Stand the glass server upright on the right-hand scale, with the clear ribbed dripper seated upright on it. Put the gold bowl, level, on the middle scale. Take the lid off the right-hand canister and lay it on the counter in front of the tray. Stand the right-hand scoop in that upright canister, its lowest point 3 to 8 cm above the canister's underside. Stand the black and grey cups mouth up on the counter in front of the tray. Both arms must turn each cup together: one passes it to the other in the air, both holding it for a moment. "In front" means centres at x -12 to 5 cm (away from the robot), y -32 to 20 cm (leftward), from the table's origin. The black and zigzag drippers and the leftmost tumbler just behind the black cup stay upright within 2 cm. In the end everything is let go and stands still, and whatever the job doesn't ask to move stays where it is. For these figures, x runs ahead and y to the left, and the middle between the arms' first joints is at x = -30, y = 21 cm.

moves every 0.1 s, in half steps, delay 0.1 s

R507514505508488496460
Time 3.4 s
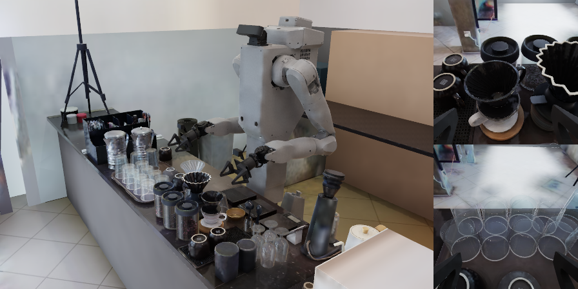C520 R439686739422536449445499583089e574676824 L511685638421535449445499584089e641675730

R515528506517474490460
R515536513524468490465
R511534520524470492485
R514534515521468490500
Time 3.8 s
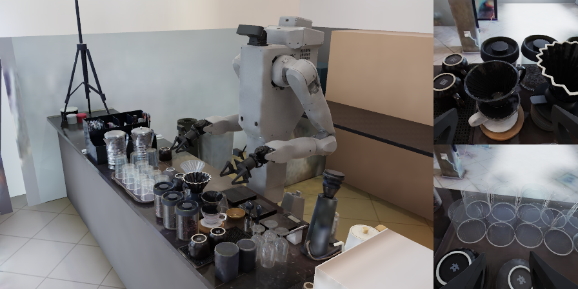C520 R442691740433546442432494573041e567675833 L511685638421535449445499584089e641675730

R517536514522468489500
R515538517525468488500
R513536516524468490500
R511534515523468491500
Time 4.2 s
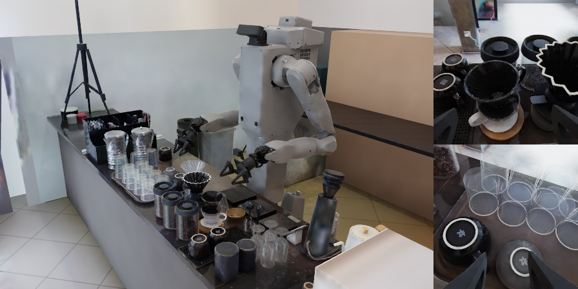C520 R446697743451559436417490555040e555670848 L511685638421535449445499584089e641675730

R513534513521470490500
R510534510522470489500
R504532508524468490500
R499530502523468491500
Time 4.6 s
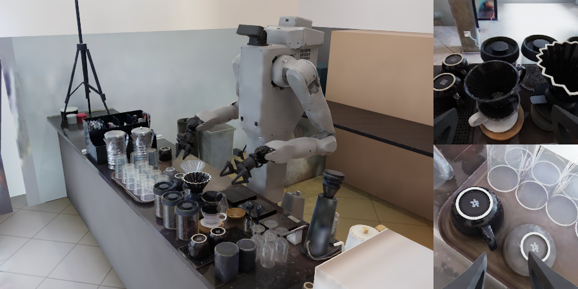C520 R450704744470572437407492534040e539665858 L511685638421535449445499584089e641675730

R493526500522468493500
R489524498522472493500
R487520498518476495500
R483512496514482497500
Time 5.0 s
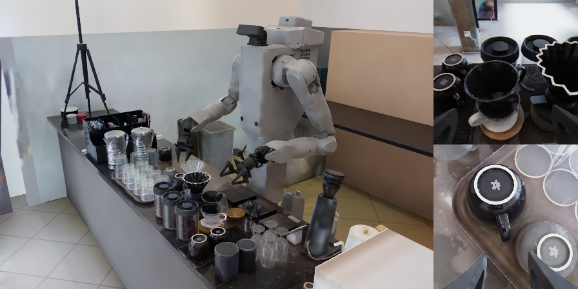C520 R452710743489581443401496512040e521659862 L511685638421535449445499584089e641675730

R487506498508490498500
R492506497508490498500e454484500
R497512498509488497500e451482498
R496516499513486495500
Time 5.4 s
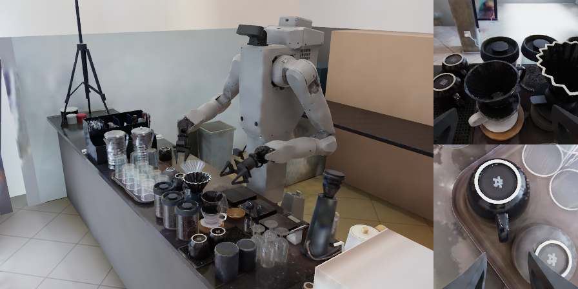C520 R451712742496585447400497502040e511656862 L511685638421535449445499584089e641675730

R487510498512486496500
R483502496507492500500
R483496500
R496502502
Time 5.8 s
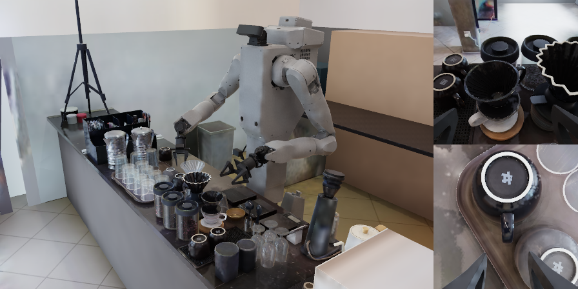C520 R450714741502588452400500495040e503654861 L511685638421535449445499584089e641675730

R503504502
R502504501
hold
hold
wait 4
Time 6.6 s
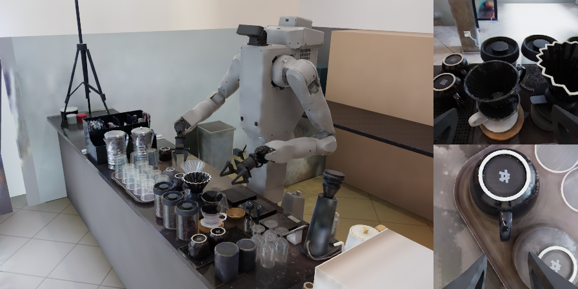C520 R450714742502588453400500495040e503654860 L511685638421535449445499584089e641675730

R501520491
R501536484500498500500
R502542479
R498518482
R496512485497498501500
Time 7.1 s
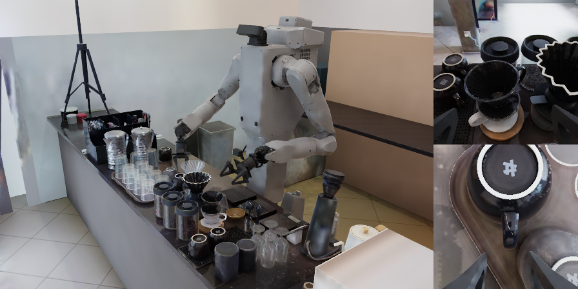C520 R451721741503589454400501494040e503656858 L511685638421535449445499584089e641675730

R499516487
R496516488
R501516488
R502512487
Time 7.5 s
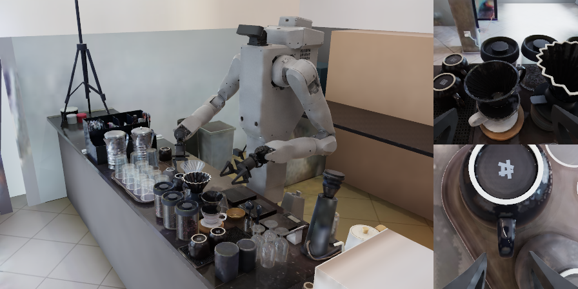C520 R451724739503589454400500493040e503658856 L511685638421535449445499584089e641675730

R498510489
R498510489499498502500
R500512490
R500506493
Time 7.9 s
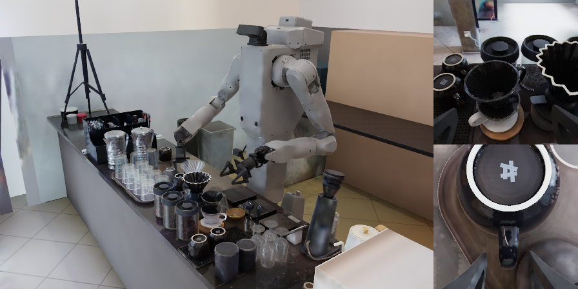C520 R451727738504589454400500493040e503659854 L511685638421535449445499584089e641675730

R499500494
R498498496
R498498496
R498498496
R499498497
hold
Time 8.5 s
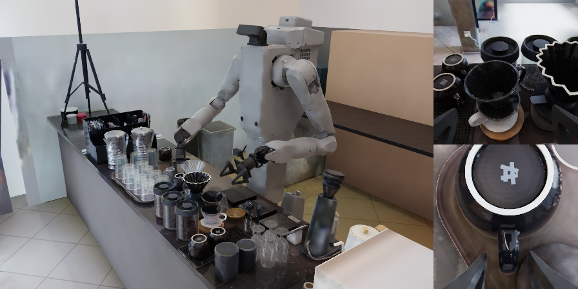C520 R451728737504589454400500492040e503660854 L511685638421535449445499584089e641675730

hold
hold
R500498500498500499460
R500500500498500499460
R503500499500500500474
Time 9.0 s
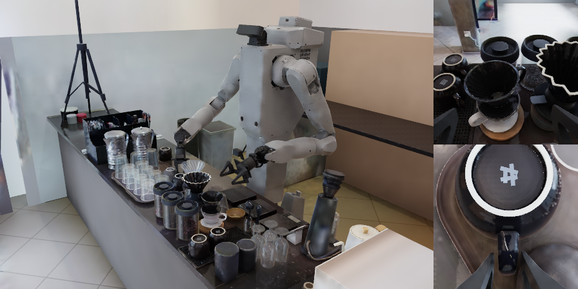C520 R451727737504588453400500492020e503660854 L511685638421535449445499584089e641675730

R500500500500500500486
R500500500500500500486
R500500500500500500486
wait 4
R503478502496500495490 L490502529498512506460
R507454505494500491490 L481504557497524512460
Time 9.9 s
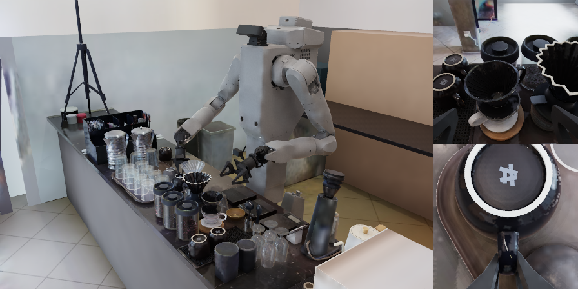C520 R451727737504588453400500492015e503659854 L511684638421534449446499584082e642675730

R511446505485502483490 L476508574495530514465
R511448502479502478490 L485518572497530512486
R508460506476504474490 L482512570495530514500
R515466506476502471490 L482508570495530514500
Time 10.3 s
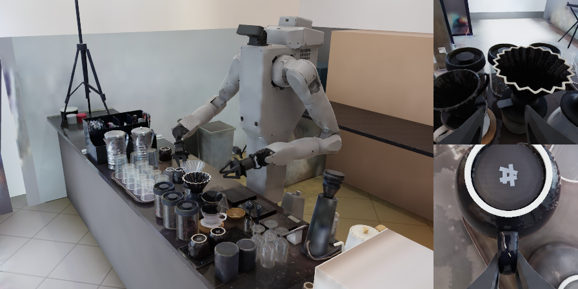C520 R453718737514581444401512494014e505658857 L506684651409523465464497593039e648672728

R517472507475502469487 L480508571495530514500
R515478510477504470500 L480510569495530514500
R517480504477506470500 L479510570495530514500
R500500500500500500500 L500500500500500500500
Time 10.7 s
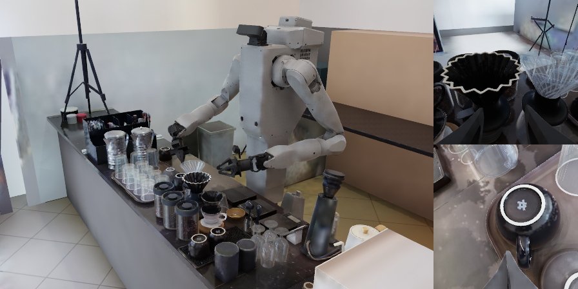C520 R455711738528566430405531492000e508658858 L502686666402512485485497599039e652671724

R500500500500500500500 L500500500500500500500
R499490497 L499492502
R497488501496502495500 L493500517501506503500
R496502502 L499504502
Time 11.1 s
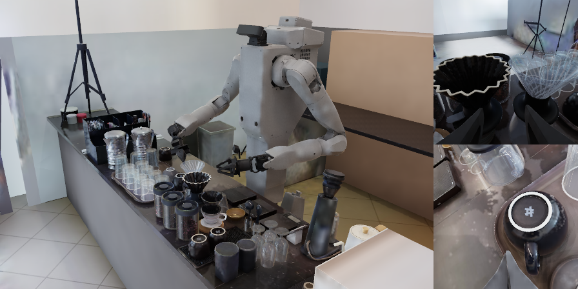C520 R456710737530563428406534491000e509659858 L501685668401510488488497599039e652671723

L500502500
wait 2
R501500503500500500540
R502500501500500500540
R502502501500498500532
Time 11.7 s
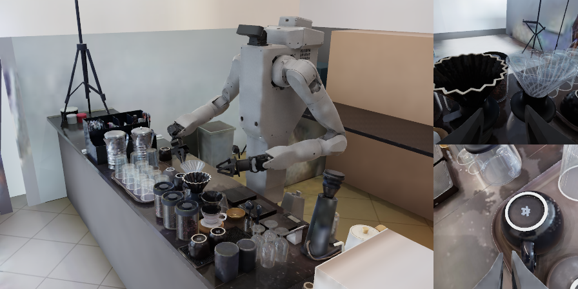C520 R455710737529563428406533491018e509659858 L501686669401511488488497599039e652671723

R500500500500498500512
hold
hold
hold
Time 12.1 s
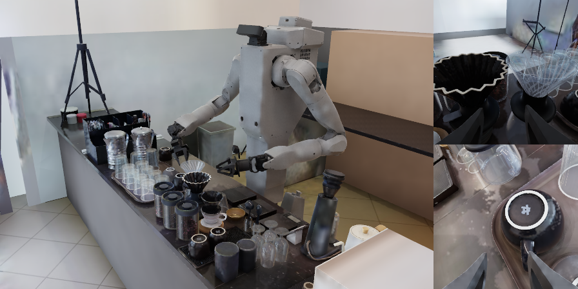C520 R455710738529563428406533491039e509659858 L501686669401511488488497599039e652671723

hold
R498506503504502508500
R497512508510502514500
R495520514515502525500
R499524519519502530500
R499530519522504532500
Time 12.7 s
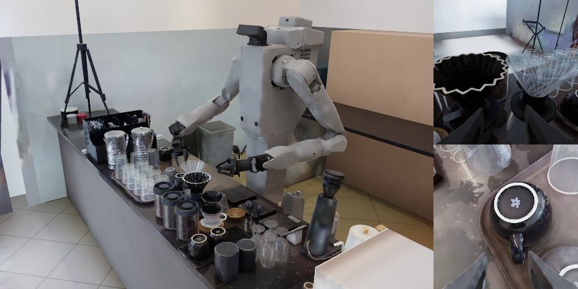C520 R452713739519572433402521495039e509658859 L501686669401511488488497599039e652671723

R504530515521504526500
R504534501515502520500
R503536492511502515500
R501526491506502509500
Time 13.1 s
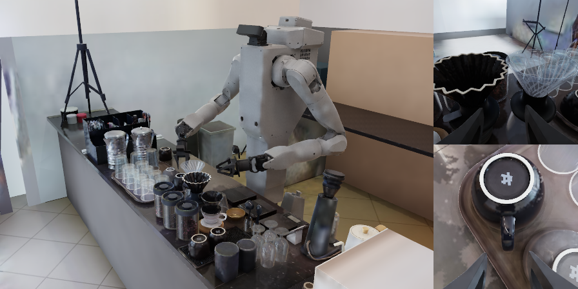C520 R453719742503582443400503499039e511657861 L501686669401511488488497599039e652671723

R496518488
R499518487
R495516487
R501514488
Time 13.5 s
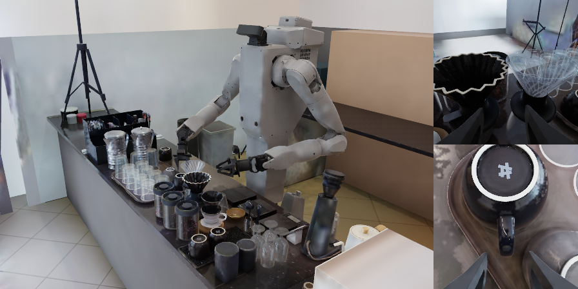C520 R452724741500584446400500500039e511659859 L501686669401511488488497599039e652671723

R501512488499500502500
R501512488
R501512488
R501510488
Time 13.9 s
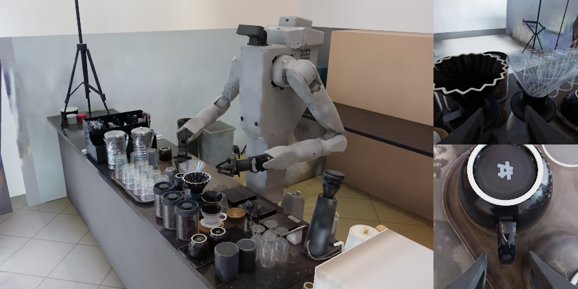C520 R452726739500584446400500500039e511660857 L501686669401511488488497599039e652671723

R498504492
R499500494
hold
hold
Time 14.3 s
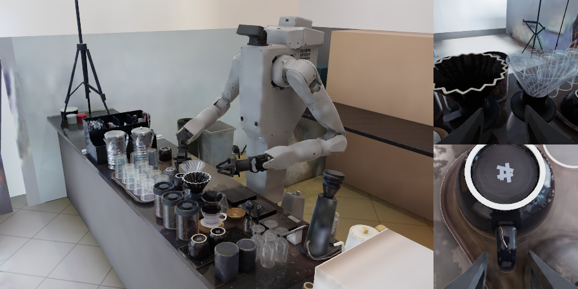C520 R452727738500584445400500500039e511661856 L501686669401511488488497599039e652671723

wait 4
R498498496502494501500
R496496492502490501500
R493494493500492500500
R490496500
R495500504
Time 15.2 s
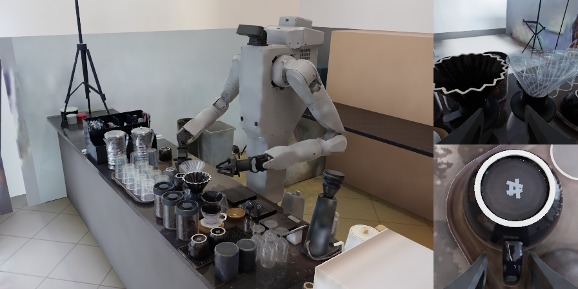C520 R453727735502583445400500495039e509661855 L501686669401511488488497599039e652671723

R499502504
R499502504
R499502504
hold
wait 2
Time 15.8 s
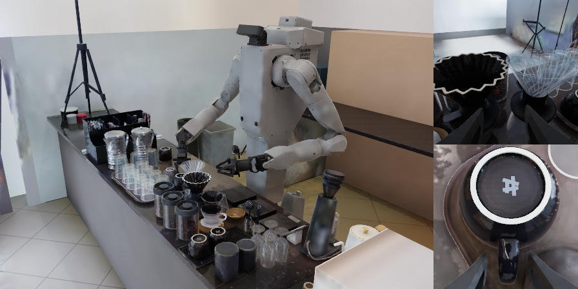C520 R452727736502584445400500495039e509661855 L501686669401511488488497599039e652671723

hold
R502500501500500500461
R500500500500500500461
R500500500500500500475
R500500500500500500486
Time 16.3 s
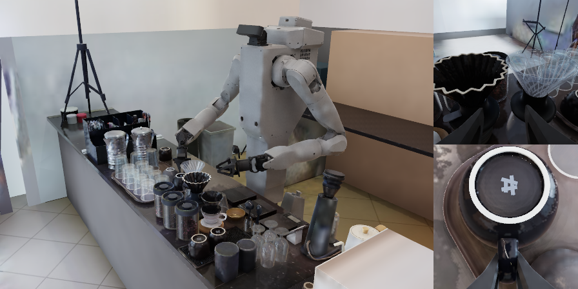C520 R452727736502584445400500495015e509661855 L501686669401511488488497599039e652671723

R500500500500500500486
R500500500500500500486
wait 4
R503476502497502498490 L489504527498510506500
R507454505493502493490 L477510555498520511500
R511448502482502483490 L470514572497524512500
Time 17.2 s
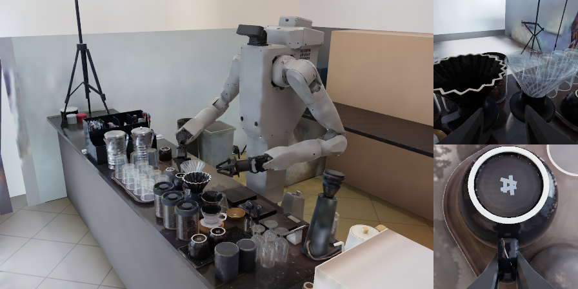C520 R452726737503584445400501497015e509661856 L500687671401509491491497600039e652671722

R512452496474502478490 L473514569497524512500
R508464498471506475490 L473514564494524513500
R513472502470506473490 L472514563494524513500
R518474498469504471490 L473512561495522511500
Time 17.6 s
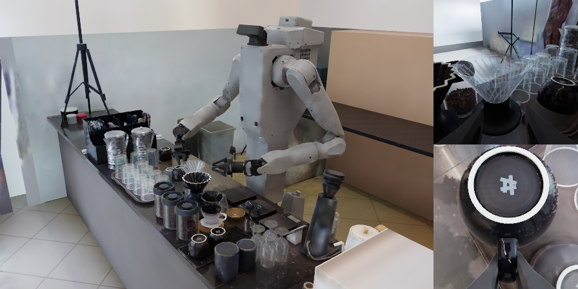C520 R453717738513573433401515498015e512659859 L495689685400500508508500600039e650673718

R519472496470504470490 L472510559497522512500
R514472497470506470490 L477508552497524512500
R508466496468506473490 L478506546495524514500
R513468495468506473490 L481502538495522514500
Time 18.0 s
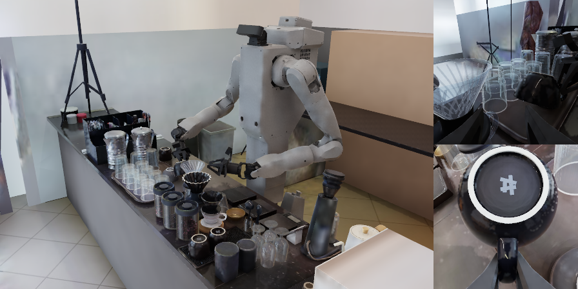C520 R456713739523555420406535496015e518661859 L490692698403492525525504597039e645676714

R520472492469506471490 L481502538497522512500
R522474489467506470490 L483502539497524512500
R523474487467506470490 L482502536495524514500
R522472486469506471490 L482502534495522514500
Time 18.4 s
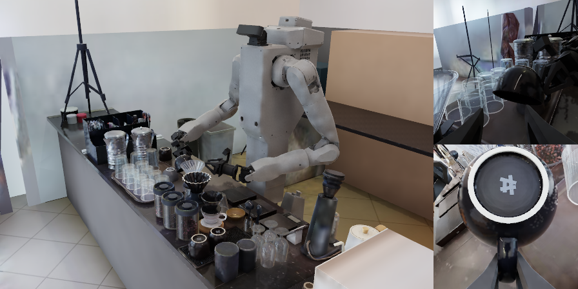C520 R459709739529532410415551491015e524665856 L487692706410485541540509591039e639678709

R522472486469506471490 L482502534497522512500
R522470486466506472490 L483502539497524512500
R521472487466506472490 L482502536495524514500
R514480490478504483490 L488500518496514509500
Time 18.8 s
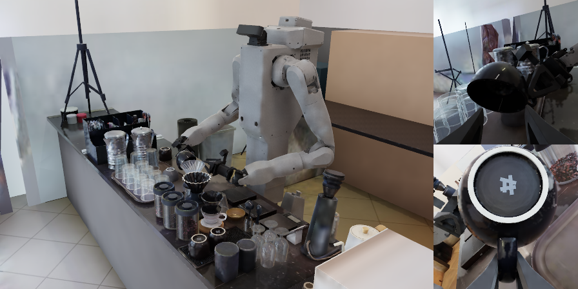C520 R464705737529508405426565483015e530669851 L484693714419478555553515583039e632681704

R510482492481504485490 L487498515497510508500
R510476492480504484490 L490498522497514508500
R509474494478504483490 L492502526498516506500
R507484493485502490490 L493502517499508504500
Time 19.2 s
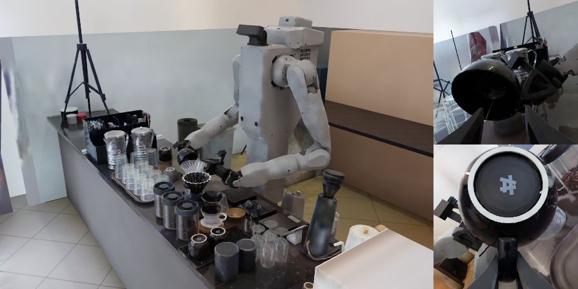C520 R466703736526494404433570477015e535671848 L482694718426476563560519578039e627682701

R509484494487502491490 L492496509498504506500
R506482495485502490490 L495498514498508506500
R508478496483502489490 L494500515499510504500
R509484494486502488490 L492496516499508504500
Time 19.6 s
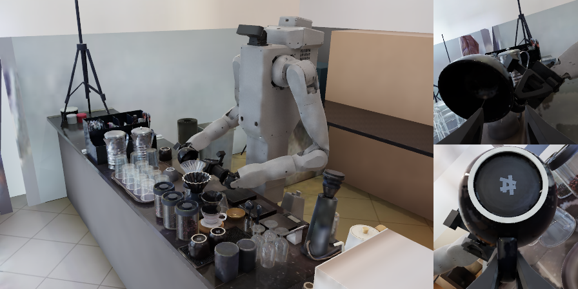C520 R467702735524485404437573473015e538673845 L482695720430475567564522574039e624683699

R509482494485502487490 L492496516498508506500
R505484496487502491490 L493498514499508504500
R504486498492500494490 L496498509
R501488498 L498496503
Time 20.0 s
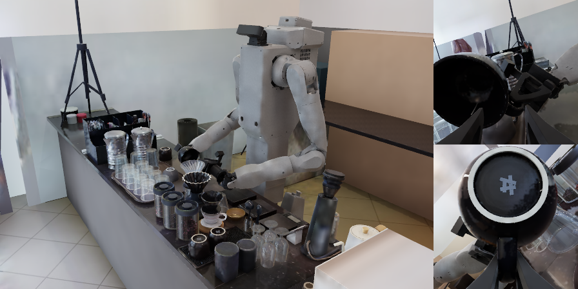C520 R469701734522478405441575469015e540674843 L481695722435474571567524570039e621683697

R501486498 L499498504
R499486497 L499498504
R499486497 L499498504
R501490498 L501498503
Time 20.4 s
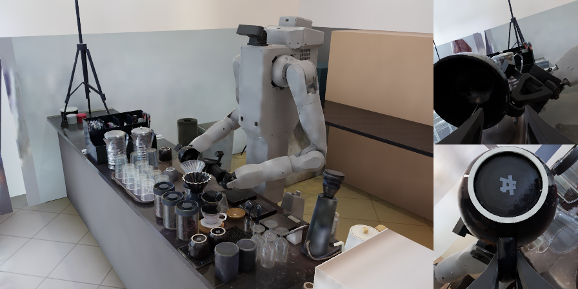C520 R469700734522477405442575469015e541674843 L480695722435474571567524570039e620683697

R499492497
R498496499
hold
hold
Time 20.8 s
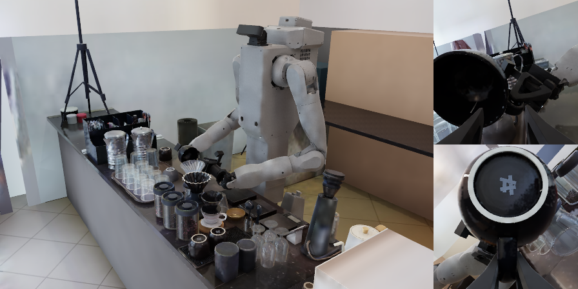C520 R469699734522476405442575468015e541674843 L480694722435473571567524570039e620683698

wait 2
L484496516
L473492530
L468490536
L479492520
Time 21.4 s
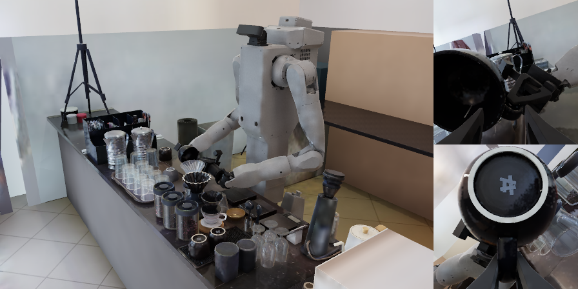C520 R469699734522476405442575468015e540674843 L478694726435473571567524570039e618684699

L482494509502498501500
L483500510
L483500510
L485496511
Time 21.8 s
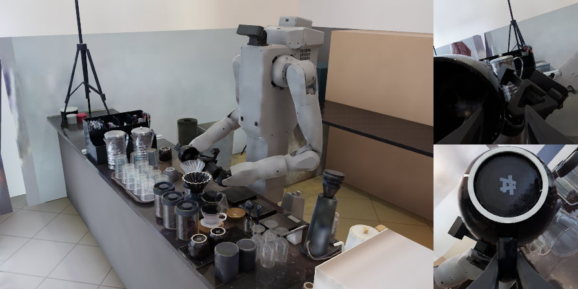C520 R469699734522476405442575468015e540674843 L475693729435472571567524571039e615684702

L485496511
L488498511
L487498508
L488498507
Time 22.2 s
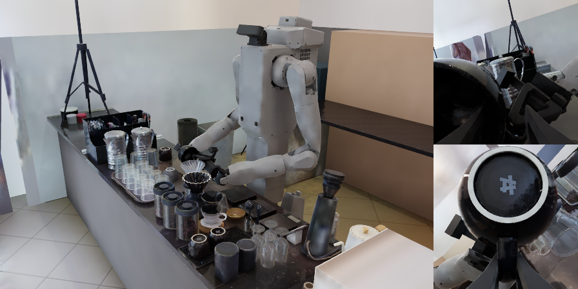C520 R469699734522476405442575468015e540674843 L472692732435472571567524571039e613685703

L492500504
L497500501
L498502499
hold
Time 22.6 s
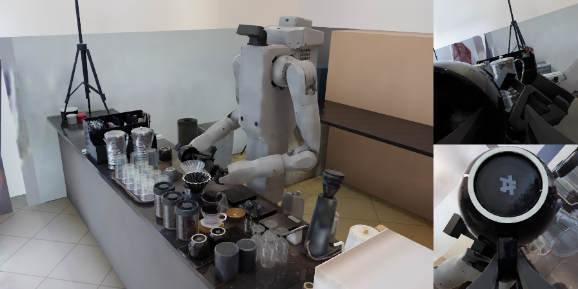C520 R469699734522476405442575468015e540674843 L471692733435472571567524571039e612685704

L498502499498498499461
L498500499500498500461
L500500500500500500475
L502500501500502500493
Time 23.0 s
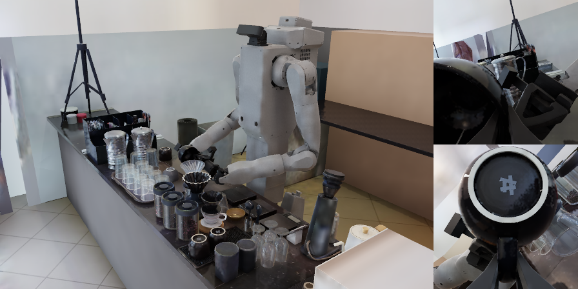C520 R469699734522476406443575467015e540674843 L471692732434472570566524571008e612685704

L500498500500500500493
L502500501500500500493
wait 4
R500500500499502502526
R500500500499502502526
R501502498500500500522
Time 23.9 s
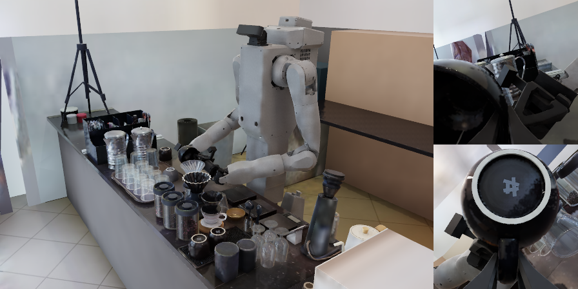C520 R469698734522475406441574467027e541674843 L471693732434473570566524571007e612685704

R504508501504498498505 L500492500
R502508501 L502494501
R500506500 L500496500
R502504501
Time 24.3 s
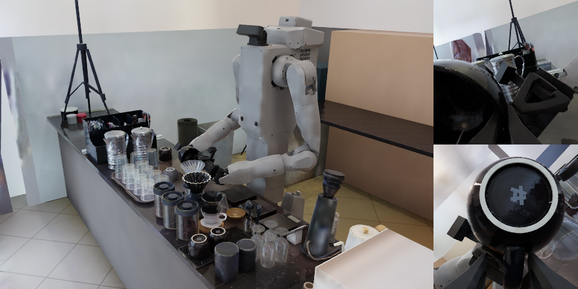C520 R469698734522474406442574466039e541674843 L471693732434473571567524571007e612685704

R496506519
R490512539503500502500
R485516550507500505500 L500500500498500499494
R481520557513500506500 L502504501495500497494
R478514546518500512500 L507512507481504489494
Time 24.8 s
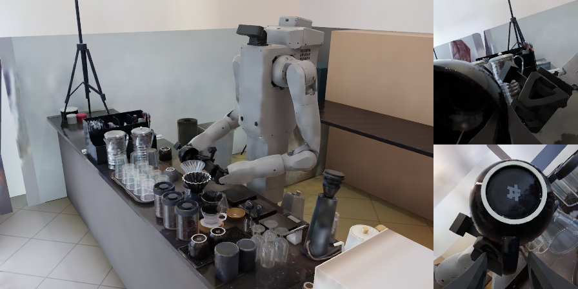C520 R466699740522477405441574468039e540673846 L471693733435474571567525570007e613685703

R479510539521500515500 L513522513470506484494
R477506530525500517500 L517526514465506484494
R479504527526498518500 L513524509466504482494
R478504526526498518500 L514524512466504482494
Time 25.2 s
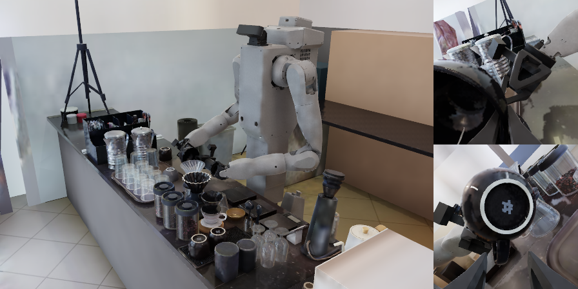C520 R462702747523494403433571480039e536668853 L473697736436496577572531562007e615684700

R476504527526498518500 L514522512468506483494
R476506527526498518500 L512520511468506483494
R479504527526498518500 L510520510465506484494
R479504527526498518500 L509518508465506484494
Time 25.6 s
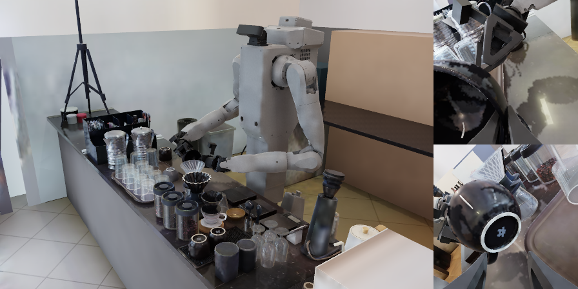C520 R457703752523515404424565492039e532663860 L477703739441523577580534550007e617684695

R479504527526498518500 L512520508465506484494
R478506526526498518500 L510518507467504485494
R476504527526498518500 L510518507467504485494
R478504526526498518500 L508518506465504484494
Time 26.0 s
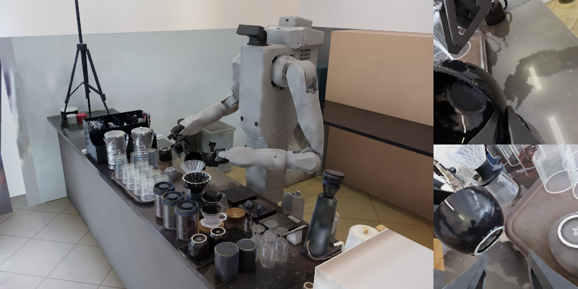C520 R452704757520535408417555503039e528658865 L480708742449548571586534538007e615683691

R479506527526498518500 L509518504465504484494
R479508527526498518500 L506514502467504485494
R481510528526498518500 L507516500467504485494
R481510528526500518500 L507516500465504484494
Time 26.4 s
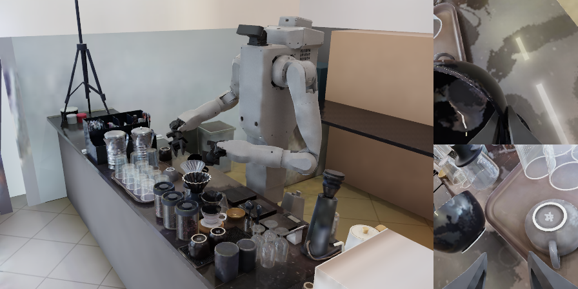C520 R447706762514553417410543512039e524653870 L484713744460570559592530526007e610683687

R482510526528500516500 L506516499465504484494
R484514523528498516500 L504514501464504485494
R484516520526498518500 L500512500466504486494
R487518513526498518500 L501512503466504486494
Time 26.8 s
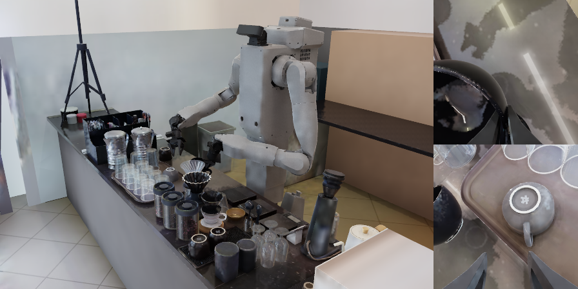C520 R442708767506569428406528519039e521649873 L488718745473587542596523514007e602683683

R497524505526498518500 L499514502467504485494
R501528496525498517500 L499516502466504486494
R497524491523498516500 L496514499471502490494
R494512491515498510500 L489506498482500495494
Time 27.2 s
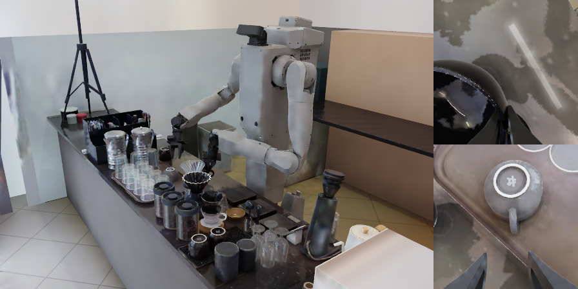C520 R441714768497582443403512523039e518647874 L491722747486597522599514504007e592682680

R493504493509498508500 L491508499492498497494
R495508497508500506500 L490512493493496500494
R495508497510500507500 L495516494493496500494
R499508494508500506500e483492500 L495516497e500504514
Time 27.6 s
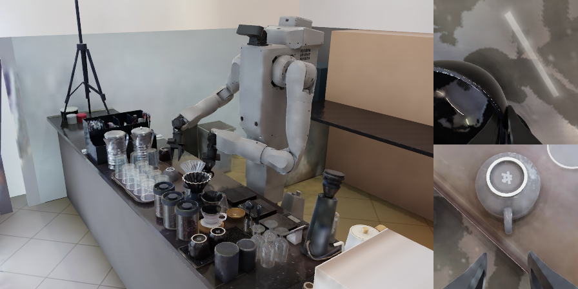C520 R440716767493586449403505523039e516648873 L491724747488598515599512503007e587681680

R499508494507500507500e482490502 L496514502497498498494e500504517
R497506498508498506500 L498514503
R497502498505498503500 L496510502
L497506498
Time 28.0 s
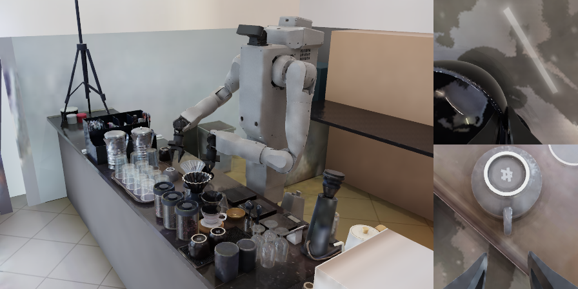C520 R440718766489588454403501523039e514647873 L490726747489599513599511502007e587681682

L497506498
L498504496
L497504498
L498504496
L498504496
L498504496
L498504499
L499504497
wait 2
L501502498498500499534
L501502498498500499534
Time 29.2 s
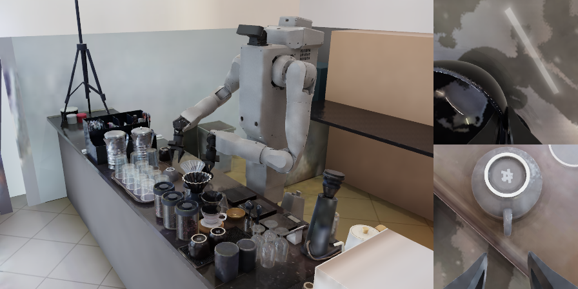C520 R440718766489588454403500523039e513647873 L490726747488598513599511503010e587681682

L501500498498500499527
L501496503500502500507
hold
hold
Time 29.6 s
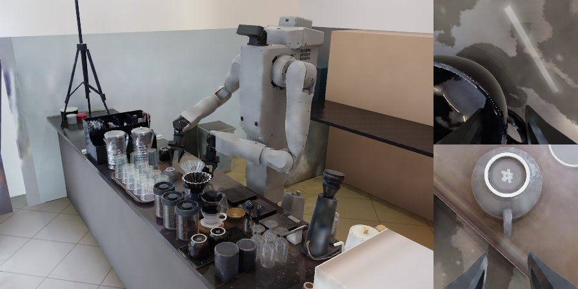C520 R440718766489588454403500523039e513647872 L490727746489599512599511503040e587681682

hold
R497516491 L504480498
R495532482 L506462495
R495526487 L501468496
R492522487 L498474489
R496526485500498500500 L505478486
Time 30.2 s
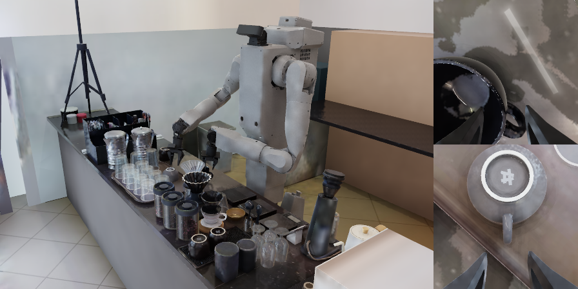C520 R439722764490589455402500522039e512649870 L490721747489598513599511503040e586681681

R492526483e484510484 L506474487
R494516491 L501482491
R493510493 L500488493
R498512492 L503492492
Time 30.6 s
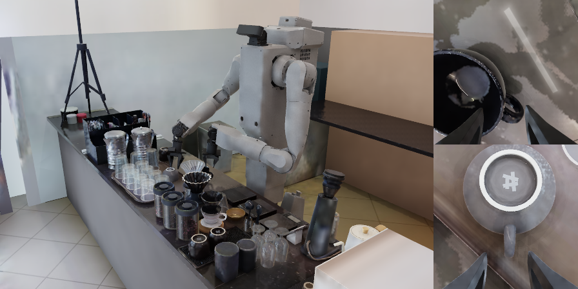C520 R439726762490589455402499521039e510651868 L491717746489598513599511502040e586681679

R494514491 L503492492
R500516490 L501492491
R501518491 L501492491
R498516492e490502493 L501490491
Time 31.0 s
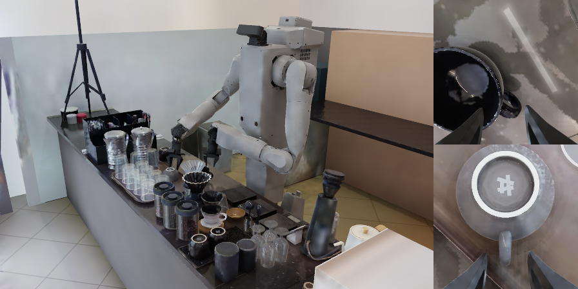C520 R438728760490589455402500521039e509652866 L492715746489599513599511502040e586680678

R497510493e489498498 L501494491
L500500493
L501502496
hold
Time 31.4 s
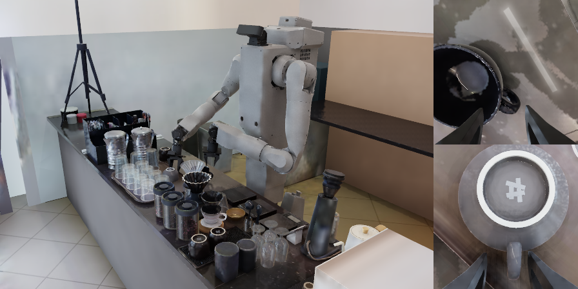C520 R439731759490589455402500521039e509653865 L492714745489599513599511502040e586680678

hold
hold
hold
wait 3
R500500500500500500461
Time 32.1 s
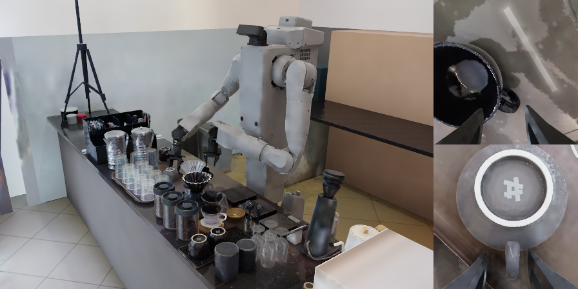C520 R439731759490588454402500521039e509652865 L492714745489599513599511502040e586680678

R500500500500500500461
R500500500500500500475
R502500501500498500492
R502500501500498500492
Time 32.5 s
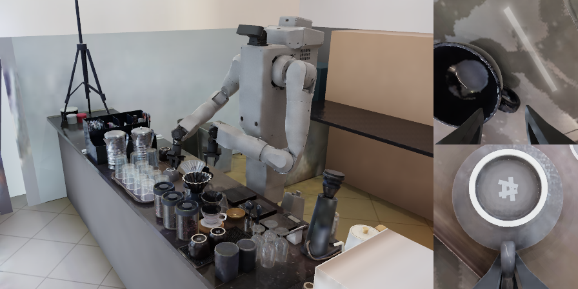C520 R438731759490588454402500521009e509652865 L492714745489599513599511502040e586680677

R500500500500500500492
hold
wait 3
R506474502494500498492 L498488499515500506500
R509446504491498496492 L497474498533502513500
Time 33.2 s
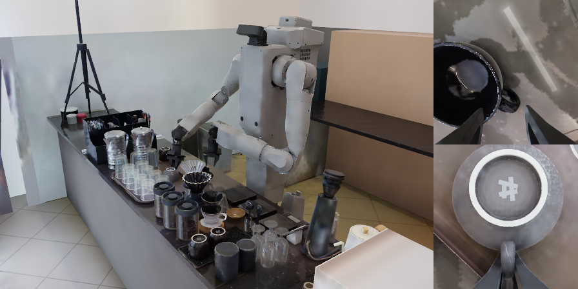C520 R438730759490588454402500521009e509652866 L492714745488598514599512502040e587680677

R515434506478498493492 L500470493539502514500
R520440506469496489492 L514482500539504510500
R523450509463496487492 L514480507539504510500
R536462508462496484492 L513476506538504511500e558502503
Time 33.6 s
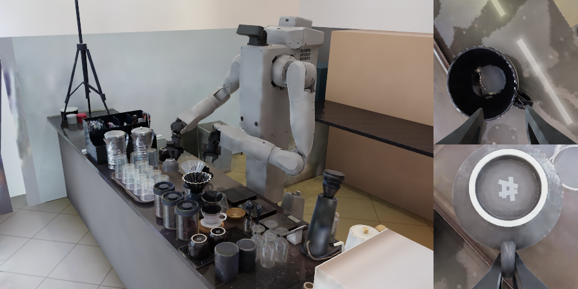C520 R439718760495579440402508519009e512648871 L490707743478589539598521506040e597681677

R540466498462496484492 L506472502539504514500e552500502
R539466493462498484492 L506474499538504511500
R543466483460498485492 L502474497538502511500
R545466480460498485492 L506474502540504513500
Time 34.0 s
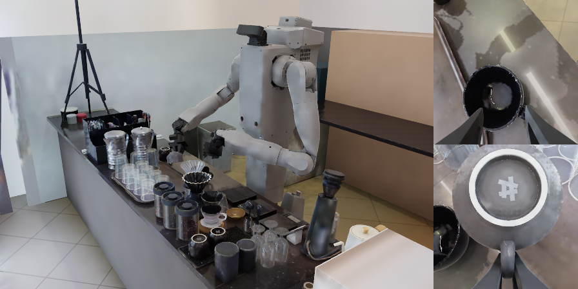C520 R446710760504562421403523512009e519647875 L489700743471573562595529510040e606681678

R548470479460498485492 L508474503540504513500
R546468478460498485492 L506476502538504511500
R542468478460498485492 L503476499538502511500
R542466478460498485492 L501474498540502513500
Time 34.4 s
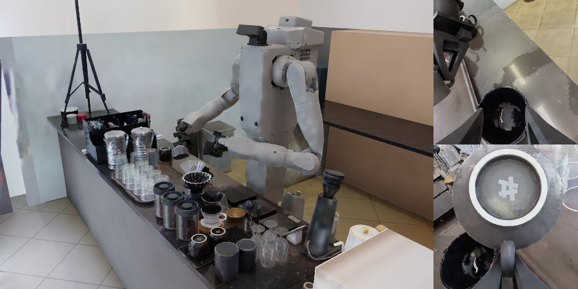C520 R455704756512537408406535502009e528651873 L489693743467550580592535516040e613682681

R541466479460500485492 L500474500540502513500
R543466479458500483492 L500474500539504514500
R543466479458498483492 L499470502539504514500
R542466478459498486492 L497468501540502513500
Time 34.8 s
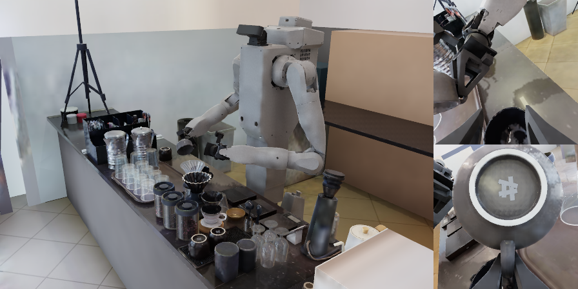C520 R462697752515509402410543490009e535656868 L490688741466524591589538524040e616682684

R545466477459498486492 L495470497540502513500
R539462475459500486492 L496474495540502513500
R535464478461500486492 L493480493537502513500
R530470481467500487492 L492484490531502511500
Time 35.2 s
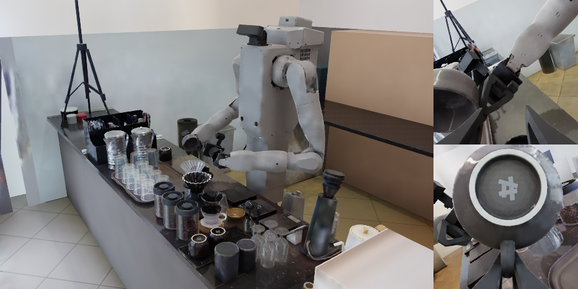C520 R471691748516481403415547476009e543662862 L489681740467495594586539533040e616683687

R525474485474500492492 L491488492525502510500
R513484492483500496492 L493492495514500505500
R510484492486498495492 L493494495512500503500
R509484494486500495492 L497492493514500505500
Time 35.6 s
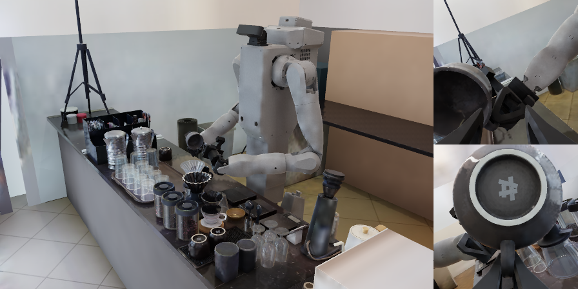C520 R476688745516466407418549468009e548665857 L489680739468479593585538537040e614683690

R512482493485500497492 L494492491514500505500
R512484493486500495492 L495494494511500505500
R510486492486500495492 L493492495511500505500
R512486493486500495492 L493490493511500505500
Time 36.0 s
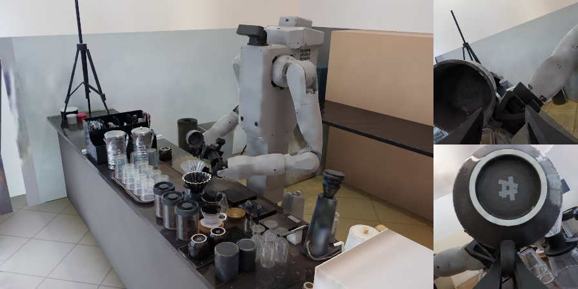C520 R478686745515459410420548465009e549667855 L488679737469471591584537540040e613684691

R509486494488500497492 L493492495511500505500
R505490496491500499492 L495494497508500503500
R501494498 L497496501
R498494499
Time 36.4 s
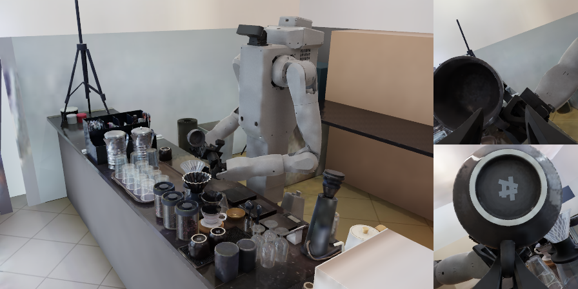C520 R479685744514454413421547462009e551668853 L488678736470466589583536542040e611684692

R500494500
R500494500
R501494498
R501496498
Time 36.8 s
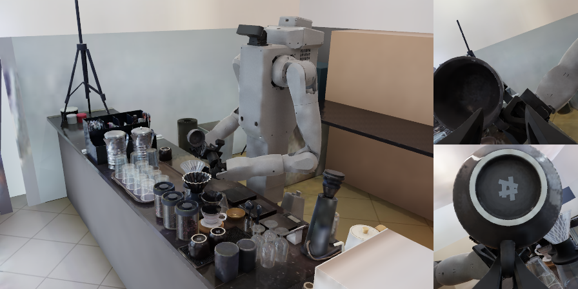C520 R479684744514453413421547462009e551668853 L488678736470465589583536542040e611684692

hold
hold
hold
L492494516
L484490530
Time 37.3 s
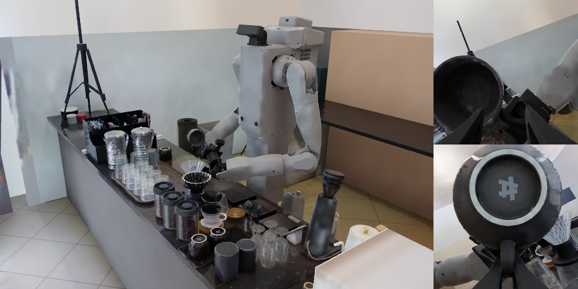C520 R479684744514453413420547461009e551668853 L487677737470465589583536542040e611684693

L482488536
L490490525
L494492520
L493494517
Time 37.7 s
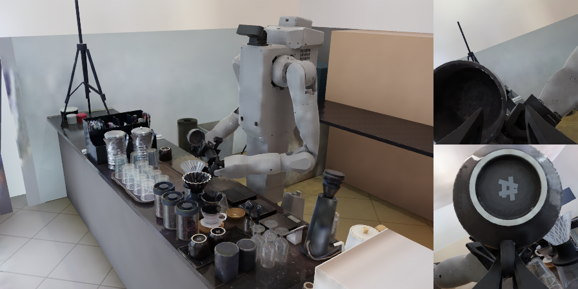C520 R479684744514452413420547461009e551668853 L485676741470465589583537543040e609685696

L492494519
L494492520
L494492520
L494494515
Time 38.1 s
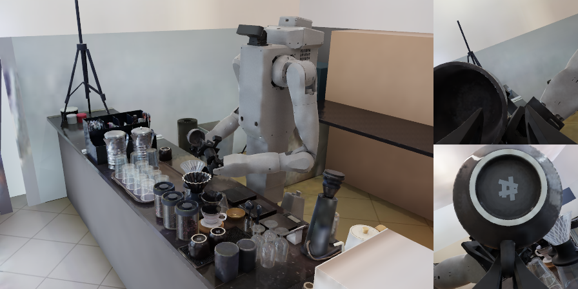C520 R479684744514452413420547461009e551668853 L484675744470465589583536543040e608685697

L494494515
L495496514
L497496508
L498498503
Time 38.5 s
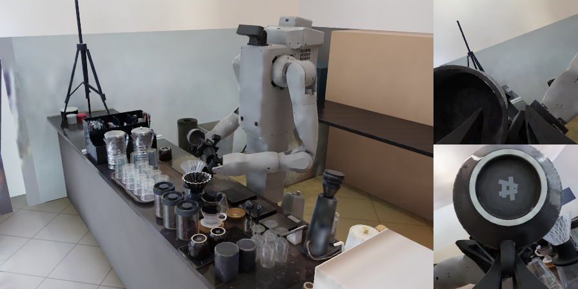C520 R479684744514452413420547461009e551668853 L483674746470465589583536543040e607685698

hold
hold
hold
L501500503497500501460
L501500503497502501460
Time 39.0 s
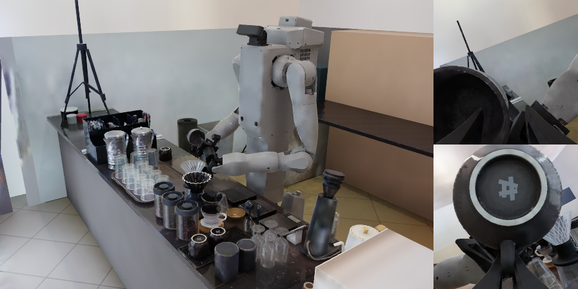C520 R479684744514452413420547461009e551668853 L482674746470465589583537542033e607685698

L500500500500502500475
L502500501500500500492
L502500501501500498492
L500500500501500498492
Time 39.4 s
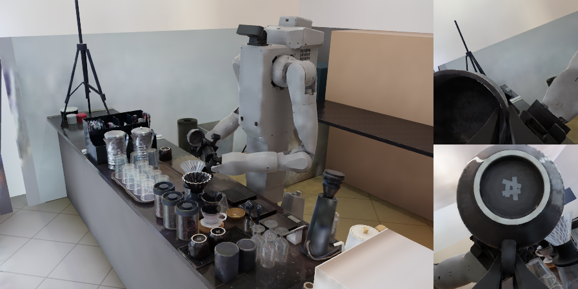C520 R479684744514452413421547461010e551668853 L482674746471466590583538541009e606685698

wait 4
R500500500502500501531
R500500500500500500531
R500500500501498498525 L502500501499500502493
R499504502501498498507 L503500499498500503493
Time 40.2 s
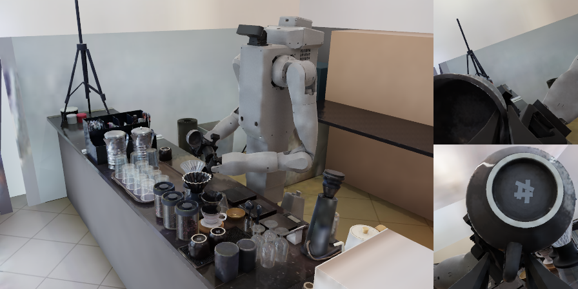C520 R480683744515452414420546461036e551668853 L481674746470466589584535542007e606685698

L501500498498500503493
hold
hold
R495510518
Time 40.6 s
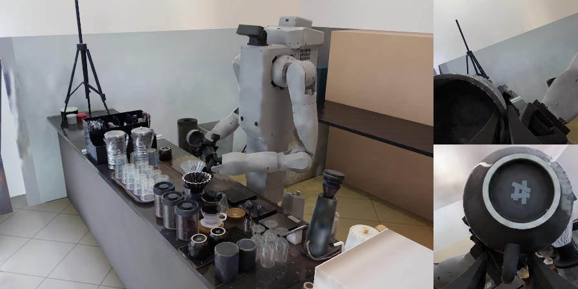C520 R480683744515452414420546461039e551668853 L482674746470466589583537542007e606685698

R491518535502500501500
R482522548507498505500
R470518555512494508500
R460508552517490514500 L504504512492500497493
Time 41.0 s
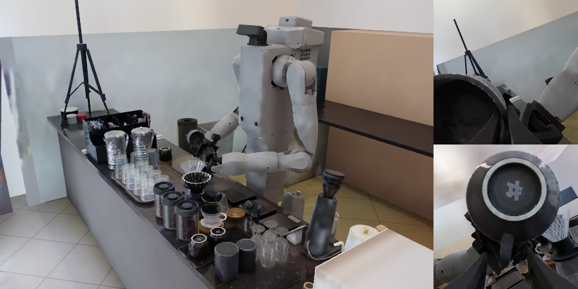C520 R478686749517453413420545460039e549667855 L482674747471466590583537541007e606685698

R452498545522488517500 L510510524483502496493
R447490539524486521500e418458553 L519516540473506494493
R442484535526486522500e409452552 L524520550465508491493
R439484536529484525500 L524524550463508490493
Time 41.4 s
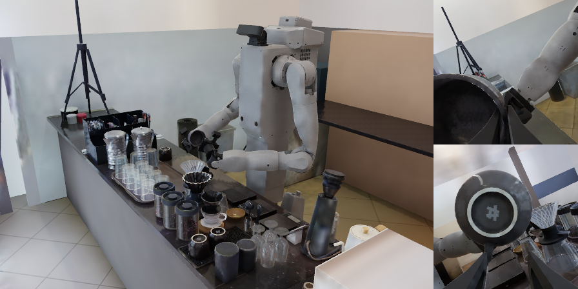C520 R469686758528468409418542460039e537661863 L484676753472480594585540534007e607685697

R439482536526484525500 L520524545465506491493
R449486521525484524500 L511532541463506490493
R460492509526484522500 L507536539463506490493
R472500488526486522500 L497538529462508491493
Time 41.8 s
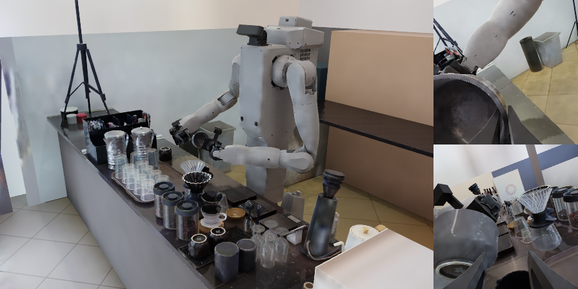C520 R458683763541491409416535458039e521653870 L488684763476508597590539519007e608685696

R484504470526486522500e431464509 L491542523462508491493
R501508450526484522500e435474499 L486546520462506491493
R507510440526482522500 L485548519464506492493
R503506435525484524500 L486548524464508492493
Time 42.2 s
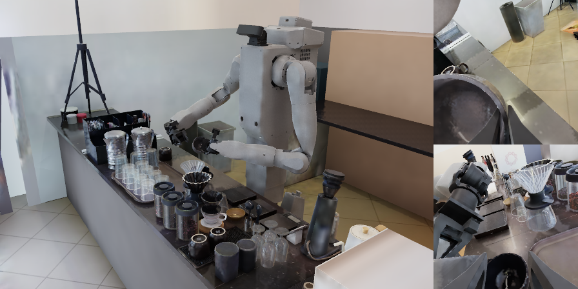C520 R456686757549514414415531457039e509648870 L488694767483535592593535504007e602684693

R503506432522484525500 L485546526462508491493
R505506433522484525500 L483544525462506491493
R500506432523486523500 L481542524464506492493
R500504432523486523500 L481544524464506492493
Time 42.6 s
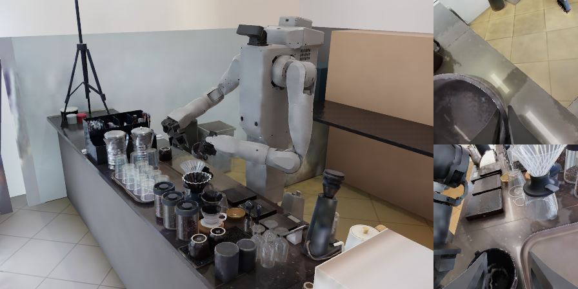C520 R458689744554537424416526452039e499648865 L487705772491559580595528490007e593684692

R499502434520486524500 L481546524462506491493
R497496454513490516500 L484522516479504495493
R498498453513490516500 L484522516479504495493
R505510450518490517500 L486536517470504491493
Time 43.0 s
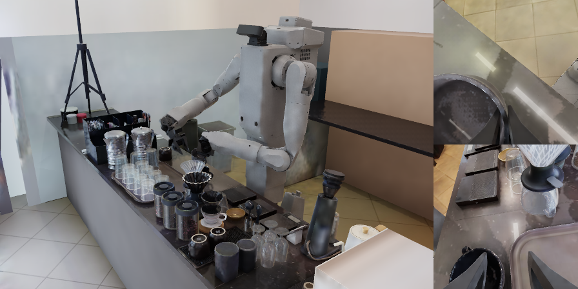C520 R459691733554554436417522448039e490649857 L485713777498574567596520481007e583683694

R504506455514490515500 L486532510475502495493
R498490472503496507500 L488500511
R498498472508494510500 L488508507491502499493
R504512466515492513500 L492530509480502494493
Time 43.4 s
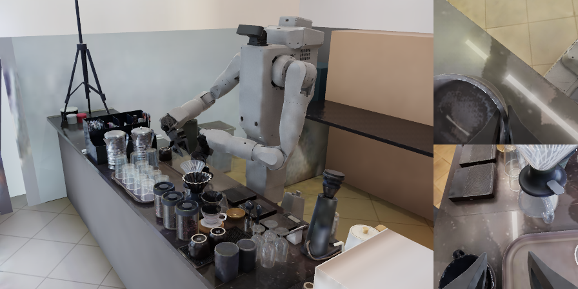C520 R460692726553563443418519446039e485651850 L484717779502582557596515476007e577682696

R502504455513492513500 L488534511476502496493
R499492466504496508500 L490510515488502499493
R499496477505496506500 L490506508494502498493e475492495
R504504481508494506500 L494516501e478492490
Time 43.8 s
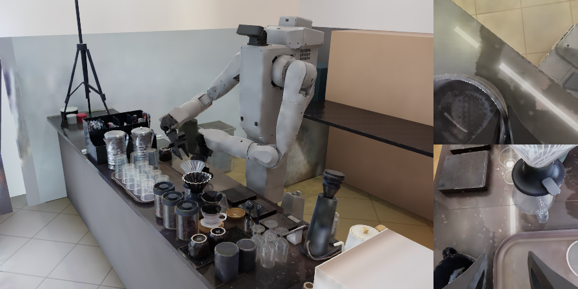C520 R460693720550571450419518444039e481652844 L484723782505588547596509473007e572681697

R505506479507494507500 L488520492493498500493
R497500479505496506500 L493518495
R500502483505498506500 L497514501
R501504484507498505500 L498514503496500499493
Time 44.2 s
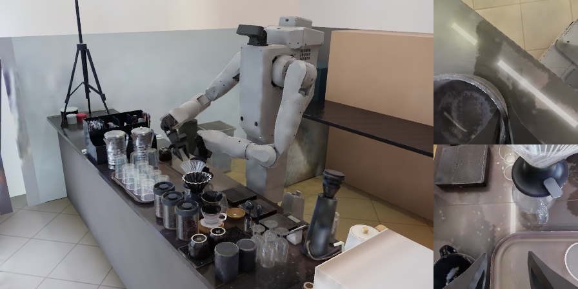C520 R460694717548576456420517442039e478653840 L483726781506589545596508473007e570680696

R503504485505496503500 L498514503
R503502485505496503500 L498514503
R500500490 L498512499e489496495
L501512496e491496492
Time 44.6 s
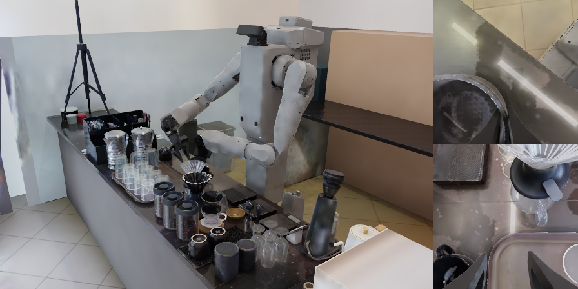C520 R461695714547579460421517441039e476653837 L482726782505589544596508472007e569680697

L500512493
L498508492
L500508493
L502508494
L499506494
L499506494
L501506496
L501506496
L501506496
L501506496
L501504496
L499504494
L499504494
L499504494
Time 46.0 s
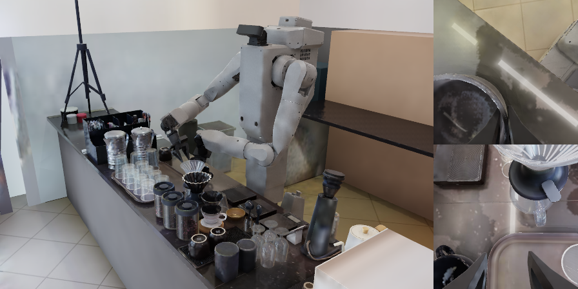C520 R461695714547579460421517441039e476653836 L482727783505590544596508472007e568679696

L501504496
L501504496
L501504496498500499534
L501504496498500499534
L501502498498500499526
L502490508502502501506
L500488510
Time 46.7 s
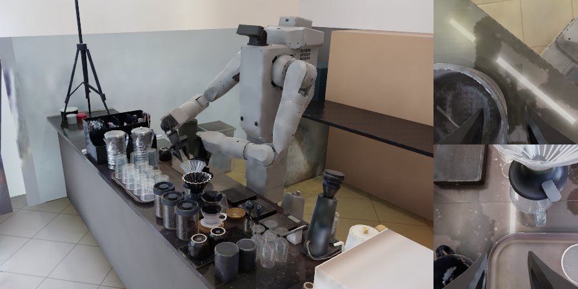C520 R461695714547579460421517441039e476653836 L482729781506590542596506473039e568679696

L500490510
L501494506
L498480492
L497462479
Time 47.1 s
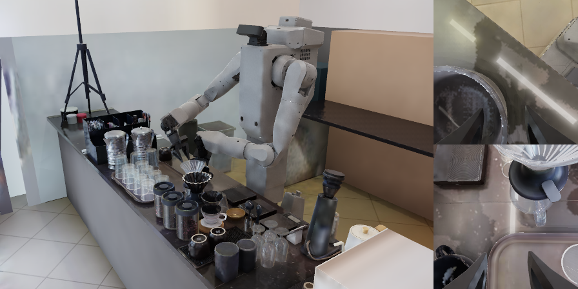C520 R461695714547579460421517441039e476653836 L483728781506590543596507472039e568679696

L495450465502496504500
L496452449502492504500
L499462434503488507500
L504470430503488507500e533498438
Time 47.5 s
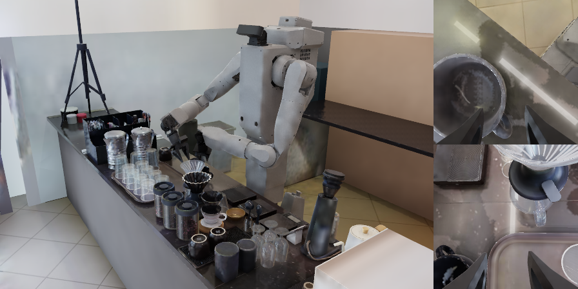C520 R461695714547579460421517441039e476653836 L482718776503590544596509474039e569679690

L508472428504488508500e538498437
L507474425504486508500
L503472425503484509500
L505472428503486509500
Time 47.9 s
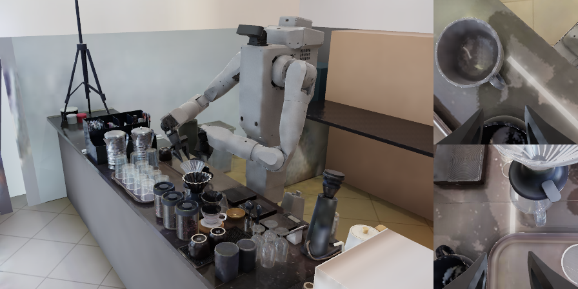C520 R461695714547579460421517441039e476653836 L482712762493588546597516483039e576679680

L513476434504488508500
L513476434504488508500
L512476433504486508500
L508474428504484508500
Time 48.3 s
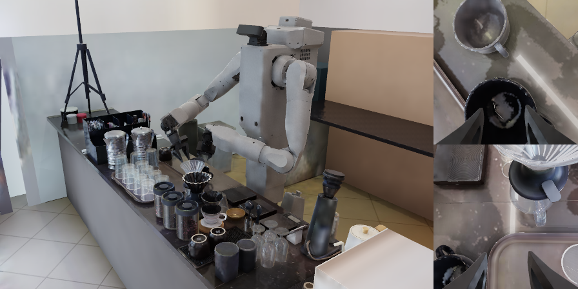C520 R461695714547579460421517441039e476653836 L483706750483586548597523492039e585678671

L510474429504486508500
L512476433504488508500
L512476433504488508500
L513474431504486508500
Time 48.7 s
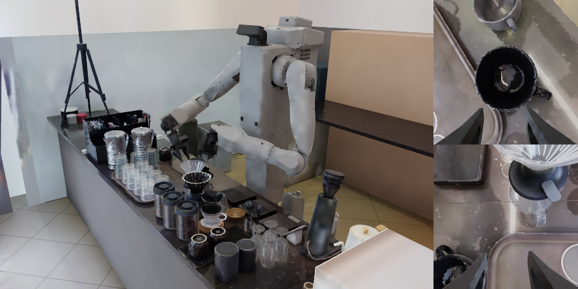C520 R461695714547579460421517441039e476653836 L484700736473583549596529503039e594677665

L515474432504486508500
L516476434504486508500
L518476435504488508500
L521476434504488508500
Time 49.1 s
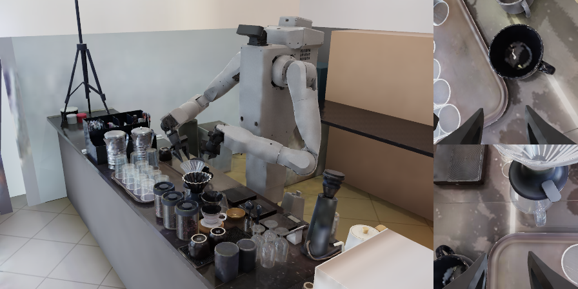C520 R461695714547579460421517441039e476653836 L485693723463580548593535513039e604674660

L521474434504488508500
L521476434504488508500
L521476437504488508500
L522476435504486508500
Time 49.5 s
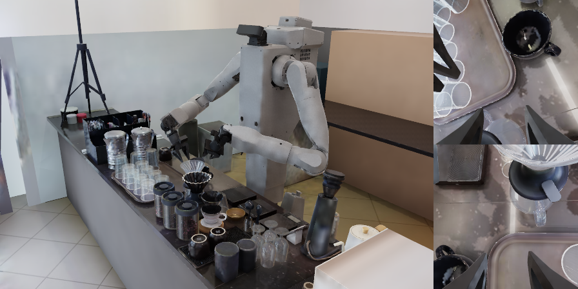C520 R461695714547579460421517441039e476653836 L488687710454575547589540522039e614671655

L522476435504486508500
L521476437504488508500
L521478441503490507500
L518480449503490507500
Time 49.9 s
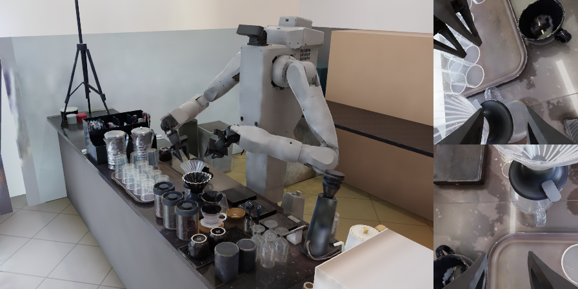C520 R461695714547579460421517441039e476653836 L491681697445571545584545532039e624668652

L516486462502492504500
L511494469504492505500
L505498472504492505500
L502502475502492504500
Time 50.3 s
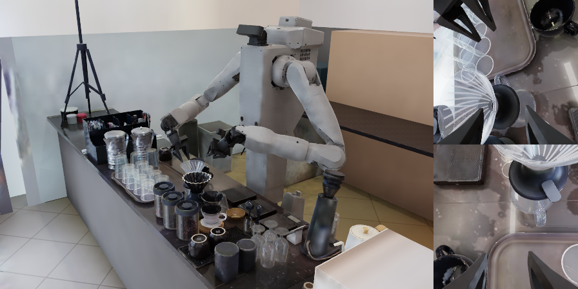C520 R461695714547579460421517441039e476653836 L492678689439567543579547538039e630665651

L498508489502494504500
L495512497502494504500
L493516500503494502500
L492514502
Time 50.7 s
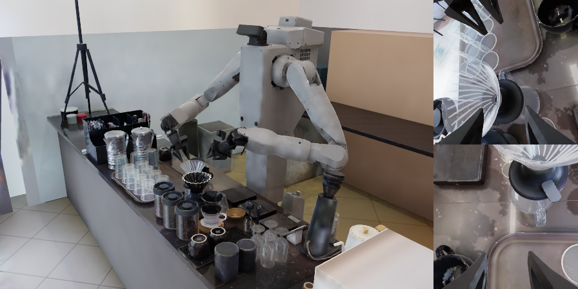C520 R461695714547579460421517441039e476653836 L492679687436565541577549542039e633665652

L489512502502496504500
L490510500501496506500
L494510501
L499506502
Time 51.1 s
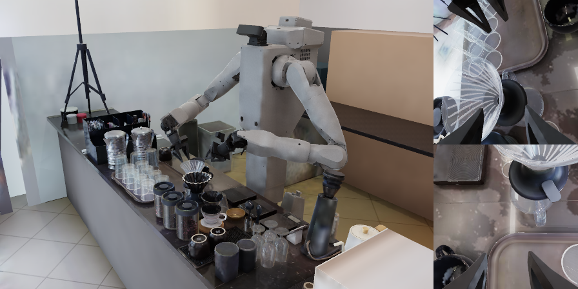C520 R461695714547579460421517441039e476653836 L490681687433563540574550544039e633666654

hold
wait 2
L478508504
L462518510
L465516512
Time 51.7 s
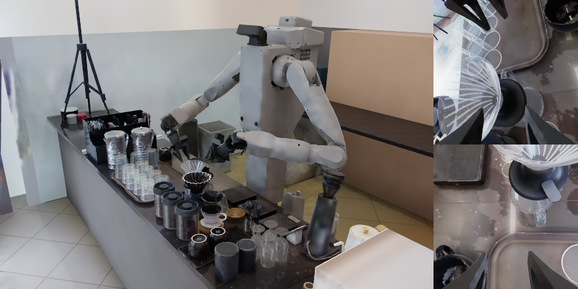C520 R461695714547579460421517441039e476653836 L489684687434564540574550545039e632667656

L470508509
L478512511
L478518507
L487512508
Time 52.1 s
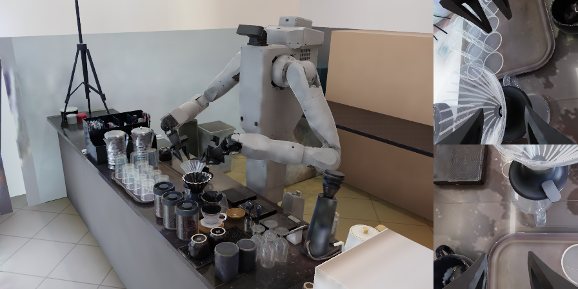C520 R461695714547579460421517441039e476653836 L484687689433563539574550545039e627670658

L488506507
L489506502
L487508505
L489510509
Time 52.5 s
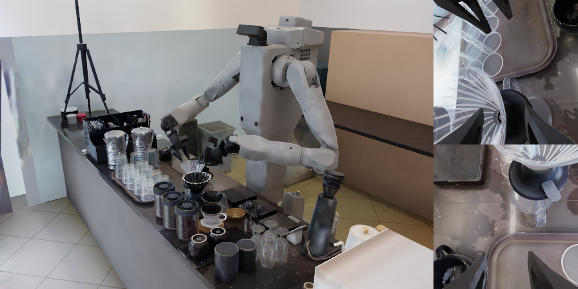C520 R461695714547579460421517441039e476653836 L482689690433563540574550545039e625671659

L487510508
L488508507
L492504502
hold
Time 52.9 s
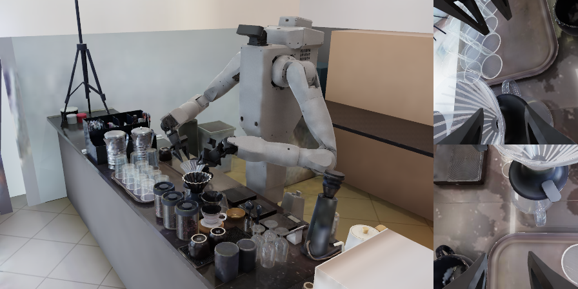C520 R461695714547579460421517441039e476653836 L480691692433563540574550545039e623672660

hold
hold
L500498500500500500461
L500498500500500500461
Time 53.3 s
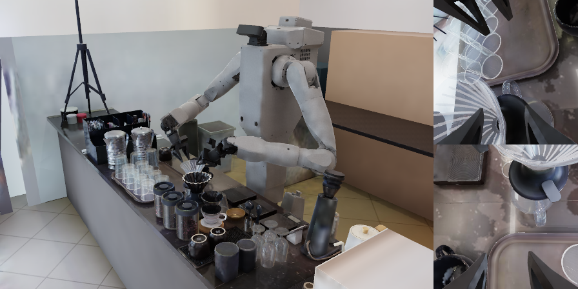C520 R461695714547579460421517441039e476653836 L479691692433563540574550545032e623672660

L500500500500500500475
L502504501501500498491
L500502500501498498491
L500502500501500498491
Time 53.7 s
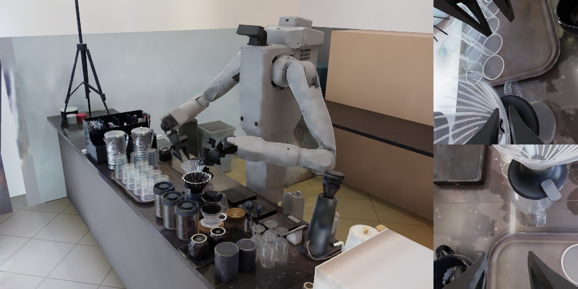C520 R461695714547579460421517441039e476653836 L479690692433563540574551545010e622672660

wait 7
L502472501
L503446502
L514440512
L514434512497498508491
L526452515497498508491
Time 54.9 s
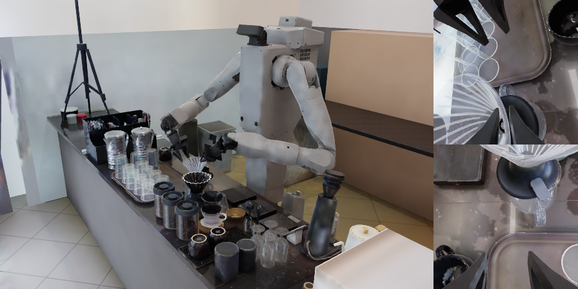C520 R461695714547579460421517441039e476653836 L482685694436565541576547545010e622672660

L540472523498498506491
R515510479 L552488530
R531520458 L559498538
R545526441 L557494527
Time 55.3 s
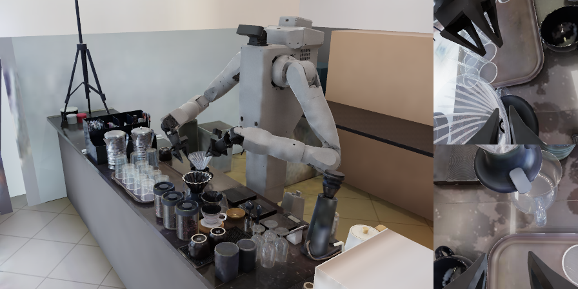C520 R462696712546579460421517442039e477654834 L489681699434564540574548546010e629671660

R546524437 L555492518498498503491
R539522439 L551484496497496505491
R535522442 L548482482497498505491
R537522443 L548480465
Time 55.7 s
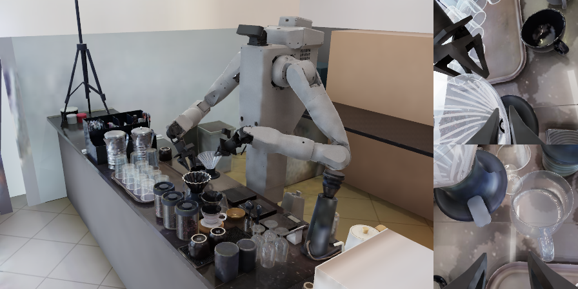C520 R471702701547579461421518441039e479660825 L500682702434564539574548547010e641667661

R538524444 L548480458498498503491
R534522450 L547478452
R529522457 L548480458
R521522469 L550480459
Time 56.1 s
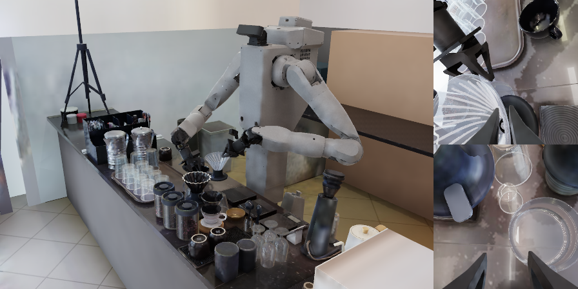C520 R478707692547579460421518441039e482665817 L510680693433564538573548548010e652659657

R517522475 L548480458
R514524483 L549480456498498503491
R515526486 L550480459
R510516492 L531484480
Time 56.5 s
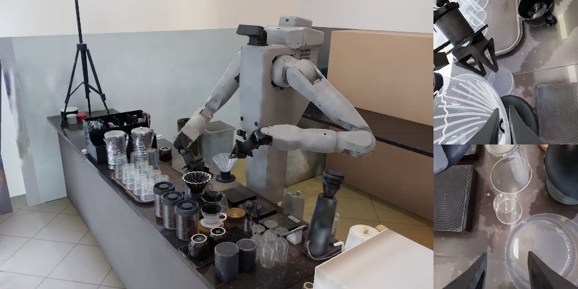C520 R481711687547579460421518442039e484667813 L519677683432564536572548549010e663648654

R509514494 L528488488
R509514494 L524484482
R507516493 L525478474498500506491
R509510494 L518490488
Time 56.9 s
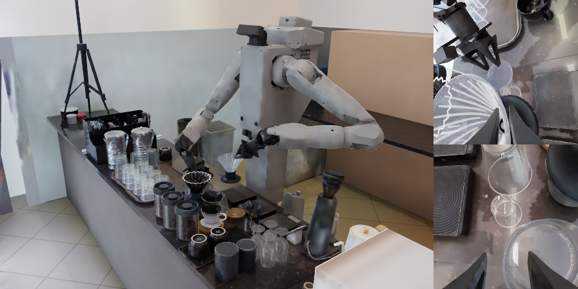C520 R482714685547579460421518442039e485668812 L525676678432564536572548549010e670641653

R506510495 L514490497
R503508495 L510482492e514476493
R505508496 L509482487e516474491
R507508497 L508486491
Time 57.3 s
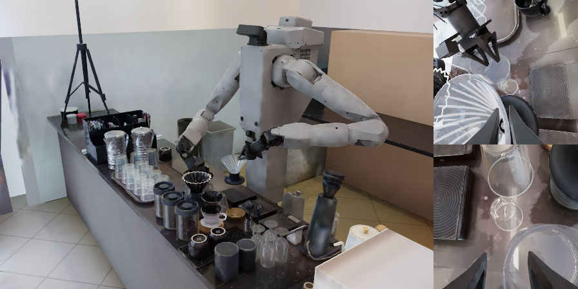C520 R484716684547579460421518442039e486669811 L528676675433564536572548550010e674637653

R507508497 L507484497
R504508498 L505484493
R504508498 L505484493
R502506497 L505484496
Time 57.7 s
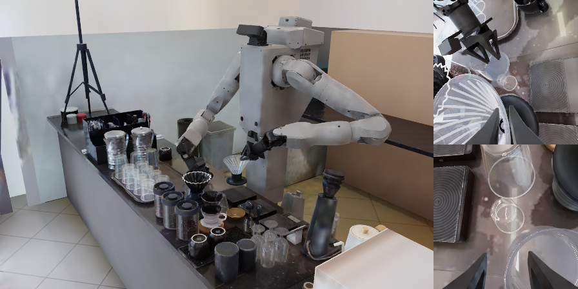C520 R484717684547579460421518442039e487669810 L531675673433564536572548550010e676634653

R503504499 L501486498
L498488503e503502507
L494486505e501504506
L493486503
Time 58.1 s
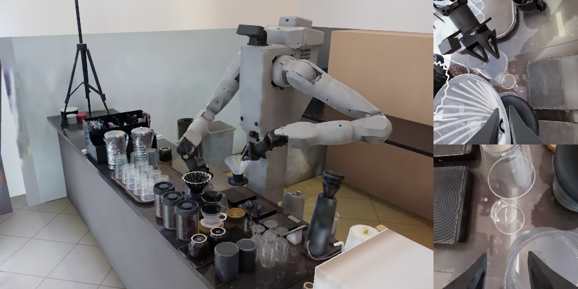C520 R485717684547579460421518442039e487670810 L532675672433565537573547549010e677633653

L492484502498500506491
L492484502498500506491
L494488501
L497494501
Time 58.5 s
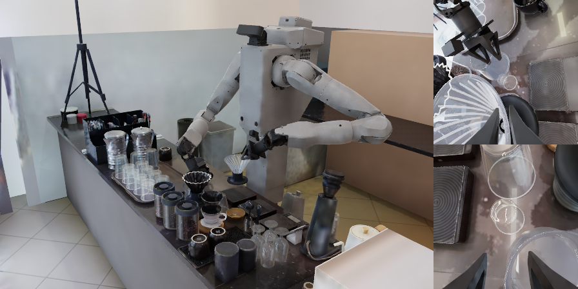C520 R485717684547579460421518442039e487670810 L532674673432564537572548549010e677633653

L498496499
hold
hold
hold
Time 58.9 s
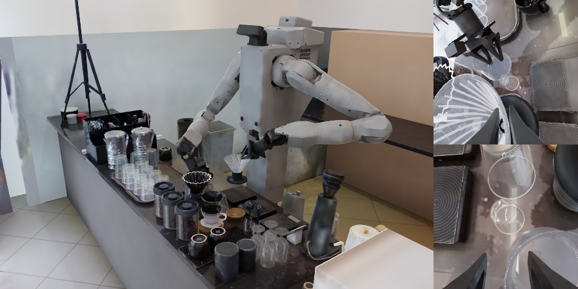C520 R485717684547579460421518442039e487670810 L531674672432563536572549549010e677633653

hold
R500500500497500501460
R500500500497500501460
R500502500500500500474
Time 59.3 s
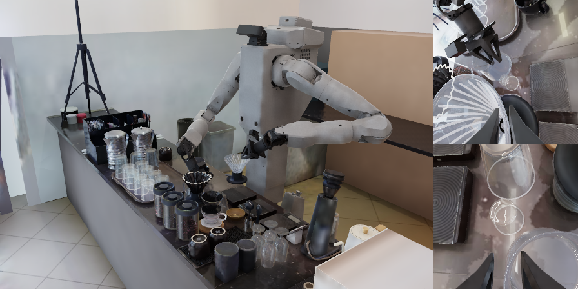C520 R485717684547579460421517441018e488670810 L531674672432563536572549549010e677633654

R498502499500500500490
R497498498500500500490
R497500501500500500490
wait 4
R498474503
R494446508
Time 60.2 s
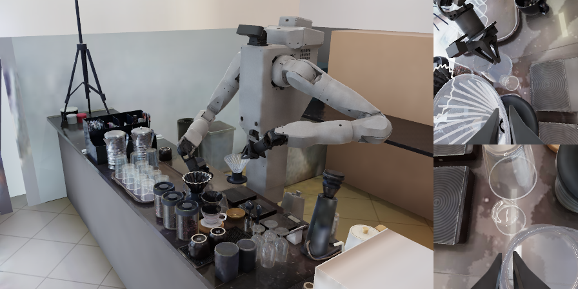C520 R485718684547579460421517441011e487670811 L531674672432563536572549549010e677633654

R490432518500494500490
R480426523497490501490
R470436530498490503490
R475442536498488503490
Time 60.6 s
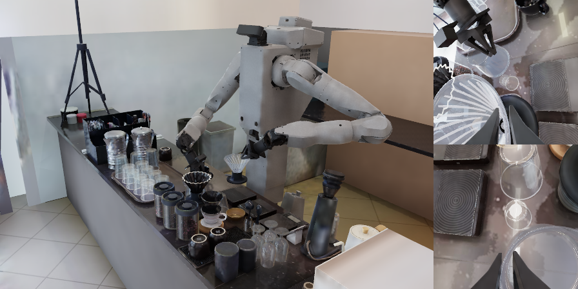C520 R484708688549579463424518438011e484667813 L531674672432563536572549549010e677633654

R496454534497486501490
R511462527498486499490
R532476517500486500490
R550482508497486501490
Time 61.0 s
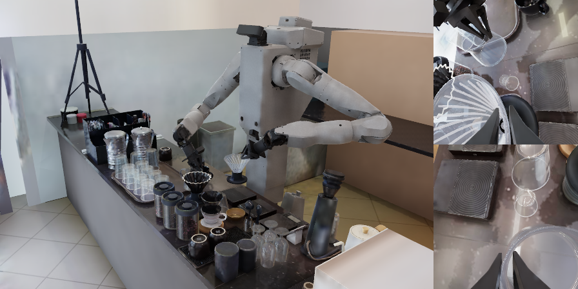C520 R482701695551579467429518432011e479662818 L531674672432563536572549549010e677633654

R568488500497484501490
R575492500498484499490
R576496499498486499490
R577494497498486499490
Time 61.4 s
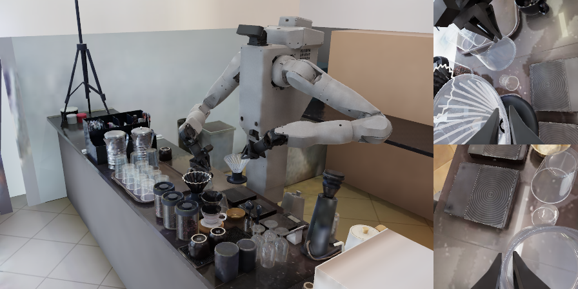C520 R494701696554580472435517426010e480663818 L531674672432563536572549549010e677633654

R579494498498486499490
R576492499498486499490
R573490496498486499490
R574492497498486499490
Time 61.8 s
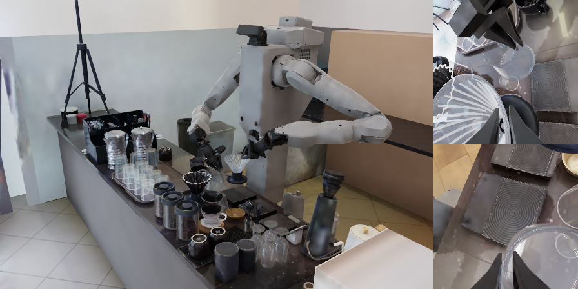C520 R509702696557579477443518420010e482665817 L531674672432563536572549549010e677633654

R573492496498486499490
R574492497498486499490
R573494496498486499490
R568496496498488499490
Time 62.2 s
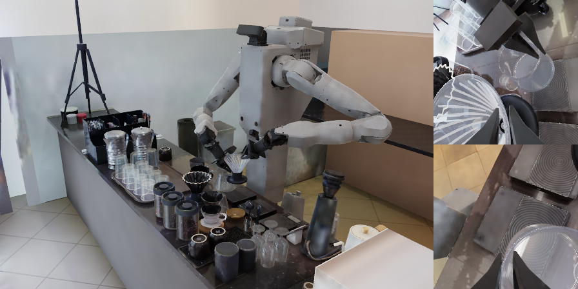C520 R522702696558579482450518415010e484667814 L531674672432563536572549549010e677633654

R544494496498492499490
R531504497498494499490
R526512498
R524516500498496499490
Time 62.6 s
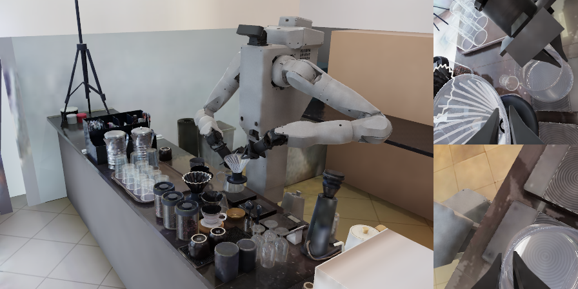C520 R530704696560579486455518413010e486669812 L531674672432563536572549549010e677633654

R518514498
R513514499
R508512498
R508510498
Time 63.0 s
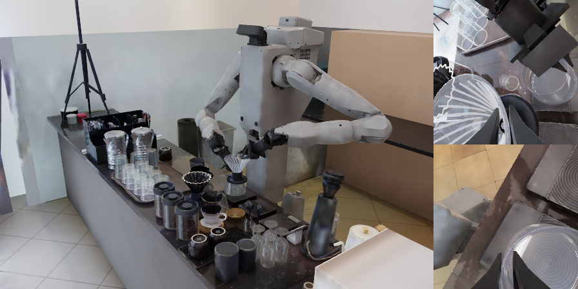C520 R533708697560579487456518412010e488670811 L531674672432563536572549549010e677633654

R508510498
R508508496
R508508496
R507504497
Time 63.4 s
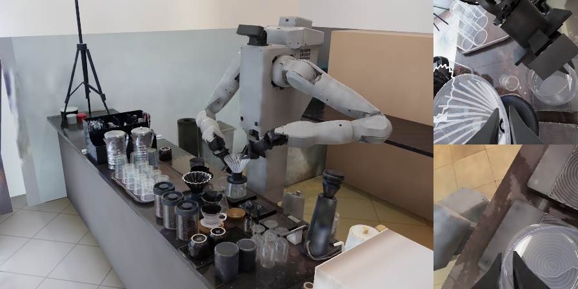C520 R533711697560579487456518412010e489670812 L531674672432563536572549549010e677633654

R506500495
R506498495
R506498495
R505498493
R506498495
R503498495
R502498497
hold
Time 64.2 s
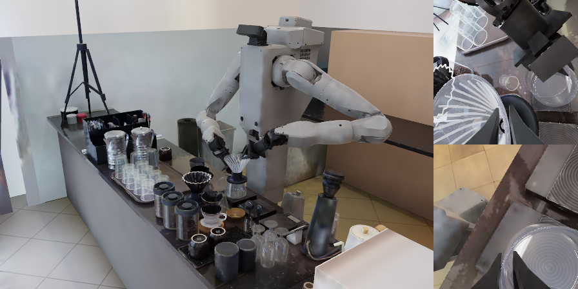C520 R533711696560579486456517412010e490671811 L531674672432563536572549549010e677633654

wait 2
R502498501502498501531
R502500501500498500531
R499500502500500500525
R496500502502500501506
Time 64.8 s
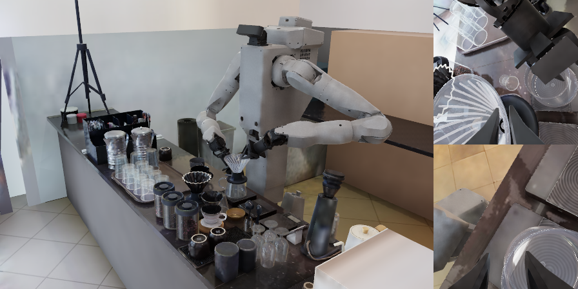C520 R534711696560579486457517411036e490671811 L531674672432563536572549549010e677633654

R498502503
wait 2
R487482505
R474466506
R459454511
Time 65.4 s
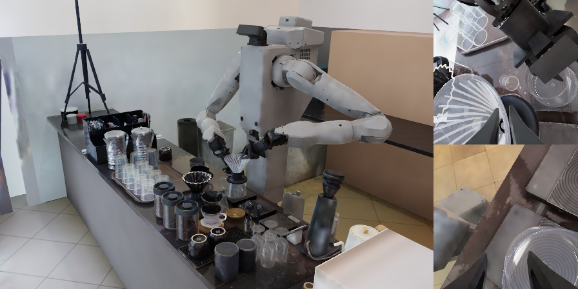C520 R534709696561578487458517411039e489670811 L531674672432563536572549549010e677633654

R445454513
R442464521 L501500506
R447474524 L502500508500504500491e499508509
R446482529 L511502537500518500491e498500499
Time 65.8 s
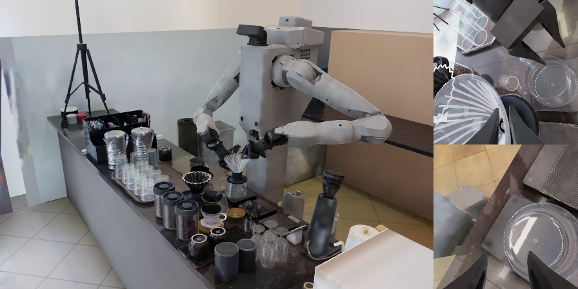C520 R524701699560579486457517411039e483666814 L531674673432564537572549549010e677633653

R444486532 L520502560500528500491
R441488533e465464537 L523502566500534500491
R441488533e464462536 L524504565501536498491
R439486529 L519506550498532499491
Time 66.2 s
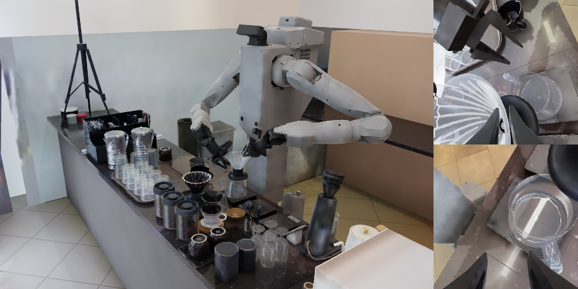C520 R514698704561578487458518411039e479662820 L535674684440563549580549535010e676632652

R453490526 L512504535497526501491
R466494521 L508504527499522502491
R482496512 L504502515500512500491
R483498510e482480512 L503504509498510499491
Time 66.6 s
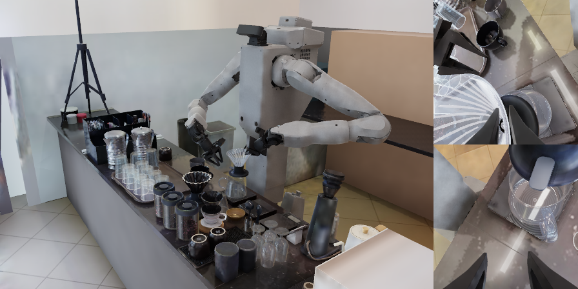C520 R506696709560579486457517411039e475657824 L538675691449563559584550521010e673631647

R483496510e479478513 L505506511498510499491
R473494511 L505504513500512500491
R479496510 L507504512500510500491
R486498507 L505504511500508500491
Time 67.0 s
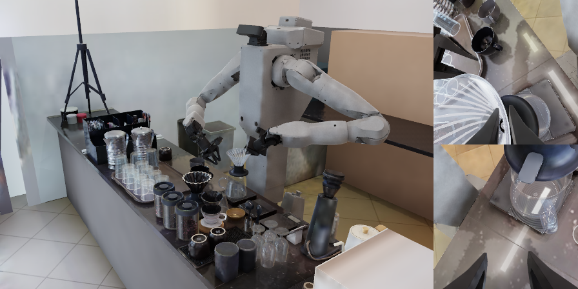C520 R503695710560579487458517411039e472654826 L539676694452563562585550515010e672631646

R486498507 L505504511499508497491
R484498509 L505504511499508497491
R487498508e484482509 L501502506500506500491
R492500504e487484505
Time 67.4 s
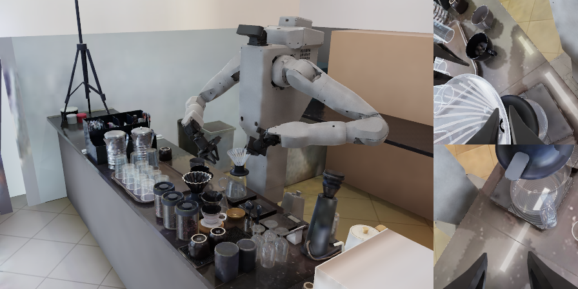C520 R501695712560579486458517411039e471653827 L540676696456563564586549511010e670632645

R492498502
hold
hold
hold
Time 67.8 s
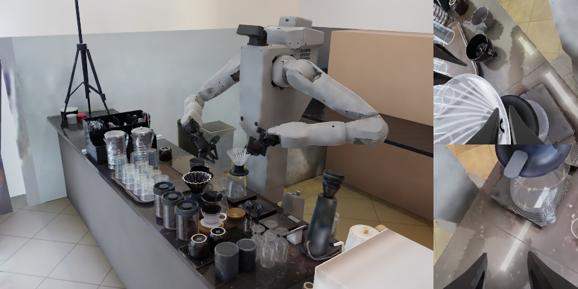C520 R500694712560579487458517411039e470651828 L540676696456563564586550510010e670633645

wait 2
L489508498
L482516495
L475516490
L477510494
L485508497
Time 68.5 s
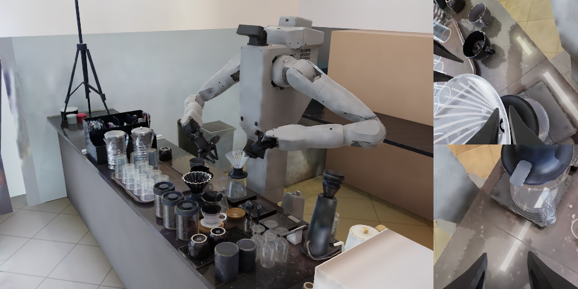C520 R500694712560579487458517411039e470651828 L538680695458564565587548509010e668635644

L492510497
L496514499
L497516501
L494514501
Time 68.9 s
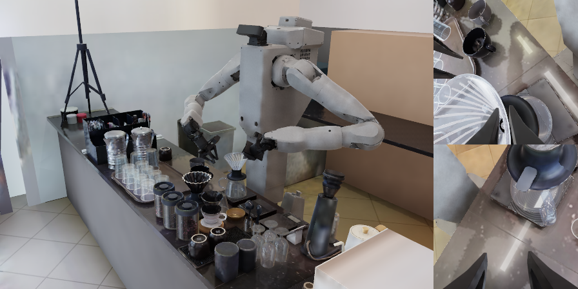C520 R500694712560579487458517411039e470651828 L536682694457564564587549509010e667637645

L497508501
L498504499
hold
hold
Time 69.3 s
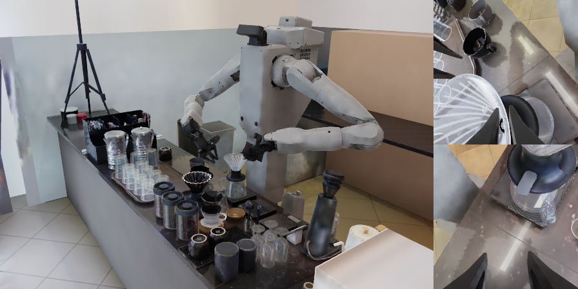C520 R500694712560579487458517411039e469651828 L536683695457563564586550509010e666638646

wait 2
R475502483501504503540 L500502500500500500523
R449506468501508506540 L500502500500500500523
R433506459500512507537 L508490484498500499520
R433500452499512509518 L519478469
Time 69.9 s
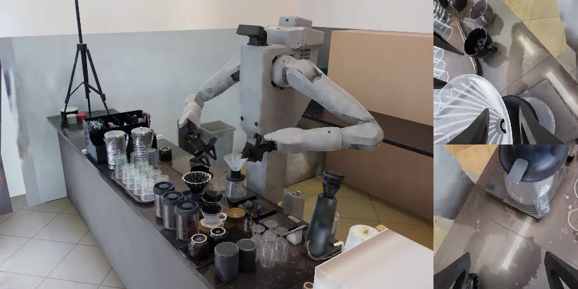C520 R494696710558580486454518413077e469651826 L535682694456563564586550510030e667637646

R434502455500512507508 L522474450493502500500
R437502454500510507500 L527484446489506498500
R434504455502512508500 L521498441487506498500
R434502455502512508500 L517506436484506499500
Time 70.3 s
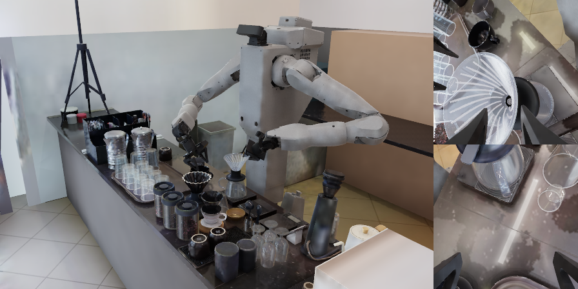C520 R482698702553583482447515417089e466651820 L538677685456565562585552506032e669629641

R435500453500510507500 L512520433479506498500
R435500453499510509500 L508530435479508498500
R435502453499512509500 L504538437479508498500
R437500454500512507500 L502542436481506499500
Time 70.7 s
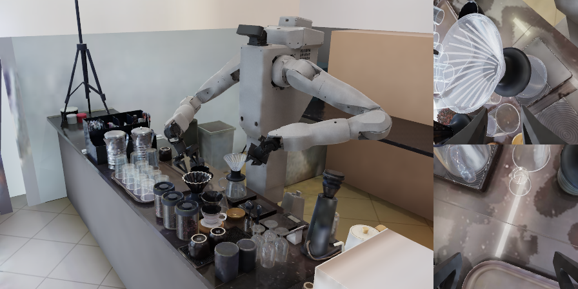C520 R469699695547586478440513421089e464650813 L539681672458572555585552496032e669623636

R436502456500512507500e483490457 L500544437480506501500
R436502456502510508500 L500548440480506501500
R432498454502510508500 L502548441478506500500
R435500453500512507500 L498544438480506501500
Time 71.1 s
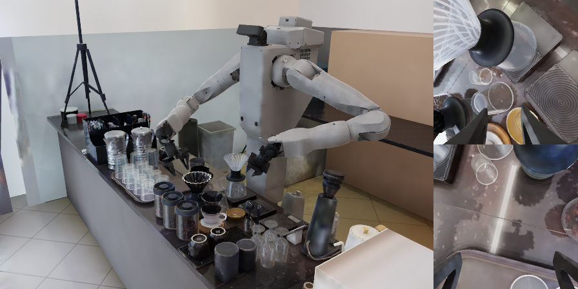C520 R455700687540588475433509426089e461649805 L540690661460579547584551485032e667623635

R439502454500512507500 L498544438480506501500
R440502457500510507500 L498544438480506501500
R443502456502510508500 L499546441480506501500
R446500456502510508500 L498546443482506502500
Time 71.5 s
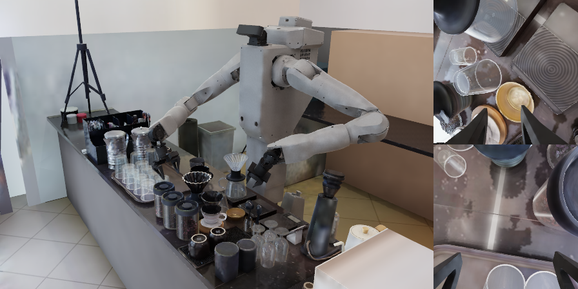C520 R443701680534590473427507432089e460648797 L540699649462585537583549474032e666625635

R457500456500510507500 L498546443482504502500
R467504460500510507500 L497544444483504500500
R484504474501506503500 L498528467488504499500
R490504479501506503500 L494528477490504500500
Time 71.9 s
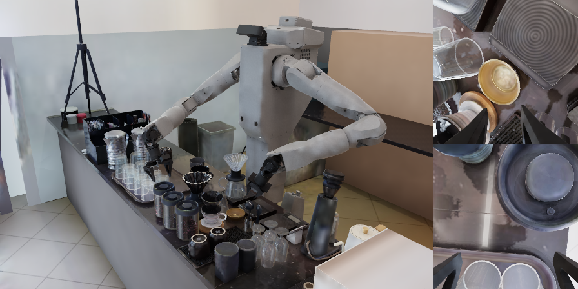C520 R434702672527592471423503437089e459646790 L540708638462588527582546465032e664629636

R490504479501508506500 L494532481487504501500
R490506479501508506500 L495536479487502501500
R496504481 L493530488492502502500
R495502482501504503500 L493526495493502500500
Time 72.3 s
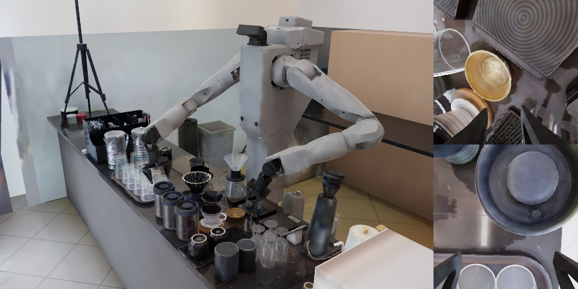C520 R433703670524592470420502440089e460647787 L539714635462590521580544459032e662633638

R493500486 L493520495493502500500
R495500489 L494516498
R497500491501502503500 L496514495496500499500
R497500491 L496516495494500501500
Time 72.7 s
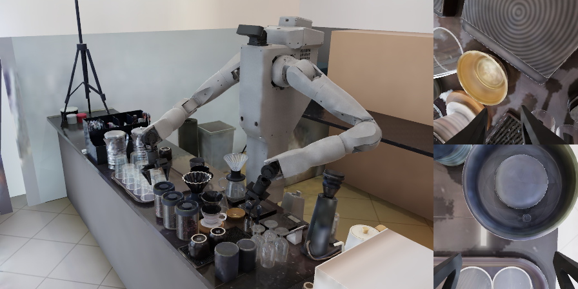C520 R431704668522593470419501442089e460647785 L538718635462591519580542456032e661636639

R498500489501504503500 L495516497
R498500489 L498514499496502499500
R500498493 L498508499
R501498496
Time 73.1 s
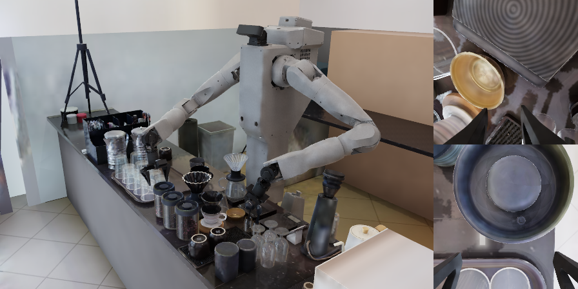C520 R431704667521593470418500443089e460647784 L538721634462591517579541454032e661638640

R499496497
R499496497
R501496496
R499498497
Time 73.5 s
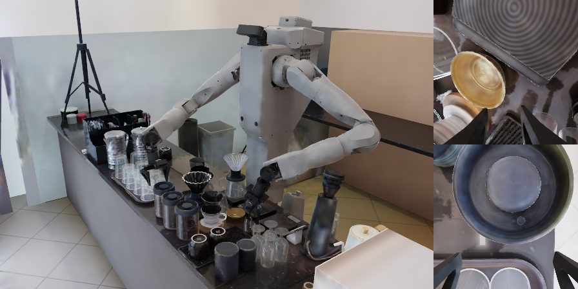C520 R431704667520593470417500444089e460647784 L537721634462591516579541454032e660638640

hold
hold
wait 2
R507506486 L491520503
R514512473 L484534506
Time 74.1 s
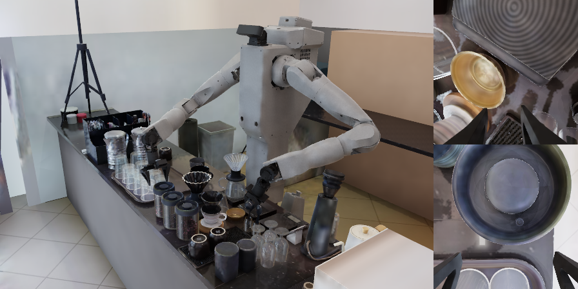C520 R431704666520593470417500444089e460647783 L537721634462591516579541454032e660639641

R518514466 L479538510
R516508477 L486520507
R508502488 L486514500
R502500494 L489516502
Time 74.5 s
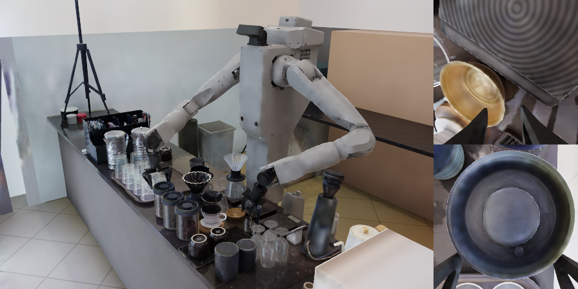C520 R435706661521593469418500443089e462648778 L534728636462591516579541454032e657645643

R501502496 L488516499
R501502496 L488514507
R502502497 L491514506
R503502495 L492512502
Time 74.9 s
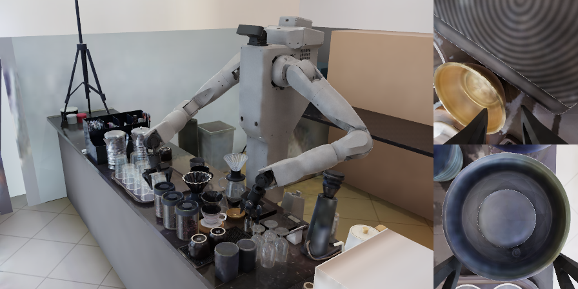C520 R434706660520593470417500444089e462648778 L533731636462591516579541454032e655647644

R505500493 L492512502
R502500494 L493510503
L496506502
hold
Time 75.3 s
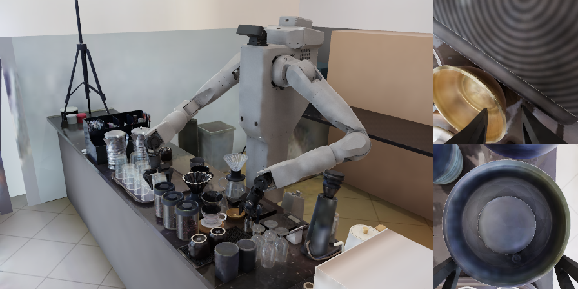C520 R435706659520593470418500443089e462648777 L532733636462591516579541454032e654649645

hold
hold
R500502500500500500490 L500500500502498501468
R500500500500500500490 L500498500502498501468
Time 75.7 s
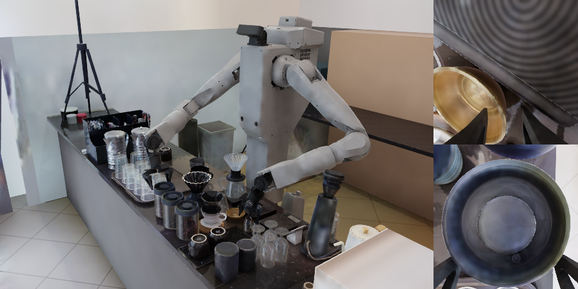C520 R435706659520593470417500444088e462648777 L531733636462591516579541454025e654649646

R500500500500500500492 L500500500500500500482
R500500500500500500492
R500500500500500500492
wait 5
R500472500 L502480501500496500496
R500444500 L504462505500494500496
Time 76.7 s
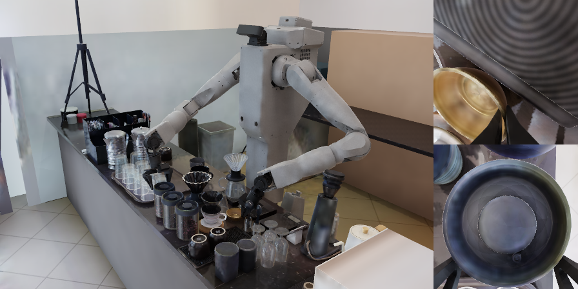C520 R435706659520593470417500444087e462648777 L531733636462591516579541455004e654649646

R504432505 L504458508502490501496
R506436509 L513472506500488500496
R508462527 L517482507498486499496
R516488540500498500490 L519484511499488497496
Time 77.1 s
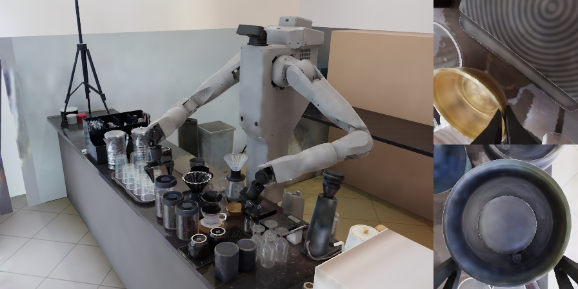C520 R437696660519593470418499443087e460646779 L532726638460591513582542461004e657647646

R527512552 L514478515500488500496
R534526560 L513478509500486500496
R538532565501498496490 L515482510500486500496
R535532565 L518486512501488498497
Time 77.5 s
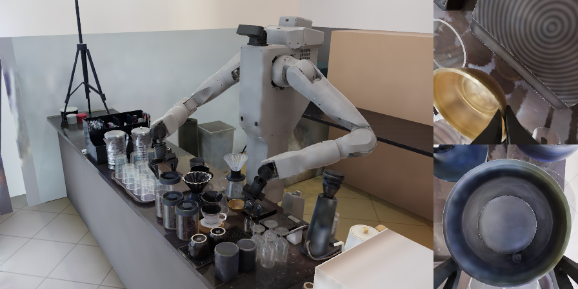C520 R442697669520593470419499442087e460647789 L534722640460591509586541469004e661645647

R532528563501498498490 L519490515500488500496
R533528561 L519492515500486500496
R537526559500496500490e524522560 L523496516500486500496
R537528559e527522560 L522498517500486500496
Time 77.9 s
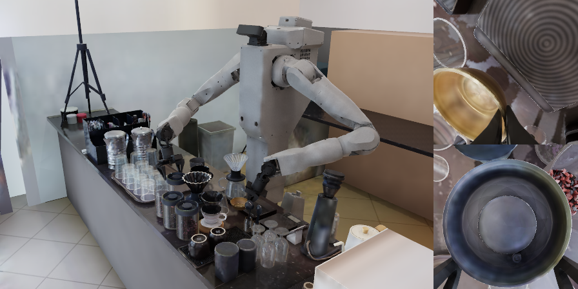C520 R448703680521593471420499440087e462650801 L538721642459591505588541477004e664644650

R543532558 L522500517500486500496
R548532557501498496490 L521500519500486500496
R552530555501496496490 L520500521502486501496
R553528550 L521498519500486500496
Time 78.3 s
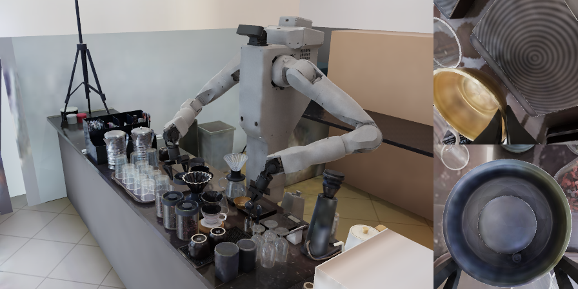C520 R455708690521593471421499439087e467654812 L542720645459591501590541486004e668643653

R552526548500496500490 L521500519501486498496
R555526547 L521498519500488500496
R555526547 L519498518500486500496
R556528550501498498490 L522498517500486500496
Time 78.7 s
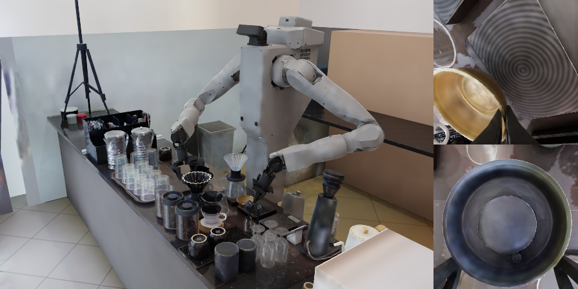C520 R465713698521593470422498438087e471655821 L545720648459591497591541495004e672642658

R556528550 L519498518502486501496
R556528550501496498490 L522500517500486500496
R554526549 L519502518500486500496
R554526549e537508545 L518502520500486500496
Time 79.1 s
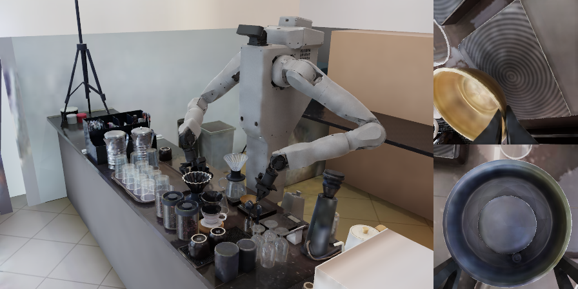C520 R475718707522593471423499437087e476656829 L549720651460591493591541504004e676642663

R554526549501496498490e537510545 L518506517500486500496
R561530549 L517506514500486500496
R559528545 L517510514500486500496
R554526542500496500490 L515510513500486500496e510496517
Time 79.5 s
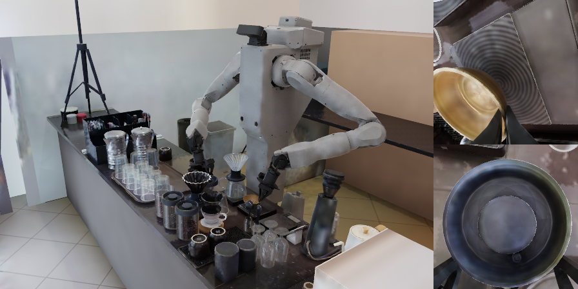C520 R486724716523593472424500435087e482657837 L553722654461591489591540513004e678642668

R537516528 L510506510502492501496e507494505
R531512521 L507506507501496503496
R530514516 L505508506499496502496
R533514515 L508510506
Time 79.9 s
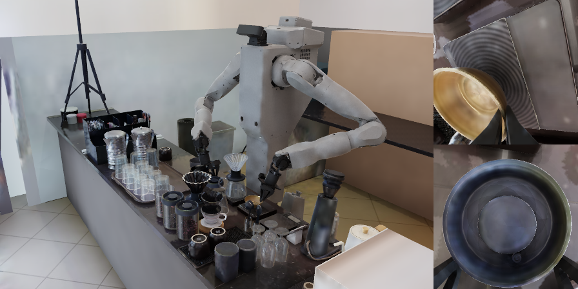C520 R492728720523593473425499434087e485657842 L555723655461591487589541519004e680642671

R526512515 L504506505500496500496
R516512508 L502508504
R511514505 L502508501e497496486
R508516503501498498490e519512501 L502508501e496494481
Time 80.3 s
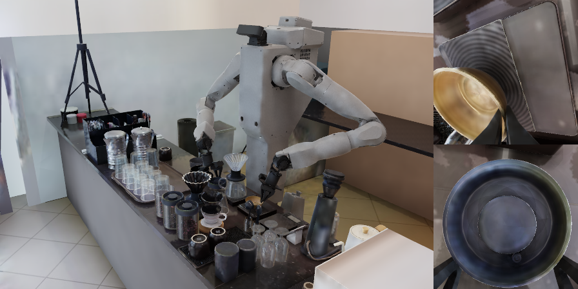C520 R496730722523593472425499434087e488658844 L555724656461591486589542521004e680642672

R507514505e519512501 L501506498
R514516505 L501504496
R512514501 L498504496
R510512500 L499504497
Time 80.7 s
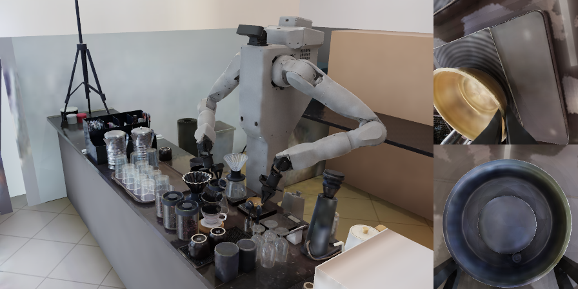C520 R497734724523594474425500433086e490659844 L556726658461591487589541521004e680642671

R508506498 L498502496
R504502498 Le497496486
Le497496486
R503498499
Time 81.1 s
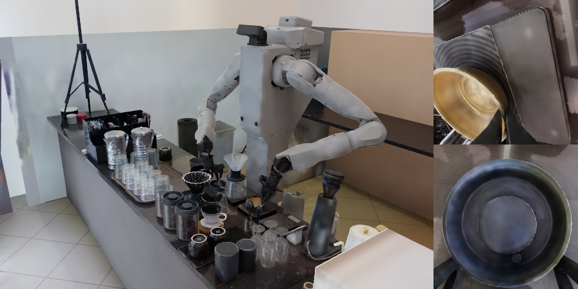C520 R497735724523594474425500434086e491659844 L556727657461591486589541521004e680642670

R503498499 L499498497
R503498499
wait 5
R502500501500500500514 L498500499500498500540
L498500499500498500540
L500500500500500500540
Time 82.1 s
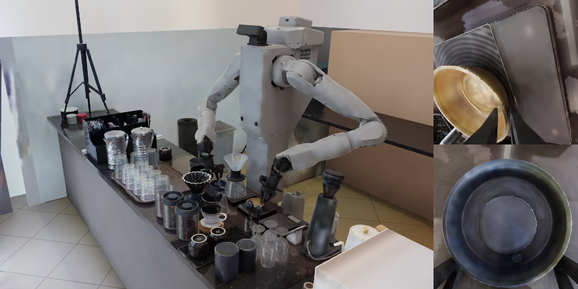C520 R497735724524593473425500433087e491659844 L556727657461591486589541521023e680641669

L502500501501500498521
L502500501501500498508
hold
hold
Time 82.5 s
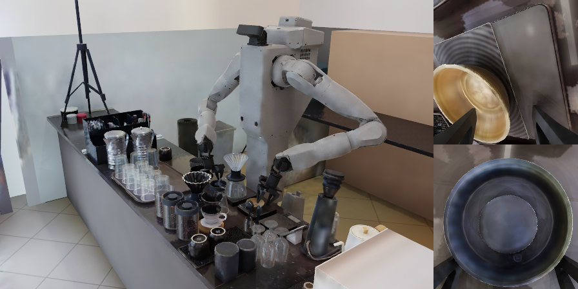C520 R498735724524593474425500433089e491659844 L556727657461591486589541521053e680641669

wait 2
R493494507 L506484502502498501500
R485488514 L515466503502496501500
R486474517 L515458496504490505500
R482464519 L519466496509484508500
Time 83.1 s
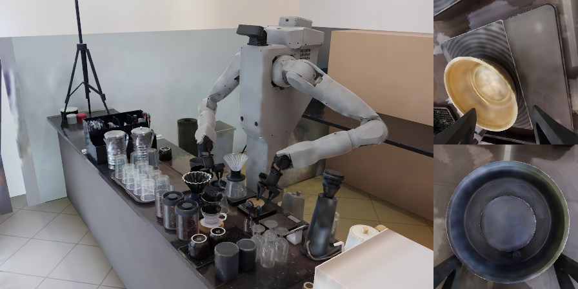C520 R497733725524593473426500433089e490659845 L556722656460591486587542524053e681640669

R488456514 L512476486513476513500e525480524
R493456510 L508484481514472515500e520494538
R494456505 L505488479517470514500
R489454505 L502488475518468517500
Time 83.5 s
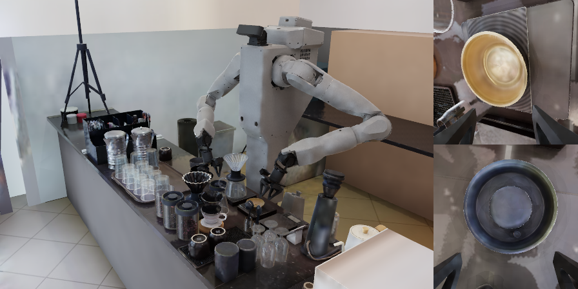C520 R496726727525593473426500433089e488655848 L557717652454588486578547541053e685637674

R484456506 L504490476518466517500
R482458505e495488511 L506492477518466517500
R477462506e496490509 L504490476518468517500
R474464502 L502490472518468517500
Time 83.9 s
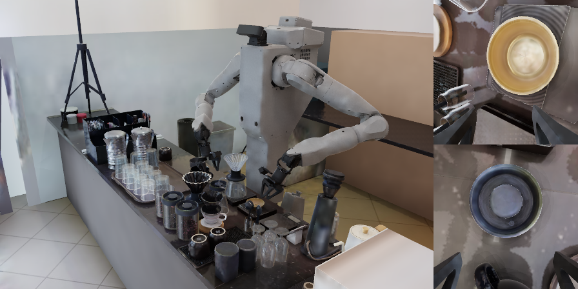C520 R493717727524593473426500433089e486652850 L557713647447583485560549563053e686641686

R476468508 L502490472515468517500e482540590
R469468506 L500488471515468517500e473546596
R467466502 L499488473518464520500e466548596
R461464500 L497484469520464521500
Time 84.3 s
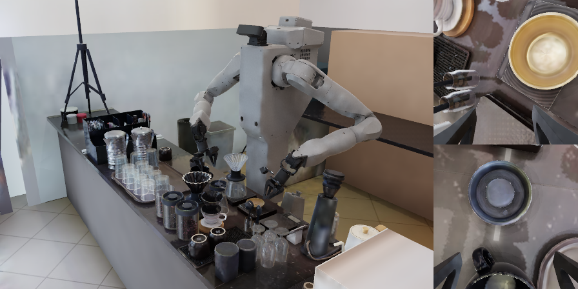C520 R488711729525593473426501433089e484650851 L558711642441579483540547579053e684646700

R466466501 L496486471516466518500
R467466502 L495486472515466517500e453544572
R467466502 L491486470516466518500e443548573
R466464501 L488484472518466520500
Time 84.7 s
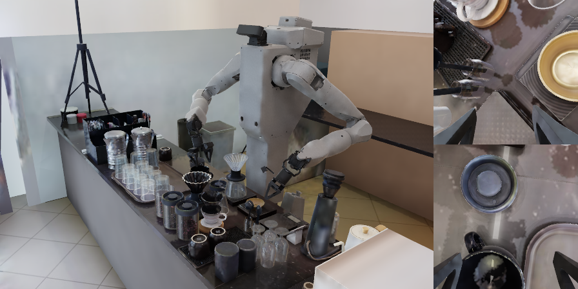C520 R482705729524593473425500433089e480647851 L557708635436573477515541590053e677654713

R467464502e492490502 L484486477518466520500
R467464502e492492502 L482484476516468518500e433544556
R470468501 L483484472515466517500e426544556
R469470503 L481484475516466518500
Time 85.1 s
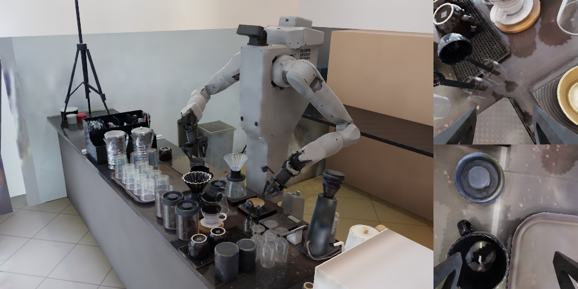C520 R475697729524593473425499434089e478644851 L554704630433568471490530595053e665662724

R469468503 L479484478518468520500
R466464501 L481484475516468518500
R466466501 L485484473513468516500
R472472502 L484486482511474515500
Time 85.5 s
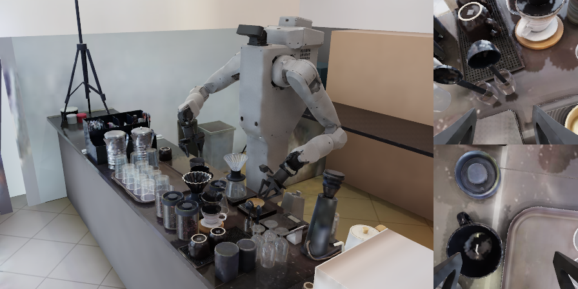C520 R471692729524593473426500433089e476642851 L550701625433564463466517592053e652669732

R477480501 L486490488511480512500
R487488501 L494494491507488507500e489506498
R487490501 L495496489505490506500e501502491
R489488502 L497496491505492503500
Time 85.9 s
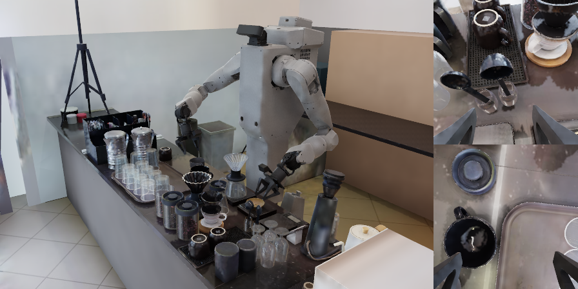C520 R467688730524593473426500433089e474640851 L547699622432561459453507588053e643672736

R484486502 L497498491505490503500
R484486502 L496496492505488506500
R486488500 L492494490505488506500e487504501
R487490501 L496496492505488506500e501502496
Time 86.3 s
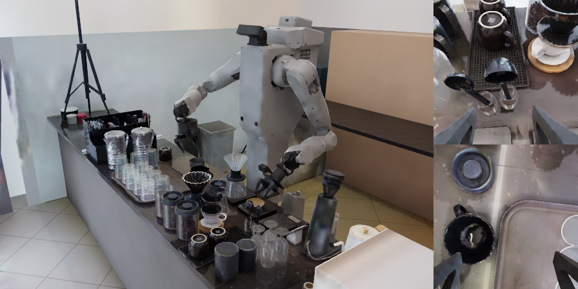C520 R465686730524593473426500433089e473639851 L547698621433560456447503585053e641673736

R490492500 L498498496
R494496501
Re504506501
hold
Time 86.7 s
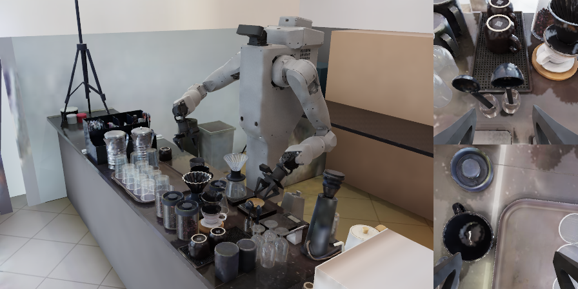C520 R464685730524593473426500433089e472639851 L547697619434559454443500582053e641673736

hold
hold
hold
hold
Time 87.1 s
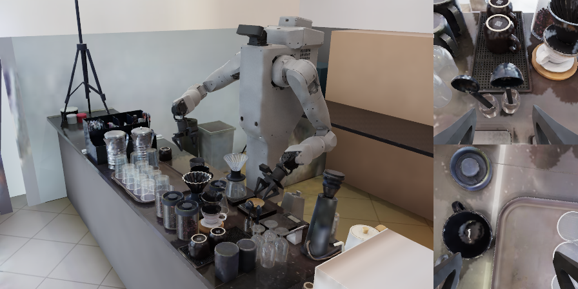C520 R463684730524593473425500433089e472639851 L547697619434559454443500582053e641673735

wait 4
L487510491
L472522484
L466526479500498500500
L467516477e490512469
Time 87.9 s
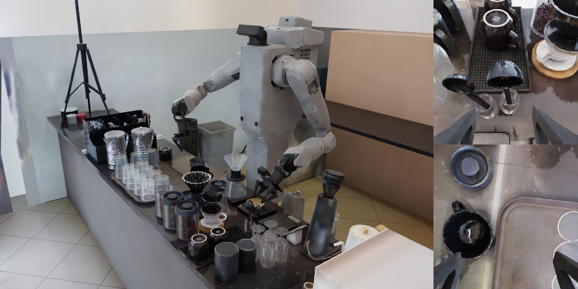C520 R463685730524593473425500433089e473639851 L544701618434561455443499582053e640674734

L476512481497496501500e499508470
L488506489
L492506490
L490508490
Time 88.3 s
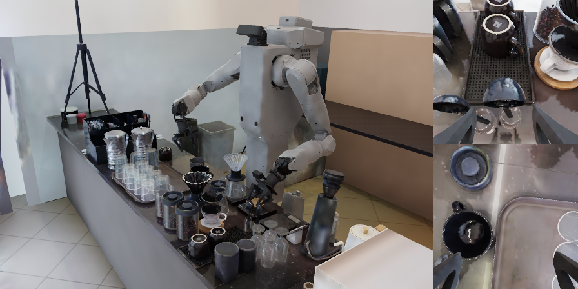C520 R463685730524593473425500433089e473639851 L539703615435560453442500582053e638676729

L488510489
L487506491e502504482
L487504491500498500500e504502481
L488506492
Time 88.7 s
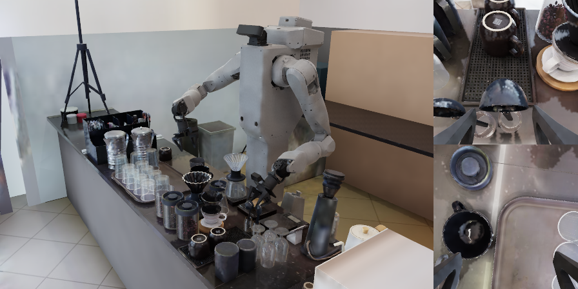C520 R463685730524593473425500433089e473639851 L538706615435560453442500581053e637677727

L495504489
L496500495
hold
hold
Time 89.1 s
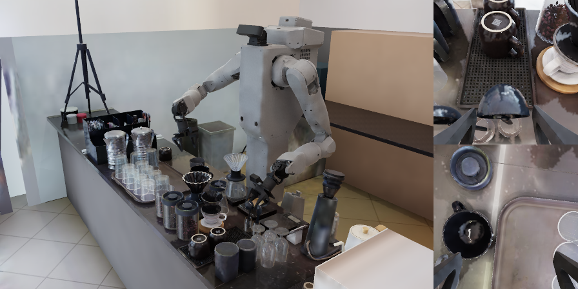C520 R463685730524593473425500433089e473639851 L537707614435561453441500581053e637677726

hold
L498498499497498501460
L498498499499498502460
L499500502500500500460
L500500500500500500460
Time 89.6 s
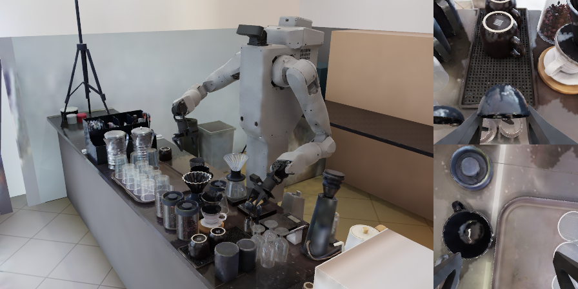C520 R463685730524593473425500433089e473639851 L537707613436560453441500581041e637677726

L500500500500500500460
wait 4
L500470500
L498442499
L497420498
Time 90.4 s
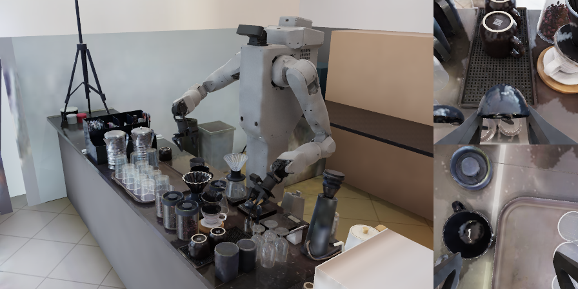C520 R463685730524593473425500433089e473639851 L537704614436561453441500581041e637677725

L498418496
L499422494496500502490
L493426495497500505490e509500477
L481434496493502510490e504502481
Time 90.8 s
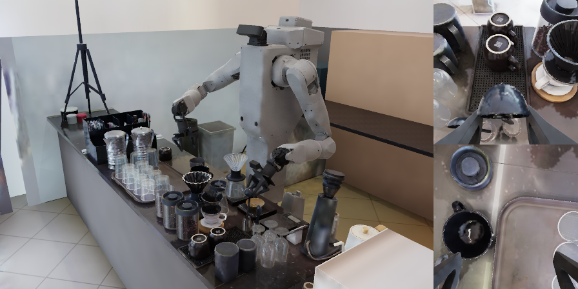C520 R463685730524593473425500433089e473639851 L535689614435560453441500581041e637678723

L473438494488504514490
L460446492483506522490
L450452492481506528490
L442458492480506533490
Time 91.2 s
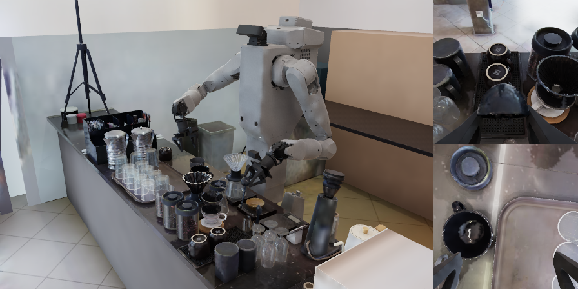C520 R463685730524593473425500433089e473639851 L530677612428547449443502582041e636679720

L440466495482506534490
L438464494482506534490e478508493
L438464494481508531490e481508482
L440470500483514525490
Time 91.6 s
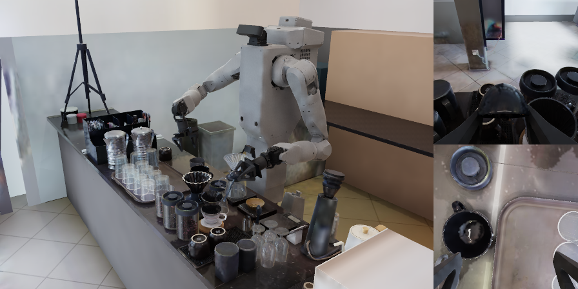C520 R463685730524593473425500433089e473639851 L518669611417521448447499585041e631680721

L441474501484516520490
L440482510488522511490
L436490519491528503490
L436494527493534495490
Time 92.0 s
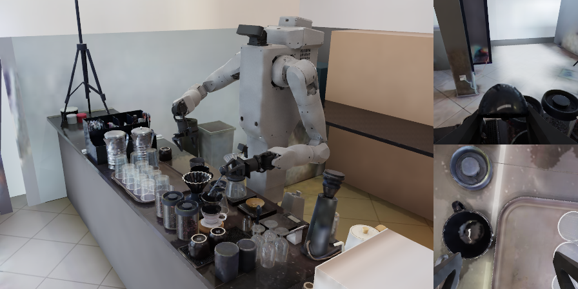C520 R463685730524593473425500433089e473639851 L506665613409506459459502591041e627682714

L440496527494536491490
L439496529493538488490e506496402
L439498529493538488490
L440498527492538490490
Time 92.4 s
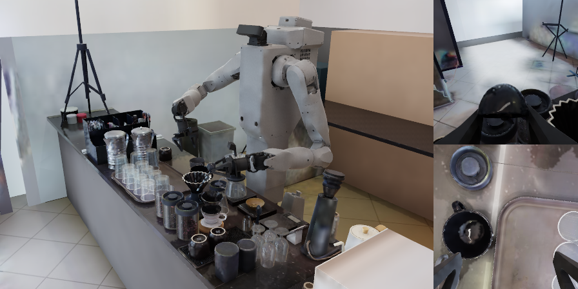C520 R463685730524593473425500433089e473639851 L493665621402511483484507598041e627682699

L439498526494538491490
L438498528495538489490
L439496526493536488490
L440494524492536490490
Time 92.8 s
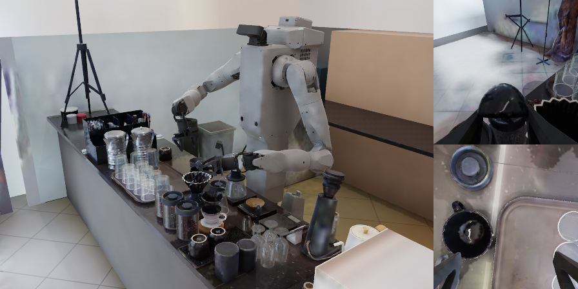C520 R463685730524593473425500433089e473639851 L481666628402518510512510599041e623680681

L440496524494536491490
L438496523494536491490
L438494523494536491490
L437492522494536491490
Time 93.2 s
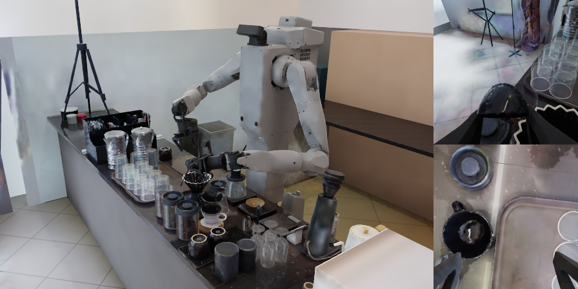C520 R463685730524593473425500433089e473639851 L469667636410526535539511591041e612676666

L439490519493534493490
L458492508495522497490
L459496506495522494490
L458504512496528492490
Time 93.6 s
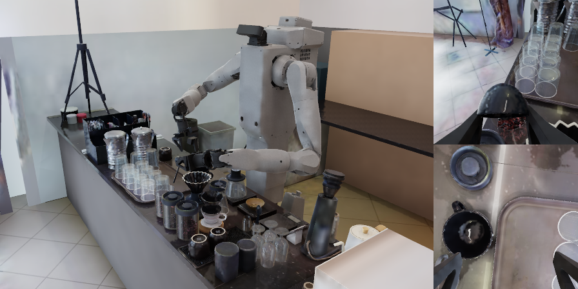C520 R463685730524593473425500433089e473639851 L459666641421531553558511580041e599672654

L465514512496522492490
L458502501495522497490
L457510502496528495490
L464520500497522493490
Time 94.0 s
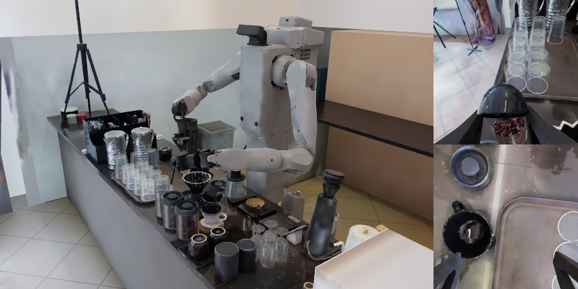C520 R463685730524593473425500433089e473639851 L454669643434537565572510568041e589667649

L464518500498518496490
L468530497498522496490
L473564494497518493490
L477562499499512497490
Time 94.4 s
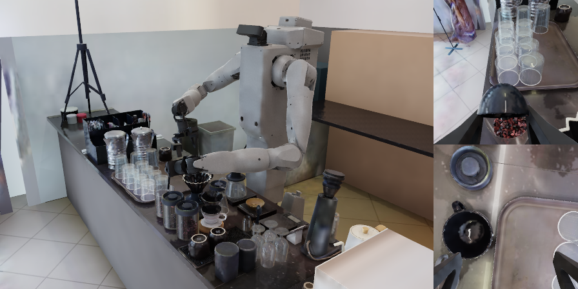C520 R463685730524593473425500433089e473639851 L448676642446541573582508556041e577662645

L487556501501506498490
L493554503
L499548504
L501528503
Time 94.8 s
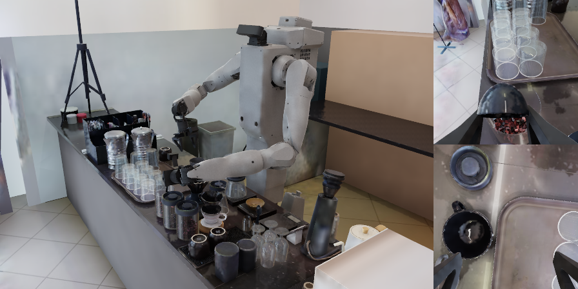C520 R463685730524593473425500433089e473639851 L445686642449542576585507553041e571661646

L501522503e499498497
L499524502e501496496
L502526501
L502520497
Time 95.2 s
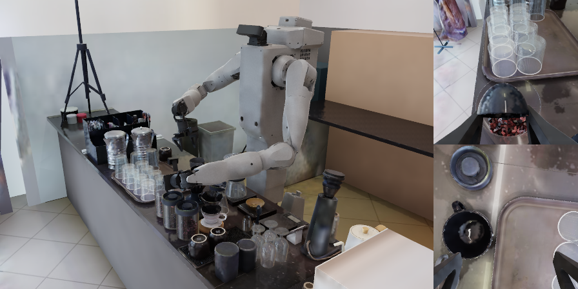C520 R463685730524593473425500433089e473639851 L445692644451542576585506552041e570661647

L499514497
L498516499
L501518498
L500514500
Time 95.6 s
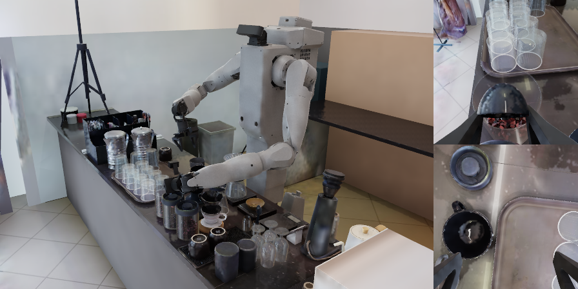C520 R463685730524593473425500433089e473639851 L446696643450542576585506552041e570662647

L498508503
L498504503
hold
hold
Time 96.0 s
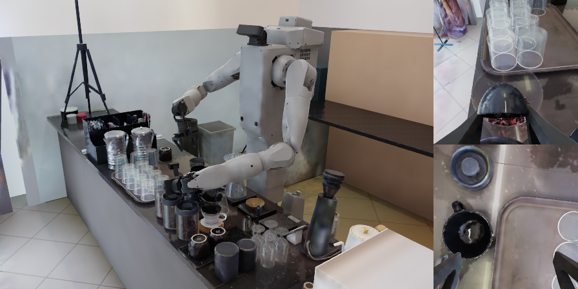C520 R463685730524593473425500433089e473639851 L446697643450542576585506552041e570662647

hold
L499502502499500502522
L499502502500500500522
L500500500500500500521
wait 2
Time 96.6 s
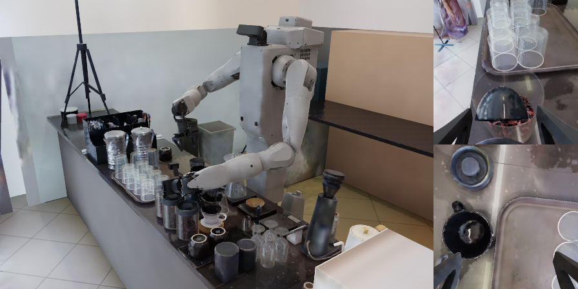C520 R463685730524593473425500433089e473639851 L445697643450542576585507553062e570662648

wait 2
L503494495
L506490492
L514470480
L520448470
L523434460
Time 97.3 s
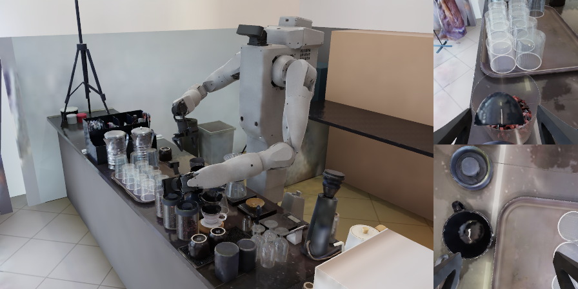C520 R463685730524593473425500433089e473639851 L446694643451541577585506552062e571661647

L521432459
L513458477
L504484491
hold
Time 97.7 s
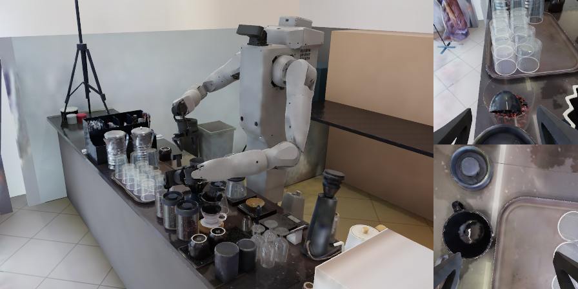C520 R463685730524593473425500433089e473639851 L449683636449541576585508552062e574659642

hold
hold
hold
hold
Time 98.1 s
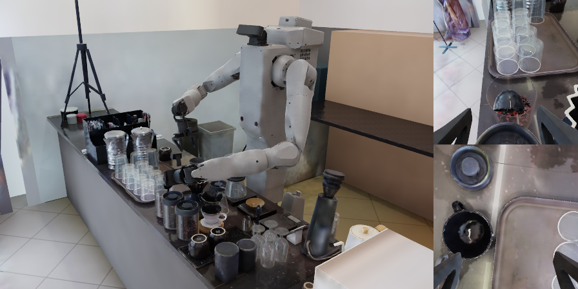C520 R463685730524593473425500433089e473639851 L449682636449542575585508553062e574659642

hold
hold
hold
hold
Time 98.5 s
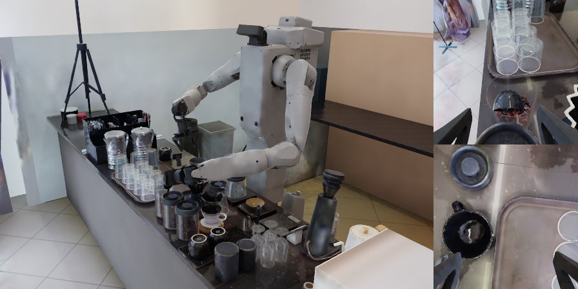C520 R463685730524593473425500433089e473639851 L449682636449542575585508553062e574659642

hold
hold
hold
hold
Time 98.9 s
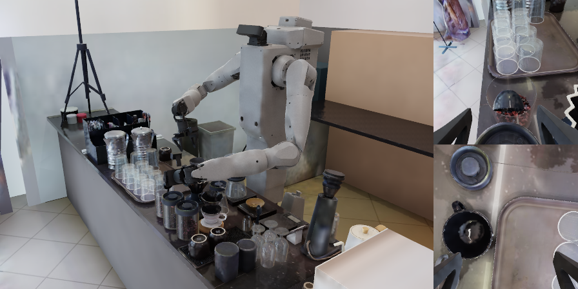C520 R463685730524593473425500433089e473639851 L449682636449542575585508553062e574659642

hold
hold
hold
hold
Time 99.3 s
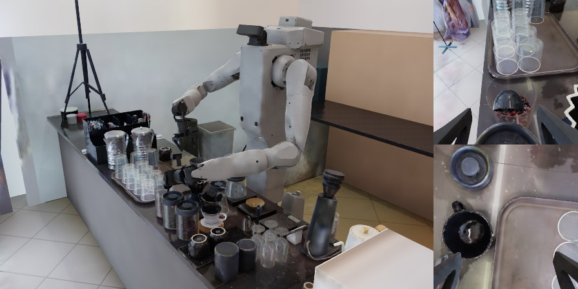C520 R463685730524593473425500433089e473639851 L449682636449542575585508553062e574659642

done
